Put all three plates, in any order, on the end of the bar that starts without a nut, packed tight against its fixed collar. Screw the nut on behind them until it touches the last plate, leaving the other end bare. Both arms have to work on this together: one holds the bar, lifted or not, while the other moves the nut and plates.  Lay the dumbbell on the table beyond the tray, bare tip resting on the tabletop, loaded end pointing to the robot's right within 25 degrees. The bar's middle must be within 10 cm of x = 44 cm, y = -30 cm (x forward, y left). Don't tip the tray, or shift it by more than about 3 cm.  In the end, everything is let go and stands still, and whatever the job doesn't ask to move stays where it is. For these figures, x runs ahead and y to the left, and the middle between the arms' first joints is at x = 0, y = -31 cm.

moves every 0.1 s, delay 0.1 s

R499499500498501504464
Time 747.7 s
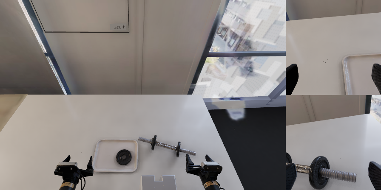C545 R569684323494528596599513503100 L423685320497534594600508501100

R498499500495502507464
R497497501492503513479
R496495502490504516500
R495494503489505518500
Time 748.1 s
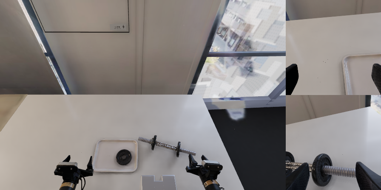C545 R569684323493534594598521500064 L423685320497534594600508501100

R495494504488506519500
R495494505487507519500
R494495505487507519500
R493496506487508519500
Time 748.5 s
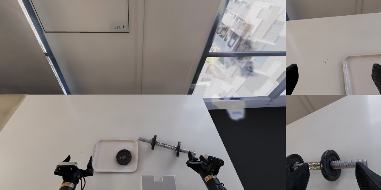C545 R567683324490546589591540489064 L423685320497534594600508501100

R493496507487508519500
R492496508487509518500
R492497508487509517500
R492498509487510517500
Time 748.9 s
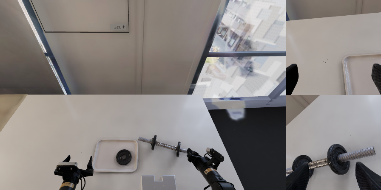C545 R565682326487557581579555474064 L423685320497534594600508501100

R492499509486511516500
R492499510486511515500
R492499510486511514500
R491500511486510514500
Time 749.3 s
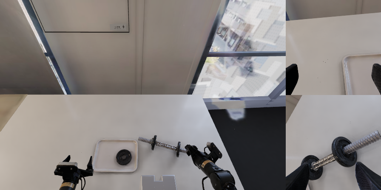C545 R562682328485567573563563455064 L423685320497534594600508501100

R491501511486510514500
R489502512485511514500
R489503512485512514500
R489504512485513514500
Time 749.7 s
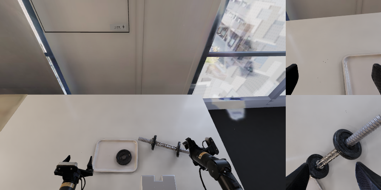C545 R559682332482576563547563438064 L423685320497534594600508501100

R488505512485512514500
R487506512485513513500
R487506512485513513500
R487507512484514512500
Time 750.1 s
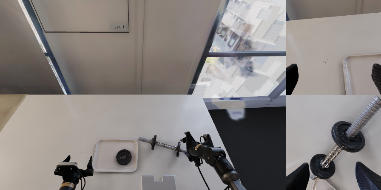C545 R555684336479583552528556422064 L423685320497534594600508501100

R486508512484513512500
R486509512484513511500
R485510512484513511500
R485511512483514510500
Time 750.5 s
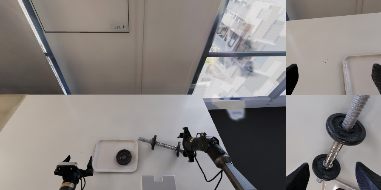C545 R551688340476589539508542410064 L423685320497534594600508501100

R485512511483515510500
R485512510484514509500
R487511508485512507500
R488509507488510506500
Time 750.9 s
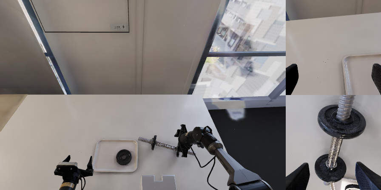C545 R547692344473592527489525404064 L423685320497534594600508501100

R490508505490508505500
R491507504491506504500
R492507503492506503500
R493506502493505503500
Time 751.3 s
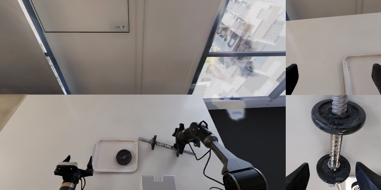C545 R544694346471593521480515403064 L423685320497534594600508501100

R493505502493505503500
R493505502493505503500
R494504501495503502500
R496503500496502501500
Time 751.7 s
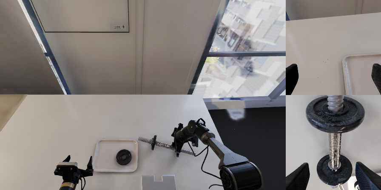C545 R543696347470594517474509404064 L423685320497534594600508501100

R497501499
R497500499
R498501499
R498501499
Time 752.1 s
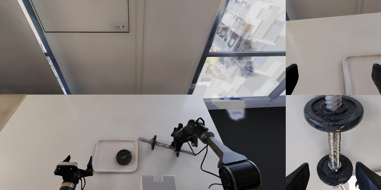C545 R542696347470594516472507404064 L423685320497534594600508501100

hold
hold
hold
hold
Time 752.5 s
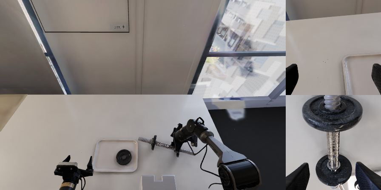C545 R542696347470594514473506404064 L423685320497534594600508501100

hold
R495511502500500500492
R491523504500499500492
R489532505
R490534504
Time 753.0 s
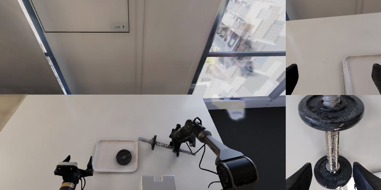C545 R540700348469594513473505404057 L423685320497534594600508501100

R492531503
R493525503
R496519502
R497516501
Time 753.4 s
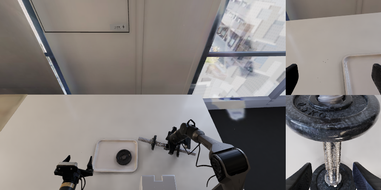C545 R537709349469594513473504404056 L423685320497534594600508501100

R498514500
R498513499
R499512499
R500510499
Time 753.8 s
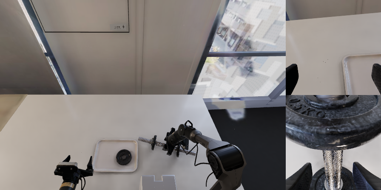C545 R535713350469594513473505404056 L423685320497534594600508501100

R500510499
R500511499
R500510498
R501508498501499500460
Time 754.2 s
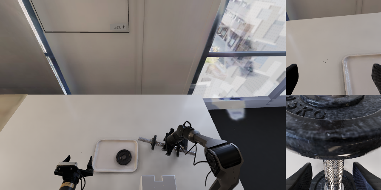C545 R534715350469594513473505404056 L423685320497534594600508501100

R502505498501500500460
R502504498500500499460
R503503498500500499476
R503503498500500499476
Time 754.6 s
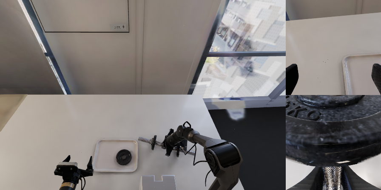C545 R534716350468594514473505404025 L423685320497534594600508501100

R503503498500500499476
R503503498
R503503498
R502503498
R501503498
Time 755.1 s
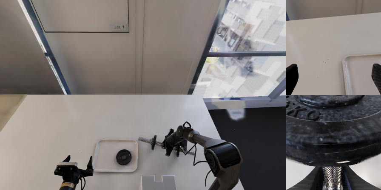C545 R534716350468594514473505404025 L423685320497534594600508501100

R501503498
R502503498
R502503498
R502503498
R501493498
R501483498
R501474498
R501465499
R500466502502498500490
R497468508505498502490
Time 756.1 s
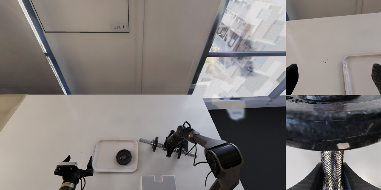C545 R536716346472596508472500404025 L423685320497534594600508501100

R495468516509499503490
R494467520510500504490
R494467520510500504490
R494467520510500504490
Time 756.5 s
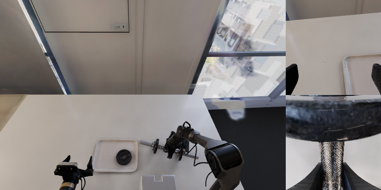C545 R536716344473596505474497404025 L423685320497534594600508501100

R494470520510500503490
R494472520510501503490
R493474520510501504490
R494479517508501503490
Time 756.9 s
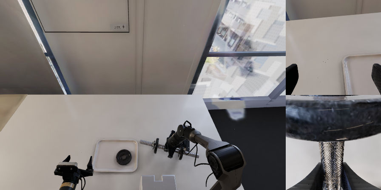C545 R536713345473596506475499403025 L423685320497534594600508501100

R495472514506501502490 L502494501497502502462
R496464509503502502490 L505487503494504505462
R491471518503498501490 L508479507490507508477
R486481530505495500490 L512474510488510510500
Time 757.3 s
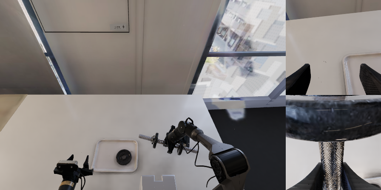C545 R534704349470595511475503403025 L423683321497537593599511499065

R487492530506495500490 L510480509490508508500
R484498534507494499490 L511482512490509508500
R480500536507492499490 L512482515488510509500
R482500530506493499490 L510485513490509507500
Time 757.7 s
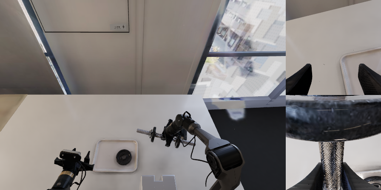C545 R531701358470595512479506402025 L426675324502548588597519487063

R478496532508492500490 L512485516490510507500
R474494535509492501490 L514486520488511507500
R478493531509493501490 L512488517490509506500
R473491532510492501490 L513489520491510506500
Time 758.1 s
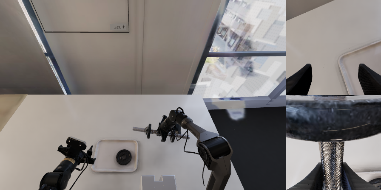C545 R525704366470595512487508401025 L430670330506558581593527474063

R469489533511492500490 L515491524489512506500
R473488529510493501490 L514493521491511506500
R469486529511493501490 L517495523491512505500
R465485530512492502490 L519497527490512505500
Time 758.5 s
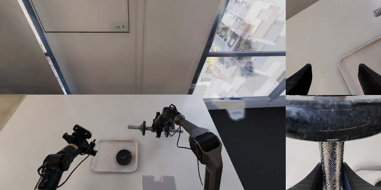C545 R517706373469594513495512401025 L433666338510566574587530461063

R470484526512493502490 L517498522491511504500
R467482527513493502490 L518500524491512504500
R461479528513492502490 L521504527489514505500
R466478525513493502490 L519503523491512504500
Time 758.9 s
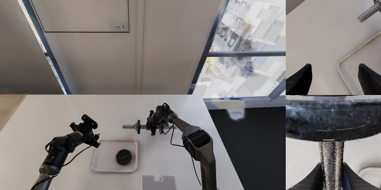C545 R508708378469594513504515401025 L437666347515575565580530448063

R463477525514493503490 L520506524491513504500
R459476525515493504490 L522509527490514504500
R464474523514494504490 L520509523492512503500
R475477520513497504490 L521512523492513503500
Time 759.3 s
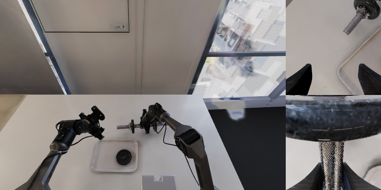C545 R498711382469594514512518402025 L442668357518582555570528434063

R483476516512499505490 L523515525491515503500
R490467515513500505490 L522514521492513502500
R492470516513500505490 L523517520492514502500
R493475515512500505490 L524521522491515502500
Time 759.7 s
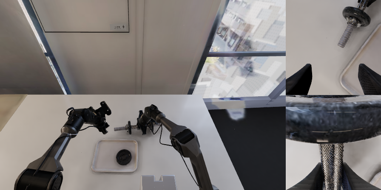C545 R494715383469594514515519403025 L447673365522587545558525423063

R493477514512500505490 L522519520492513501500
R493485513511500505490 L523523518492514501500
R493493511510501504490 L524525518492515501500
R493497511509501504490 L524524516492514501500
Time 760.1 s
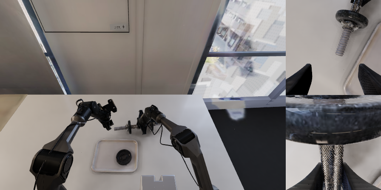C545 R494716384468593517515523404025 L453680374526590534546520413063

R493502510507501504490 L524528514492515500500
R494506509506500503490 L524529512492515500500
R495509507505500503490 L523529511492515500500
R496509506504501502490 L517519505494510500500
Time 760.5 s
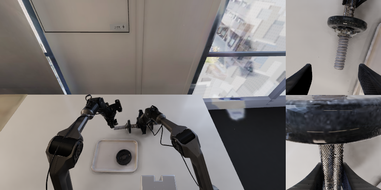C545 R493716385466592520516527405025 L459690380529593523532514406063

R497511504504502502490 L515516503495508499500
R498513503503502502490 L514514502495508499500
R498513503502502501490 L515515502496508499500
R498515502 L514514500496507499500
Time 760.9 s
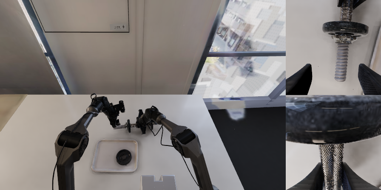C545 R492716386464591522515529405025 L462696384530594517523510403063

R498516501 L512511499496506499500
R498515501 L511509498496505499500
R499515501 L510507498496505499500
R499515501 L510507497497504498500
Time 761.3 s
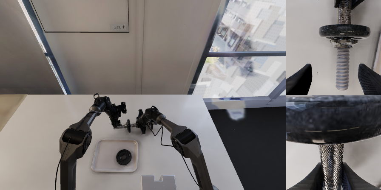C545 R492716386464591522514529405025 L464700385530594513518508402063

R498515501 L510507497497504498500
R499515501 L510507497497504499500
R499514501 L509505498497503499500
R500514499 L508502496497503499500
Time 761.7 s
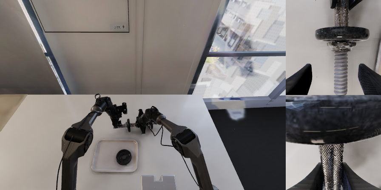C545 R492716388463590525513532406025 L465703386531594511515506401063

R501513496 L506500495498502499500
R502512495 L506500495
R503512495 L506500495
R503512494497499498490 L506500495
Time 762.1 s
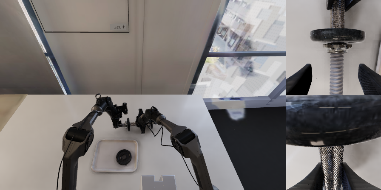C545 R491716389463589527512533407025 L465703386531594510514506401063

R503511494497499498490 L505500496
R503511494497499498490 L503500497
R502510495 L501500498
R502509495
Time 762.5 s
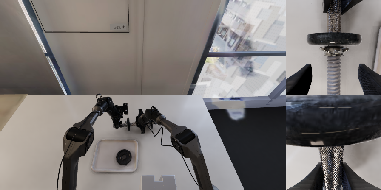C545 R491716389463589527512533407025 L467703385532594509513505401063

R502509495
R502509495
R502508495
R502508496
R502508496
R502507496
R502507496
R502506496
R501506496
R501506496
R501506497
R501500497 L512509503
R501495498 L523518505
R501494498 L525520506
R501494498 L518522497
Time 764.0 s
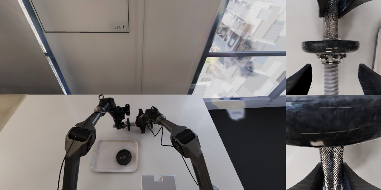C545 R491716389463589527512533406025 L471707384532595506511502401063

R501494498 L509523489
R501494498 L504531492
R501494498 L504539494
R501494499 L504536495
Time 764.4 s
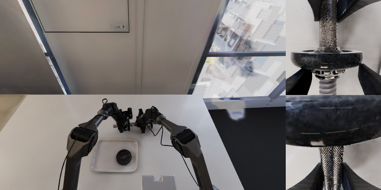C545 R491716388463589526513532406025 L473713383532594510514506401063

R501495500 L503525509
R500495501 L501512524
R500495501 L500503532
R500495501 L500483524
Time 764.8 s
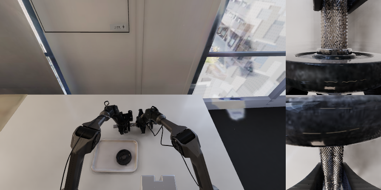C545 R492716388463590525512531406025 L473722386532595506512503401063

R499496501 L500466513
R499496501 L501466508502498499500
R499496501 L503466499504498499500
R499496501 L504466490505498498500
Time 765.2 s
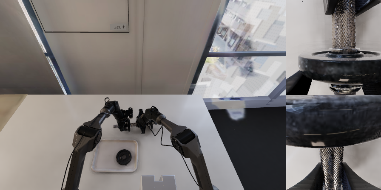C545 R492716388464590525512531406025 L473718387531595502511499401063

R499496501 L505481483505499498500
R499496501 L504502478503498499500
R499497501 L504524486
R499497501 L503536495
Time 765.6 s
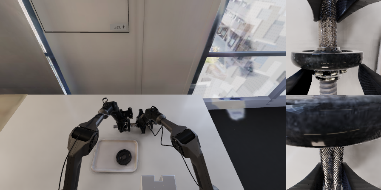C545 R492716388464590524512530406025 L473713383532594507513503401063

R499497502 L503531497
R499497502 L501521512
R499497502 L500509527
R499497502 L499501535
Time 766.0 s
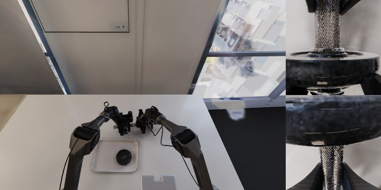C545 R492716387464590524513530406025 L473721384532594507513503401063

R499498502 L499482525
R499498502 L500466514
R499498502 L500465512504497499500
R499498502 L501465502505497499500
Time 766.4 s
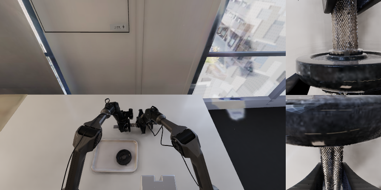C545 R492716387464590524513530406025 L473720387531595501510498401063

R499498502 L503463493507498498500
R499498502 L504477485506499498500
R499498502 L504499480504498499500
R499498502 L503524487
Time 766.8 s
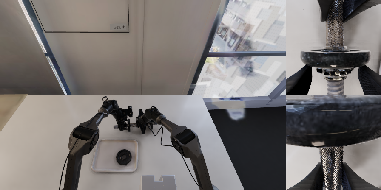C545 R492716387464590524513530406025 L473711383532594505512501401063

R499498501 L502536497
R499498502 L501531499
R499498502 L500521513
R500498502 L498510528
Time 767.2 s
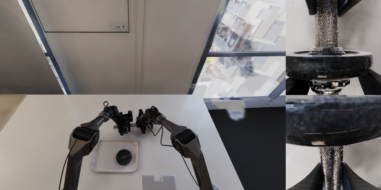C545 R492716387464590524514530406025 L473720382532594508513504401063

R500498502 L497501535
R499499501 L498482525
R499499501 L499466513
L498465511504498499500
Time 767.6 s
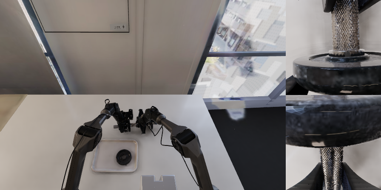C545 R492716387464590524513530406025 L473721387532595502510499400063

L500465501505498499500
L501464492506498499500
L503480484505498499500
L502502479503498499500
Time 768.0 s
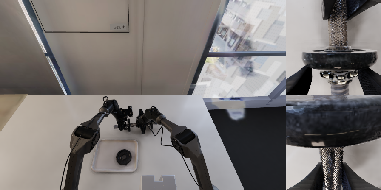C545 R492716388464590524513531406025 L473712385532595505511501401063

L502525487
L501536497
L501531498
L500521512
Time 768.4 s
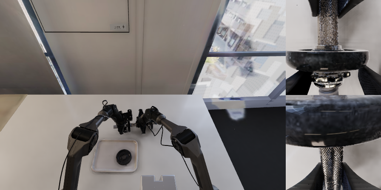C545 R492716387464590524513531406025 L473717382533594509513505401063

L498510527
L497502534
L497483524
L497467512
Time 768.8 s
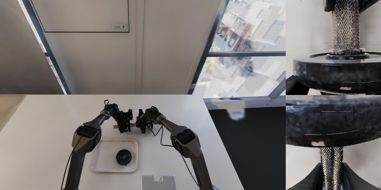C545 R492716388464590524513531406025 L473722388533594505510502400063

L497467510503497500500
L498466500505497500500
L500465491506498499500
L501482484505498499500
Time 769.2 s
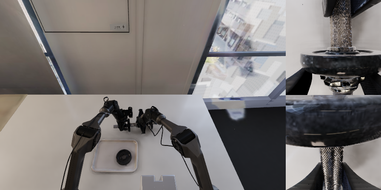C545 R492716388464590525513531406025 L473715386532595503510500401063

L502503479503498500500
L502525487
L502536496
L501532497
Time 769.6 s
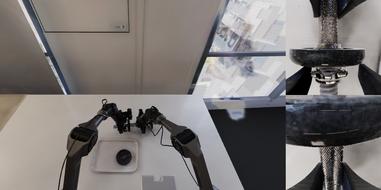C545 R492716388464590524513531406025 L472715383533594509513505401063

L499521511
L498510526
L497502534
L496484524
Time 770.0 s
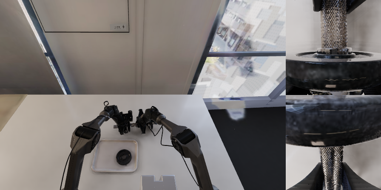C545 R492716388464590524513531406025 L473722386533594507511503401063

L496468512
L495467509503498500500
L497467500504498500500
L499467491505498500500
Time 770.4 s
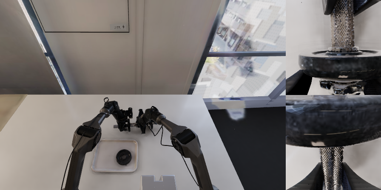C545 R492716388464590525513531406025 L473717387532595502510499400063

L500483483504498500500
L500503478503498500500
L500525487502498500500
L501536496
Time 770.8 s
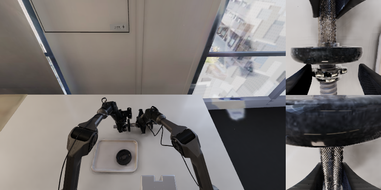C545 R492716388464590524513531406025 L472713382532594507512503401063

L501532497
L499522512
L498511526
L497502534
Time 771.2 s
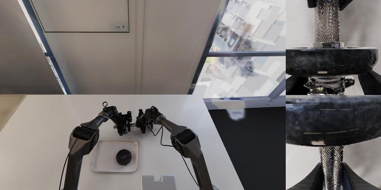C545 R492716387464590524513531406025 L473721384533594507512504401063

L495483524
L495468512
L494467510503497501500
L495468500505497500500
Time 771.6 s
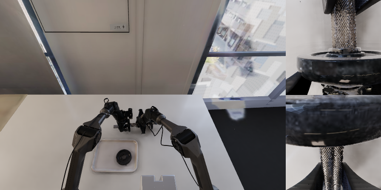C545 R492716388464590524513531406025 L473719387533594502509499400063

L497468492506498500500
L498484484505498500500
L500504479503498500500
L500525488
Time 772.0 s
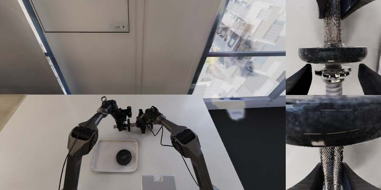C545 R492716388464590524513531406025 L472711383533594505511502401063

L501536497
L501531498
L500521512
L498510527
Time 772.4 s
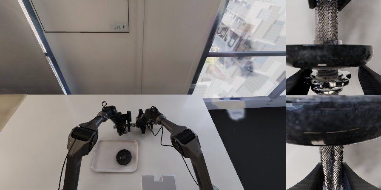C545 R492716387464590524513531406025 L471720382533594509513505401063

L497502534
L495485524
L493474512
L493468510503497501500
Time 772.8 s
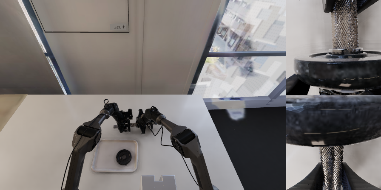C545 R492716387464590524513531406025 L473721387533594503509500400063

L493473511504497500500
L494474508505497500500
L495475505505497500500
L495477503505497500500
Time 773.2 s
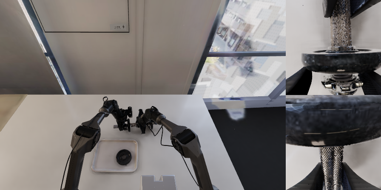C545 R492716388464590524513531406025 L472715387533594503510500400063

L495481501504498500500
L496487499502498501500
L496490499
L496491498
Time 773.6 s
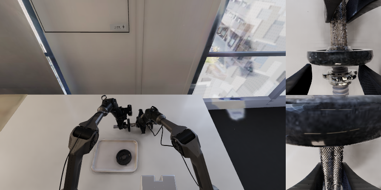C545 R492716388464590524513531406025 L472709387534594506510503401063

L496491497
L497492496
L497494498
L498496500
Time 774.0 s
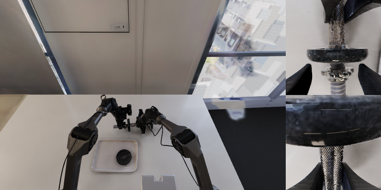C545 R492716388464590524513531406025 L472707386533594507511503401063

L498497500
L498497500
L497497501
L497498501
L498498501
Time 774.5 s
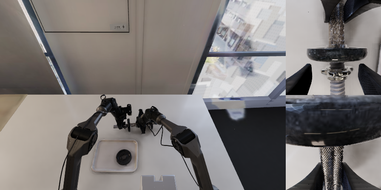C545 R492716388464590524513531406025 L472707385533594507511503401063

hold
hold
hold
hold
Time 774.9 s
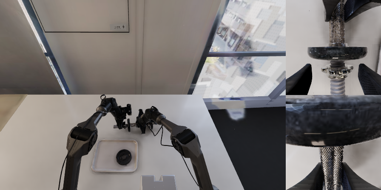C545 R492716388464590524513531406025 L471706385532594507512504401063

R500501500 L502512491
R500502500 L503523481501499500500
R500502500 L503526482
R500502500 L505531492
R500502500 L504539496
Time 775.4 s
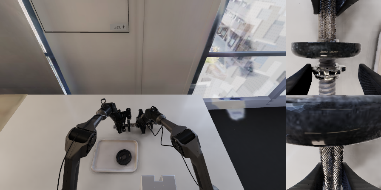C545 R492716387464590524514531406025 L471712382531594510515506401063

R500502501 L503536495
R500502501 L501527508497502499500
R501502501 L500515522496502499500
R500502501 L499506530497501499500
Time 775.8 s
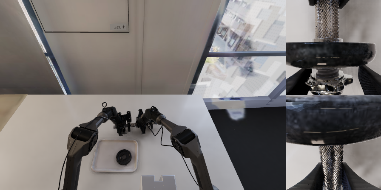C545 R492716387464590524514531406025 L471720383532594510514506401063

R500502501 L497486522
L495472509
L495473506
L496473497
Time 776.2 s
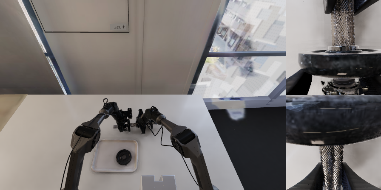C545 R492716388464590524514531406025 L472717387533594505512501401063

L497475487503499500500
L498491479
L500508476
L501528486
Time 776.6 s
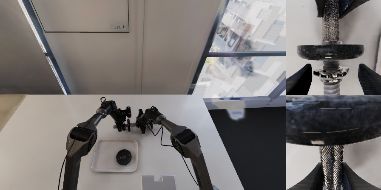C545 R492716388464590524514531406025 L471710382532594507513503401063

L502539494
L502537494
L501527508496502500500
L499516522496502500500
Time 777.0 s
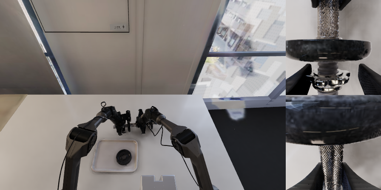C545 R492716388464590524514531406025 L470718382532594512515507401063

L498507529497501499500
L497487520
L495472509
L495472505
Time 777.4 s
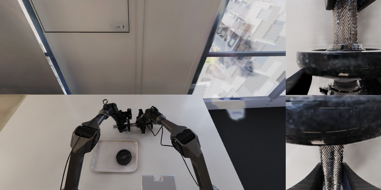C545 R492716388464590525513531406025 L472719387533594507512503401063

L496473496
L497476486
L498492478
L500509475
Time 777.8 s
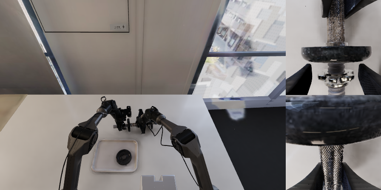C545 R492716388464590525513531406025 L471711384533594507513503401063

L501528486
L503539493
L503537493
L501528507496502500500
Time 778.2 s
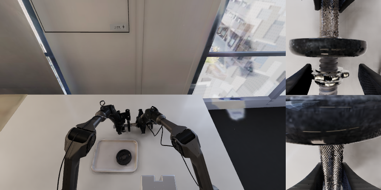C545 R492716388464590525513531406025 L470715382533594513515508402063

L500516521496502500500
L499508529497502500500
L497487520
L495472509
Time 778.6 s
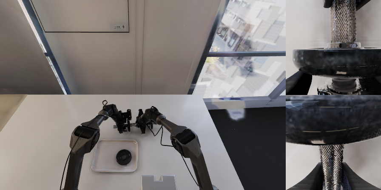C545 R492716388464590525513531406025 L471720387533594508512504401063

L494472505
L496473495
L497476486
L498492478
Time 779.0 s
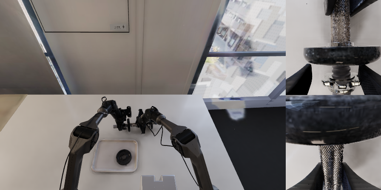C545 R492716388464590525513531406025 L471713386533594506512502401063

L501509476
L501528486
L503539493
L502537493
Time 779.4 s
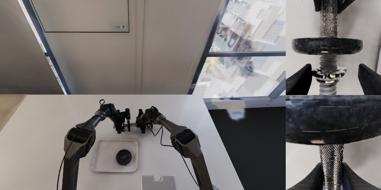C545 R492716388464590525513531406025 L470713382532594512515507401063

L501528507496502500500
L500516521496502500500
L499508528497502500500
L497487520
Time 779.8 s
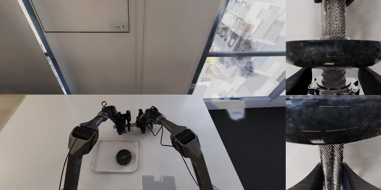C545 R492716388464590525513531406025 L471721386533594509513505401063

L495472509
L495472505
L496474496
L497476486
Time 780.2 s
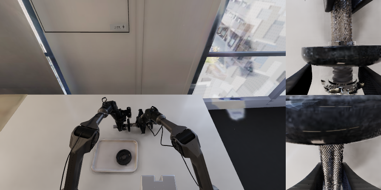C545 R492716388464590525513531406025 L471715387532594506511502401063

L498492478
L500509475
L501528486
L502539494
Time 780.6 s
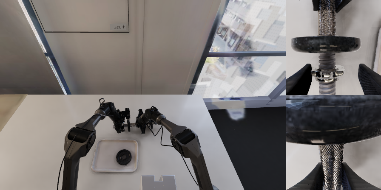C545 R492716388464590525513531406025 L469711382532594510514505401063

L503537494
L501527507496501500500
L499516521496501500500
L499507529497501499500
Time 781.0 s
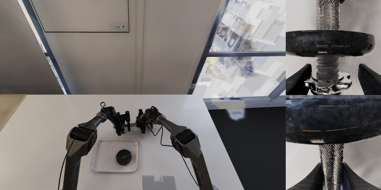C545 R492716388464590525513531406025 L469720383532594510514506401063

L497487520
L495472509
L495473505
L496473496
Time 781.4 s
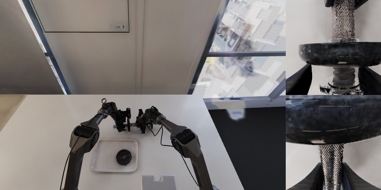C545 R492716388464590525513531406025 L470717387533594506512502401063

L497475486
L498492478
L500509475
L501528486
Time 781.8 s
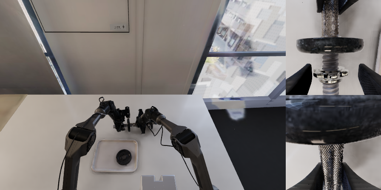C545 R492716388464590525513531406025 L469710382532594507514503401063

L503540493
L503537493
L501528507496502500500
L500516521496502500500
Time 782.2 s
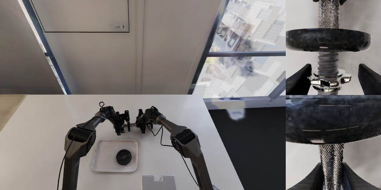C545 R492716388464590525513531406025 L469718382532594512515507401063

L498508529497502500500
L497487520
L495472508
L495472505
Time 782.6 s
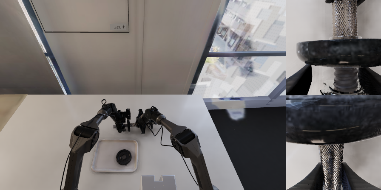C545 R492716388464590525513531406025 L470719387533594506512503401063

L496473495
L497476486
L498492478
L500509476
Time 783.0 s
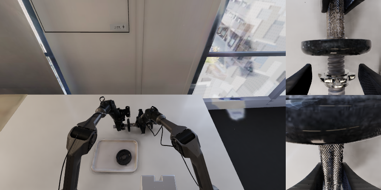C545 R492716388464590525513531406025 L469711384532594506512503401063

L501528486
L503539494
L502537494
L501527507496502500500
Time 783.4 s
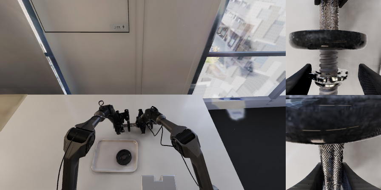C545 R492716388464590525513531406025 L468715382532594512515508401063

L499516521496502500500
L498508529497502499500
L497488520
L495472508
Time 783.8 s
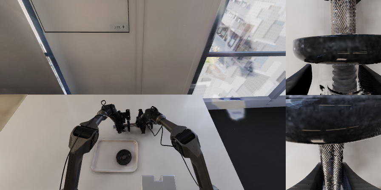C545 R492716388464590525513531406025 L469720387533594508512504401063

L495472505
L496473496
L497475486
L498492478
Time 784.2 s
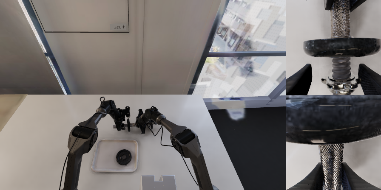C545 R492716388464590525513531406025 L469713386533594506511502401063

L500509475
L501528486
L503539494
L502537494
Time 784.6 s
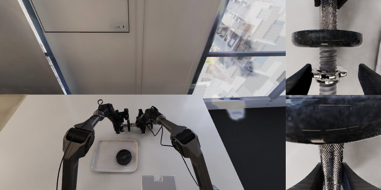C545 R492716388464590525513531406025 L468713382533594512515507401063

L501528507496501500500
L499516521496501500500
L498508529
L498489520
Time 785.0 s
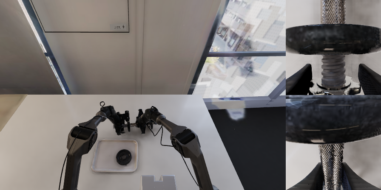C545 R492716388464590525513531406025 L469721385533594509513505401063

L495478509
L495472505
L495478505
L496480503
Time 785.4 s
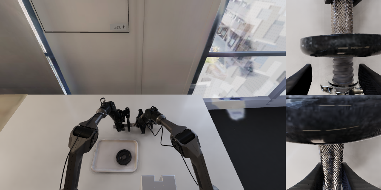C545 R492716388464590525513531406025 L469716387533594505512501401063

L496482499
L497484497
L497487496
L497492495
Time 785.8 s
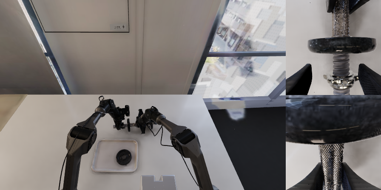C545 R492716388464590525513531406025 L469710386533594508512504401063

L497494494
L498494494
L499494494
L499495495
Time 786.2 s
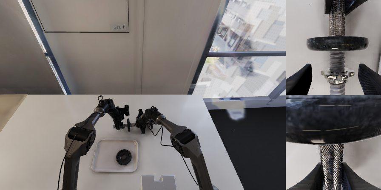C545 R492716388464590525513531406025 L468707385533594509513505401063

L499497496
L500500497
L500501497
L499501497
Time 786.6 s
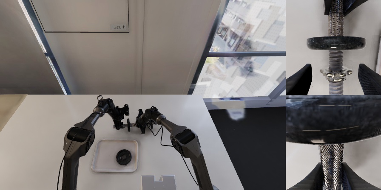C545 R492716388464590525513531406025 L468706384533594509513505401063

L499501498
hold
hold
hold
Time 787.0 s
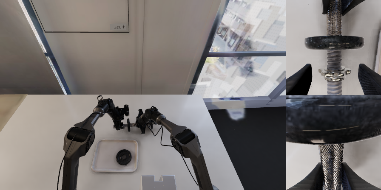C545 R492716388464590525513531406025 L468706384533594508513504401063

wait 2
L500513492
L500525484
L500526486
L502530496
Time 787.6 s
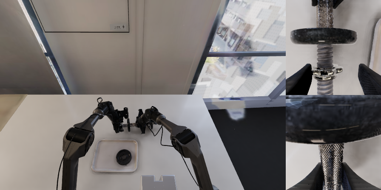C545 R492716388464590525513531406025 L467710381532594508514503401063

L502540496
L502537495
L501528508497501500500
L500515522497501500500
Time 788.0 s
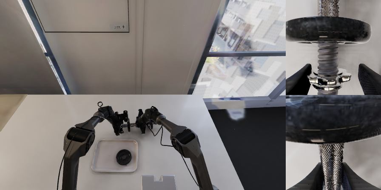C545 R492716388464590525513531406025 L466718382532594511515507401063

L499507530
L498485521
L495468509
L496465496
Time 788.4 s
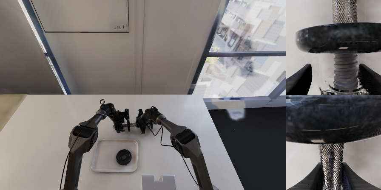C545 R492716388464590525513531406025 L468719387533594506512502401063

L497467488502498500500
L499487480
L500508474
L501528484
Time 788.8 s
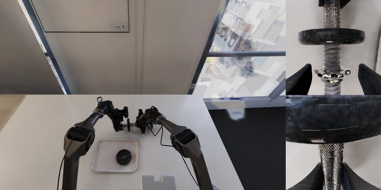C545 R492716388464590525513531406025 L466710382532594507513503401063

L503539495
L503536495
L502526508
L500515522497501499500
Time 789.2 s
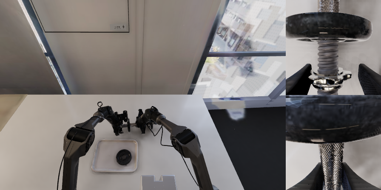C545 R492716388464590525514531406025 L466718382532594511515506401063

L499507530
L498485522
L495468510
L496465496
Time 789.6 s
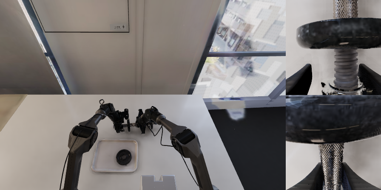C545 R492716388464590525513531406025 L467719387533594506512502401063

L498467487503499500500
L499487480
L501508475
L501528486
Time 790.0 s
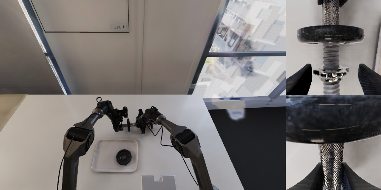C545 R492716388464590525513531406025 L466710382533594507514503401063

L503539494
L503536494
L502527508497501500500
L500515522497501500500
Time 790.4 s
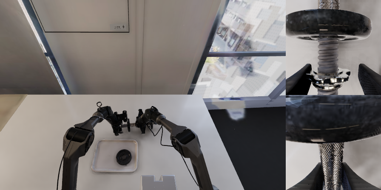C545 R491716388464590525513531406025 L465718382532594511515507401063

L499507530
L498485522
L496468510
L497465496
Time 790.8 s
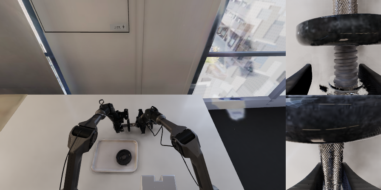C545 R491716388464590525513531406025 L466719387533594506512502401063

L498467487
L499487479
L500508475
L501528486
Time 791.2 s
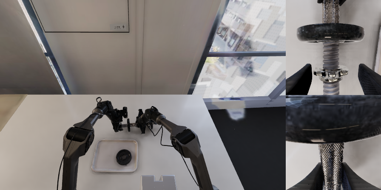C545 R491716388464590525513531406025 L465710382532594508514503401063

L503539495
L504536494
L502526508497502500500
L500514522497502499500
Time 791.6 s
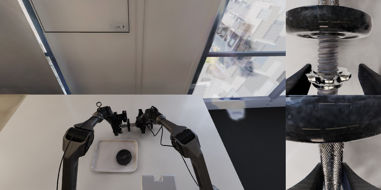C545 R491716388464590525514531406025 L465718382532594512516507401063

L499507530
L498485521
L496468510
L496465496
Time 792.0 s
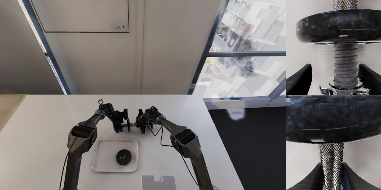C545 R491716388464590525513531406025 L466719387533594506512502401063

L497467487502498500500
L499487480
L500508475
L501528484
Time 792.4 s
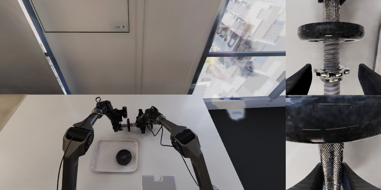C545 R491716388464590525513531406025 L465710382533594507513503401063

L503539494
L503536495
L501526508
L500515522497502500500
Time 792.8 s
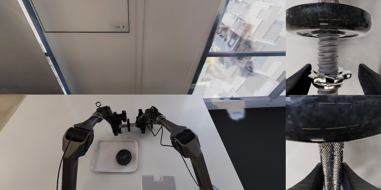C545 R491716388464590525514531406025 L464718381532594511516506401063

L499506530
L498485522
L496468510
L496466496
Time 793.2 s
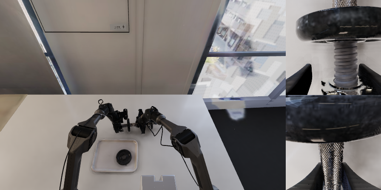C545 R491716388464590525513531406025 L465719386533594506512502401063

L497467487503498500500
L499487479503498500500
L501508475
L501528486
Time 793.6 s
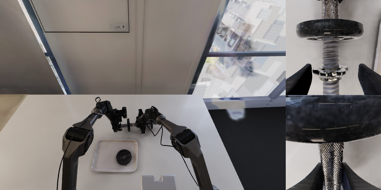C545 R491716388464590525513531406025 L464710381532594507514503401063

L503539495
L503537495
L501527508496502499500
L500515522496502499500
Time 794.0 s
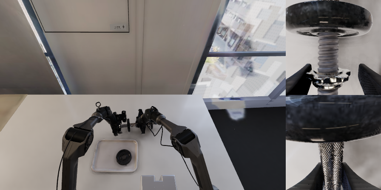C545 R491716388464590525514531406025 L464718381532594512515507401063

L499506530
L497484522
L495468510
L496465496
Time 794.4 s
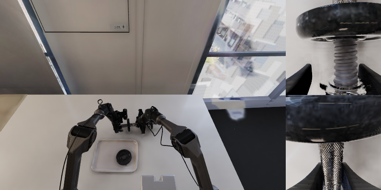C545 R491716388464590525513531406025 L465719386533594506512502401063

L497467487503498500500
L499487479503498500500
L501508475
L501528486
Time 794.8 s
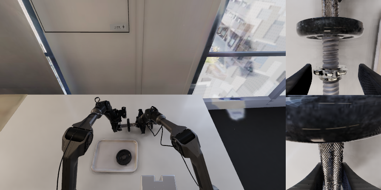C545 R491716388464590525513531406025 L464710381533594507514503401063

L503539495
L503537495
L501527508497502500500
L500515522497502500500
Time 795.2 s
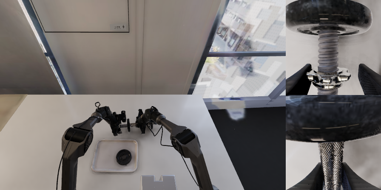C545 R491716388464590525514531406025 L463718381532594512516507401063

L499506530
L498485521
L495468510
L496466496
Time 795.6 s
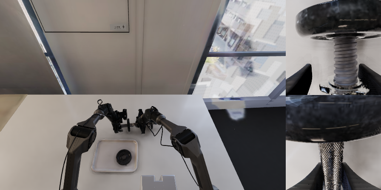C545 R491716388464590525513531406025 L464719386533594506512503401063

L497467488502498499500
L499486480
L500508475
L501528485
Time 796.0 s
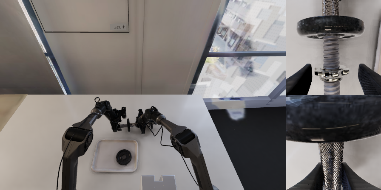C545 R491716388464590525513531406025 L463710381533594507513503401063

L502539495
L502537495
L501527508
L499515522497501500500
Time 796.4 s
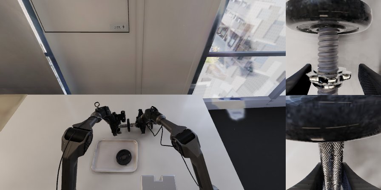C545 R491716388464590525514531406025 L463718381533594511515506401063

L499506530
L498484522
L496468510
L496458496
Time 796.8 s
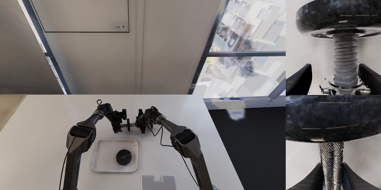C545 R491716388464590525513531406025 L464719386533594506512502401063

L498453487503498500500
L498467489
L499486492
L499499496
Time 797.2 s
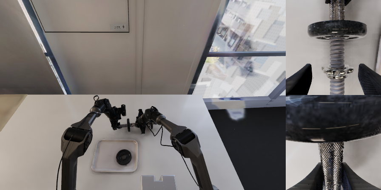C545 R491716388464590525513531406025 L463706384533594510514505401063

L499503498
L500502499
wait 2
L502514491
L504526483
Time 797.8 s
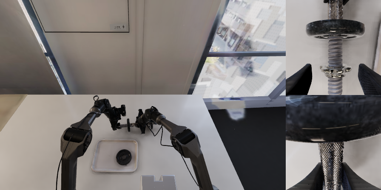C545 R491716388464590525513531406025 L463706383533594508514504401063

L504525486
L505528497503501499500
L504538497
L504536495498502499500
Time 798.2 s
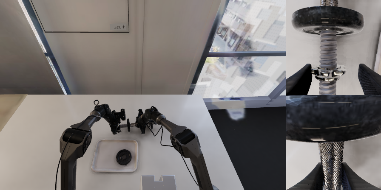C545 R491716388464590525513531406025 L462713381532594512516507402063

L502526508497502499500
L500513523497502499500
L499505531
L498483523
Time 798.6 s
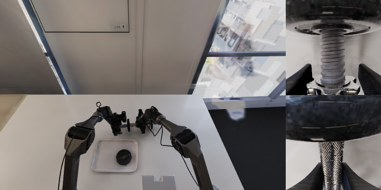C545 R491716387464590524514531406025 L464721384533594508514504401063

L496466511
L497464497
L498465488503498500500
L499485481503498500500
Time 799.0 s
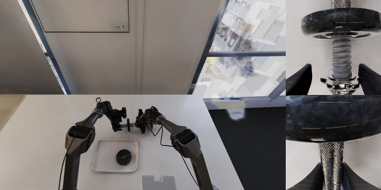C545 R491716388464590525513531406025 L464713385533594506512502401063

L500506476
L501526486
L502538495
L502536495
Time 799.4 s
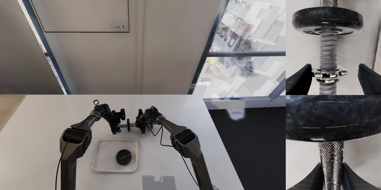C545 R491716388464590525514531406025 L462713381532594512516507402063

L501526508497502500500
L500514523497502500500
L499505531
L498483523
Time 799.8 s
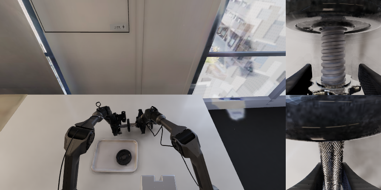C545 R491716387464590524514531406025 L463721384533594508514504401063

L495466511
L496464497
L498465488503499499500
L499485480503499499500
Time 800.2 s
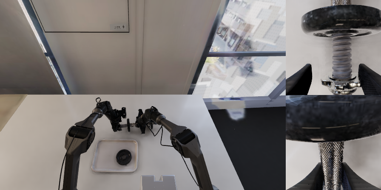C545 R491716388464590525513531406025 L463714385533594506513502401063

L500506476
L502526486
L502538495
L502536495
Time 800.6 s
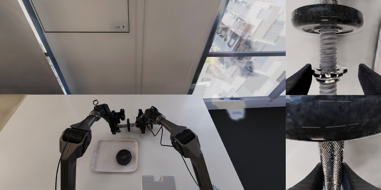C545 R491716387464590525514531406025 L462713381533594511515507401063

L501525508497501500500
L500513523497502500500
L499505531
L498483523
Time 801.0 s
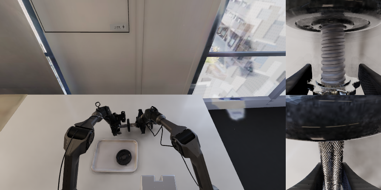C545 R491716387464590525514531406025 L463721384533594508513504401063

L496466511
L496463497
L498465488503498500500
L499485481503498499500
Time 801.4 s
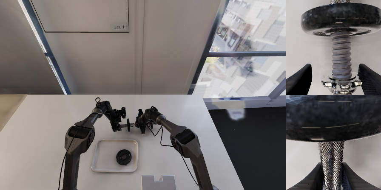C545 R491716388464590525513531406025 L463713385533594506512502401063

L500507476
L501527486
L502538495
L503535495
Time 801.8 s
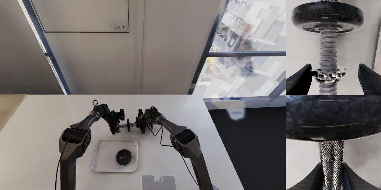C545 R491716387464590525514531406025 L461713381533594511516507401063

L501525508497502500500
L500513523497502500500
L499505531
L498483523
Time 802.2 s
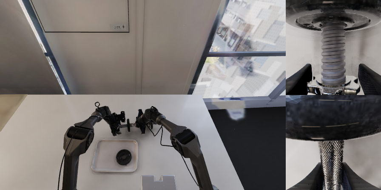C545 R491716387464590524514531406025 L462721384533594508514504401063

L496466511
L496464497
L497465488504498500500
L499485481503499500500
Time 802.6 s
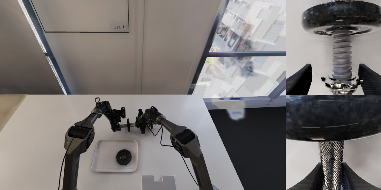C545 R491716388464590525513531406025 L462713385533594506513502401063

L500506477
L501526487
L502538495
L502535495
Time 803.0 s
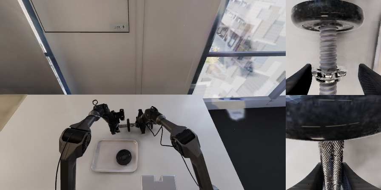C545 R491716387464590525514531406025 L461713380532594511515506401063

L501525509
L500513523
L499505531
L498483523
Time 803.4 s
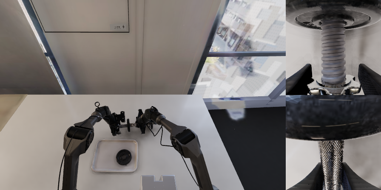C545 R491716387464590525514531406025 L462721384533594508513504401063

L496466511
L496464497
L497465488504498499500
L499485481503498499500
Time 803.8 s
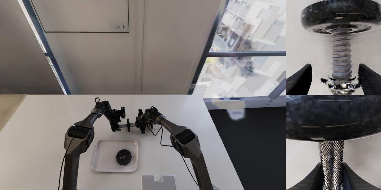C545 R491716388464590525513531406025 L462713385533594506512502401063

L500506477
L502526488
L502538495
L502535495
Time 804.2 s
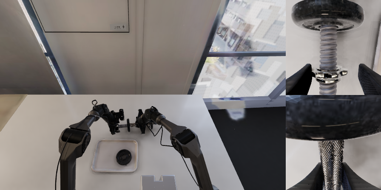C545 R491716387464590525514531406025 L460713380533594511516506401063

L501525508498502500500
L499513523498502500500
L498505531
L498483523
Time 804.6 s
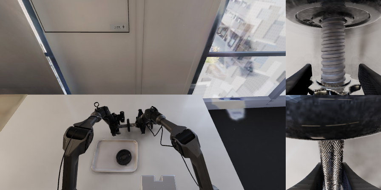C545 R491716387464590524514531406025 L461721384533594509514504401063

L496466511
L497464497
L498465488503498500500
L499485481
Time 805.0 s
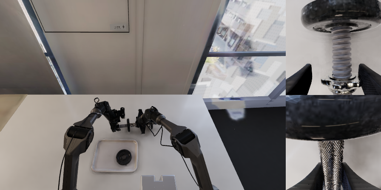C545 R491716388464590525513531406025 L461713385533594507513503401063

L500506476
L501527486
L502538495
L502536495
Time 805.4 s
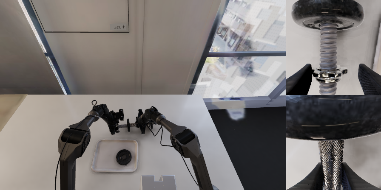C545 R491716387464590525514531406025 L460713380532594512516507401063

L501525509497502499500
L500513523497502499500
L499505531
L497483523
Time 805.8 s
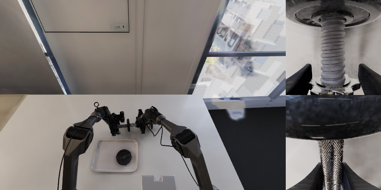C545 R491716387464590524514531406025 L461721383533594508514504401063

L495466511
L496464497
L498465488503499500500
L499485481503499500500
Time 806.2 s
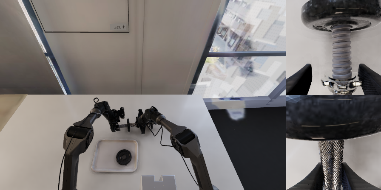C545 R491716388464590525513531406025 L461713385533594506513502401063

L500506476
L501527486
L502538495
L502535495
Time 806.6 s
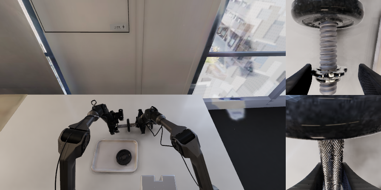C545 R491716387464590525514531406025 L459713380532594511515506401063

L501525509
L500513523497502499500
L499505532
L498483523
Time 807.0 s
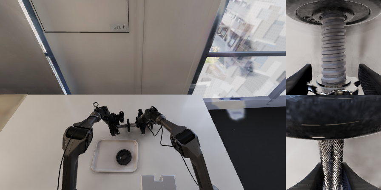C545 R491716387464590524514531406025 L460721384533594508514504401063

L495466511
L496456497
L498451488504498500500
L498465490504498500500
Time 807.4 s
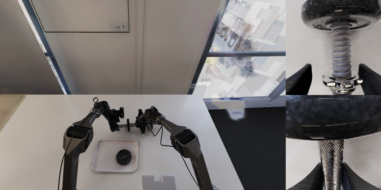C545 R491716388464590525513531406025 L460712385533594506512502401063

L498485493
L499498497
hold
hold
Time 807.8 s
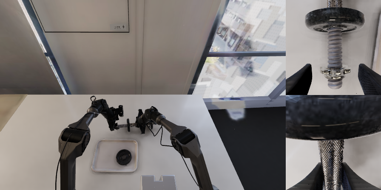C545 R491716388464590525513531406025 L460706383533594509514504401063

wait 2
L501512492
L503524484
L503524485501499500500
L504528496
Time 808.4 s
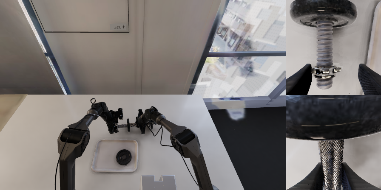C545 R491716387464590525514531406025 L459710379532594508515503401063

L504538497
L504537495
L502528508496502499500
L500515522496502499500
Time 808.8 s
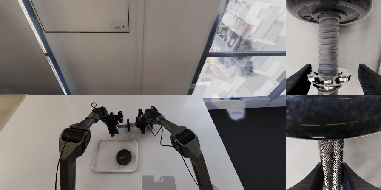C545 R491716387464590524514531406025 L459718380532594512517507402063

L499506530
L498483522
L496467511
L497465497
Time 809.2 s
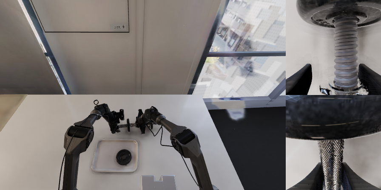C545 R491716387464590525514531406025 L460719385533594506514502401063

L498466488503499500500
L499486480503499500500
L500507475
L501527485
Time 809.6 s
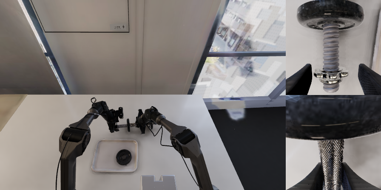C545 R491716387464590525514531406025 L459710380533594507515503401063

L502538495
L502536495
L501526508497501500500
L499515522497502500500
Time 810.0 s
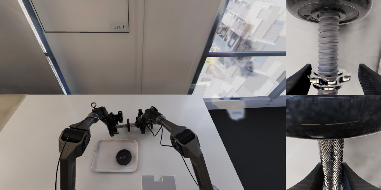C545 R491716387464590524514531406025 L458718380532594512517507402063

L498506530
L498484522
L496467511
L497465497
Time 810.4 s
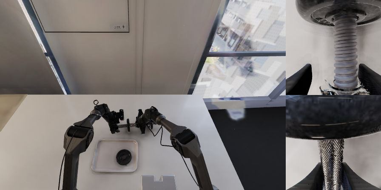C545 R491716387464590525514531406025 L459719385533594507513502401063

L498466488503498499500
L499486480
L501507476
L502527486
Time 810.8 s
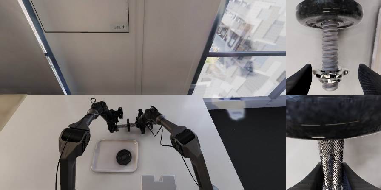C545 R491716387464590525514531406025 L459710380533594508514503401063

L502539495
L501537495
L500527508496502500500
L499515522496502500500
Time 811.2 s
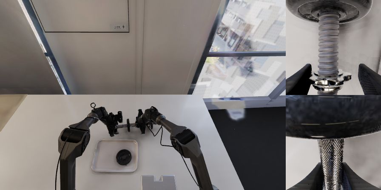C545 R491716387464590524514531406025 L458718380533594512517507402063

L498506530
L497484522
L495467511
L496465497
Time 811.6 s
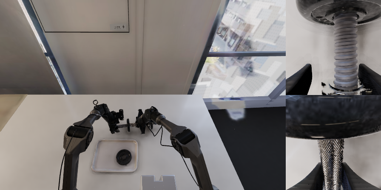C545 R491716387464590525514531406025 L459719385533594506513502401063

L498466488503498500500
L500486480503499500500
L501507475
L501527486
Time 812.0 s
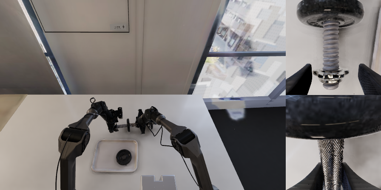C545 R491716387464590525514531406025 L458710380533594507515503401063

L502538495
L502536495
L501526508497501500500
L499514523497501499500
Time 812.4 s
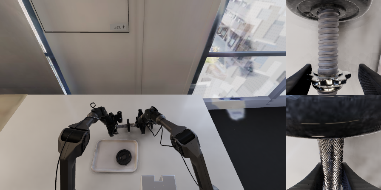C545 R491716387464590524514531406025 L457718380532594512516507402063

L498506531
L498484522
L496468510
L497465497
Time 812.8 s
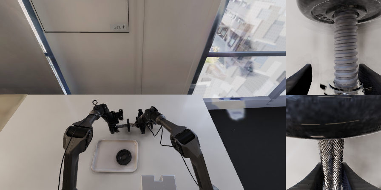C545 R491716387464590525514531406025 L458719385533594507514502401063

L498466488503499500500
L499486480
L500507475
L501527485
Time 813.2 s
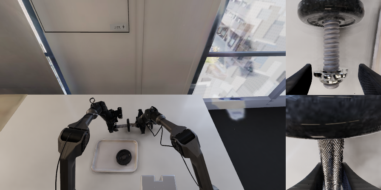C545 R491716387464590525514531406025 L458710380533594508515503401063

L502539495
L502536495
L501526508497501500500
L499514523497502500500
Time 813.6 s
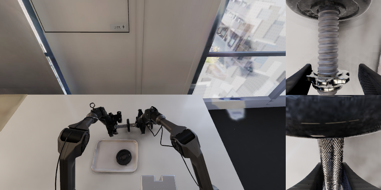C545 R491716387464590524514531406025 L457718380532594512517507402063

L498506531
L498484522
L496467510
L497464497
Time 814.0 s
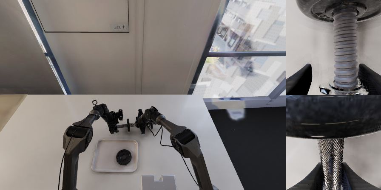C545 R491716387463590525514531406025 L458719385533594506513502401063

L498466488503498500500
L499486480
L501508475
L501528486
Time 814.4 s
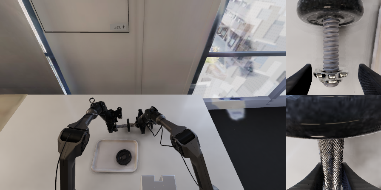C545 R491716387463590525514531406025 L457710380532594508515503401063

L502539495
L502536495
L501526508497502499500
L499514523497502499500
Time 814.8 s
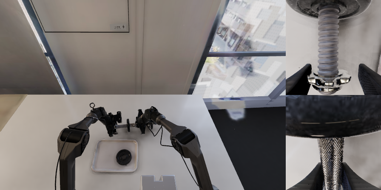C545 R491716387464590524514531406025 L456718380532594512517507402063

L498505531
L498484522
L496467510
L497465496
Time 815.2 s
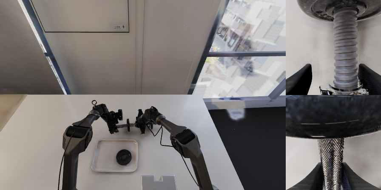C545 R491716387463590525514531406025 L458719385533594507513502401063

L498466488
L499486480
L500507475
L501528485
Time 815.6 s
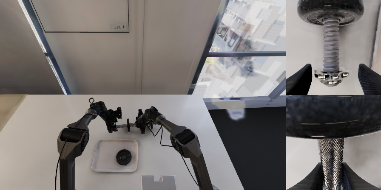C545 R491716387463590525514531406025 L457710380533594508514503401063

L501539495
L502537495
L500527508496501500500
L499514523496501500500
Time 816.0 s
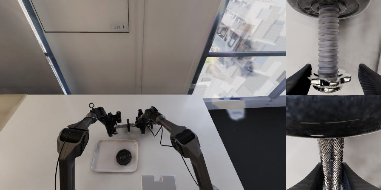C545 R491716387463590524514531406025 L456718380532594512516507402063

L498506530
L498484522
L496467510
L496465497
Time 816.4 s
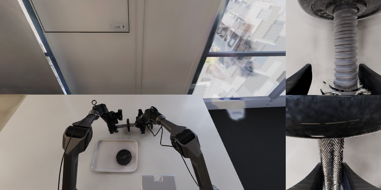C545 R491716387463590525514531406025 L457719385533594506514502401063

L497466488503499500500
L499486480503499500500
L500507475
L501528485
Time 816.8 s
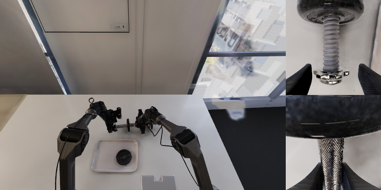C545 R491716387463590525514531406025 L456710380533594508515503401063

L502539495
L502536495
L500526508497502499500
L499514523497502499500
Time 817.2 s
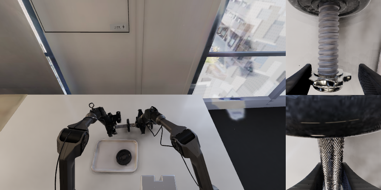C545 R491716387463590524514531406025 L456718380532594512517507402063

L498506531
L497484523
L496467510
L497458496
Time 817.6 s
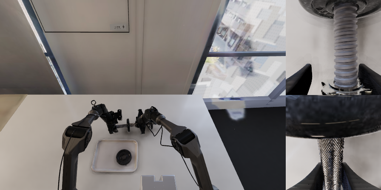C545 R491716387463590525513531406025 L457719385533594507513502401063

L498452487
L498467489
L498486493
L498499497
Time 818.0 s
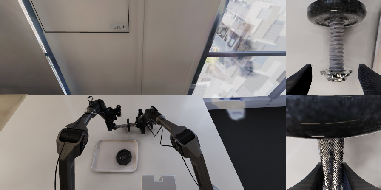C545 R491716387463590525513531406025 L457706382533594510514505401063

L498502499
hold
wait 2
L499513492
L500525484
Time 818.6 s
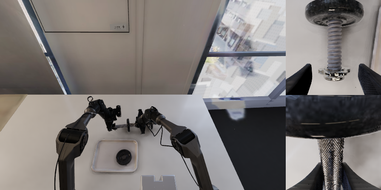C545 R491716387463590525513531406025 L456706381533594509514504401063

L501525486
L503528496
L503538497
L503536495
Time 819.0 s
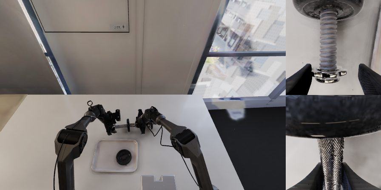C545 R491716387463590524514531406025 L455713379533594512516507402063

L501527508497502500500
L500514523497502500500
L499505531
L499483522
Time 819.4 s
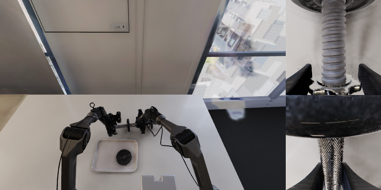C545 R491716387464590524514531406025 L455721383533594509515504401063

L498466510
L499463497
L500465488503499500500
L501485480503499500500
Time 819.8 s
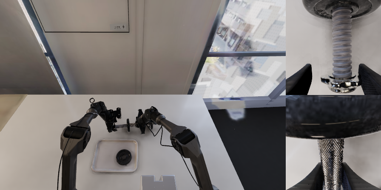C545 R491716387463590525513531406025 L455713384533594507514502401063

L502506474
L503527484
L504538495
L505534495
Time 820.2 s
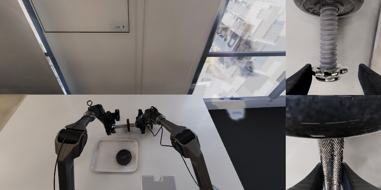C545 R491716387463590524514531406025 L454713379532594511517506402063

L503524509498502499500
L502512523498502499500
L501504531
L500483523
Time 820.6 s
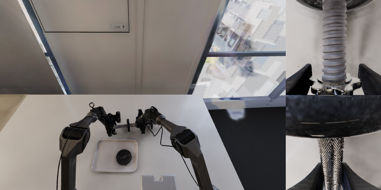C545 R491716387464590524514531406025 L455721383533594509515504401063

L498467510
L499464497
L500465488503499500500
L502485480
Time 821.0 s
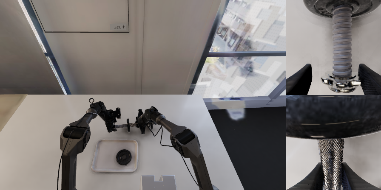C545 R491716387463590525513531406025 L455713384533594507514502401063

L502506474
L503526483
L503538495
L504535495
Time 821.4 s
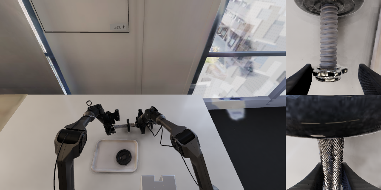C545 R491716387464590524514531406025 L454713379532594511517506402063

L503524509498502500500
L502512523498503500500
L501504532
L501483522
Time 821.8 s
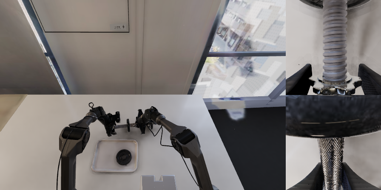C545 R491716387464590524514531406025 L454721383533594509515504401063

L499467509
L499457496
L500451487503499499500
L501465489503499499500
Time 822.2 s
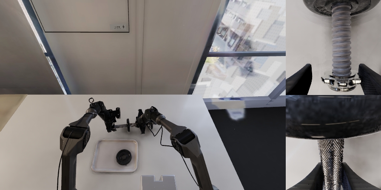C545 R491716387463590525513531406025 L454712384533594507514502401063

L501484492
L500497497
hold
hold
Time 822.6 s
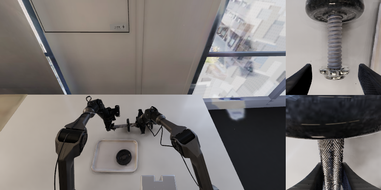C545 R491716387463590525513531406025 L455706382533594509514504401063

hold
R500500499500500500514
R500500500500500500510
R500500500500500500507
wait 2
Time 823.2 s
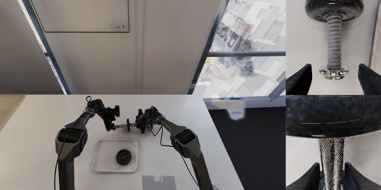C545 R491716388463590525513531406034 L455706382533594508514504401063

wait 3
R497501499
R494501499
R489502499
R485503500
R484505498
R486507498
R490507498
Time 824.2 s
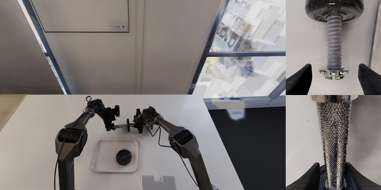C545 R487715388462589526512532406034 L455706382533594509514504401063

R493506499
R496505499500499499466
R498505499500499499466
R499504501501499499476
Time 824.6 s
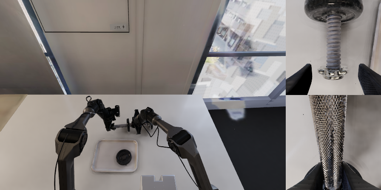C545 R485716387463589525512531406025 L455706382533594509514504401063

R499504501501500499476
R499504502501500499476
R499503502
R499503501
R499495501
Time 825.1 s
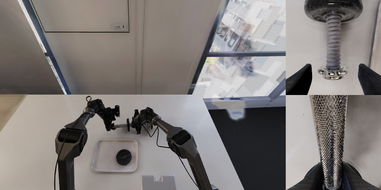C545 R484716387463590525512531406025 L455706382533594509514504401063

R499488501
R499489501
R500490501
R500489501
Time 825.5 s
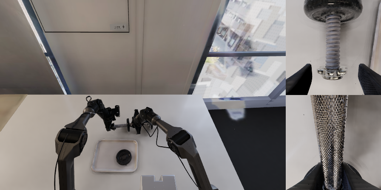C545 R484716387464590525512531406025 L455706382533594509514504401063

R499489501
R499490501
R499490501
R499490501
R499491501
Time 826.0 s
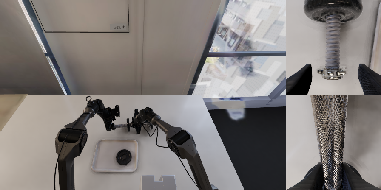C545 R484716387464590524512530405025 L455706382533594509514504401063

R499491500 L493495499501500501505
R499491501 L487489499502500502505
R500492501 L483486499508502506500
R500492501 L483487500513504509500
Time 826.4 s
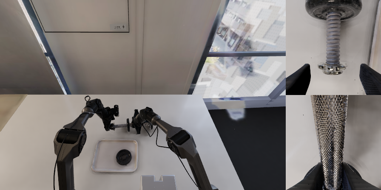C545 R485716387464590524512530405025 L452704381532594510515505401067

R499493501 L484488501517506511500
R499493502 L486488504520507512500
R499493503 L489487502520508512500
R499493503 L493486499520510512500
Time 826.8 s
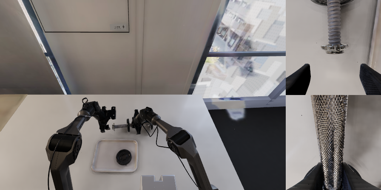C545 R485716386465591523513529405025 L446699379521595522509521403067

R498494502 L497487496519511512500
R498494502 L499488494519513512500
R499494502 L502490493518514511500
R499495502 L504490493518515511500
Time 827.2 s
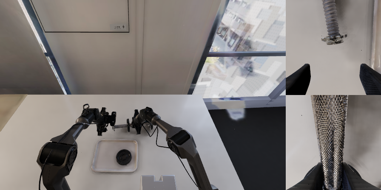C545 R485716386465591523513529405025 L444696375512592537494538408067

R499495502 L506491492518515510500
R498495502 L508491492518516510500
R498495503 L509492492517516509500
R498495502 L510492492517517509500
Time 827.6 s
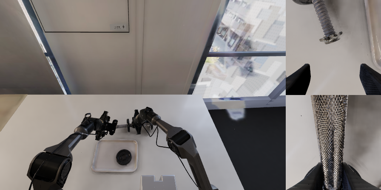C545 R485716386465591523513529405025 L445694370509586550475550417067

R499496503 L511491491517518508500
R499496503 L512491491518518507500
R499493502502500503490 L512491491518518507500
R500490501503499506490 L513491491518518506500
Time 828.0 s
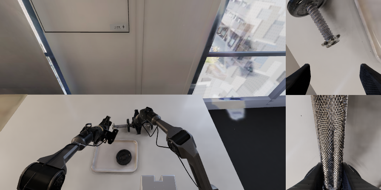C545 R485716386465591523513529405025 L447693365511579561457559432067

R500485501505499510490 L513490491519518504500
R501480501506500513490 L513490491521517502500
R502479499505497514490 L514489490520517501500
R501477499504495515490 L515488488519518501500
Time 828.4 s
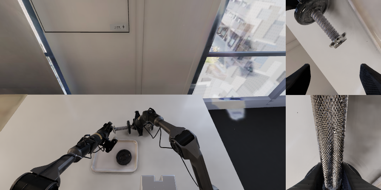C545 R486715383459588523519533407025 L449692360518568572443566452067

R501477498503494515490 L517488486517519501500
R502478497503492515490 L516489484517519501500
R503478496503491514490 L515488483517518500500
R503478495502490514490 L516488482517518500500
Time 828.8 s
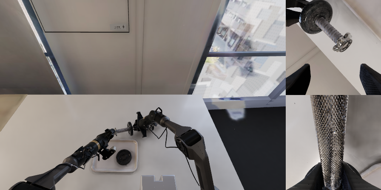C545 R488712379447583518528537411025 L453690355531556577433570476067

R504478494500489514490 L517488481517519499500
R504477492499489515490 L518488479517520499500
R504477491498489515490 L522491480515520498500
R502477491498489514490 L523494482512519497500
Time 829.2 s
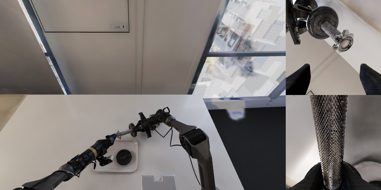C545 R492711376438578510538541417025 L458688348546544577430572501067

R498477492497492513490 L520496488509516496500
R496479492497493511490 L516500495505513496500
R494480493497494510490 L514503500503511496500
R494480494497495510490 L512504503502509496500
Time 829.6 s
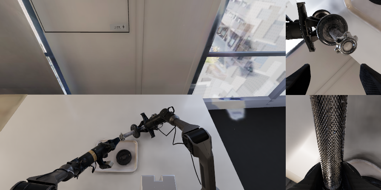C545 R495710374434575504544543421025 L463688344559537572434573517067

R493480495497496510490 L511502505502508496500
R493480495497497510490 L510499506503506496500
R492480495497497510490 L509498506503506496500
R493480495497496510490 L509499507502506496500
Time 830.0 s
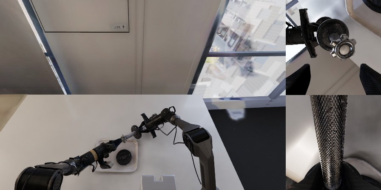C545 R496710373433574500548544424025 L465691345565536568437575520067

R493480495496497510490 L508498507502506496500
R491479496496498510490 L507497505502505497500
R490480497496499509490 L505495503503503497500
R490479497496500509490 L504495503503502497500
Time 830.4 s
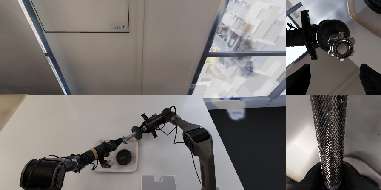C545 R497710373433574499551545427025 L466692346568535565440576523067

R490479498496500509490 L504495503502502498500
R490480498496500509490 L503496503502501498500
R490481497496500509490 L502496502
R490482497497500508490 L502497501
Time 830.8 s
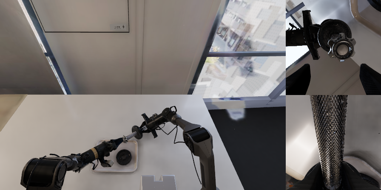C545 R497709373431572497550544425025 L467691346569533564441577524067

R491485497498500506490 L501498501
R493488499500499503490
R496492500
R498494501
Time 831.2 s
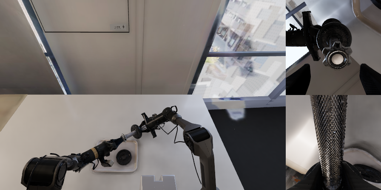C545 R495706372428569495547544423025 L467691346570532564441577525067

R499496501
R500496502
R500497502
R500497502
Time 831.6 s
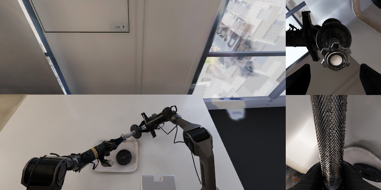C545 R495706372428569495547544424025 L467691347569532565441577525067

R500498501
hold
hold
L503503504501503500500
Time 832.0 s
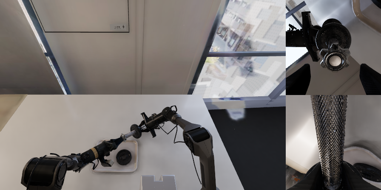C545 R495706372427569495547544424025 L467691347569532565441577525067

L507507507503505501500
L511507509503505501500
L514507508502504501500
L513505508
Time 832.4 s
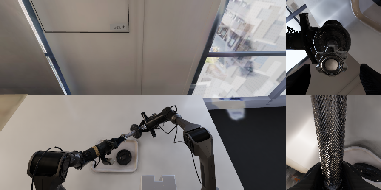C545 R494705372427569495547544424025 L469693349571531563442576529067

L512505507
L509503505
L507503504
L504502502500501500467
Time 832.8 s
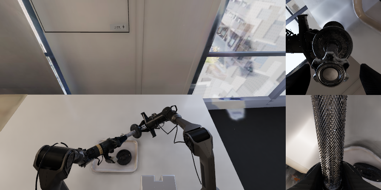C545 R494705372427569495547545424025 L472694352572531562442576530067

L502502500500501500467
L501501499500500501481
L500504499499500501489
L499504499499500501489
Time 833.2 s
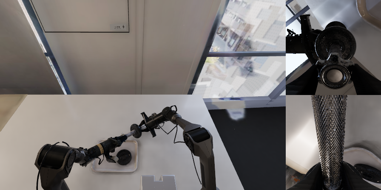C545 R494705372428569496547545424025 L474694352573529562443576531046

L498504499499500501489
L499503499482493488490
L500503499465487474490
L499503499453482464490
L498503499449480460490
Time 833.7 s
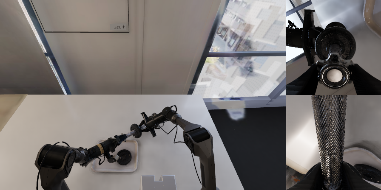C545 R495705372428569496547545424025 L474694352573529562455589510046

L498503499447480459490
L498503499447480459490
L498503498446480459490
L498503498447480459490
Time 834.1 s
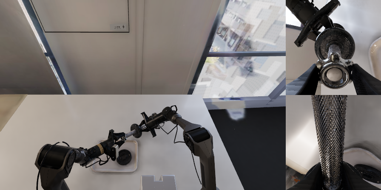C545 R495705373428569496547545424025 L474693352573529561504589454046

L498503498447480459490
R499500498 L498503498447480459490
R499500498 L497503498446480459490
L498504497446480459490
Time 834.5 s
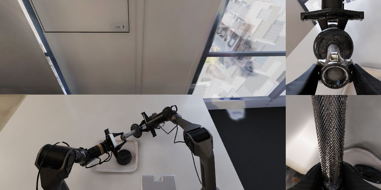C545 R495706373428569496547545424025 L474693352574528561550538422046

L498504497446480460490
L497504497447480460490
L497504497447480460490
L497504497447480461490
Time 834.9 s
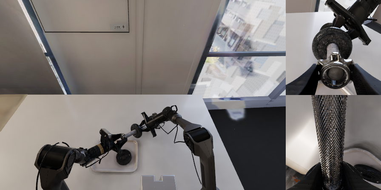C545 R495706373428569496547545424025 L474693352573528562568465435046

L497504497447480461490
L497504497447480461490
L497504497447481461490
L497504497447481460490
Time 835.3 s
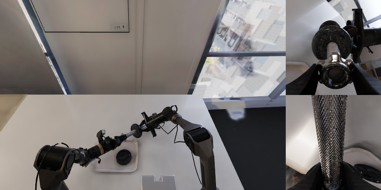C545 R495705373428569496547545424025 L473693352573528562546412486046

L495503495464487474490
L492502494481493488490
L491502493493497498490
L490502492497499501490
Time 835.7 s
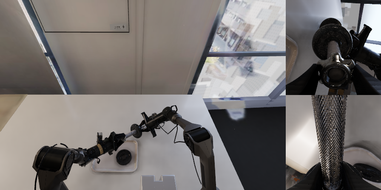C545 R495705372427569495548545425025 L473693352573529562517404524046

L490502492
R501501502 L490501492
R501501502 L494499493
R502502502 L497497496
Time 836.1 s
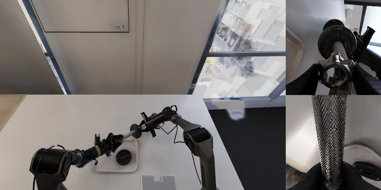C545 R494704371427568495547545424025 L470694350572532562518406527046

R502504503 L500495497
R502504503 L500495498
R502504503 L500495498
R502503503 L500495498
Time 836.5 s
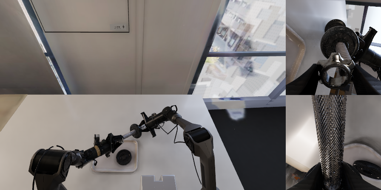C545 R494704371427568495547545424025 L469694349572532562518406528046

R502503503 L500496498
R501503502 L500497498
R501503502 L500498499
R501503501 L501498500
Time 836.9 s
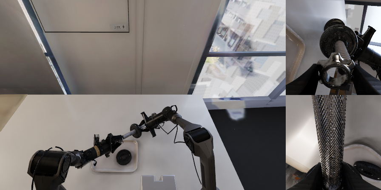C545 R494704372427568495547545424025 L469693349572532562518406527046

R501502500 L501498500
R501502500
hold
L497497497502500502490
L493496494504499504490
L492497491507500510490
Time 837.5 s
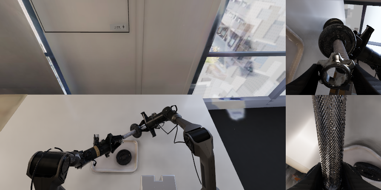C545 R494704372427568496547545424025 L469692348572531562518405526046

L493499489510500516490
L499502489511503519490
L505504490511505520490
L510505491511507520490
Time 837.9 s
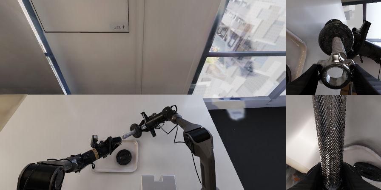C545 R494704372427568496547546424025 L468690345569534564533407515046

L511505492511507519490
L512505493510508519490
L513504493510508519490
L514503495511509519490
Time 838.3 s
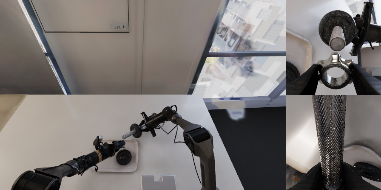C545 R494705372427568496547546425025 L473692341568541561552414501046

L515501497511509519490
L516500497511509518490
L516500496511510518490
L516500496510510518490
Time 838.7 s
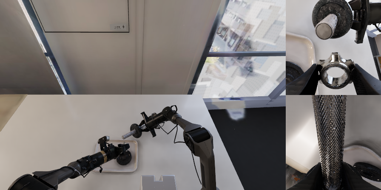C545 R494705372427568496547546425025 L478692338566548558567427485046

L517500496510510518490
L518500495509511518490
L518500495509511518490
L518501494508511518490
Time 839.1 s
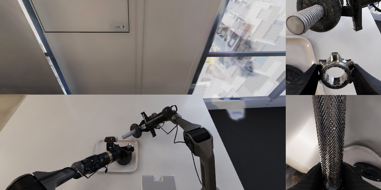C545 R494705372427568496547546425025 L484693336563555554576443469046

L518501494508512518490
L518504493507512519490
L519506493506512520490
L516509494503510521490
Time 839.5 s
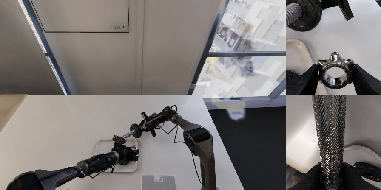C545 R494705372427568496547546425025 L490693333560562551580462453046

L512509495501508521490
L512511494500509522490
L514514492499511522490
L516516490498513523490
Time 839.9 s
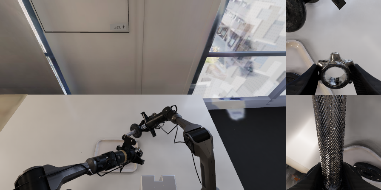C545 R494705372427568496547546425025 L495695332550573546580480444046

L516518489498514523490
L515519490497514523490
L513520490496514522490
L512521490494514522490
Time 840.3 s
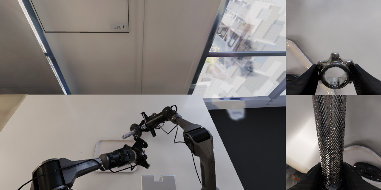C545 R494705372427568496547546425025 L501700329538585537574497432046

L511522489493514522490
L510523489492514521490
L509523489491514521490
L508523489489515520490
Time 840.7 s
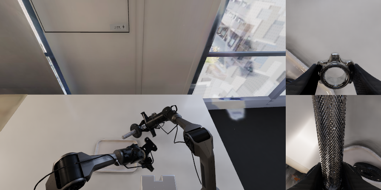C545 R494705372427568496547546425025 L505707327524594526562506422046

L507523488488515520490
L504524488486515519490
L502524489485514517490
L499517490488510513490
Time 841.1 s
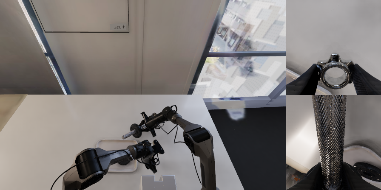C545 R494705372427568496547546425025 L509714326509599512548506412046

L497514492491507509490
L495513495493504507490
L496513497494503506490
L495509496495502505490
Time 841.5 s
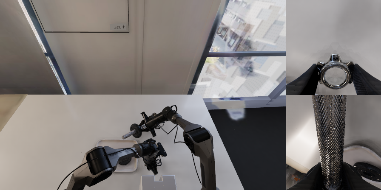C545 R494705372427568496547546425025 L510719324503600503540502409046

L495508496497501504490
L496507496497501503490
L496510497498501503490
L496508496498501503490
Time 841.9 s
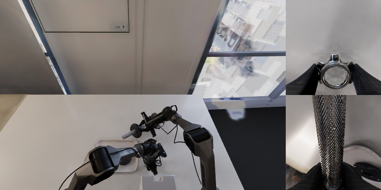C545 R494705372427568496547546425025 L510721324501600502539501408046

L496508496498500503490
L496509497498500503490
L496508497498500503521
L496506496498501502521
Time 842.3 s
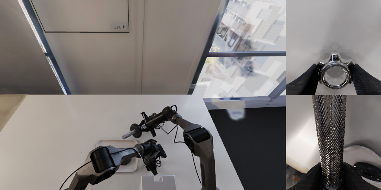C545 R494705372427568496547546425025 L510723324500600501539501408049

L496504496498501502514
L496505496498500502500
L495505496498500503500
L495504496498500503500
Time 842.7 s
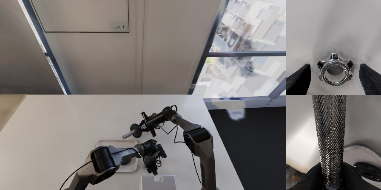C545 R494705372427568496547546425025 L510723324500600501539501408066

L495504496498500503500
L496504497498500502500
L497503497
L497502498
L497501499
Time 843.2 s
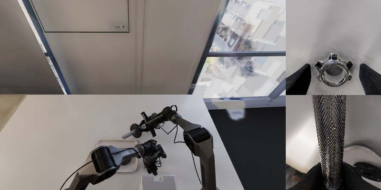C545 R494705372427568496547546425025 L510724324500600500539500408066

L498500499
hold
hold
hold
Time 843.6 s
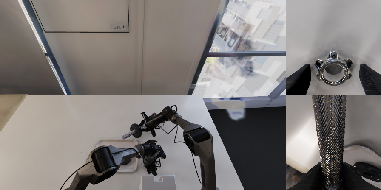C545 R494705372427568496547546425025 L509724323499600500539500408066

L500487500500500500524
L500475500500500499524
L502454501502501491522
L506436504505502482511
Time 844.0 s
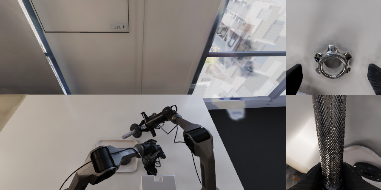C545 R494705372427568496547546425025 L508721322498600499539499408092

L506429505507503477505
L505431505508503475500
L499435513510500475500
L492438521511497476500
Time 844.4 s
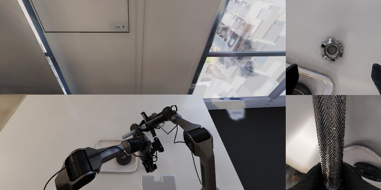C545 R494705372427568496547546425025 L508699323519598504536497407099

L485453529510493481500
L481467534509492486500
L479477535508491489500
L487485525506493492500
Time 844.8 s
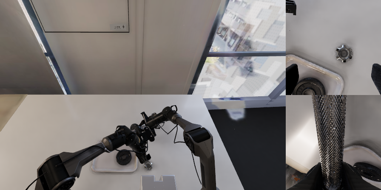C545 R494705372427568496547546425025 L501686331536592515542498409099

L486488525505493493500
L483489530506491493500
L477489536506489493500
L485490527506492494500
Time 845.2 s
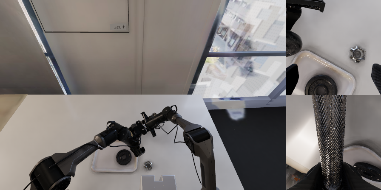C545 R494705372427568496547546425025 L494685339539590521551498414099

L485491528506493494500
L482492531507492494500
L479492535507490494500
L484491528507492495500
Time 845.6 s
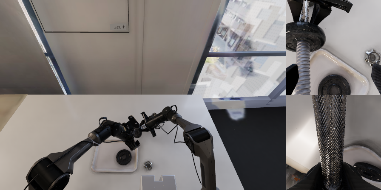C545 R494705372427568496547546425025 L487684348540588527558499419099

L490495525505494496500
L494499523504496497500
L495502523504496498500
L497502522504496498500
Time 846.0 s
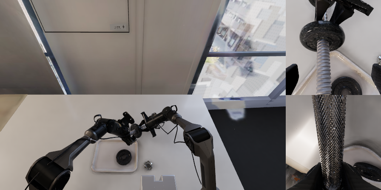C545 R494705372427568496547546425025 L482685354540586532563499422099

L499499519504497498500
L502498516503498498500
L505498514503499498500
L507499513503500499500
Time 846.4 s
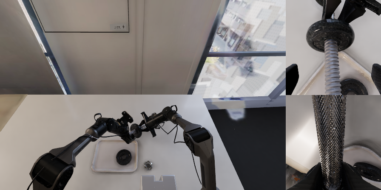C545 R494705372427568496547546425025 L480688357539586532565499424099

L507500512503500499500
L507500512504500498500
L507498511504500498500
L506495510504500498500
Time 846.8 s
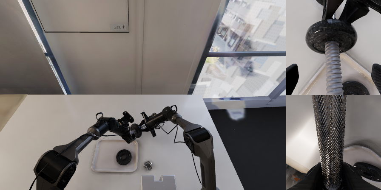C545 R494705372427568496547546425025 L481690358539586531564498423099

L505494508503499499500
L505493508504499499500
L505493507504499498500
L504493507504499499500
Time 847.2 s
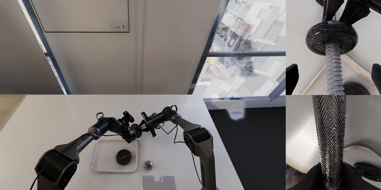C545 R494705372427568496547546425025 L481690359540586531564499423099

L503494507503499499500
L502495504
L501498502
hold
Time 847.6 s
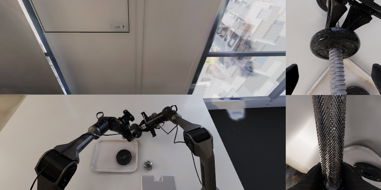C545 R494705372427568496547546424025 L482689361540585534565500424099

hold
hold
L506504504498499502500
L513508508496497504500
L515514509495497505500
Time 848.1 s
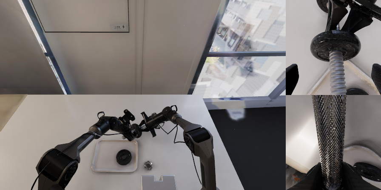C545 R494705372427568496547546424025 L484689362539585535566500425099

L513519507495497505500
L507516502496498503500
L505515501497499502500
L504513502
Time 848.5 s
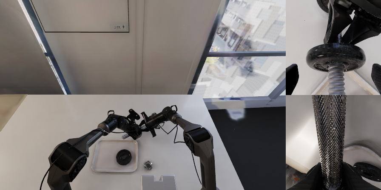C545 R494705372427568496547546424025 L488694365535588533568501427099

L505512504
L504510504
L504508504
L504507504
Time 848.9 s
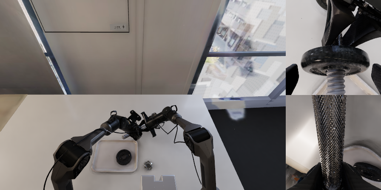C545 R494705372427568496547546424025 L489698366534589532568500427099

L503506503
L503506502
L503506502
L503504501
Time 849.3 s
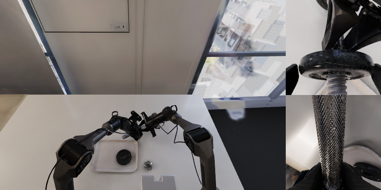C545 R494705372427568496547546424025 L490700367534589532568501427099

L502502501
L502500500500500499481
L501499500500500499481
L501499500500500499487
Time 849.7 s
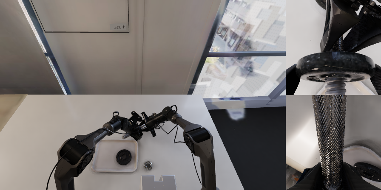C545 R494705372427568496547546424025 L490701367534589532568501427094

L500499500500500499487
L500499500500500499487
hold
hold
hold
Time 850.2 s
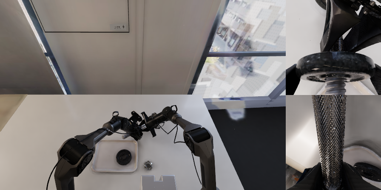C545 R494705372427568496547546424025 L490701367534589532568500427094

hold
R500502499 L500498500
R500504499 L500496500
R500504499 L500496500
R500504500 L500497500
R500504500 L500497500
R500504499 L500497500
R500504499 L500497500
R500504500 L500497500
R500504500 L500497500
R500504500 L500497500
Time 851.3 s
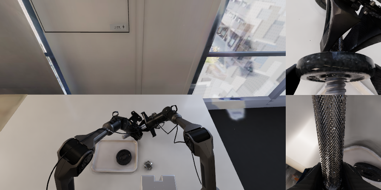C545 R494705372427568496547546425025 L490701367534589531568500427094

R500503499 L494494495
R500503499 L487491489
R500504499 L478487480
R500504500 L473484475
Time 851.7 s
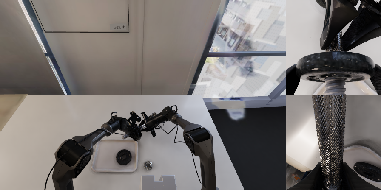C545 R494704372427568496547547425025 L488700365534589532568500427094

R501503500 L479486480
R501503500 L479486479
R501503500 L476484478
R501503500 L480486481
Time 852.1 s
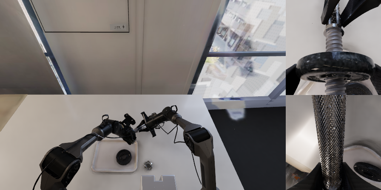C545 R494704372426568496547547425025 L480696357534589531568500427094

R501503500 L479485480
R501503500 L476484478
R501502500 L480485482
R501502500 L486488486503505503490
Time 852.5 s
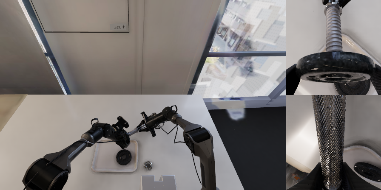C545 R494704372426568496547547425025 L472692350533589531568500426094

R501502499 L489490490506510507490
R501502499 L490491492509514511490
R501502499 L490493493511516513490
R499502501499503499490 L493495493510517514490
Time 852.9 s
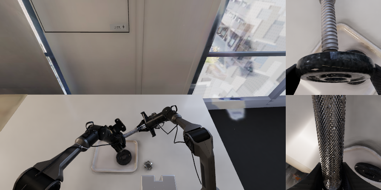C545 R494704372426568497546547425025 L468689345529590531560508420094

R498502504498506499490 L494497492510518514490
R494505507499510496490 L497498492509519514490
R492508508500512493490 L498500493508519514490
R491511508501514491490 L500501494508519514490
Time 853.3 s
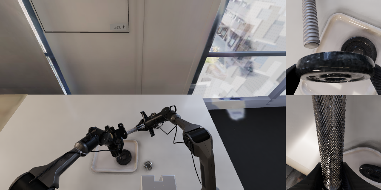C545 R492705374428569502541545421025 L466689341522592533540523411094

R492513508502513489490 L501502494508520514490
R493514508501513488490 L502502495508520514490
R494514508501513487490 L502502496507520514490
R495514510500514487490 L503503496507520513490
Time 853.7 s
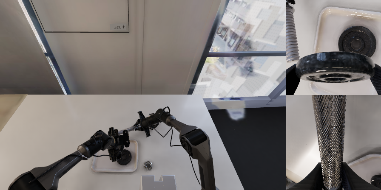C545 R489708377437576513535543417025 L467691338515593534516532407094

R495514513500515487490 L504504497507520514490
R496515516501515488490 L504505497507520514490
R497515517501515488490 L504506497506520514490
R499515518501515488490 L503507497506520515490
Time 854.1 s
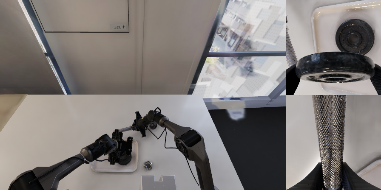C545 R486711379450584520528538412025 L468692336509592537491538408094

R500516519500516487490 L503508497506520516490
R502517516500512487490 L503509498506520516490
R503517513500509486490 L502509498506520516490
R505517509500505487490 L502509499506520516490
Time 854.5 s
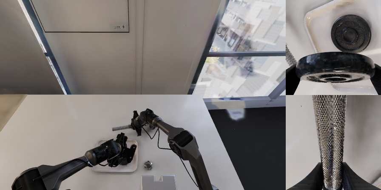C545 R484715383464590525520534408025 L470694334504592540465539415094

R506516507500503487490 L502510500505520516490
R506515506500502489490 L502510502505520517490
R507514505500501490490 L501510503506519518490
R508512505501501492490 L500510505506519518490
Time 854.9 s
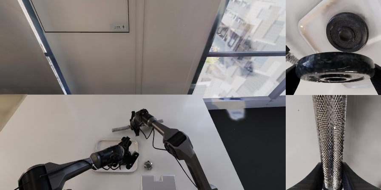C545 R483718384474593524521530407025 L471697333499590544442535426094

R508511505501501493490 L499511507507518519490
R508510506502501494490 L499511508506519519490
R508509505502501495490 L499511507506519519490
R509508505502501495490 L497511506506519520490
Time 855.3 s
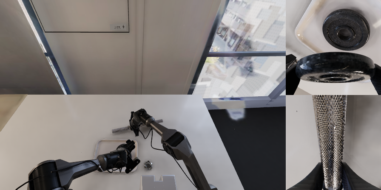C545 R483719384477594524522529407025 L472701335493587549424527441094

R508507505502501496490 L496511505506519520490
R508507506502501496490 L495510505506519520490
R509507506502501496490 L495509504506518519490
R508506505501501496490 L495506504505513515490
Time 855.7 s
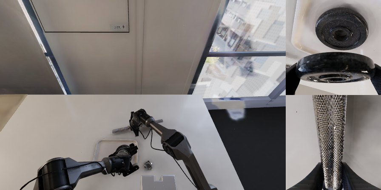C545 R483719384478595524522529407025 L473704335489583555410515459094

R507505504 L494506504505511514490
R505504503 L494506504505511515490
R504504502 L493507504504510514490
R504503502 L493507504504507512490
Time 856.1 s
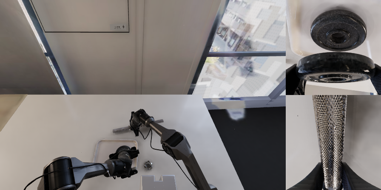C545 R484720385480595525521529407025 L473707335488580558404506471094

R504503502 L492504504503505509490
R503503501 L493502504503503507490
R503503501 L493500504502501505490
R503503501 L494500504502501505490
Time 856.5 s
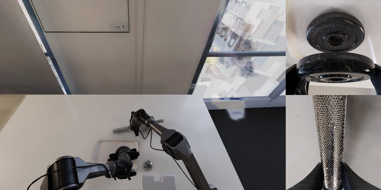C545 R484720385480595525520529407025 L473708335487579560403502476094

R503503501 L494500504502501505490
R503502501 L494500504502501505490
R502502500 L494499503502500504490
R501502499 L495499502502500503490
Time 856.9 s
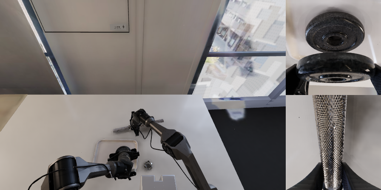C545 R484720386480595525521529407025 L473709336486579560403500477094

R501502499 L496499501
R500502499 L497500501
R500502499
R500502499
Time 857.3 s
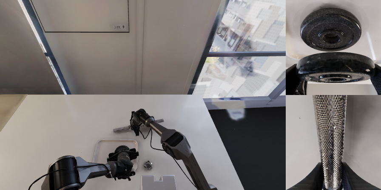C545 R485720386480595526521529407025 L471708336484577561403498477094

R500502499
R500502499
R500502499
R500502499
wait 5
L502508500
L503514500
L504513499
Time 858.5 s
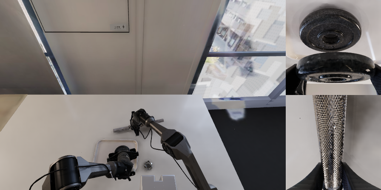C545 R485720386481595526521530407025 L471709336483577562403498476094

L506514498
L507513498
L506513499
L505512499
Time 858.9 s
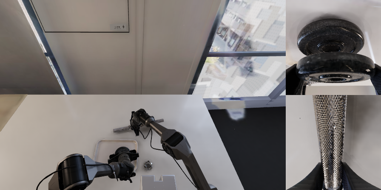C545 R485720386481595526521530407025 L472714336482577562403497476094

L505511498
L504508498
L503507498
L502507498
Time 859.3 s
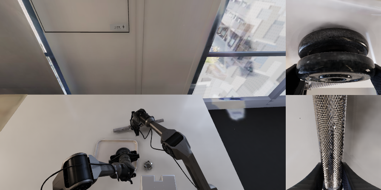C545 R485720386481595526521530407025 L472717337483577562403498476094

L502507498
L502507498
L502505498499501499514
L502503498499501499507
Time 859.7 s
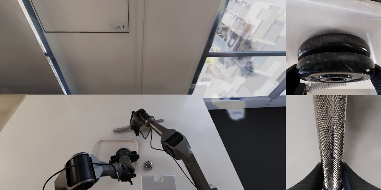C545 R485720386481595526521530407025 L472718337483577562403498476094

L502502498499500499505
L501503497
L501503496
L501503496
L501503496
L501503497
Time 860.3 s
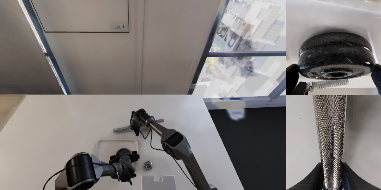C545 R485720386481595526521530407025 L473718337484576563403498477099

L501503498
L501502498
L501502499
hold
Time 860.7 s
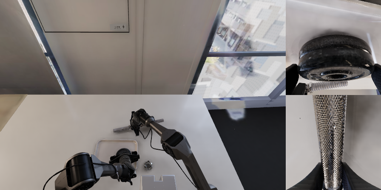C545 R485720386481595526521530407025 L473718336484577562403498476099

hold
hold
hold
R500500500500500500514 L500489498
R500500500500500500514 L500477496
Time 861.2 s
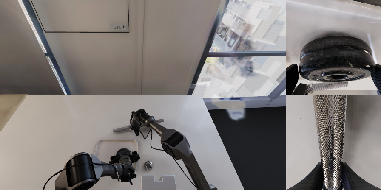C545 R485720386481595526521530407025 L473718336484577562403499477099

R500500500500500500511 L500473496499495496500
R497500497499504503500 L500475498499489493500
R495500496498504503500 L499479499498484490500
R496501496498504503500 L498481500498482489500
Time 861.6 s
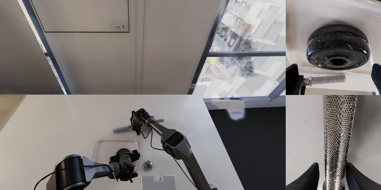C545 R486720387482595527526531408037 L474712334486580559405505470099

R498489492498503503500 L497481501498481488500
R501478490 L496482501498481488500
R505466487500499501500 L496483501498482488500
R507460485501496500500 L497484501497482489500
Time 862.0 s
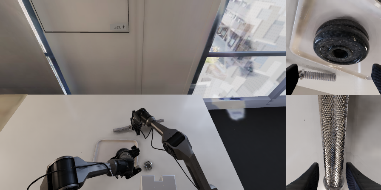C545 R486716386480594527522531407037 L475707333486583554414517452099

R507466486501495499500 L497487502498485491500
R507468486503489498540 L497486501497484490500
R508468485505484496540 L497485501497483489500
R512466484506481495540 L497483501496481487500
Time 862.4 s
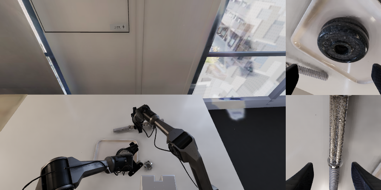C545 R488703382479593529528534410062 L475704333488586549425524438099

R515464483507479495527 L498482500496480487500
R524470482506480494514 L498483500496481487500
R533477483505481493500 L498483500496482488500
R528486488504486494500 L498487501497486491500
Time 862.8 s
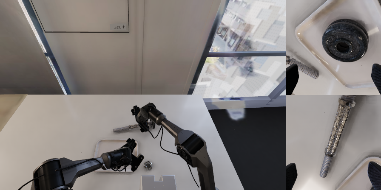C545 R494692377477592531549539422099 L475699332492590543443531424099

R530493490503487493500 L498487501496487491500
R534497489502486493500 L498487501496487490500
R533499489502487493500 L498487500496487491500
R536500489502487493500 L498491500498476488500
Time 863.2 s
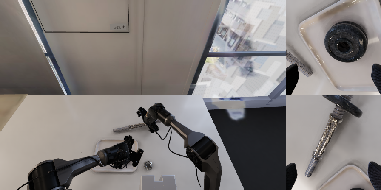C545 R505689373479593530563536431099 L475696332496592538458533415099

R537500489502486493500 L498493501500465485500
R536500489502487493500 L498495502501460484500
R537499489502487493500 L498495503501458483500
R539499488502487493500 L498495502501456483500
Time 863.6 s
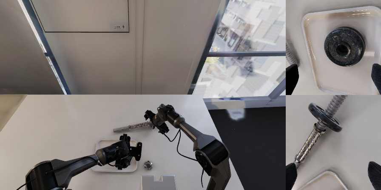C545 R518689370483594529575532442099 L475695332497593536496536407099

R538499488502487493500 L498495502501457483500
R539500488502487494500 L498495503501456483500
R540500488503487494500 L499496502501456482500
R539500489503488494500 L499496502501457483500
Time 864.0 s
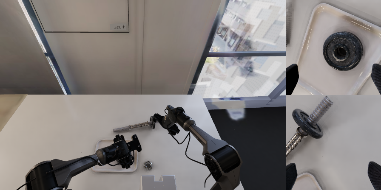C545 R531688366486595528584527453099 L475695332497593536545534417099

R538500488503488494500 L499496502501456483500
R539500488503489494500 L499496502501456483500
R538500488502489494500 L499496502501457483500
R539500488502490494500 L499497502501451481500
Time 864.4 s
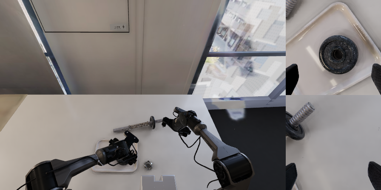C545 R545688362488595529591522464099 L475695332497593537584522450099

R539500488503490494500 L499497502501444478500
R533500490503492494500 L499497502501438476500
R526500492502493495500 L498497502501436475500
R514500496502496497500 L498498502501435475500
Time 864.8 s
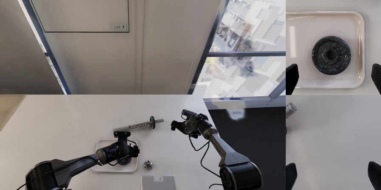C545 R557688359492595530595517474099 L475695332497593537600499509099

R507501498501497499500 L498498502501435475500
R502501500 L504497513499450478481
L509496524497466481481
L514496533497478483491
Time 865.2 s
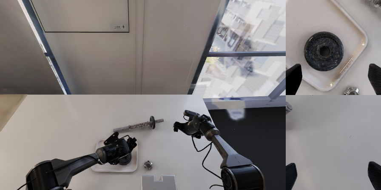C545 R560688358493595531596515477099 L475694333498593536569476568086

L517497536497483483500
L519497538498484483500
L520496540498485483500
L520495541499485482500
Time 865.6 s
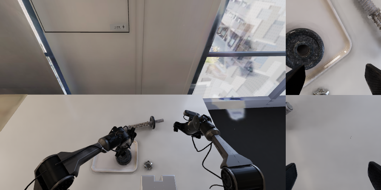C545 R560688358492595531596515477099 L480694344508594533548468582081

L520495542500485482500
L521495543500486481500
L521495544501486481500
L515495532501491487500
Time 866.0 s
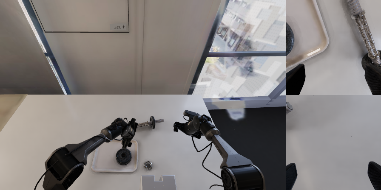C545 R560688358492595531596516477099 L486693357520592534525461589081

L514495533502492488500
L516495537502491486500
L513495532502492488500
L515499533502492488500
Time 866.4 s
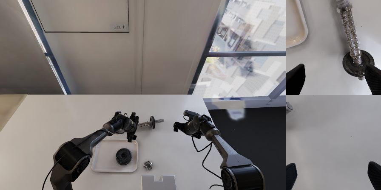C545 R560688358492595531596516477099 L491693367530588537508459591081

L516502534501492488500
L515503534501492488500
L512507528500493490500
L510509521500494492500
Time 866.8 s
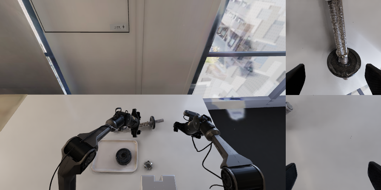C545 R560688358492595531596516477099 L496696376537584540494460591081

L508510517500495494500
L507508515500496495500
L505505513500497496500
L503503512501497497500
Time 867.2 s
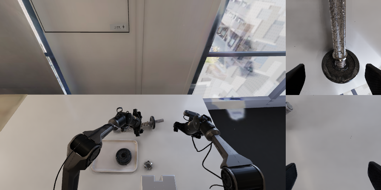C545 R560688358492595531596516477099 L499700380540583539487463592081

L502503511501498497500
L502503511501498497500
L502503511501498497500
L502503511501498497500
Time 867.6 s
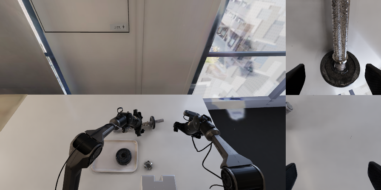C545 R560688358492595531596516477099 L500703381541582539483465592081

L501501509
L500498508
L499496508
L498496507
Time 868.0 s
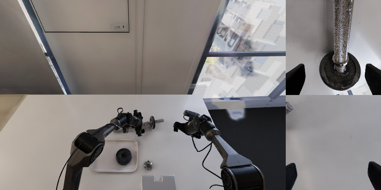C545 R560688358492595531596516477099 L501704382542582539481466592081

L498496507
L498496507
L498497506
L499498504
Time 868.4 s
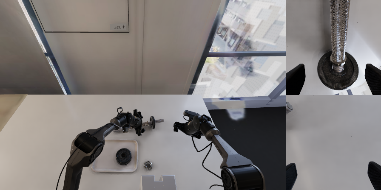C545 R560688358492595531596516477099 L501704383542581540481465592081

hold
hold
hold
hold
L502509505500499500465
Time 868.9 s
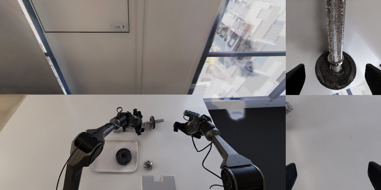C545 R560688358492595531596516477099 L501703383542581540481464591081

L505519510500498500465
L507526513500498501472
L508527511500498500489
L509522509
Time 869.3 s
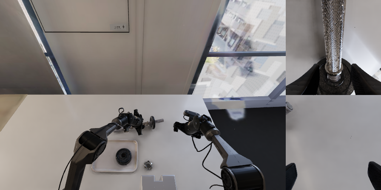C545 R560688358492595531596516477099 L501710387541581541480464591041

L510517507
L510512505
L509508503
L508507501
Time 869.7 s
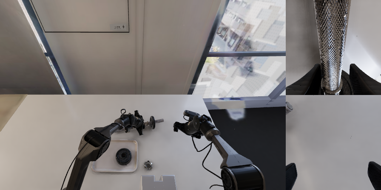C545 R560688358492595531596516477099 L502716391541581542478464591039

L509506500
L507504499
L508502498500501500489
L509500498500501500489
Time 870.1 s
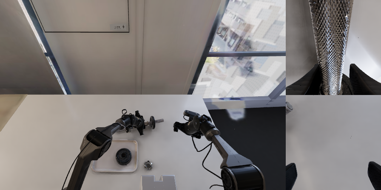C545 R560688358492595531596516477099 L504718392541581542478464591036

L511499498500500500495
L510498499
L508498498
L505498497
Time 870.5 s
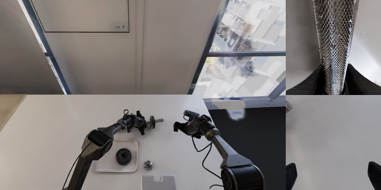C545 R560688358492595531596516477099 L506718392541581543478464590029

L504498497499501500472
L504498497499501500472
L503498498500501500477
L502498498500500500477
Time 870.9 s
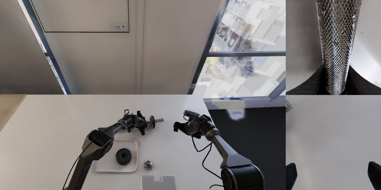C545 R560688358492595531596516477099 L506718392541581542478464591024

L502498498500500500477
L502498499
L502498499
L502498499
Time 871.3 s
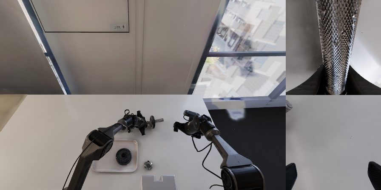C545 R560688358492595531596516477099 L506718392540581542478464591024

L502498499
L502498499
L502499499
L502499499
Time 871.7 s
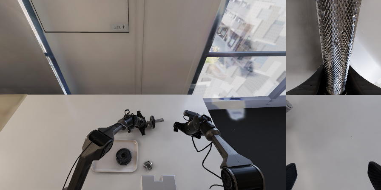C545 R560688358492595531596516477099 L506718392540581542478464591024

L502498499
L502499499
L501499499
L501499499
L501499499
L501499499
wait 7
R497501498500496499500 L501494499
R493502497499492498500 L501489499
R486503494499485496500 L501490500
R481504492498480495500 L500490501
R478505490498477494500 L500490503
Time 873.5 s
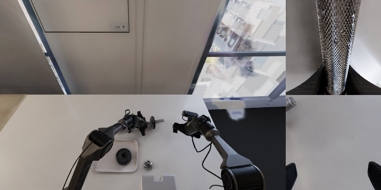C545 R558688357491595530598513486099 L507718390540582540479466591025

R479506489497476494500 L499490506
R479507489497475493500 L498490507
R479507488497475493500 L498490507503500499490
R479508489497475493500 L498490507
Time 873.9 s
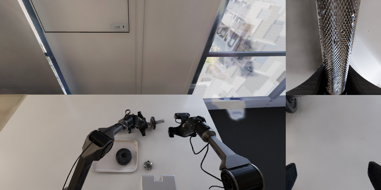C545 R551689355489596527599508512099 L507718390540583539479466592024

R480509489496475493500 L498491507
R481509489496475493500 L498491507
R481508490497475493500 L498492506
R480506491498475494500 L499492505
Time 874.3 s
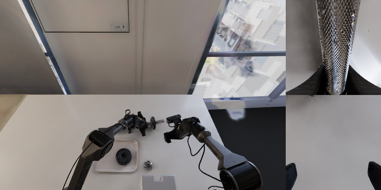C545 R544691351488597522592502539099 L507718390540583539479467592024

R480505492498475494500 L500492505
R480505492498475494500 L500493505
R480505492499475494500 L500493505
R479505493499475494500 L500493505
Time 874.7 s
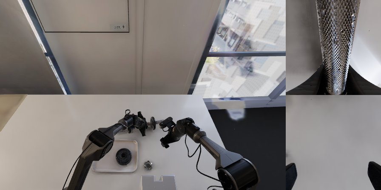C545 R538693348488598518578499562099 L507718389540583539480467592024

R479504493499475494500 L500494505
R480504493499475494500 L500494505
R480504493499475494500 L500494505
R480505493499475494500 L500494504
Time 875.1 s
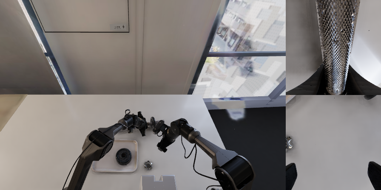C545 R531694345488598514558496581099 L507718389540583539481466592024

R480505492499475494500 L501495504
R480505492499475495500 L500488504503498497490
R480505492499475495500 L500482504504498495490
R480505492499475495500 L493474506505498492490
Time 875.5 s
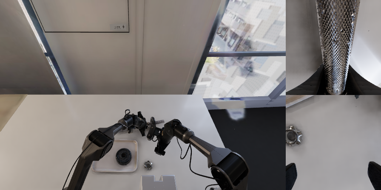C545 R525696342489599510534494594099 L507718389540583539481466592024

R479505492499475495500 L489466509507498489490
R480505492499475495500 L484460510509498488490
R480504492500474495500 L480456512510499487490
R480505492500474495500 L478456509510501487490
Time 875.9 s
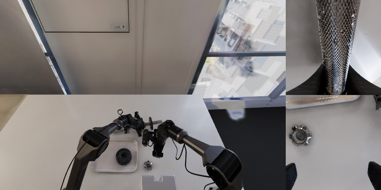C545 R518697339490599507507493600099 L502715387547580538481467592025

R479505492500475495500 L477457504510504487490
R479505492500475495500 L477458500509506487490
R479505492500475495500 L479459495508508487490
R479505492500475496500 L481461491506510486490
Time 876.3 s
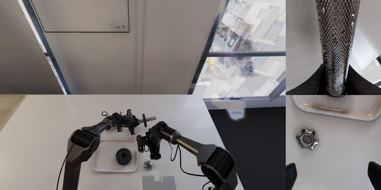C545 R511699336491599505479493598099 L491708388555572543480461590025

R479505492500475496500 L484461488505512485490
R479505493500474496500 L486462485503513485490
R478506494500474496500 L487463484503513484490
R477506495500474496500 L489462483502514483490
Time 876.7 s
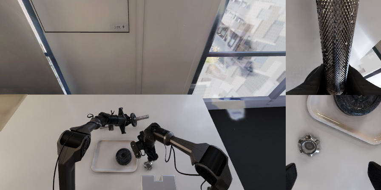C545 R504700334493600504453493588099 L479703388562566543483458589025

R477506495500475496500 L490460482502514482490
R477506496501475496500 L494462481502514483490
R476507497501475497500 L498464479502514483490
R476507499501474497500 L507468477502514485490
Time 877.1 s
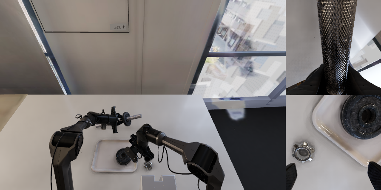C545 R496702333494600503431494572099 L470698386570560540486457589025

R475507500501474497500 L514472475501514487490
R475507502502474497500 L519474477500513488490
R474507503502475498500 L521474480499511487490
R476507504502476498500 L520474483499509487490
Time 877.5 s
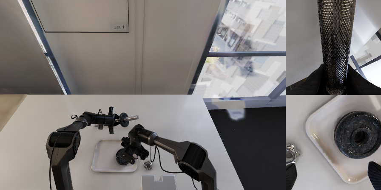C545 R487704333494600503413493550099 L467697383572559536491456589025

R479507504502479498500 L520474485499508487490
R483506502502482498500 L519475485499507487490
R486505501502485498500 L519474486499507487490
R489504501501488498500 L518477486499507488490
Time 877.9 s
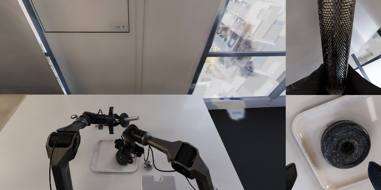C545 R480706335492600504405492529099 L468696383574557536492455589024

R491503501501490498500 L516481487499507490490
R492503500501491498500 L512486489499506493490
R494503499501493498500 L509492491499505495490
R494503499501493498500 L506495493499504497490
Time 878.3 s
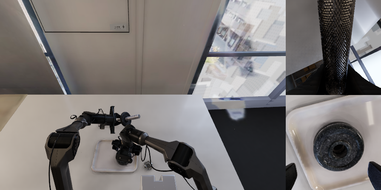C545 R477707335492600504402491519099 L471692381579552533491456589024

R493503500501493498500 L504497496499502498490
R494502500500494498500 L502499498
R497502499500496498500
R500502498500497498500
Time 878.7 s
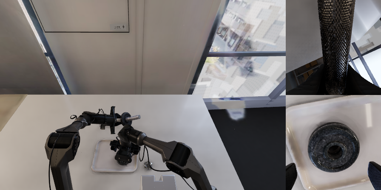C545 R475708336491600505401491514099 L472691380581550531492457590024

R500502498
R500502498
R500502498
R500501498
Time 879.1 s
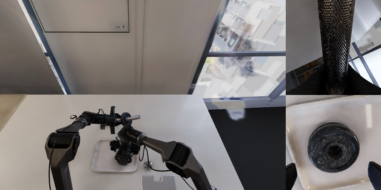C545 R475708336492600504401491512099 L472691380581550531492457590024

hold
hold
hold
hold
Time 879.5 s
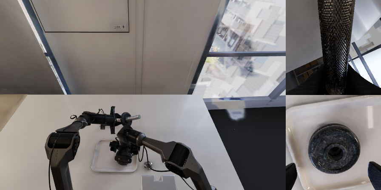C545 R475708335493600504401492511099 L472691380581550531492457590024

hold
R497509499499500498500
R493517498498500497500
R493520497497501496500
R496519497498501497500
R498515498498501497500
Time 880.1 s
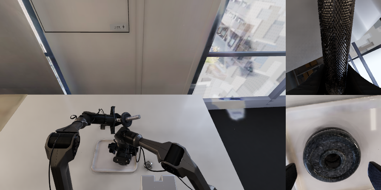C545 R473713335496600502401496510099 L472691380581550531492457590024

R499511499
R499510500
R500509500499502499500
R499509501
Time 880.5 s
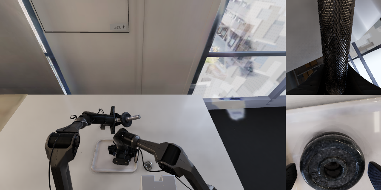C545 R473717334499600501401499510099 L472691380581550531492457590024

R499508501499502499500
R499507501
R499504501
hold
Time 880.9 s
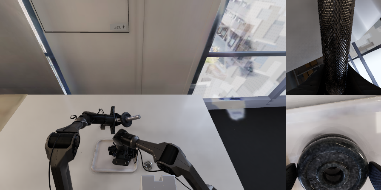C545 R473720334501600500401501510099 L472691380581550531492457590024

R499500501500501500481
R499499501500501500481
R500499500500501500487
R500500500500501500487
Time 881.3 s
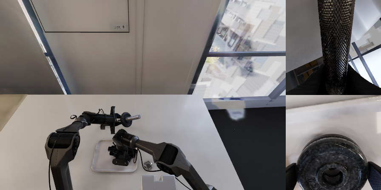C545 R473720334501600500401501510094 L472691380581550531492457590024

R500500500500501500487
hold
hold
hold
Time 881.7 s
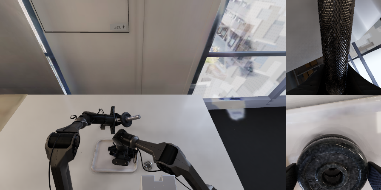C545 R473720334501600500401501511094 L472691380581550531492457590024

hold
R500489501501500502490
R500479501502500504490
R502467500500505508490
R502454499497510512490
R508450500494514514490
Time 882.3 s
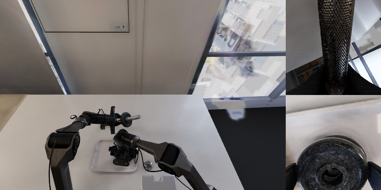C545 R474718333500600499401500513094 L472691380581550531492457590024

R515451500492517514490
R524459497490518511490
R527466496490519510490
R528471494489519509490
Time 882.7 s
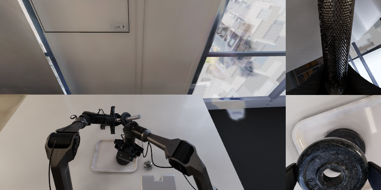C545 R481706333489599490406493532094 L472691380581550531492457590024

R527473494489519509490
R525474495490520510490
R525474495490520510490
R523474497491520510490
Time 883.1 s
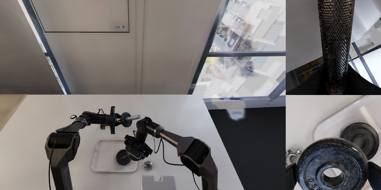C545 R492701331481596480415494553094 L472691380581550531492457590024

R522475499493521511490
R521475501494521511490
R520476504495522511490
R517476508496522512490
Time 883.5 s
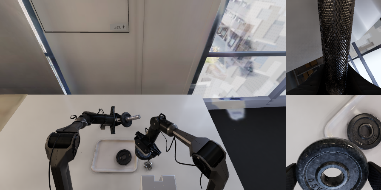C545 R501696331470593477430495571094 L472691380581550531492457590024

R516476511497522512490
R514476516498522513490
R512476519499522513490
R510476522499522513490
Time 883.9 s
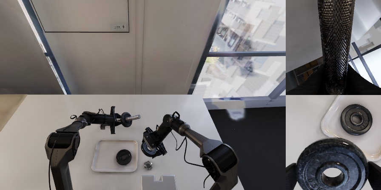C545 R508692335457588481449494586094 L472691380581550531492457590024

R508476525499523513490
R506476528500523514490
R505476530500522514490
R505476532500522514490
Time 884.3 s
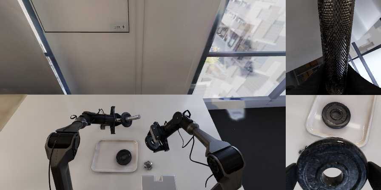C545 R513688342445583490472493596094 L472691380581550531492457590024

R506475534500522514490
R506475535500522515490
R506474537500522516490
R504474539500521516490
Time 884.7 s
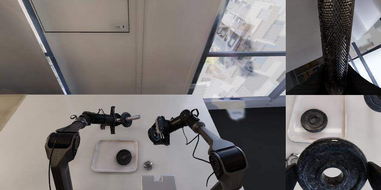C545 R516684352435576502496494600094 L472691380581550531492457590024

R503475538500519515490
R501476532502515512490
R495476527502511511490
R490477523503508511490
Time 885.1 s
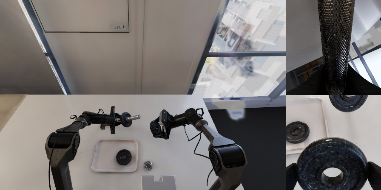C545 R517682361429569512515498599094 L472691380581550531492457590024

R488478521502507511490
R489479519503506510490
R491479516503505508490
R490480512503503507490
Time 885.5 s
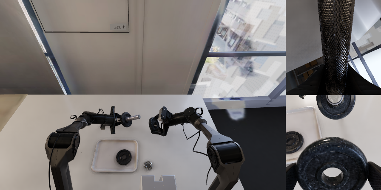C545 R515681366425565515521501598094 L472691380581550531492457590024

R489480510503503507490
R487480509503502507490
R486480509503502507490
R487480508503502507490
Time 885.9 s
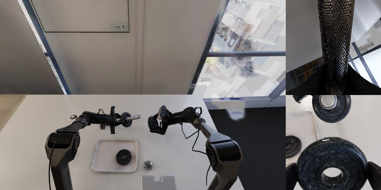C545 R514681368424563516522503597094 L472691380581550531492457590024

R491480507503502506490
R493480506504502505490
R494481506504502505490
R495481506504501505490
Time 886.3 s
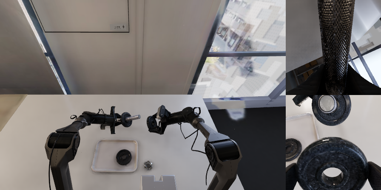C545 R512681368423562516523504597094 L472691380581550531492457590024

R495480506504501505490
R496483504504501504490
R497487502503500502490
R499492500
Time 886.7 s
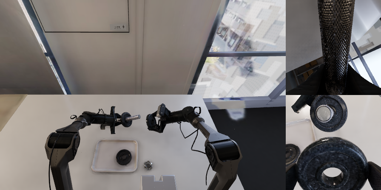C545 R511678369421559518525503597094 L472691380581550531492457590024

R499496500
hold
hold
hold
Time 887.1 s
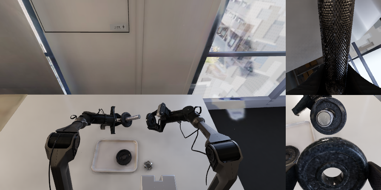C545 R511677370421558519525502597094 L472691380581550531492457590024

hold
R496496500
R491492501
R484485501500501499490
R479482502499502498490
R477480503499503497490
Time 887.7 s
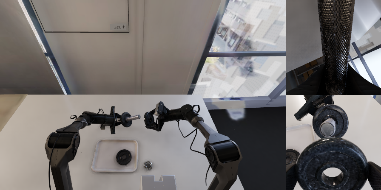C545 R507673370421558518523501597094 L472691380581550531492457590024

R477480505499503497490
R484487506500504497490
R490494506500504498490
R493500506500503498490
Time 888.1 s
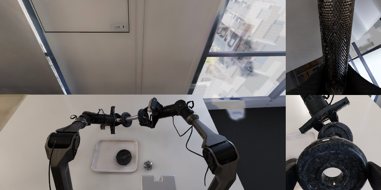C545 R498666369422560518523501597094 L472691380581550531492457590024

R496502508500503498490
R497504509500504498490
R498506510500504499490
R499507509500503499490
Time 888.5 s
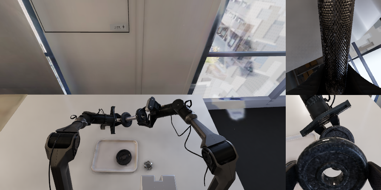C545 R496665369422560518523501597094 L472691380581550531492457590024

R501506509500503499490
R502505508501503499490
R502504508501503499490
R502504508501503499490
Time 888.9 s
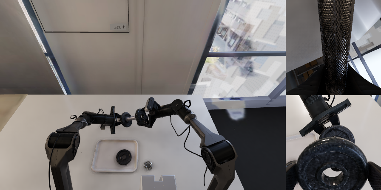C545 R496666369423561518523501597094 L472691380581550531492457590024

R502504508501503499490
R502503507
R501502504
R501501502
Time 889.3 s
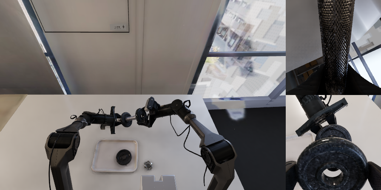C545 R496667371423561520525500597094 L472691380581550531492457590024

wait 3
R497501501
R495503501
R495503501
R494504501
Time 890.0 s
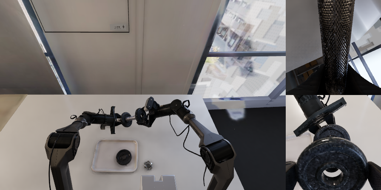C545 R495667371424561520526500597094 L472691380581550531492457590024

R494504502
R494503502
R494503502
R494504502
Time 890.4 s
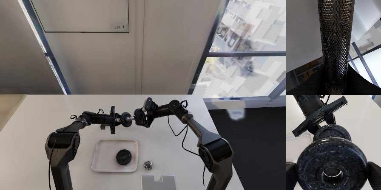C545 R494669372424562520525500597094 L472691380581550531492457590024

R495504502
R494504502
R494504502
R494503502
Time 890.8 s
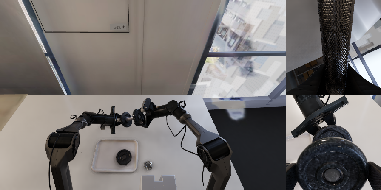C545 R492670372424562520525500597094 L472691380581550531492457590024

R496502501
R498501501
hold
hold
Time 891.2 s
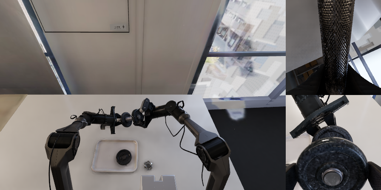C545 R491671372424562520525500597094 L472691380581550531492457590024

hold
R497502501
R494504502
R491508503
R488511504
R487512504
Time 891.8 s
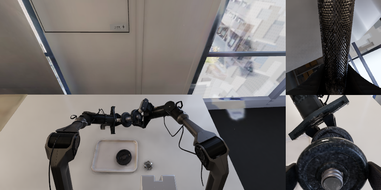C545 R489673373424562520526501597094 L472691380581550531492457590024

R488511504
R491509503
R493507502
R493506502
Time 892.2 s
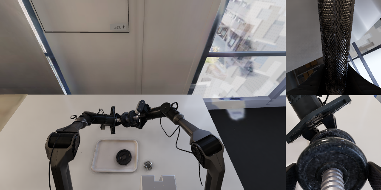C545 R485677374424561520526501597094 L472691380581550531492457590024

R493506501
R496505501
R497505501
R496505501
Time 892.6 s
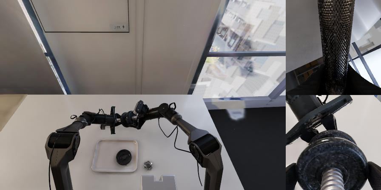C545 R483678374424561520526501596094 L472691380581550531493457590024

R497504500
R499503500
hold
hold
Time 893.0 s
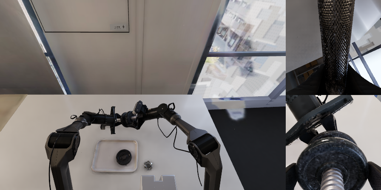C545 R482679375424561520526501597094 L472691380581550531493457590024

hold
hold
R500501499500500500514
R500501499499500500506
R500501499499500500505
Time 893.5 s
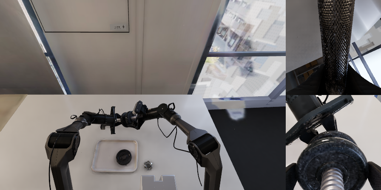C545 R481678375423561521526500597097 L472691380581550531493457590024

R501506498
R502510497498499498500 L502496499
R502510497498499498500 L503495499
R502510497 L503496499
R502509498 L502496499
R502509498 L502496499
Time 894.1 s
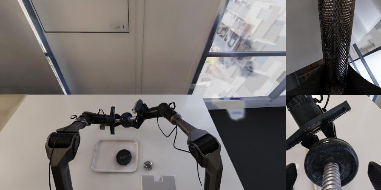C545 R481676375422559522526499597099 L472692380580552531493457590024

R501507499 L502496499
R501505499 L502497499
R501502500 L502497499
L501498499
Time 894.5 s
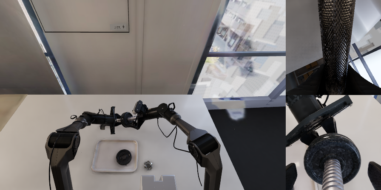C545 R481678375423561521526500597099 L472692380580551531493457590024

hold
hold
hold
R510492497
R519485494
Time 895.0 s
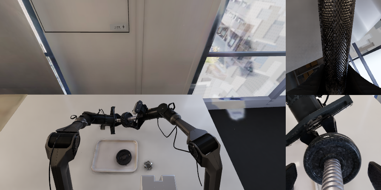C545 R482679375423561520526500597099 L472692380581551531493457590024

R535472489
R544460486
R542465478504498497500
R535474471506495494500
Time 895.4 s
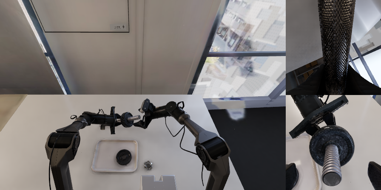C545 R493671372424561520526500597099 L472691380581551531492457590024

R522486474505495494500
R512498471506491492500
R505507468507487489500
R501512464508483487500
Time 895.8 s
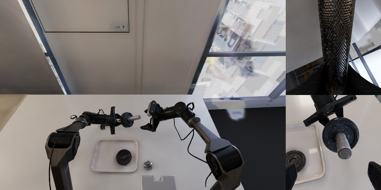C545 R501667363427566519519493598099 L472691379581551531493457590024

R497514462508481487500
R496514463507480487500
R495514464507479487500
R496514464507479488500
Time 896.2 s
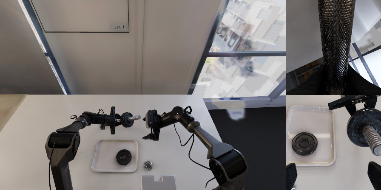C545 R501672352435575510497485599099 L472691379581551531493457590024

R496513465507479488500
R496513466507479489500
R497513467507479489500
R495514469507478490500
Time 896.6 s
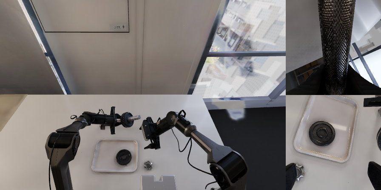C545 R500678340444583501472480594099 L472691379581551531493457590024

R494515471506478490500
R489516476506478490500
R486519481505478490500
R481521489506478490500
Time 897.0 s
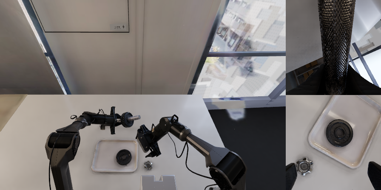C545 R498683331455589494447480583099 L472691379581551531492457590024

R477520496507478490500
R474519503508478491500
R473519506509478492500
R472519508509479492500
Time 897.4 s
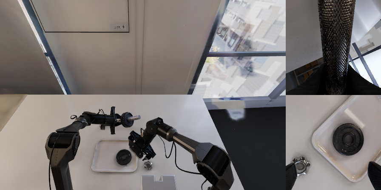C545 R491691329468594490427482566099 L472691379581551531492457590024

R471519509510479492500
R471519509510479492500
R470519509510478493500
R472519508510479493500
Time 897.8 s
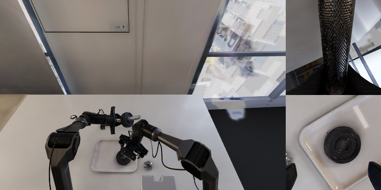C545 R482699332479598493412485545099 L472691379581551531492457590024

R476518507509482494500
R480515505508485495500
R487507503505491497500
R491506502504492497500
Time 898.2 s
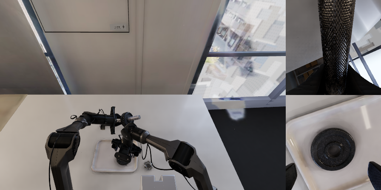C545 R475706334487599498404488527099 L472691379581551531492457590024

R493506502504493497500
R493508502504492497500
R493507501503493497500
R493505501502494498500
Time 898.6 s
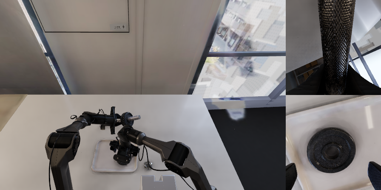C545 R474709334491600501402491520099 L472691379581551531492457590024

R495504500502495498500
R496504500502495498500
R496505500503494498500
R496503500502495499500
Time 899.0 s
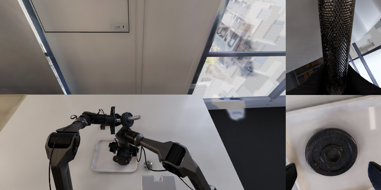C545 R473712335495600501401494515099 L472691379581551531492457590024

R496500500502497500500
R495498500
R495497500
R495497500
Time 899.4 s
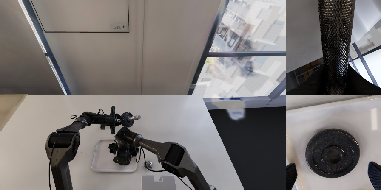C545 R473713335496600502401496513099 L472691379581551531492457590024

R495497500
R496497501
R497498501
R498498501
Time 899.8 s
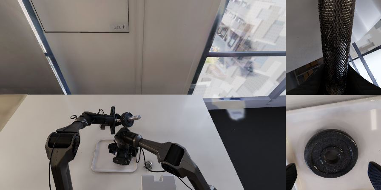C545 R473713334496600503401496512099 L472691379581551531492457590024

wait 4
R500509499498500498500
R500516499498500496500
R500519499497500496500
R502519498497500496500
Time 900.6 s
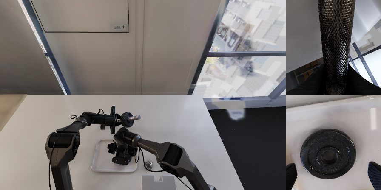C545 R472715335496600503401496512099 L472691379581551531492457590024

R503516498497500496500
R503514498498500497500
R502509498
R502508498
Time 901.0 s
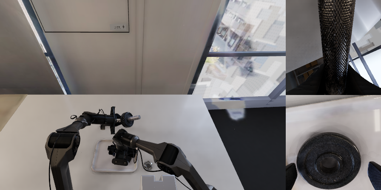C545 R472720335499600501401499512099 L472691379581551531492457590024

R502509498498500498500
R502510498
R502510499
R502512499498500498500
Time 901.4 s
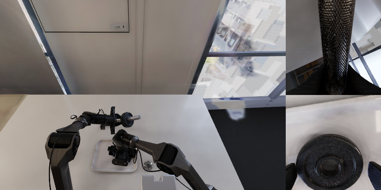C545 R472721335500600500401500512099 L472691379581551531492457590024

R502511499
R502511498
R502511498499501498481
R502510498499501498481
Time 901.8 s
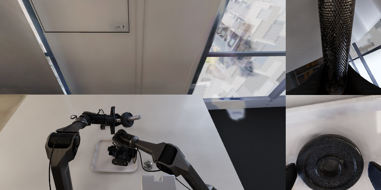C545 R472721335501600500401501511096 L472691379581551531492457590024

R501510498499501499488
R501510498499501499488
R501510498499500499488
R501509499
R501509499
R501509499
R501509499
R501509498
R501509499
R501509499
R501509498
R501499499500501500490
R501489499500501502490
R503476498498506505490
R505464497496511509489
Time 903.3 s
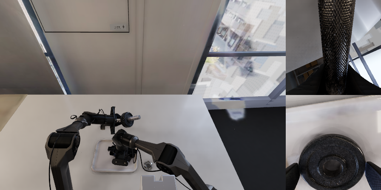C545 R472720334501600500401501511086 L472691379581551531492457590024

R513460495492516510500
R522460496490519510500
R529466494489520508500
R532471493488520507500
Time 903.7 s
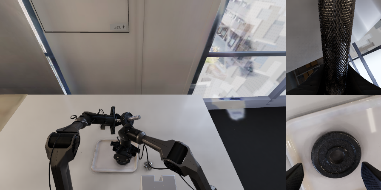C545 R476710333491599493404493526080 L472691379581551531492457590024

R532475492488521507500
R532476492489521507500
R531477492490522507500
R531478492490522507500
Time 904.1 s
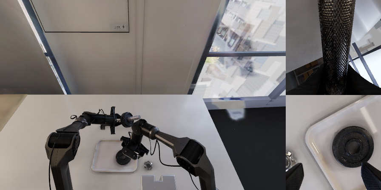C545 R487703332482597484412492548080 L472691379581551531492457590024

R530479493491522508500
R529479494491522508500
R527479496492522508500
R526479499493522509500
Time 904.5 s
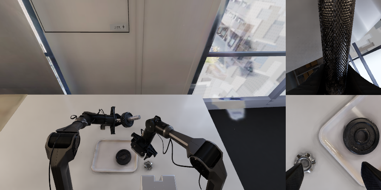C545 R496697330471594481427491568080 L472691379581551531492457590024

R524479503494522509500
R522479506495523509500
R520479510496523510500
R518479513496523510500
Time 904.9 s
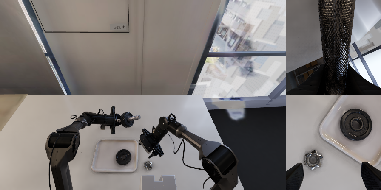C545 R504692332459590484446491584080 L472691379581551531492457590024

R516480517497522510500
R514480519497522511500
R512481522497522511500
R511480524497522512500
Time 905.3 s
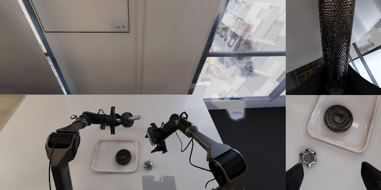C545 R509687339448585493469489594080 L472691379581551531492457590024

R511480525497522512500
R511479526497521512500
R510479527497521513500
R510478528497521513500
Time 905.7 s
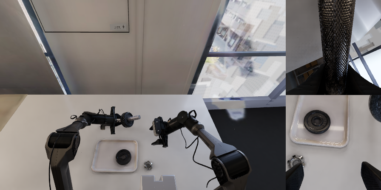C545 R513682349438578504493490599080 L472691379581551531492457590024

R508477531497520514500
R506478530498518513500
R504481525499514511500
R499484521498510510500
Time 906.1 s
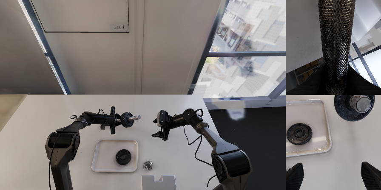C545 R515677358431570515515493599080 L472691379581551531492457590024

R494486517498508509500
R492488515498506508500
R493489512499505507500
R494490508499504505500
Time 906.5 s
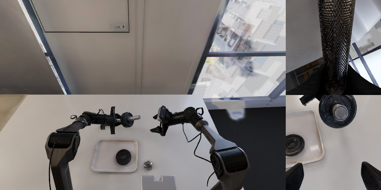C545 R513675364427565519523497597080 L472691379581551531492457590024

R493491505499502505500
R492491504499502505500
R491492503499501505500
R489492502499501505500
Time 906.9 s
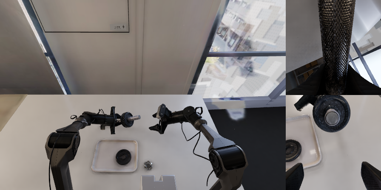C545 R512675366426563521526499597080 L472691379581551531492457590024

R491492502499501504500
R494492501499501503500
R496492501
R498492500
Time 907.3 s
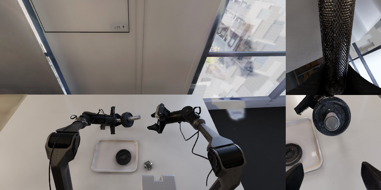C545 R510675367425562520527501596080 L472691379581551531492457590024

R498493500
R498493499
R498493499
R498493500
R499494499
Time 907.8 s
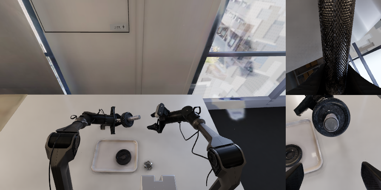C545 R510674367424562521527501596080 L472691379581551531492457590024

R499495499
R499497498
R500498498
R500498498
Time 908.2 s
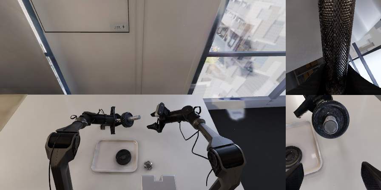C545 R510673367424561521528501596080 L472691379581551531492457590024

hold
hold
hold
hold
R499504492501497498520
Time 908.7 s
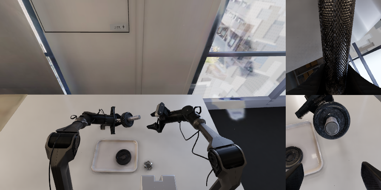C545 R509673367423561521527501596080 L472691379581551531492457590024

R499507484502494495520
R498513472502488491509
R498519463503484487500
R499522458504481485500
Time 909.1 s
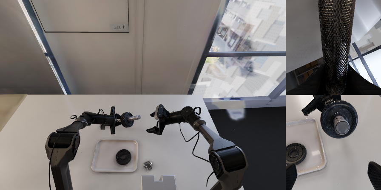C545 R509673362425564517521498598099 L472691379581551531492457590024

R499522457504480485500
R500521459504480486500
R500521460504480486500
R501520461504480487500
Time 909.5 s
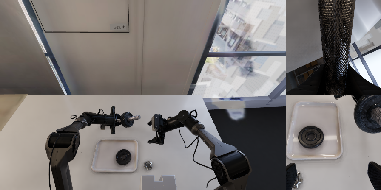C545 R507678349432573505499491600099 L472691379581551531492457590024

R501520461504479487500
R502520463504479487500
R502520464504479487500
R500520467504479488500
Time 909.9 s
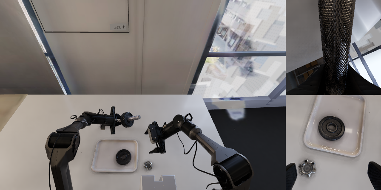C545 R507683337442581495475488596099 L472691379581551531492457590024

R497520470504478488500
R493521476503478489500
R489522481503478489500
R484523492504478490500
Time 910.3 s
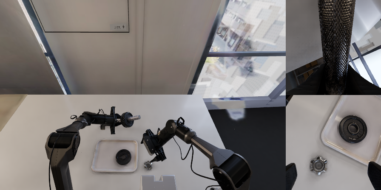C545 R504687327453587486452488587099 L472691379581551531492457590024

R480522499505478490500
R477522505507478490500
R476521508508479491500
R475522510509479491500
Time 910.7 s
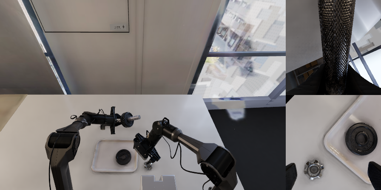C545 R497693326465592482431489572099 L472691379581551531492457590024

R475522511509479491500
R474522512510479491500
R473522512510479492500
R473524512511479492500
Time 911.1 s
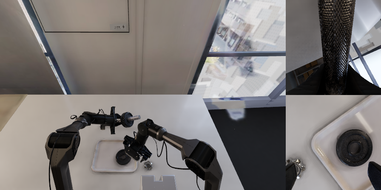C545 R487699329477596484416488553099 L472691379581551531492457590024

R473525513512479492500
R476527512511481491500
R480526511510483492500
R485524509508486492500
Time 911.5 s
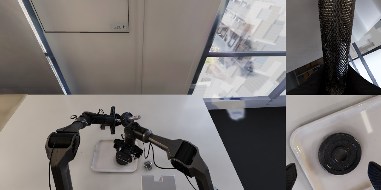C545 R477706332486599492406489532099 L472691379581551531492457590024

R492522507506489493500
R497520505505491493500
R500518505504492494500
R500514504503494495500
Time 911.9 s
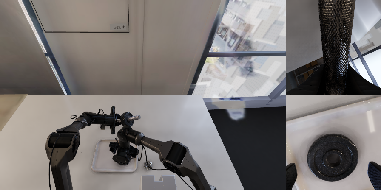C545 R473712333492600496402493521099 L472691379581551531492457590024

R501512503502495495500
R501512503502495495500
R502513503503495495500
R502511502502496496500
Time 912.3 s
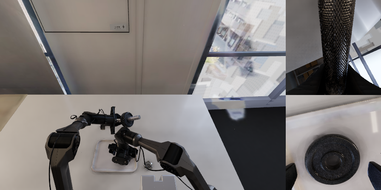C545 R472715333496600498401496517099 L472691379581551531492457590024

R502510502502496496500
R501510503502496497500
R502509503502496497500
R502507503502497497500
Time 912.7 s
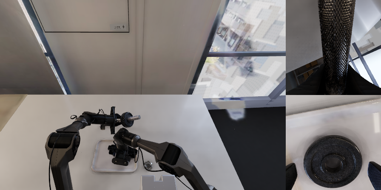C545 R472717333498600498401498514099 L472691379581551531492457590024

R502505503502498498500
R501504502
R502505502
R502505502
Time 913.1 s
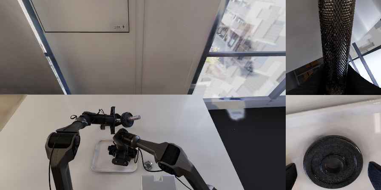C545 R472718333499600499401499513099 L472691379581551531492457590024

R502504502
R501503501
R500502501
hold
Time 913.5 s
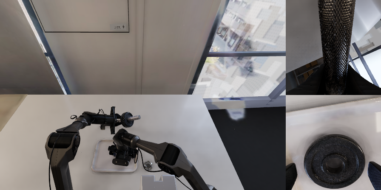C545 R473718334500600500401500512099 L472691379581551531492457590024

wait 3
R498500501
R496501502
R497501502
R498501501
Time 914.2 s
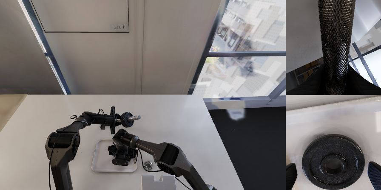C545 R472719334500600500401500512099 L472691379581551531492457590024

R499503500
R499504500
R499506500499500499500
R499507500
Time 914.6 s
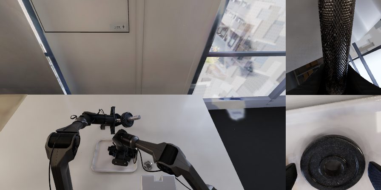C545 R472720334501600500401501512099 L472691379581551531492457590024

R499507500
R500506500
R499505500
R499505500
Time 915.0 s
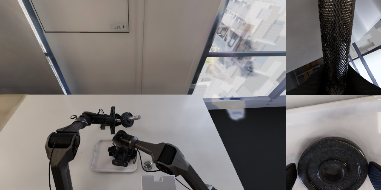C545 R472723334501600500401502512099 L472691379581551531492457590024

R500504499
R501503499
R502502499
R502502498
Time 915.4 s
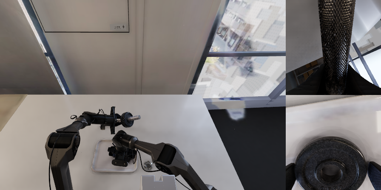C545 R472724335501600500401501512099 L472691379581551531492457590024

R502502498
R502502498
R501501499
R501501499
hold
R501501499499500499481
R501501499499500499481
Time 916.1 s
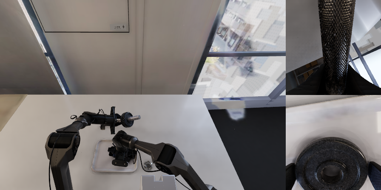C545 R472724334501600500401501512096 L472691379581551531492457590024

R500500500499500499487
R500500500499500499487
R500500500500500499487
hold
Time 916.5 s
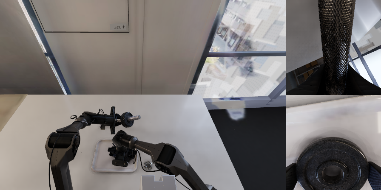C545 R472724334502600499401502512094 L472691379581551531492457590024

hold
hold
hold
R500490500500500501490
R500480500501500503490
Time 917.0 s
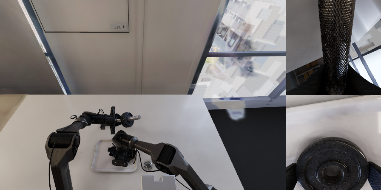C545 R472724334502600499401502512094 L472691379581551531492457590024

R502467499499505506490
R505455498497510510490
R510447497494515512490
R515445500493519514490
R521451501492521512490
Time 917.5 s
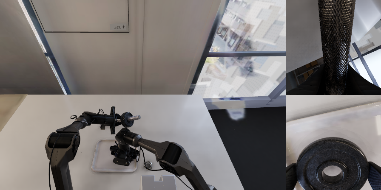C545 R476716332497600493402499520094 L472691379581551531492457590024

R525457499492521511490
R526462497492522510490
R526464496492522511490
R524466498494522511490
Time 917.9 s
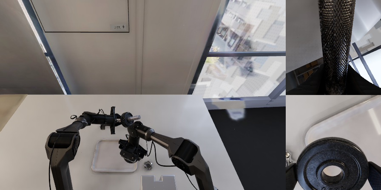C545 R486708330489598483409497542094 L472691379581551531492457590024

R522467499495522512490
R521467500496523512490
R521468501496523512490
R520468504497524512490
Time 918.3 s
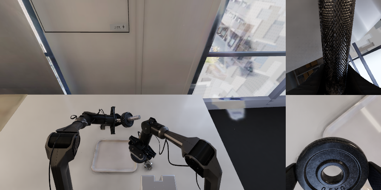C545 R496701329479595478422497562094 L472691379581551531492457590024

R519469507498524513490
R517469511499524513490
R515469514500524513490
R513469518500524513490
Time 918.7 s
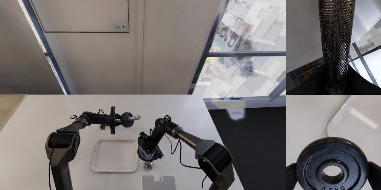C545 R504696330466591479439496579094 L472691379581551531492457590024

R512470521501524513490
R510470525501524513490
R509470528502524513490
R507470531502525514490
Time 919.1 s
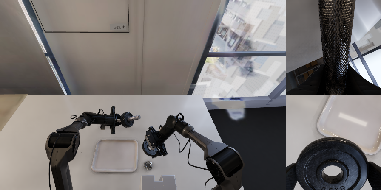C545 R510691335453587486461494592094 L472691379581551531492457590024

R506470533502525514490
R506469535502524515490
R506468536502524515490
R507467537502524515490
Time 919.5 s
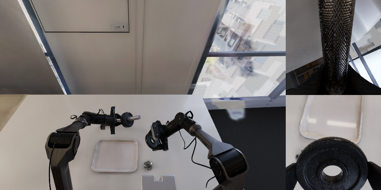C545 R513687344442582496485494599094 L472691379581551531492457590024

R507466538503524515490
R506465540503523516490
R504465539503521515490
R502468534504516513490
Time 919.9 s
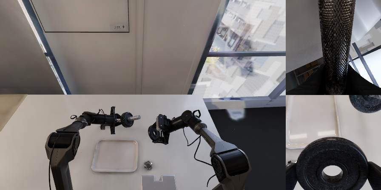C545 R515682354433574508508497600094 L472691379581551531492457590024

R496470530504513511490
R492472526503510510490
R490473524503509510490
R491474521504508509490
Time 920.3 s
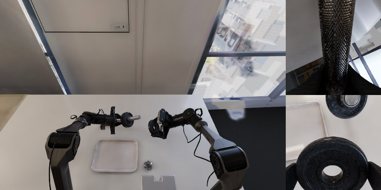C545 R515680361429569514519500598094 L472691379581551531492457590024

R493475517505507508490
R492476514505505507490
R490476513504504507490
R489476512504504507490
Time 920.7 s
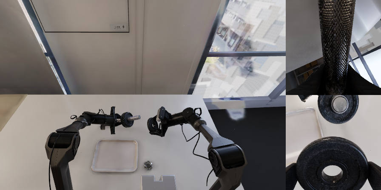C545 R513679364427567516523502597094 L472691379581551531492457590024

R488476511504504507490
R489476510504504507490
R492476510504504506490
R495476509505504505490
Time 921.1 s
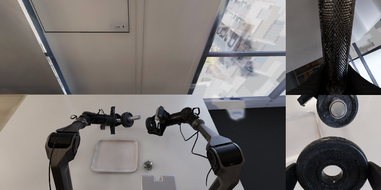C545 R511680364426565515524505597094 L472691379581551531492457590024

R497475509505504505490
R497475509506503505490
R497476509506503505490
R497478507505503504490
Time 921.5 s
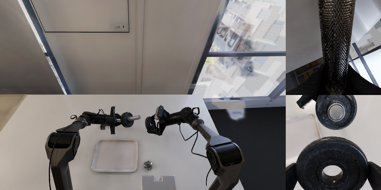C545 R510678365425564517525505597094 L472691379581551531492457590024

R498484504504502502490
R499491502
R500497501
hold
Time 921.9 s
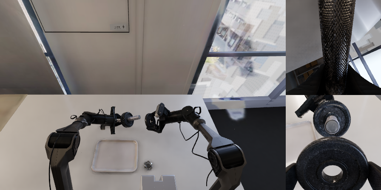C545 R509674367424561521527501596094 L472691379581551531492457590024

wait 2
R495496502
R489492504
R479487507500499501490
R473485510
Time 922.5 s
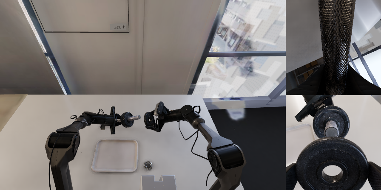C545 R507671368423560521528501596094 L472691379581551531492457590024

R478492509
R485499506
R491504504
R493505504
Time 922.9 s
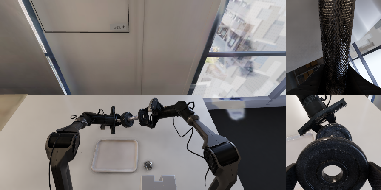C545 R499666369422559520526502597094 L472691379581551531492457590024

R495504505
R496505505
R496506504
R497507504
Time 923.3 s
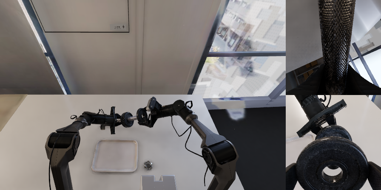C545 R497666370422559519526503596094 L472691379581551531492457590024

R499506504
R500505504
R501504503
R501504503
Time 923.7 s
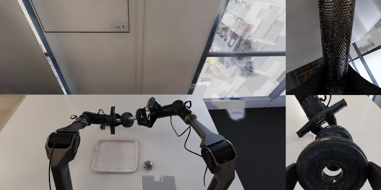C545 R497667370422560519526503597094 L472691379581551531492457590024

R501504502
R501503502
hold
hold
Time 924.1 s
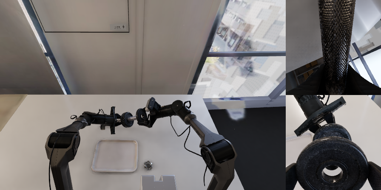C545 R497668371423560520526502596094 L472691379581551531492457590024

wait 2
R497501500
R495503501
R495503501
R494504501
R494504501
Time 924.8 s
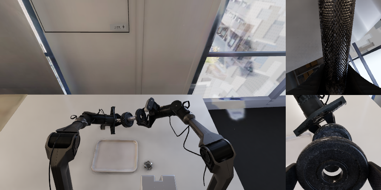C545 R496669371423561520526502596094 L472691379581551531492457590024

R494503501
R494503502
R493503502
R494503502
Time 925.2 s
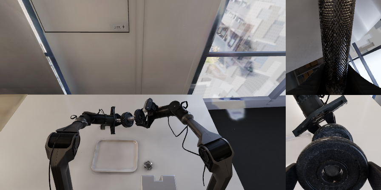C545 R494670371423561520526502597094 L472691380581551531492457590024

R494504502
R494504502
R495503502
R496502501
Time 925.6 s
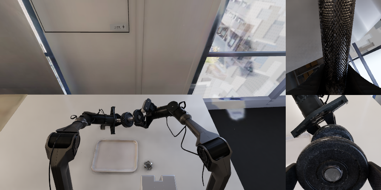C545 R492672372423561520526502597094 L472691380581551531493457590024

R498500501
hold
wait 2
R497502501
R494504502
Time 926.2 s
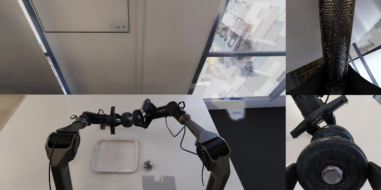C545 R491672372423561520526502596094 L472691380580551531493457590024

R490508503
R487511504
R485513505
R485514505
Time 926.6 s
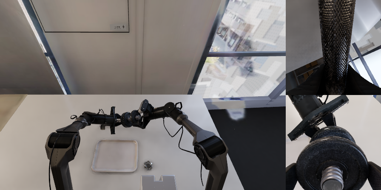C545 R488675373423561520527503596094 L472691380580551531493457590024

R486512505
R489511504
R491508503 L500497500
R493506501 L500494500
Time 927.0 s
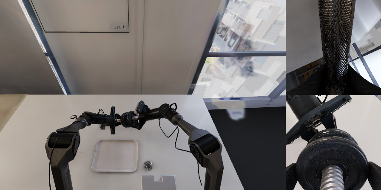C545 R483679374423560520527503596094 L472692379580551531493457590024

R497504500 L500492500
R499502500 L500490500
L500488501
R500502499 L500487501
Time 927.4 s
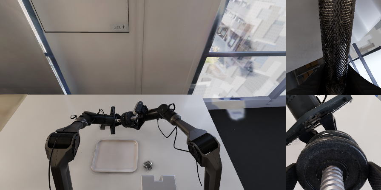C545 R481680375423560520527503596094 L472691379580551530493458591024

R501503499 L500486501
R502504499 L500485502
R502504499500500499514 L501485502
R502504499500500500507 L501486502
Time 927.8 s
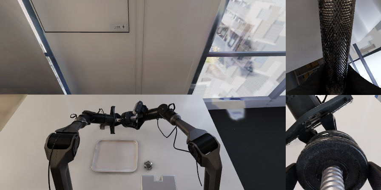C545 R481679375422560520527502596094 L472690379580552530493459591024

R502504499500500500505 L501486502
R502507498 L502485503502500498490
R503510498 L502484504502499497490
R503510498 L502483504502499497490
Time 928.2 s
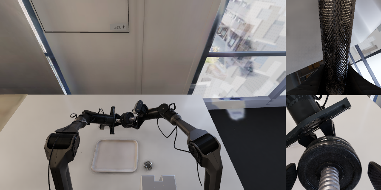C545 R481678375421558521527501596099 L472691378579554529495459591024

R502508499 L502483504502499497490
R501506499 L502483504502499496490
R501505499 L502483504502499496490
R501504500 L503483504503499496490
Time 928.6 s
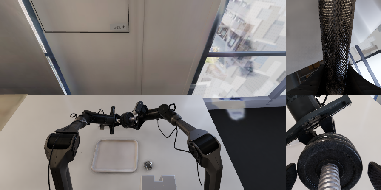C545 R481679374422559521527502596099 L472691378579554528495459591024

R500503500 L502483504503499496490
L502483504502499496490
L502483504502499496490
L503483504502499496490
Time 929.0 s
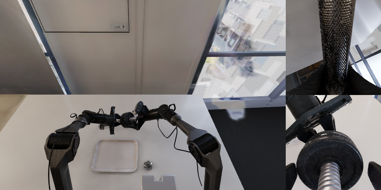C545 R482679374422559520527502596099 L472691378579554528495459591024

L502483504502499496490
R509493497 L502483504502499496490
R519486494 L502483504503499496490
R534474489 L502483504502499496490
R544463485 L502483504502499496490
R542469476499499497471 L502483504502499496490
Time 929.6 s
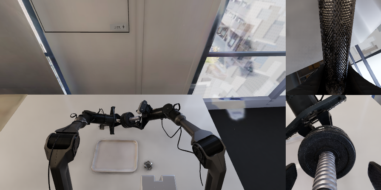C545 R489676374422559522528502596099 L472691378579554528495459591024

R537481469498500494471 L502483504503499496490
R529491468497500493484 L502483504502499496490
R519505466495500491500 L503483504502499496490
R513516464493499488500 L503483504502499496490
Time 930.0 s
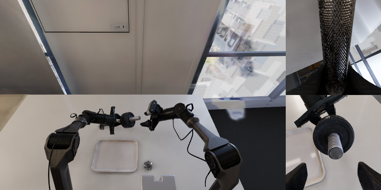C545 R501669366426564522529501596070 L472691378579554528495459591024

R508520465492498488500 L502483504502499496490
R505523463493497486500 L502483504502499496490
R503524462493496486500 L502483504503499496490
R503521465494497487500 L502483504502499496490
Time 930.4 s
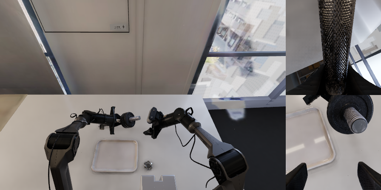C545 R505677356436575515528504596070 L472691378579554528495459591024

R504523466494496486500 L502483504502499496490
R504525466494496485500 L502483504502499496490
R504522469495496486500 L502483504502499496490
R505524470496495485500 L502483504502499496490
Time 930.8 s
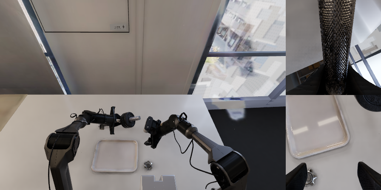C545 R506685345449586508524506597070 L472691378579554528495459591024

R505526469496495484500 L502483504503499497490
R504522474497495486500 L502483504503499496490
R505524474498495485500 L502483504502499496490
R506529473498494483500 L502483504502499496490
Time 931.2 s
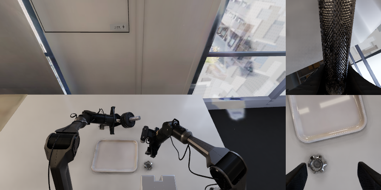C545 R507693336463593502519505598070 L472691378579554528495459591024

R505525478498495486500 L502483504502499496490
R505525480498495486500 L502483504503499496490
R504524481499494487500 L503483504502499497490
R505524482499494486500 L502483504502499496490
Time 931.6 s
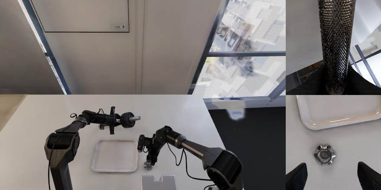C545 R509701329478598498513504599070 L472691378579554528495459591024

R504516488500496490500 L502483504502499496490
R503514492500497492500 L502483504502499497490
R503514493500497492500 L502483504503499496490
R503514493500497492500 L502483505502499496490
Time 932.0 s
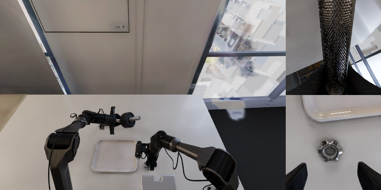C545 R510707325489599498508503600070 L472691378579554528495459591024

R503513494500498493500 L502483504502499496490
R503510496500498494500 L502483504502499496490
R502509497501499495500 L502483504503499496490
R502509498501499495500 L502483504502499496490
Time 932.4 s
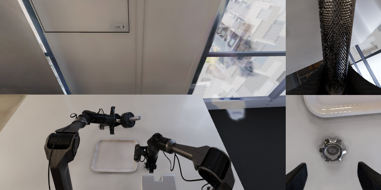C545 R510711324496600497506503600070 L472691378579554528495459591024

R501509499501499495500 L503483504502499496490
R501509499501499495500 L503483504502499496490
R500505500501499497500 L502483504503499496490
L502483504502499497490
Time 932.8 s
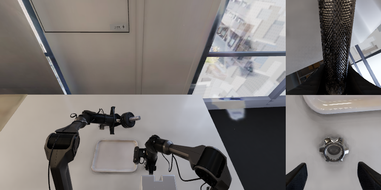C545 R511714323501600498505502600070 L472691378579554528495459591024

L502483504502499496490
R498499501 L502483504502499496490
L503483504502499496490
L502483504502499496490
L502483504502499496490
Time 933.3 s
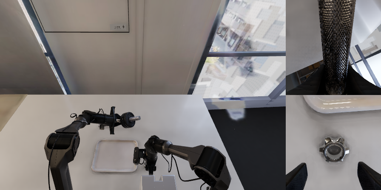C545 R511714323502600498505502600070 L472691378579554528495459591024

L502483504503499496490
L502483504502499496490
L503483504502499496490
L503483504502499496490
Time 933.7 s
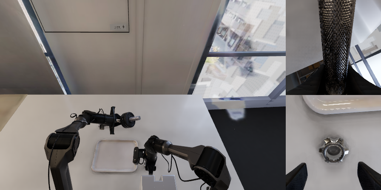C545 R511714323502600499505501600070 L472691378579554528495459591024

L502483504502499496490
R500502500500496500500 L502483504502499496490
R499504501500492500500 L502483504502499496490
R498508501500485500500 L502483504503499496490
R497510501500480500500 L502483504503499496490
R496512501500477500500 L502483504502499496490
R496514501500477500500 L502483504502499496490
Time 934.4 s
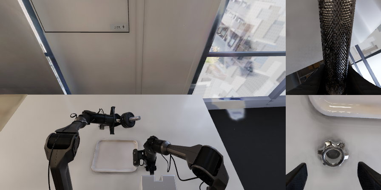C545 R510716323502600499490502599070 L472691378579554528495459591024

R497515501500481500500 L503483504502499496490
R498514501500486500500 L502483504502499496490
R499512500500490500500 L502483504502499496490
R501508499499494500500 L502483504502499496490
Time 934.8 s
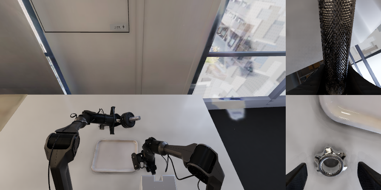C545 R509721324502600499471501596070 L472691378579554528495459591024

R502508498499496500500 L502483504502499496490
R503509497 L502483504502499496490
R503510497 L502483504502499496490
R504510496 L503483504502499496490
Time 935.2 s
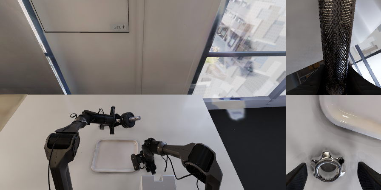C545 R508723325501600500467501594070 L472691378579554528495459591024

R505510496 L502483504502499496490
R505507496499500499464 L502483504502499496490
R505505496499500499464 L503483504502499496490
R504504496499500499479 L502483504502499496490
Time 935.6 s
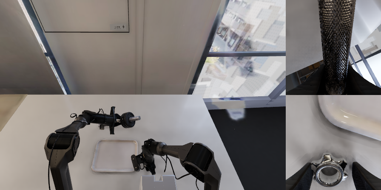C545 R508724325501600500466501594050 L472691378579554528495459591024

R504504496499500499489 L502483504502499496490
R504504496499500499489 L503483504502499496490
R504503496499500499489 L502483504502499496490
R504503496 L502483504502499496490
R504503496 L502483504502499496490
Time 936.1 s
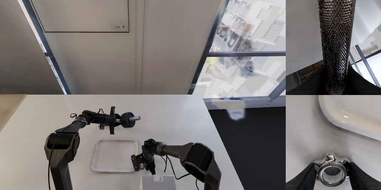C545 R508724325501600500466500594046 L472691378579554528495459591024

R504503497 L502483504502499496490
R504503497 L503483504502499496490
R504503497 L502483504502499496490
R504503496 L502483504502499496490
R504503497 L502483504502499496490
R504503497 L503483504502499496490
R504492497 L502483504502499496490
R503482497 L502483504502499496490
R503469499498505505490 L502483504502499496490
R500458502498511511490 L502483504502499496490
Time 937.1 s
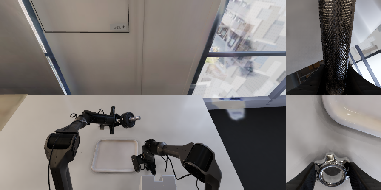C545 R509723324502600499467502594046 L472691378579554528495459591024

R498455509498515515490 L503483504502499496490
R500457513498517516490 L502483504502499496490
R501460517498518516490 L502483504502499496490
R502461520499518516490 L502483504502499496490
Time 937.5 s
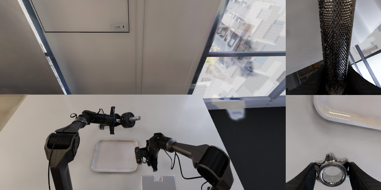C545 R509711327488599498482500598046 L472691378579554528495459591024

R502462522499518516490 L502483504502499496490
R501461525499517517490 L502483504502499496490
R501460527499517518490 L502483504502499496490
R500458530500517518490 L502483504502499496490
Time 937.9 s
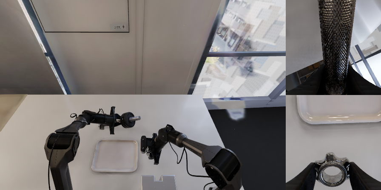C545 R511703333472596499503502600046 L472691378579554528495459591024

R499455532502517519490 L502483504502499496490
R500454532502516519490 L502483504502499496490
R500452533503516520490 L502483504502499496490
R501451534503515520490 L502483504502499496490
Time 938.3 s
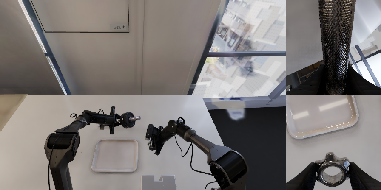C545 R512693342456590504523506597046 L472691378579554528495459591024

R501449535504515521490 L503483504502499496490
R502447536505514521490 L502483504502499496490
R500444537505513522490 L502483504502499496490
R499443539506512523490 L503483504502499496490
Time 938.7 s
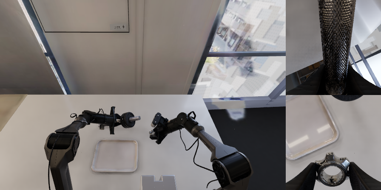C545 R514682353441580514539512591046 L472691378579554528495459591024

R491449535505507521490 L503483504502499496490
R483458531504503519490 L502483504502499496490
R482471520502500514490 L502483504502499496490
R485478511502499510490 L502483504502499496490
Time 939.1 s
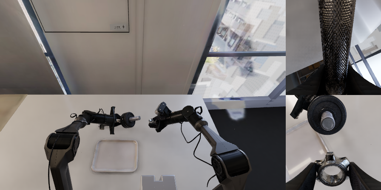C545 R511671364428566522544519588046 L472691378579554528495459591024

R488482506502499507490 L503483504502499496490
R488483505502498506490 L502483504502499496490
R489483505503498506490 L502483504502499496490
R491483503503498505490 L503483504502499496490
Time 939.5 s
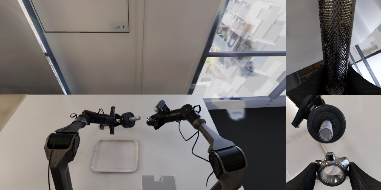C545 R508671366425563521544523587046 L472691378579554528495459591024

R494483502503498504490 L502483504502499496490
R495482502503498503490 L502483504502499496490
R495483501503498503490 L502483504502499496490
R496483501503499503490 L503483504502499496490
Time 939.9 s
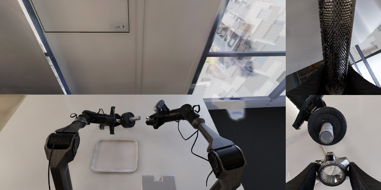C545 R507670366424562520543524587046 L472691378579554528495459591024

R497487500503499503490 L502483504502499496490
R498490500502499502490 L502483504502499496490
R499492500 L502483504502499496490
R500495500 L503483504502499496490
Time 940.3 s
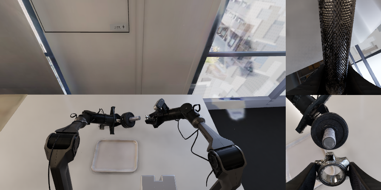C545 R506668367423560520541523588046 L472691378579554528495459591024

R500497500 L503483504502499496490
L502483504502499496490
L502483504502499496490
L503483504502499496490
R493500503500500501490 L502483504502499496490
R487500506 L502483504502499496490
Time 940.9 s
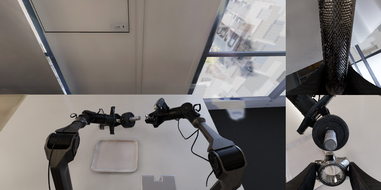C545 R506666367422559521541523588046 L472691378579554528495459591024

R487501506500500502490 L502483504502499496490
R487504507 L502483504502499496490
R489506508 L503483504502499496490
R490506508 L502483504502499496490
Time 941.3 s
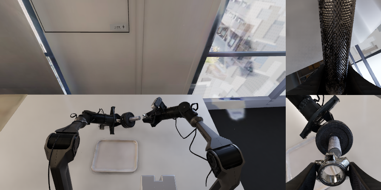C545 R502665367421558519538522590046 L472691378579554528495459591024

R491506507499502501490 L502483504502499496490
R491506507 L502483504502499496490
R493505507 L503483504502499496490
R494506506 L503483504502499496490
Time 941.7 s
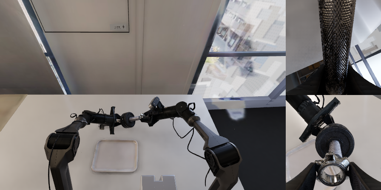C545 R499666368420557519538523590046 L472691378579554528495459591024

R495507506 L502483504502499496490
R497507505 L502483504502499496490
R498506505 L502483504502499496490
R499505504 L502483504502499496490
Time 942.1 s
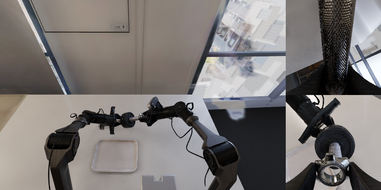C545 R498666369420557520538523590046 L472691378579554528495459591024

R499505504 L502483504502499496490
R499505504 L502483504502499496490
R499505504 L502483504502499496490
R500504503 L502483504502499496490
R500503502 L502483504502499496490
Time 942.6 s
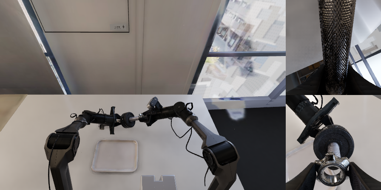C545 R497667369420557520539523589046 L472691378579554528495459591024

L502483504502499496490
L502483504502499496490
L502483504502499496490
L502483504502499496490
R498502501 L502483504502499496490
R496504502 L503483504502499496490
R496503502 L502483504502499496490
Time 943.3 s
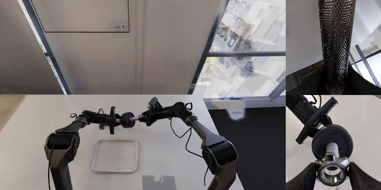C545 R497668370421557520540524589046 L472691378579554528495459591024

R495503502 L502483504502499496490
R494502502 L502483504502499496490
R495502502 L502483504502499496490
R495502502 L502483504502499496490
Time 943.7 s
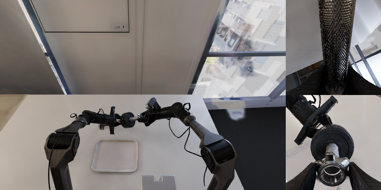C545 R495669370421557520540524589046 L472691378579554528495459591024

R495503502 L502483504502499496490
R495502502 L502483504502499497490
R497502501 L503483504502499496490
R498501501 L503483504502499496490
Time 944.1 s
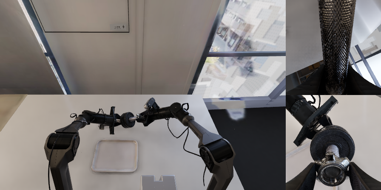C545 R494670371421557520540524589046 L471691378579554529495459591024

L504482504503499496490
L504483504502499496490
L504483504502499496490
L504483504502499496490
L504483504502499496490
L505483504502499496490
R500501500518487495490 L505483503502499496490
R500501500536475489490 L505482503502500496490
R499501500550465485490 L505483503502500496490
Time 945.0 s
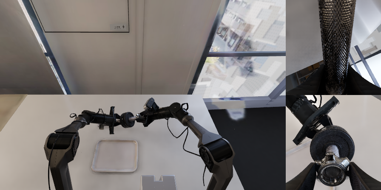C545 R493670371420557520534514593046 L471691379579554529495459591024

R500501500555462484490 L505482503502500496490
R500501500521485494490 L506482502502500496490
R500501500485510504490 L506482502502500496490
R500501500459528512490 L507481502503500496490
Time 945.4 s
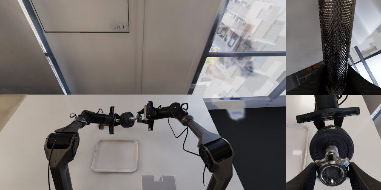C545 R493670371420557521505472596046 L470692379579555529494459591024

R500501500450534515490 L507481502503500496490
R500501499449535515490 L507481502503500496490
R500501499448536515490 L507481502502500496490
R500501498448536516490 L507481502502500496490
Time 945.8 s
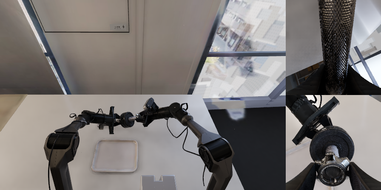C545 R493671372420557521541526587046 L470692379578555530494459591024

R500501498448535516490 L507481501502501496490
R500501497448535515490 L507481501503501496490
R499501496448535516490 L508481502503501496490
R499501496448535516490 L508481502503501496490
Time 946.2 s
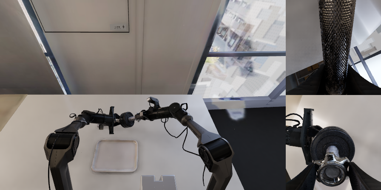C545 R493671372420556521560572534046 L470692379578555530494459591024

R499501496448534515490 L508481502503501496490
R499501496447535516490 L508481502503501496490
R499500496448535516490 L507481502503501496490
R499500496448534515490 L507481502503500496490
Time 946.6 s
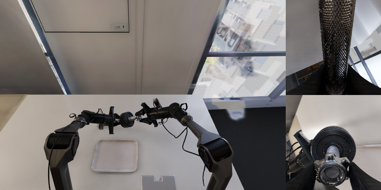C545 R493671372420556522546580462046 L470692379578555530494459591024

R498500496448534515490 L508481502503500496490
R498499496448534515490 L508481501503501496490
R499499497449534515490 L507481501503501496490
R499499497449534515490 L507481502503501496490
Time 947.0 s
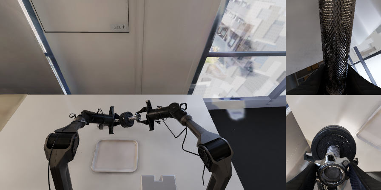C545 R493672372420557522508546411046 L470692379578555530493459591024

R499498497449535516490 L508481501503501496490
R499498497448535516490 L508481501503501496490
R499498498448535516490 L508481501503501496490
R503495497465523511490 L508481501503501496490
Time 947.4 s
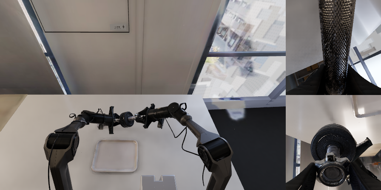C545 R492672372421557522466489407046 L470692379578555530493459591024

R508493496482512506490 L508481501503501496490
R511491495494503502490 L508481501503501496490
R512490494 L508481501503501496490
R510490494 L507482501503501496490
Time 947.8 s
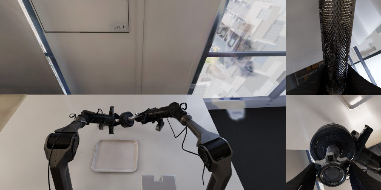C545 R493671371420557521454466418046 L470691379579554530493460591024

R508492496 L506482502503501497490
R507493497 L504483503503500497490
R507494497 L504484503503500497490
R507494497 L504484503503500497490
R507494497 L504484503503500498490
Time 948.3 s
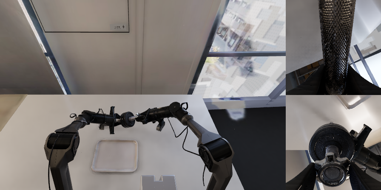C545 R493671371420557520454465418046 L471691379580553529494460591024

R506494498 L503484504503500498490
R505495499 L502485505503499498490
R503498500 L500487505503499498490
R502500501 L498490505502498499490
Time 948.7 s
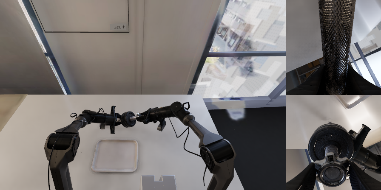C545 R494669370420556520454465418046 L473689378580552528495459591024

R502501501 L498491505502498499490
R501501501 L498492505
R501502501 L498492505
R501502501 L498492505
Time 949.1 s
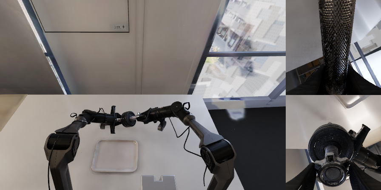C545 R495669370420556520454465418046 L473689378581552528495459591024

L498492505
L498492505
L498492505
L498492505
R498503501 L498492505
R496505502 L498492505
R493506503 L498492505
R491507502 L498492505
R492507502 L498492505
R492506502 L498492504
R492505501500499500521 L499491504
R492505501500499500521 L499491503
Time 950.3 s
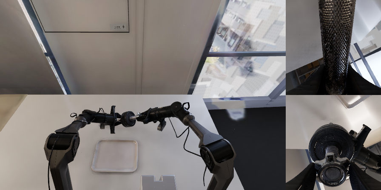C545 R495669370420557521454465418049 L472689379580553529494459591024

R492505500500499500513 L499491503
R492505499 L500491504502499498490
R493504499 L501490503502499497490
R495502498 L501490503501499497490
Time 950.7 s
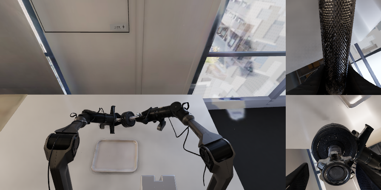C545 R494670371421557522453465419065 L472689379580553529495458591024

R496501498517488495500 L501490503501499497490
R498500499534476490500 L501490503501498497490
R500500499546468486500 L501490503501498497490
R500501499550465485500 L501491503501498497490
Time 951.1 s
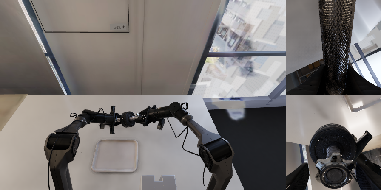C545 R493670371420556521466487407065 L472689379580553529496458590024

R500501499551464484500 L501490503500498497490
R501501499552464484500 L501490503500498497490
R501501498552464484500 L501490504500498497490
R501502498552464484500 L501490504500498497490
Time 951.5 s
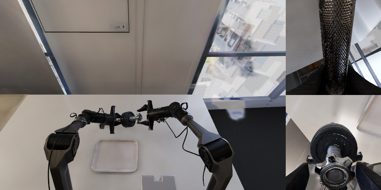C545 R493670371420556521508545411065 L472689379580553529496457590024

R501502498551464484500 L501490503500498497490
R501502498551464483500 L501490503500498497490
R502503498552464483500 L501490504500498497490
R502503498552464483500 L501490504500498497490
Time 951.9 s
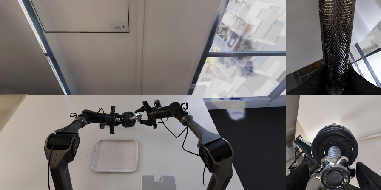C545 R493670371420556521546580461065 L472689379580553529496457590024

R502503498553464483500 L501490504500498497490
R502503497552464483500 L501490504500498497490
R502503497552464484500 L501490504500498497490
R502502497552464484500 L501490504500498497490
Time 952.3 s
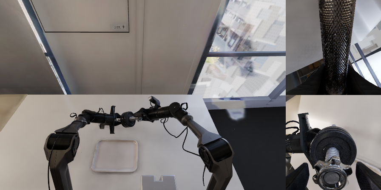C545 R493670372420556521560573532065 L472689379580553529496457590024

R502502497552464484500 L501490504500498497490
R502502498552464483500 L501490504500498497490
R502502498552464483500 L501490504500498497490
R502502498552464484500 L501490504500498497490
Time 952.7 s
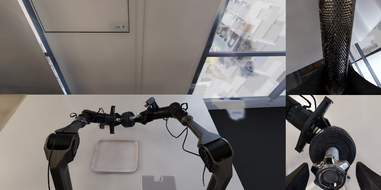C545 R492670371420556520542528586065 L472689379580553529496457590024

R502502498552464484500 L501490504500498497490
R501502498552464484500 L501490504500498497490
R502502499534476489468 L501490504500498497490
R502502499517488494468 L501490504500498497490
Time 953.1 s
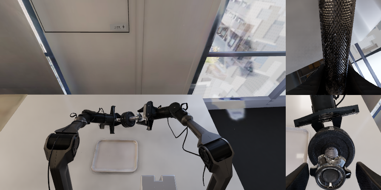C545 R492670371420556521503469595058 L472689379580553529496457590024

R502502499504497498483 L501490504500498497490
R502501500501499499489 L501490503501499497490
R502501500500500499489 L501490503501499497490
R502501500500500499489 L502490503501499497490
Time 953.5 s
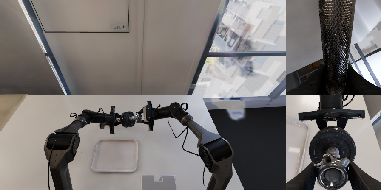C545 R492670371420556520495461592046 L472689379580553529495458591024

R502501500483512505490 L502490503501499497490
R501501500467523510490 L502490503501499497490
R501501500453532514490 L501490503501499497490
R501502500448536515490 L501490503501499497490
R501502499447537515490 L502490503501499497490
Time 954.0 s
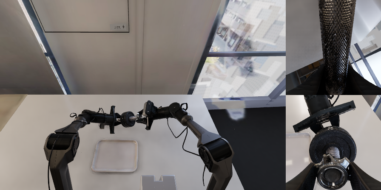C545 R492670371420556520521495598046 L472689379580553529495458591024

R501501499447537515490 L502490503501499497490
R501502499447536515490 L502490503501499497490
R501501499448536515490 L501490503501499497490
R500501499448536515490 L502490503501499497490
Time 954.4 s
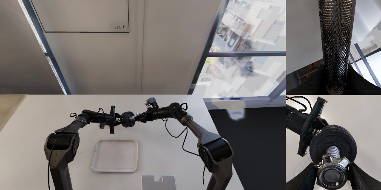C545 R492670371420556520554553566046 L472689379580553529495458591024

R500501498448536515490 L502490503501499497490
R500501498447536516490 L502490503501499497490
R500501498447536516490 L502490503501499497490
R500500498448536516490 L502490503501499497490
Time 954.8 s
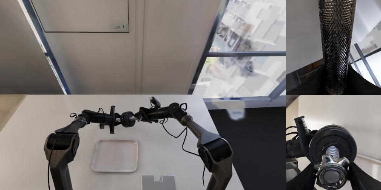C545 R492671371420556520557582500046 L472690379580553529495458591024

R500500498448536515490 L502490503501499497490
R500500497447536515490 L502489503501499497490
R500499497447536516490 L502489503
R500499498448536516490 L502489503501499497490
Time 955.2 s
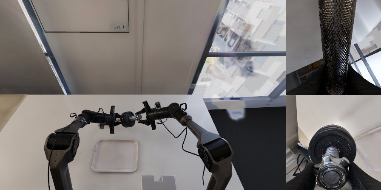C545 R492671371420556521530568433046 L472690379580553529495458591025

R500498498448535516490 L502489503501499497490
R500498499448535516490 L502489503501499497490
R500498499448536516490 L502489503501499497490
R500498499448536516490 L502489503501499497490
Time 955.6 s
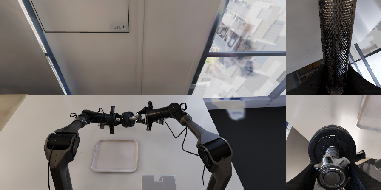C545 R492672371420557521488519403046 L472690379580553529495458591024

R499498499448536516490 L502489503501499497490
R499497499465524511490 L502489503501499497490
R500497500481512506490 L502489503501499497490
R500497500494503502490 L502489503501499497490
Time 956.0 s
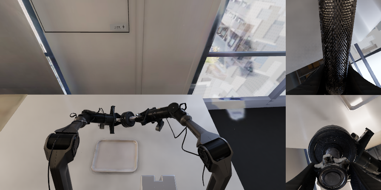C545 R492672371421557521455468416046 L472690379580553529495458591024

R500497499 L502489503501499497490
R500497499 L503489503
R500497499 L503489503501499497490
R500497499 L502489503501499497490
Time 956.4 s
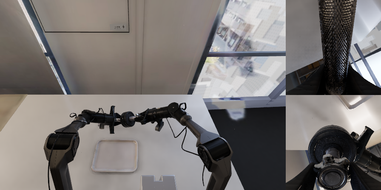C545 R492672371421557521454466418046 L472690379580553529495458591024

R500498500 L503489503
R500498500 L502489503501499497490
L502490503
L502490503
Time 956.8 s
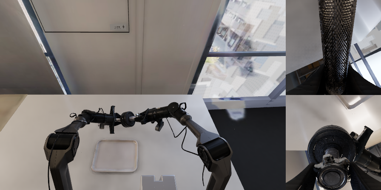C545 R492672371420557520454465418046 L472690379580553529495458591024

L502490503
R500499500500500500521 L502490503
R500499500500501500521 L502490503
R500500500500501500513 L502490503
L502490503
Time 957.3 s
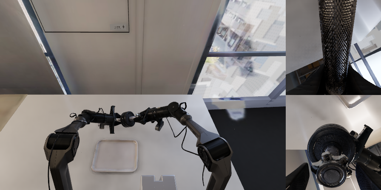C545 R492671371420557521454465418065 L472689379580553529495458591024

R501502499 L502490503
R501502499 L502490503
R501502499 L502490503
R500503499 L502490503
R508498497 L502490503
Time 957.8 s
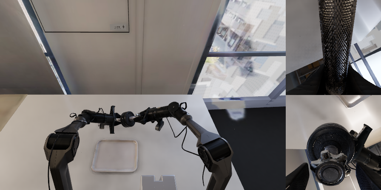C545 R492670371420557521454465418065 L472689379580553529495458591024

R516491495 L502490503
R529488493 L502490503
R538488491501500499500 L502490503
R533492491 L502490503
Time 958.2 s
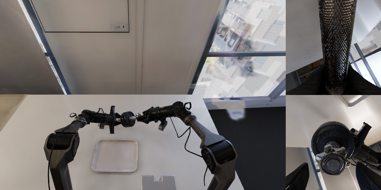C545 R498667370420556523453465419065 L472689379580553529495458591024

R534498492502500498500 L502490503
R537503493502501498500 L502490503
R535505494502501498500 L502490503
R536505495502501498500 L503491503502499500490
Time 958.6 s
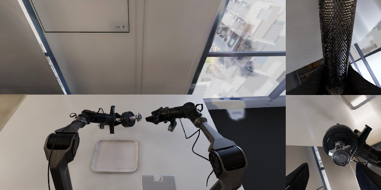C545 R510666369422557526450467420065 L472689379580553529495458591024

R538504494503501498500 L503492503502498502490
R533503494 L503492503502498502490
R519502495518488492500 L505492502503498505490
R507501496533474486500 L507491501504497507490
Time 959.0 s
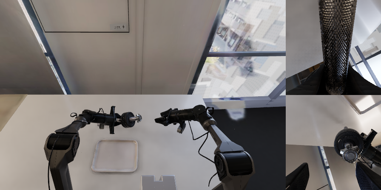C545 R522667368424558530448473419065 L471691379577556529496457590024

R501500497545465481500 L511491498505497510490
R500500498549462479500 L514492496505496511490
R500501498550461478500 L516492494505496510490
R500501498551461478500 L518492493505496509490
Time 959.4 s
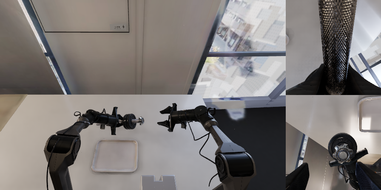C545 R523667368424557530480523405065 L474692377571564531501456590024

R500501498551461478500 L517493495506495509490
R500501499551461478500 L514494499507494509490
R500500500551461478500 L512496503508493510490
R500500500551462478500 L510496509509492512490
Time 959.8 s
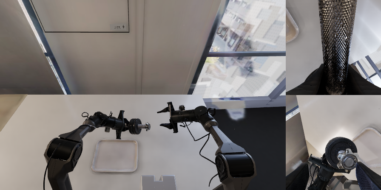C545 R523667367423557529528571435065 L482693370566569528508456590025

R501500500551462478500 L509496515510491511490
R501500500552462478500 L509496520511490510490
R501500500552461478500 L509494526513490509490
R501500501552461478500 L510492532514490508490
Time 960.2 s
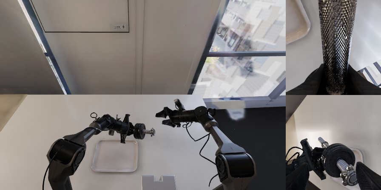C545 R523667367424558528561580501065 L488697364560576525513460591024

R501500501552462479500 L511492536516490508490
R501500502552462479500 L511491541517490507490
R500500502552462479500 L509489543519490507490
R500500502551462479500 L508486545520490506490
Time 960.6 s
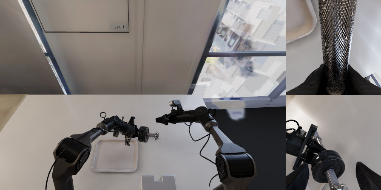C545 R523667367424558528559545567065 L494701362554581521517465592024

R505505502534471479500 L506482545521490504490
R510510502518482479500 L505479546522491502490
R513513502506490479500 L503475547523491500490
R513516501502492478500 L501472548524491499490
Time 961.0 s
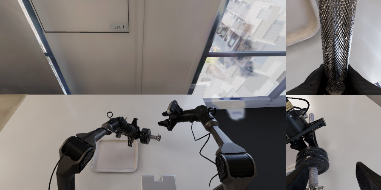C545 R525668367428564528540504592065 L496705362549585519518468593024

R512517500500493478500 L500471548524491499490
R512517499500493478500 L500471549524492499490
R512517499500494478500 L500470549524492499490
R513516500500494478500 L500471548524492499490
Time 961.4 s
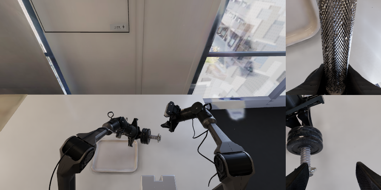C545 R530673367444579525532493594065 L496705362549585519518469593024

R512515500500495479500 L500471547524492499490
R511513501500496481500 L500472546524492499490
R509511501500496484500 L500472546524492499490
R506507501499497490500 L500472546524492499490
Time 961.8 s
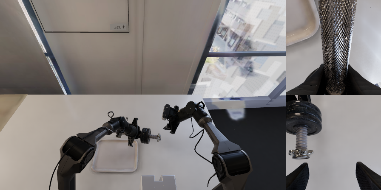C545 R534677366462589523525486596065 L496705362548585520518468593024

R505506502500498491500 L500471546524492498490
R505506502500498491500 L500471546524492498490
R505507502500497490500 L500472547524492499490
R505506502500497491500 L500472547524492499490
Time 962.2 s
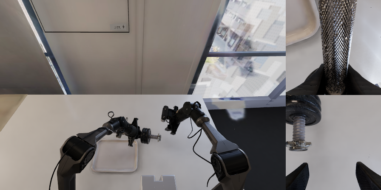C545 R536679366471593523521483596065 L496705362548585520518469593024

R504506502500498491500 L500471546524493499490
R502504502500498494500 L500471547524493498490
R501502502500499496500 L500471547524493498490
R500501502 L500471546524493499490
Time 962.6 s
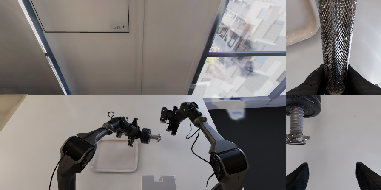C545 R537681366478595523518481597065 L496705362548585520518469593024

R499501502 L499472547524492499490
R499501502 L499472547524492499490
R499501502 L499471547524492499490
L500471547524492498490
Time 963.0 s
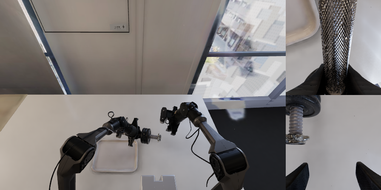C545 R537681366478595523518481597065 L496705362548585520518468593024

L500471546524492498490
L500471547524492499490
L499472547524492499490
L500471547524492498490
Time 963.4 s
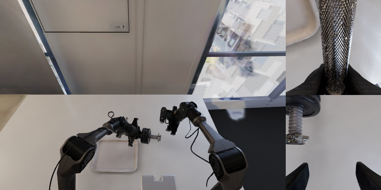C545 R537681366479595522517481597065 L496705362548585520518469593024

L500471547524493498490
L500471547524493499490
L500471547524493499490
L499471547524492499490
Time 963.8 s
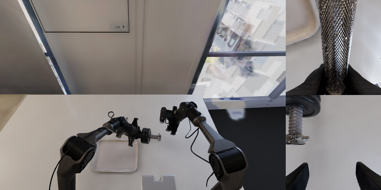C545 R537681366479595522517481597065 L496705362548585520518469593024

L499472546524492499490
L499472546524492498490
L500472546524493498490
L500472546524493499490
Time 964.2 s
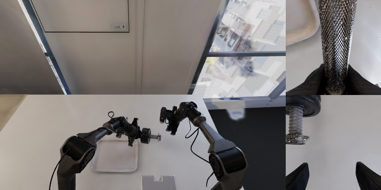C545 R537681366479595522517481597065 L496705362548585520518469593024

L499472546524492499490
L499472546524492499490
L499472546524492499490
L499472546524492499490
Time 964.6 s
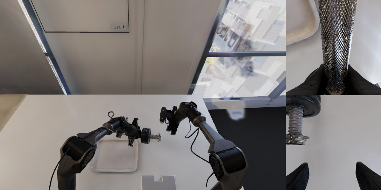C545 R537681366479595522517481597065 L497705362548585520518468593024

L499474546524492499490
L499477547524492499490
L500481547524492499490
L500485548524492499490
L499487547523492499490
L499488546523493499490
L498489546523493499490
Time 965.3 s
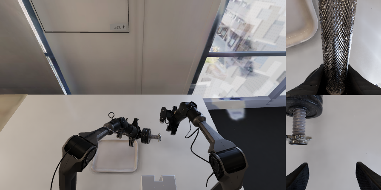C545 R537681366479595522517481597065 L497708363549585520517468593024

L497489546523493500490
L495489546523492501490
L494489546522491502490
L494488544522492502490
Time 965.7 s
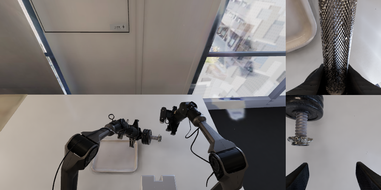C545 R537681366479595522517481597065 L498711364551583521517466593024

L494487542521492502490
L494486540521493502490
L493484539521493502490
L493482539521493502490
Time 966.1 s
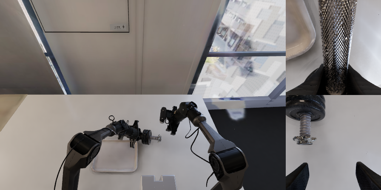C545 R537681366479595522517481597065 L498715365551583522515466593025

L493480538521493502490
L493480537521493503490
L492480536520493503490
L494484535520494503490
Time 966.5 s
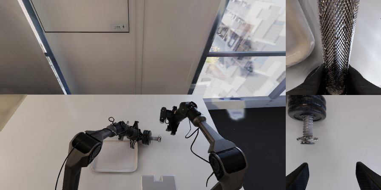C545 R537681366479595522517481597065 L499717366551582524515464592025

L494489533519494503490
L495494532518494504490
L494499530517494505490
L493504528515494506490
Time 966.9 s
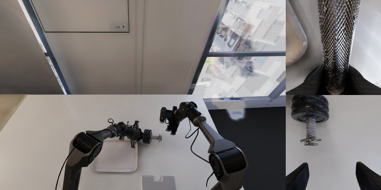C545 R537681366479595522517481597065 L500717368553580528513459590025

L492509526514495507490
L489508523512495508490
L487507521511496509490
L486507518510497510490
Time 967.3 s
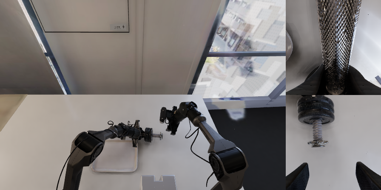C545 R537681366479595522517481597065 L502717371554577534509455589025

L486507517510497510490
L486507517510497510490
L486507517510497510490
L486507516509498509490
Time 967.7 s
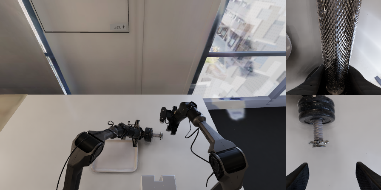C545 R537681366479595522517481597065 L502717371554577534509454588025

L486507515508498509490
L486507513507497508490
L486507512505497506490
L487506510503498503490
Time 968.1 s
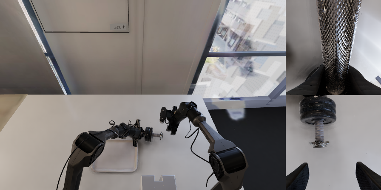C545 R537681366479595522517481597065 L502717372552577537511451586025

L488505508500500500490
R498504501 L490504507498502497490
R495508501 L491502505496503495490
R491515502499500500500 L493501503496504494490
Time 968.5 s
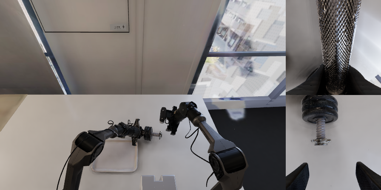C545 R537681366479595522517481597065 L501717374554576537512450586025

R489521502 L495500502496504493490
R488526502498500500500 L497500501496503494490
R488527501 L499500500497501495490
R488525502498500499500 L501499498496500496490
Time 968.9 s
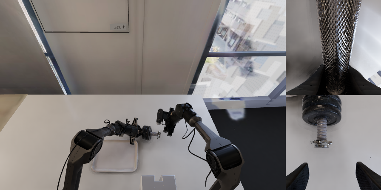C545 R533687367479595521517482597065 L499717375557575534514450586025

R489522501 L501499497496500496490
R491519501 L501499496496499496490
R496513500 L501500496496500496490
R497511500 L502500496496500496490
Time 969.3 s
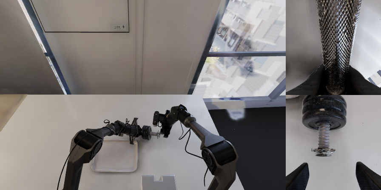C545 R529693368479596520516484597065 L498717376558574534514450585025

R497511499 L502499497496499497490
R496512499499500500500 L502500497497499498490
R496512499 L502500497497499498490
R497512499 L502500497497499498490
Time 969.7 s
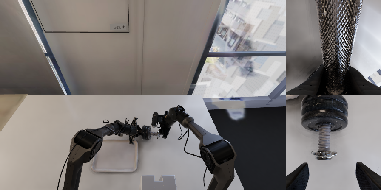C545 R528695368479596519516484597065 L498717376559574533514451586025

R496511499 L502500497497499498490
R497509499 L502500497497499498490
R499507498 L502499497
R500505498 L502500497
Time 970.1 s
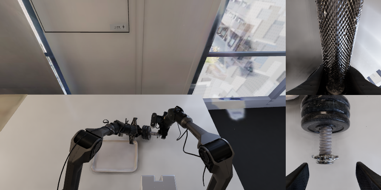C545 R527698368479596519516484597065 L498717376559574533513452587025

R501504498 L503500497
R501504498 L503500497
R501504498 L502500498
R500503499 L502500498
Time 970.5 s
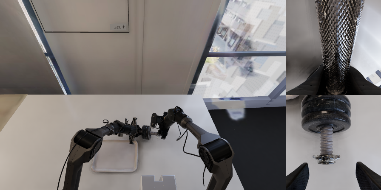C545 R527698368479596519516484597065 L498717376559574532512453587025

L502500498
L502500498
L502500498
R494514499 L502503498
R487528499 L502506498
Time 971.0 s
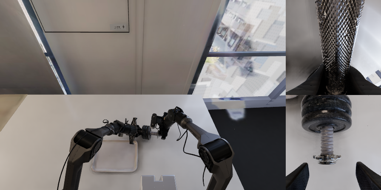C545 R527699368480596519516484597065 L498717376559574532511453587025

R488525500 L502506498
R493524492 L501506498
R497523484 L500506498
R501531489 L500506497
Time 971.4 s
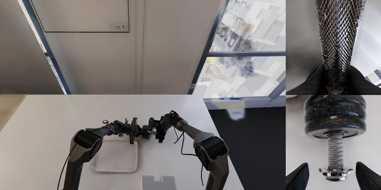C545 R524708366480596519516484598065 L499717376560573533510452587025

R502536497 L500506497
R502530497 L499506498
R505518509496499500500 L499506498
R508505522496500500500 L498506499
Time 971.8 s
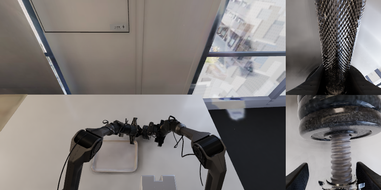C545 R524717367479595522517481597066 L499717376561573532511452587025

R508497529497500500500 L498505499
R503478521 L498505499
R497464509 L498505499
R497468502 L498505500
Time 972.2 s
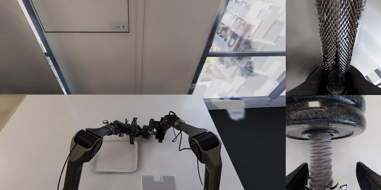C545 R525717372480596517516486598066 L499717376561573532511452587025

R495471493 L498504500
R492474484 L497504500
R494490477 L498504500
R495507473 L498504499
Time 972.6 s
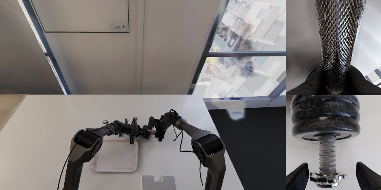C545 R523709369479596518517485597066 L499717376561573532510452587025

R501525485 L498504499
R504533498 L498504500
R505529497 L498503500
R506518509497499499500 L498503500
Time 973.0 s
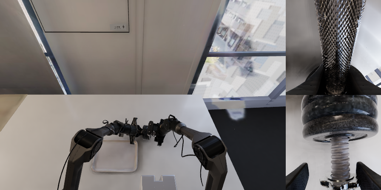C545 R523715367479595522517481597066 L499717376561573532511452587025

R508505522496499499500 L498503500
R508498529497500500500 L498503500
R503478521 L498503500
R497464508 L499503499
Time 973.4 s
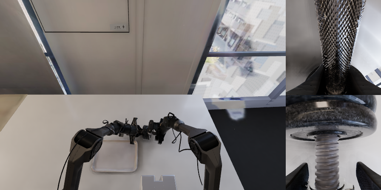C545 R525718372480596518516485598066 L499717376561573532511452587025

R496468502 L499503499
R494471493 L499502499
R493474484 L498503500
R494489478 L498502500
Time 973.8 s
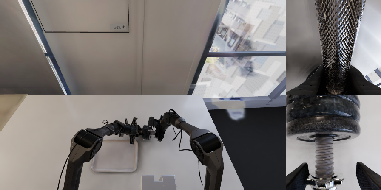C545 R524711371480596517517486598066 L499717376561573532511452587025

R496506474 L499502499
R501524485 L499502499
R504533498 L499502499
R504529498 L499502500
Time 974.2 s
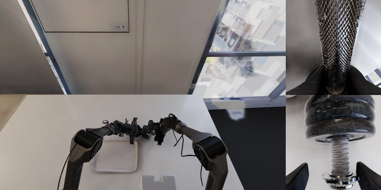C545 R523712366479595521517482597066 L499717376561573532511452587025

R506518509497499499500 L499502500
R508505522496499500500 L499502499
R508497530
R502479521
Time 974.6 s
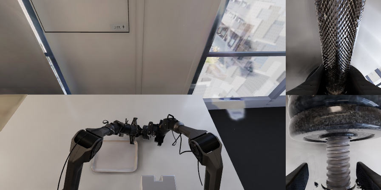C545 R524719370480596518516485598066 L499717376561573532511452587025

R497465508
R496468501
R494470493
R492474484
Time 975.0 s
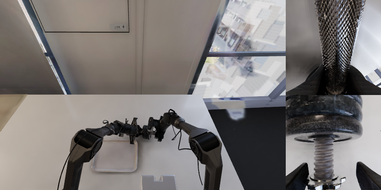C545 R524713372479597516516488598066 L499717376561573533511452587025

R494489478
R496506474
R501524485
R504533498
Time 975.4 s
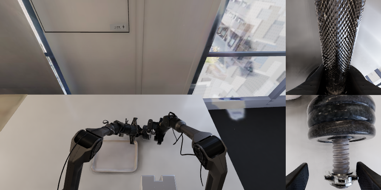C545 R522711366479596519516485597066 L499717376561573533511452587025

R504530497
R506518509
R507505522497500499495
R508497530498500500495
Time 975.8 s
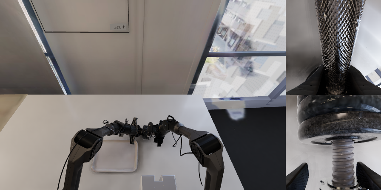C545 R523719368479596519516484597065 L499717376561573533511452587025

R503478522
R498464509
R497467503
R495470494
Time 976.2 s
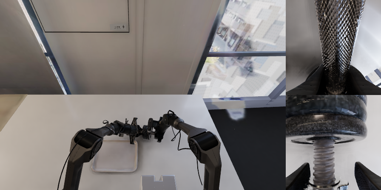C545 R523715372480597516516488598062 L499717376560573533511452587025

R493473485
R494488479
R495506475
R501524486
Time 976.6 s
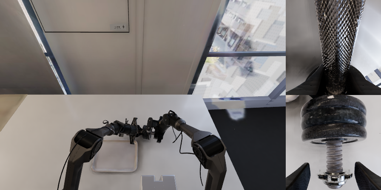C545 R522709367479596518517485598062 L499717376560573533511452587025

R504534496
R505531496
R507519507496499499500
R508507520495500499500
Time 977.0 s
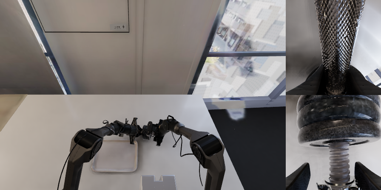C545 R522717368479595523517481597062 L499717376560573533511452587025

R508499528496500499500
R503479521
R498464508
R497467503
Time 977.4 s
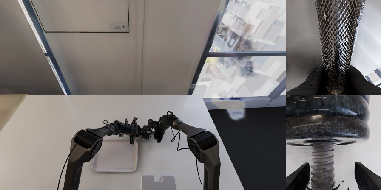C545 R523717372480597516516487598062 L499717376560573533511452587025

R495469494
R493473486504500501500
R494489479503500501500
R495506475
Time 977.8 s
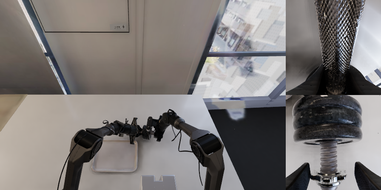C545 R522710369480596517517486598062 L499717376560573533511452587025

R500524486
R504534496
R505531496
R507519508496499499500
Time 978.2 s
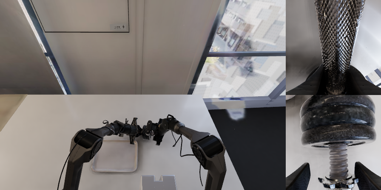C545 R521715367479595523517481597062 L499717376560573533511452587025

R508506520496499499500
R508498528497500500500
R503479521
R498465508
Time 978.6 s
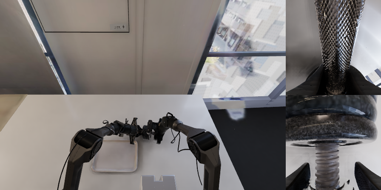C545 R523719372480596518516485598062 L499717376560573533511452587025

R496467503
R494469494
R493473486
R494488480
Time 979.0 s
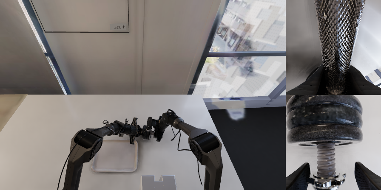C545 R522711371480596517517487598062 L499717376560573533511452587025

R495506475
R500524485
R504534496
R505531496
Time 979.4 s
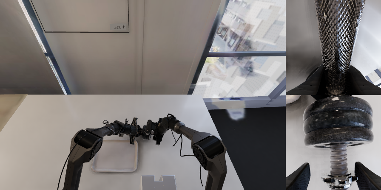C545 R520712367479595522517481597062 L499717376560573533511452587025

R507520508496499499500
R508506520495499499500
R508498528496499499500
R503480521
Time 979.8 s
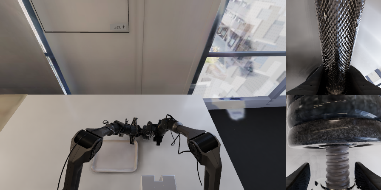C545 R522719370480596519516484597062 L499717376560573533511452587025

R499470509
R497467503
R496468500
R495471498503500501500
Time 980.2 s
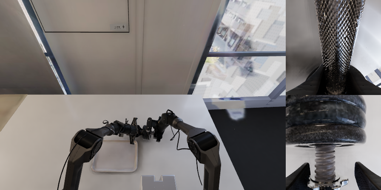C545 R522714371480597515516488598062 L499717376560573533511452587025

R496476497503500501500
R497480496
R497484495
R498487493
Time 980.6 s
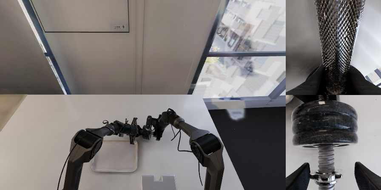C545 R521708371479596518517486598062 L499717376560573533511452587025

R499489492
R499490492
R499490492
R500492494
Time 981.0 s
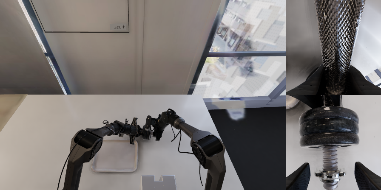C545 R520706369479596518517485597062 L499717376560573533511452587025

R501494496
R501496498
R501496498
R502496498
R501496498
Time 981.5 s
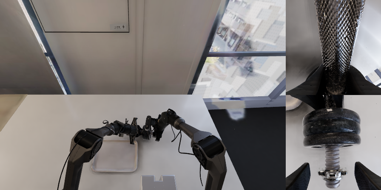C545 R520705368479596518517485598062 L499717376560573533511452587025

R501497499
hold
hold
hold
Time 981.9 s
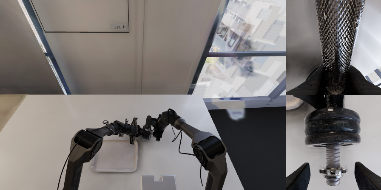C545 R520704368479596518516485598062 L499717376560573533511452587025

R502514494500499500500
R504527488500498500500
R503527490
R502530498
R503537501
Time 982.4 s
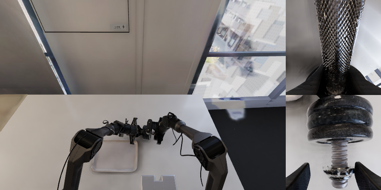C545 R521710366480596520515483597062 L499717376560573533511452587025

R503535499
R505524510496500500500
R506510523496500500500
R506502530
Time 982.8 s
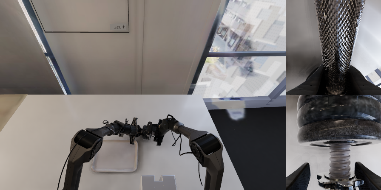C545 R522718368479596519514483598062 L499717376560573533511452587025

R501482522
R496468509
R493466496
R491469487504501501500
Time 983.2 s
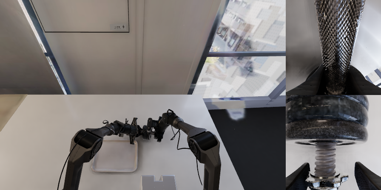C545 R523714371480597514513488598062 L499717376560573533511452587025

R492489482504501501500
R494510478
R499529488
R503537500
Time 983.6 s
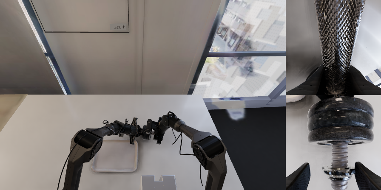C545 R521710366479596519514484598062 L499717376560573533511452587025

R503534499
R504522511497500500500
R506510523496500500500
R506503530497500500500
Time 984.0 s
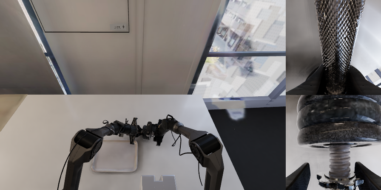C545 R522718368479596520514483598062 L499717376560573533511452587025

R501482522
R496467509
R493466496
R491469487503501501500
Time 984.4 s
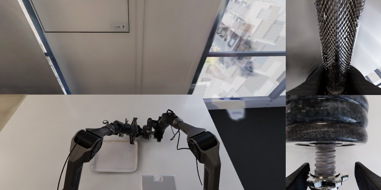C545 R522714371480597514513488598062 L499717376560573533511452587025

R492489482503501501500
R494509477
R499529487
R502538499
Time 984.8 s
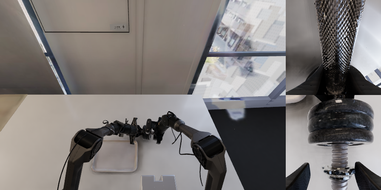C545 R520710366479596518514484598062 L499717376560573533511452587025

R503534499
R505522511
R506510523497500500500
R506503530
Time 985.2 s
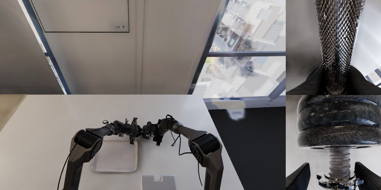C545 R521718368480596519513483598062 L499717376561573533511452587025

R501483522
R496467510
R493466496
R491468487503501501500
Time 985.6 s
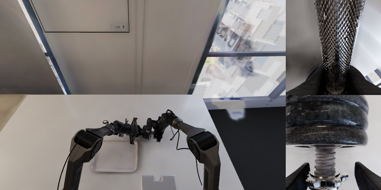C545 R522714372480597515513488598062 L499717376560573533511452587025

R492488482503501501500
R494509477
R499529487
R502538499
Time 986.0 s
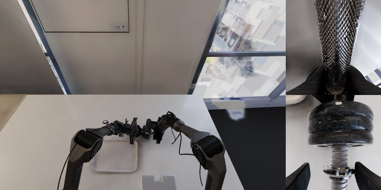C545 R520710367479596519514484598062 L499717376560573533511452587025

R503534499
R505522511
R506510523496500500500
R506503530497500500500
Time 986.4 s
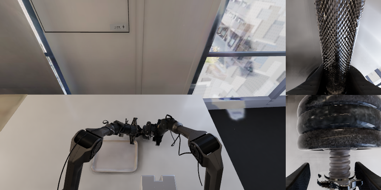C545 R521718369480596520513483598062 L499717376561573533511452587025

R501483522
R496467510
R493466496
R491468487503501502500
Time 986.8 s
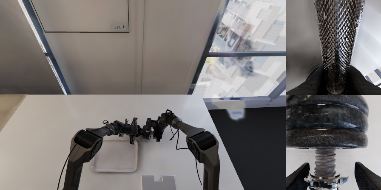C545 R521714372480597515513488598062 L499717376560573533511452587025

R492489482503501501500
R494509477
R499529487
R503538499
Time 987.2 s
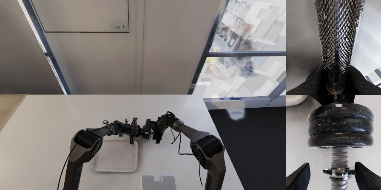C545 R519710367479596518514484598062 L499717376560573533511452587025

R504534499
R505522511
R506510523496500500500
R506503530497500500500
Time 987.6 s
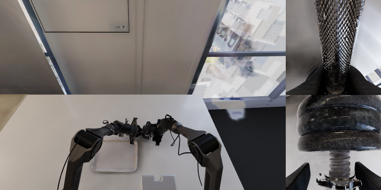C545 R520718369480596519513483598062 L499717376560573533511452587025

R501483522
R496467509
R493466496
R490469487503501502500
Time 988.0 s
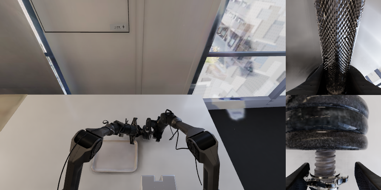C545 R521714372481597514513488598062 L499717376560573533511452587025

R491489482504501502500
R494509477
R500529487
R503537499
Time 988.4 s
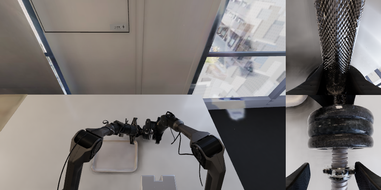C545 R519710367479596519514484598062 L499717376560573533511452587025

R503534499
R505523511496500499500
R506510523496500499500
R506503530497501500500
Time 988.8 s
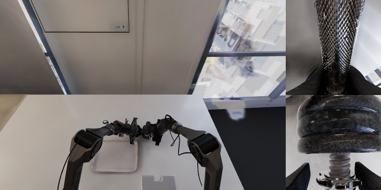C545 R520718369479596520513483598062 L499717376560573533511452587025

R501482522
R496467509
R493466495
R491469487503501501500
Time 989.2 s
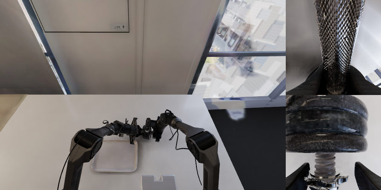C545 R520714372480597515513487598062 L499717376560573533511452587025

R492489482503500501500
R494510477
R500529487
R503537499
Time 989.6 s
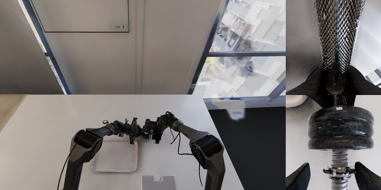C545 R519710367480596519514484598062 L499717376560573533511452587025

R503534499
R504523511497501500500
R506510523496501500500
R506503530497500500500
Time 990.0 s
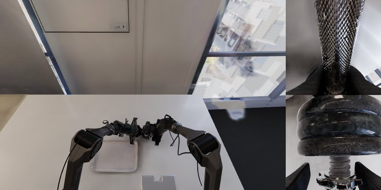C545 R519718369480596520513483598062 L499717376560573533511452587025

R501483522
R495467509
R492466495
R490469486503501502500
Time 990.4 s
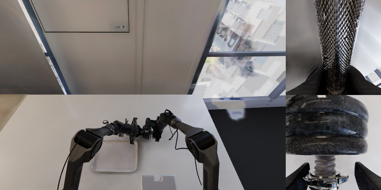C545 R520714372480597515513488598062 L499717376560573533511452587025

R492489482503501502500
R495509477
R500529487
R502537499
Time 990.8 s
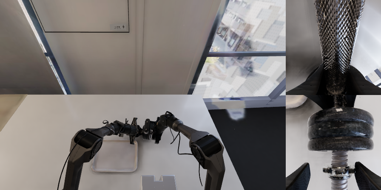C545 R518710367479596519514484598062 L499717376560573533511452587025

R502534498
R504522511497500499500
R506510523496501499500
R506503530497501500500
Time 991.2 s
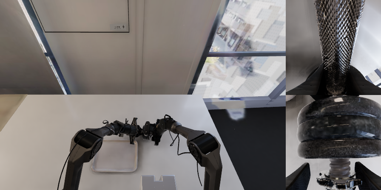C545 R519718369479596520514483598062 L499717376560573533511452587025

R502484522
R497468509
R492460494
R489455484503500501500
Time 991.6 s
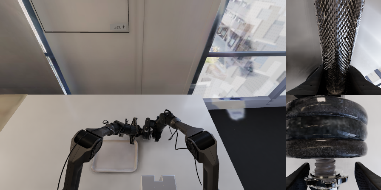C545 R519714372480597515514488598062 L499717376560573533511452587025

R491468489503500501500
R495486493
R499499497
R501502499
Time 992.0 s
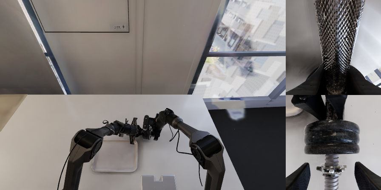C545 R516704369479596518513484598062 L499717376560573533511452587025

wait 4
R501514494 L500498500
R501528488 L500495500
R500527489 L500495500
R500530498 L501496500
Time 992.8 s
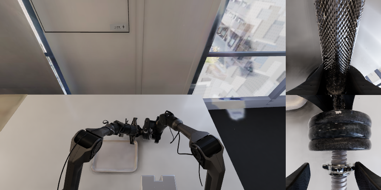C545 R518709367480596518514485598062 L499717376560573533511452587025

R501537501 L501496500
R502534499 L501496501
R504521511 L501496501
R505508523497500500500 L501495501
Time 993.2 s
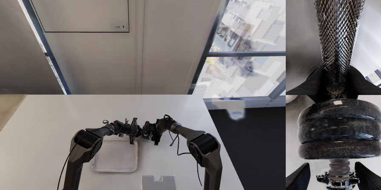C545 R518717368479596521514482597062 L499717375560573532511453587025

R505500531 L501496501
R500481523 L501496501
R495467510 L501496501
R495468507 L501496501
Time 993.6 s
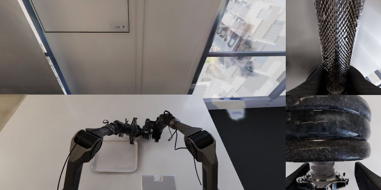C545 R519718373481597515513488598062 L499717375560573532510453588025

R493470498504501502500 L501496501
R491474489504501502500 L501496501
R491489483504500501500 L501497500
R493507478 L502496500
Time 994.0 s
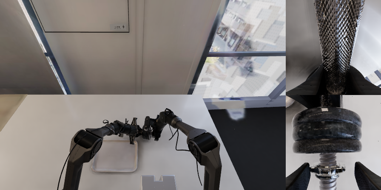C545 R518710370480597516514487598062 L499717375560573532510453588025

R498526488 L501497500
R502535499 L501497501
R502532499 L501497501
R503520512 L501497501
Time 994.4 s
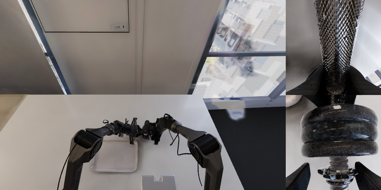C545 R518715368479596521514482597062 L499717375560573532511453588025

R505507525 L501497501
R505499532 L501497501
R500480523 L501498501
R495467509 L501498501
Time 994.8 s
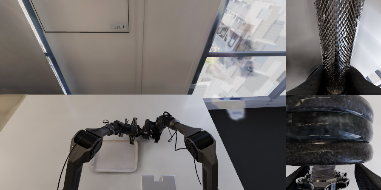C545 R519719373481597516513486598062 L499717375560573532511453588025

R495468508503501502500 L501498501
R493470498504501502500 L501498501
R491473490505501502500 L501498501
R492489483504501501500 L501498501
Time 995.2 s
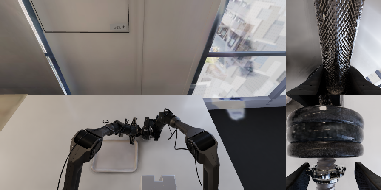C545 R518712371480597515514488598062 L499717375560573532511453588025

R493507479 L501498500
R498526488 L501498500
R502535500 L501498501
R502531499 L500498501
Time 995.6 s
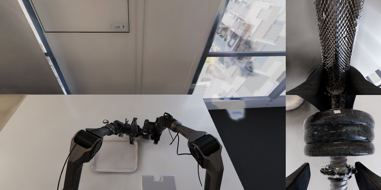C545 R517713367480596519515483597062 L499717375560573532511453587025

R503519512
R504506525
R505499533
R500481524
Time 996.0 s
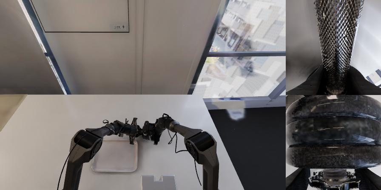C545 R518719371481597517514485598062 L499717375560573532512452587025

R495467510
R495468508503500502500
R493469499504501503500
R490472490505500502500
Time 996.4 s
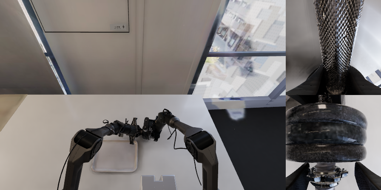C545 R518714372481597513513489599062 L498717375560573532511453587025

R491489483504500502500
R493507479503500501500
R498526488
R502535499
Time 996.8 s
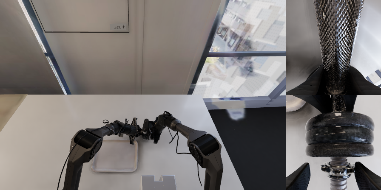C545 R517711367480596517514485598062 L499717375560573532511453587025

R501530500
R503519512
R505507525
R505499533
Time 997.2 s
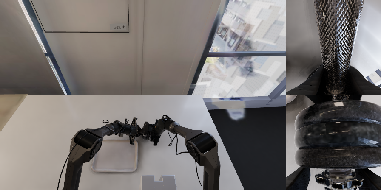C545 R517719369480596518514484598062 L499717375560573532512453587025

R500480524
R495467510
R494467508503501502500
R492469499504501502500
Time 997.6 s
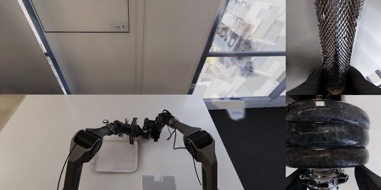C545 R518716372481597513513489599062 L498717375560573532511453587025

R491473490505501502500
R491489483504500502500
R494506479503500501500
R498526488
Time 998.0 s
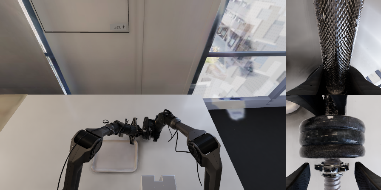C545 R516710368480597516514486598062 L498717375560573532511453587025

R501535499
R501531500
R503519512
R505506525
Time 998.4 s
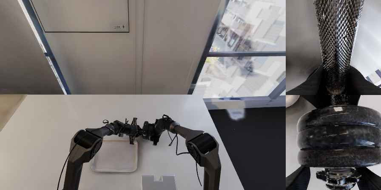C545 R517718368480596520514483597062 L499717375560573532511453587025

R504499532
R499481524
R494467510
R494467508503501502500
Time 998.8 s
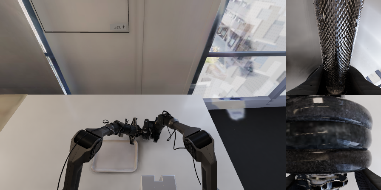C545 R518719373481597514513488598062 L498717375560573532511453588025

R492469499504501502500
R490473490505501502500
R491489483504500502500
R493506479503500501500
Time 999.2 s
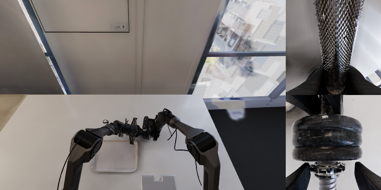C545 R516710370480597516514487598062 L498717375560573532511453588025

R498526488
R501535500
R502531500
R503519512
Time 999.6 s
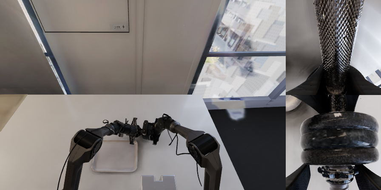C545 R516716368480596520515483597062 L499717375560573532511453587025

R504507525
R502499532
R498480524
R493466510
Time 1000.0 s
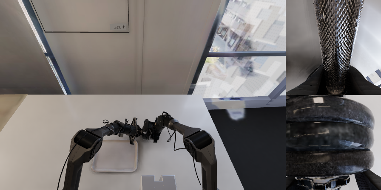C545 R518720373481597516513486598062 L498717375560573532511453587025

R493467508503501502500
R491469499504501502500
R490472490505501502500
R491488483504500502500
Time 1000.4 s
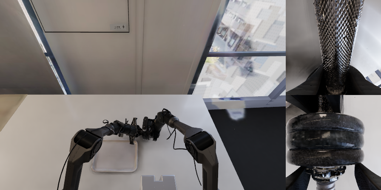C545 R516712372481597514514488598062 L498717375560573532511453588025

R494507479503500502500
R499526488
R502535500
R501530500
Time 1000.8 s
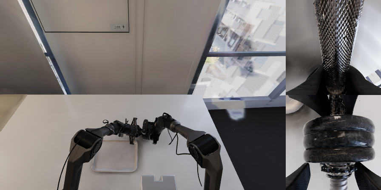C545 R516713368479596520515483597062 L498717375560573532511453587025

R503519512
R504507525
R503500532
R498481524
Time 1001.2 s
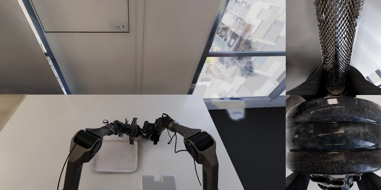C545 R517720371481597517514486598062 L498717375560573532511453587025

R493466510
R493467508503501502500
R491469499504501502500
R490473490505501502500
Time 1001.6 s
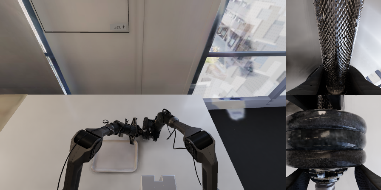C545 R517715372481597513513489599062 L498717375560573532511453588025

R492488483504500501500
R494506478
R499526488
R502535500
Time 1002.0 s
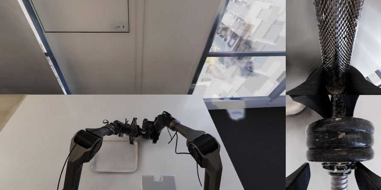C545 R515711368480596518514485598062 L498717375560573532511453588025

R502531499
R504520512
R505507525
R503499532
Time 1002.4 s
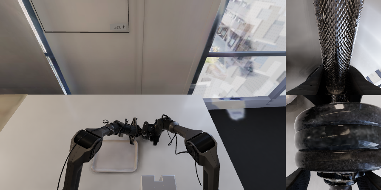C545 R517719369481596518514485598062 L498717375560573532511453587025

R499482524
R495473511
R494467508503501502500
R493467504504501503500
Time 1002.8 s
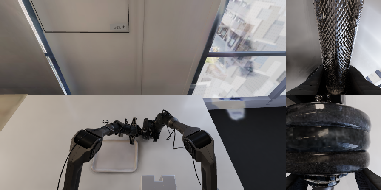C545 R517717373482597513512489599062 L498717375560573532511453588025

R492471502505501503500
R493476501505501502500
R494481500504501501500
R495486498
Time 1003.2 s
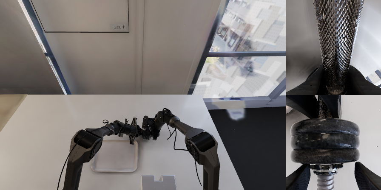C545 R516710372480597516514487598062 L498717375560573532511453588025

R496489496
R496491494
R497492493
R497493494
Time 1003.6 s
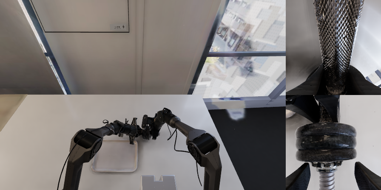C545 R515707371480596518515485598062 L498717375560573532511453588025

R497495496
R498496498
R499497499
R499498499
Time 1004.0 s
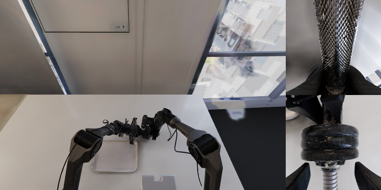C545 R515705370480596518515485598062 L498717375560573532511453588025

R499498499
R499498500
R499498500
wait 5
R499512493
R497526485500499500500
R497527486
R500531495
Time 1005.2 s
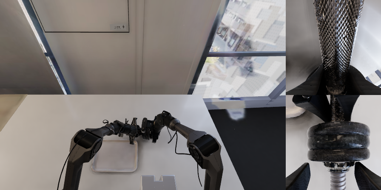C545 R515709367480596518514485598062 L498717375560573532511453588025

R503538501
R503536499
R505529512497500500500
R504514523496500500500
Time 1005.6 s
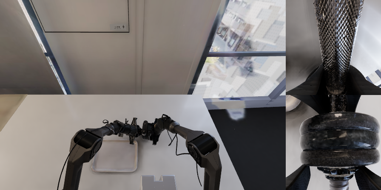C545 R516716368480596521514482597062 L498717375560573532511453587025

R503504531
R497483522
R492467510
R490466495502501502500
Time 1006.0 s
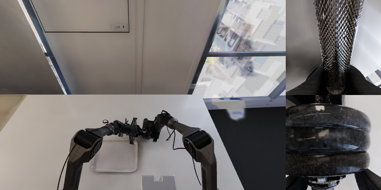C545 R517718373482597515512487598062 L498717375560573532511453587025

R489467487504501503500
R491486482504501502500
R495509476
R500529486
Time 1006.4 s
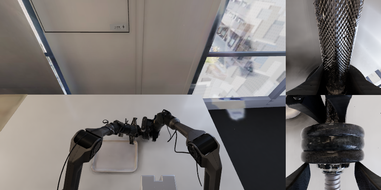C545 R514709368480596517513485598062 L498717375560573532511453587025

R504538498
R504536499
R505527511496500500500
R504513523496500500500
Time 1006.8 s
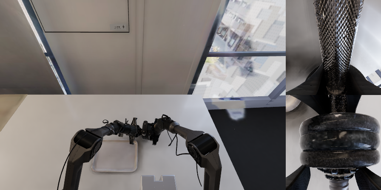C545 R516716369480596521514482597062 L498717375560573532511453587025

R503504530
R498483522
R494467510
R491466495
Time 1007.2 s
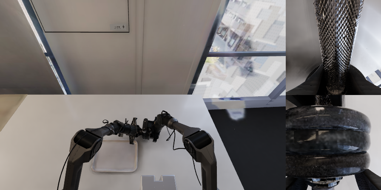C545 R517718373481597515512487598062 L498717375560573532511453587025

R489467486503500502500
R491487482503501502500
R495509476
R500529486
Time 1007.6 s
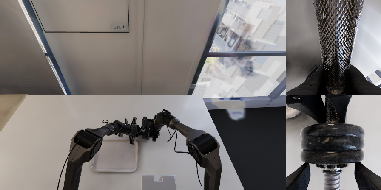C545 R514709368480596517513485598062 L498717375560573532511453587025

R503538498
R504535498
R505526510497500499500
R505513523496500500500
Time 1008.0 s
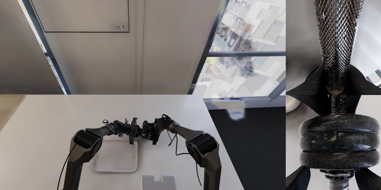C545 R515716369479596521514482597062 L498717375560573532511453587025

R505504530
R499483522
R494467509
R492466495
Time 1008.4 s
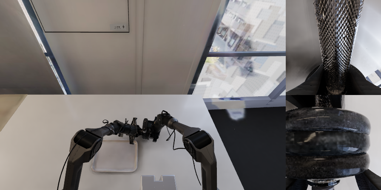C545 R516718373481597515512487598062 L498717375560573532511453588025

R490467486503501502500
R492487481503501501500
R495509476
R500530486
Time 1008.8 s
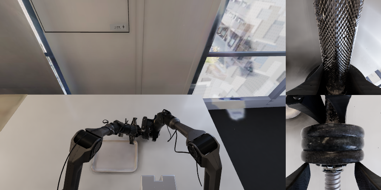C545 R514709368480596517514486598062 L498717375560573532511453588025

R503539498
R504536498
R505526510497499499500
R505512523497499500500
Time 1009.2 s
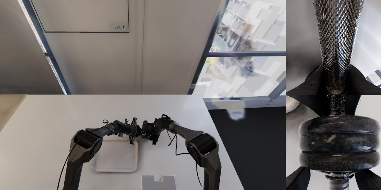C545 R515716369480596521514482597062 L498717375560573532511453587025

R504503531
R499482523
R494467510
R491459494
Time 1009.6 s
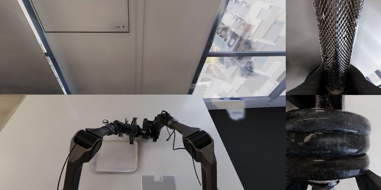C545 R516718373481597515512487598062 L498717375560573532511453588025

R487453484503501502500
R490466488503501502500
R495485492
R499499496
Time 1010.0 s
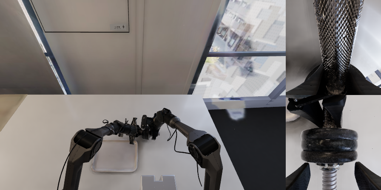C545 R513704370479596519513484598062 L498717376560573532511453588025

R500503498
R501502499
R501502499
R501502499
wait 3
R505494500 L500506500
R510487500 L500510500
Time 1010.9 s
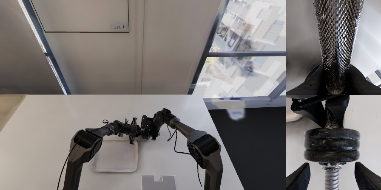C545 R513704369480596518513485598062 L498717376560573532511453587025

R509487500 L500510500
R510484502 L500510500
R509484503 L499510499
R509483503 L498510499
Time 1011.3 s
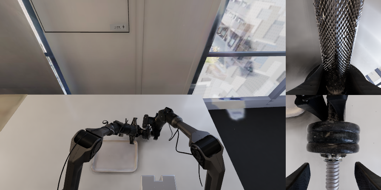C545 R516702368480597516513486598062 L499717376561572533511451586025

R507483504 L498510499
R505484504 L498510499
R504485505 L498509499
R504486505 L498509499
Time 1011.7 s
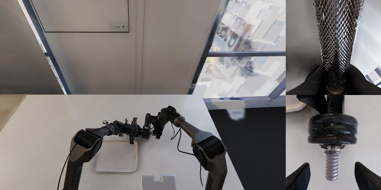C545 R519699368481597516513487598062 L499717376561572533511451586025

R504485505 L498508499
R504485505 L498508499
R502488505 L498508499
R500490505 L498507499
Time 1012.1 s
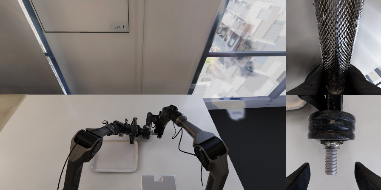C545 R521697368481597516513487598062 L499717376561572533511451586025

R499492505 L498507498
R499492505 L498507498
R499492505 L498506498
R499492506 L498506498
R500493505 L498506499
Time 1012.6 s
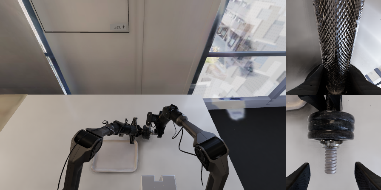C545 R521696369480597516513486598062 L499717376561572533511451586025

R500496503 L498506499
L498505499
L498505498
L498506498
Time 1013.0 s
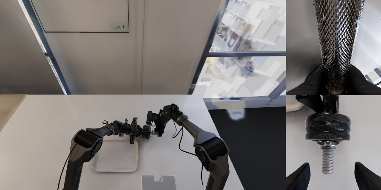C545 R521694370479596518513485598062 L499717376561572533511451586024

L498505498
L498505499
L498505499
L499505499
L499505499
L498505499
L499504499
L499502499500500501525
L500500500499500501525
L500501500500500501519
L498504497
L490499491500503504500
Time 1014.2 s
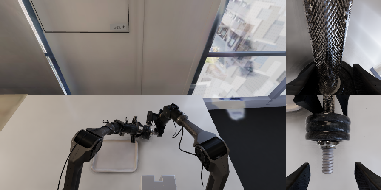C545 R521694370479596518513485598062 L500716378562571534507452587048

L483491488500503504500
L473477482501503504500
L464468478501503503500
L463468479500503503500
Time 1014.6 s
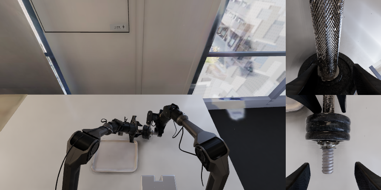C545 R521694370479596518513485598062 L497710375562571535508451587048

L465472480499503503500
L472481481499503504500
L476488482499503504500
L483498486499503504500
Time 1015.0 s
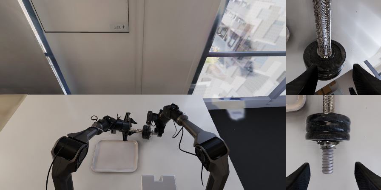C545 R521694370479596518513485598062 L489698372562570535507450586048

L488504489499503504500
L491507491499503504500
L491508491499502504500
L492507492500502504500
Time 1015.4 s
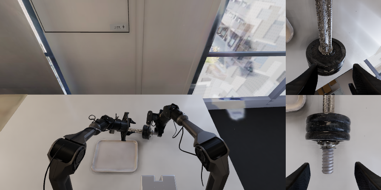C545 R521694370479596518513485598062 L487696370562570534508451587048

L492507492500503503500
L493506495500502503500
L496504497
L498501498
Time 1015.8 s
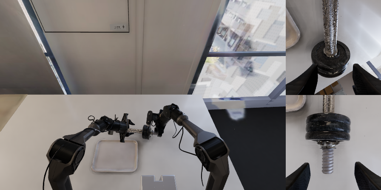C545 R521694370479596518513485598062 L485697369561572533509452587048

hold
hold
hold
hold
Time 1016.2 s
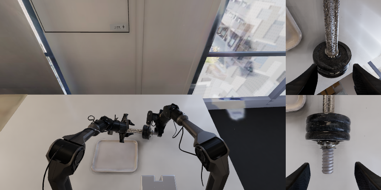C545 R521694370479596518513485598062 L485698368561572533511452587048

hold
hold
hold
hold
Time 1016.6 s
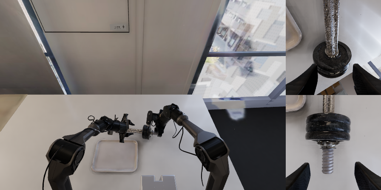C545 R521694370479596518513485598062 L485698368561572533511452587048

hold
hold
hold
hold
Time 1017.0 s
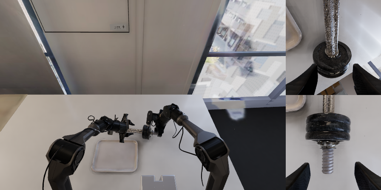C545 R521694370479596518513485598062 L485698368561572533511452587048

hold
hold
hold
hold
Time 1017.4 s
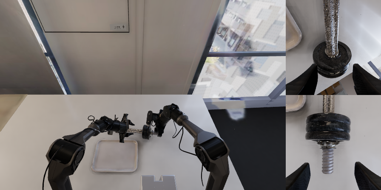C545 R521694370479596518513485598062 L485698368561572533511452587048

done
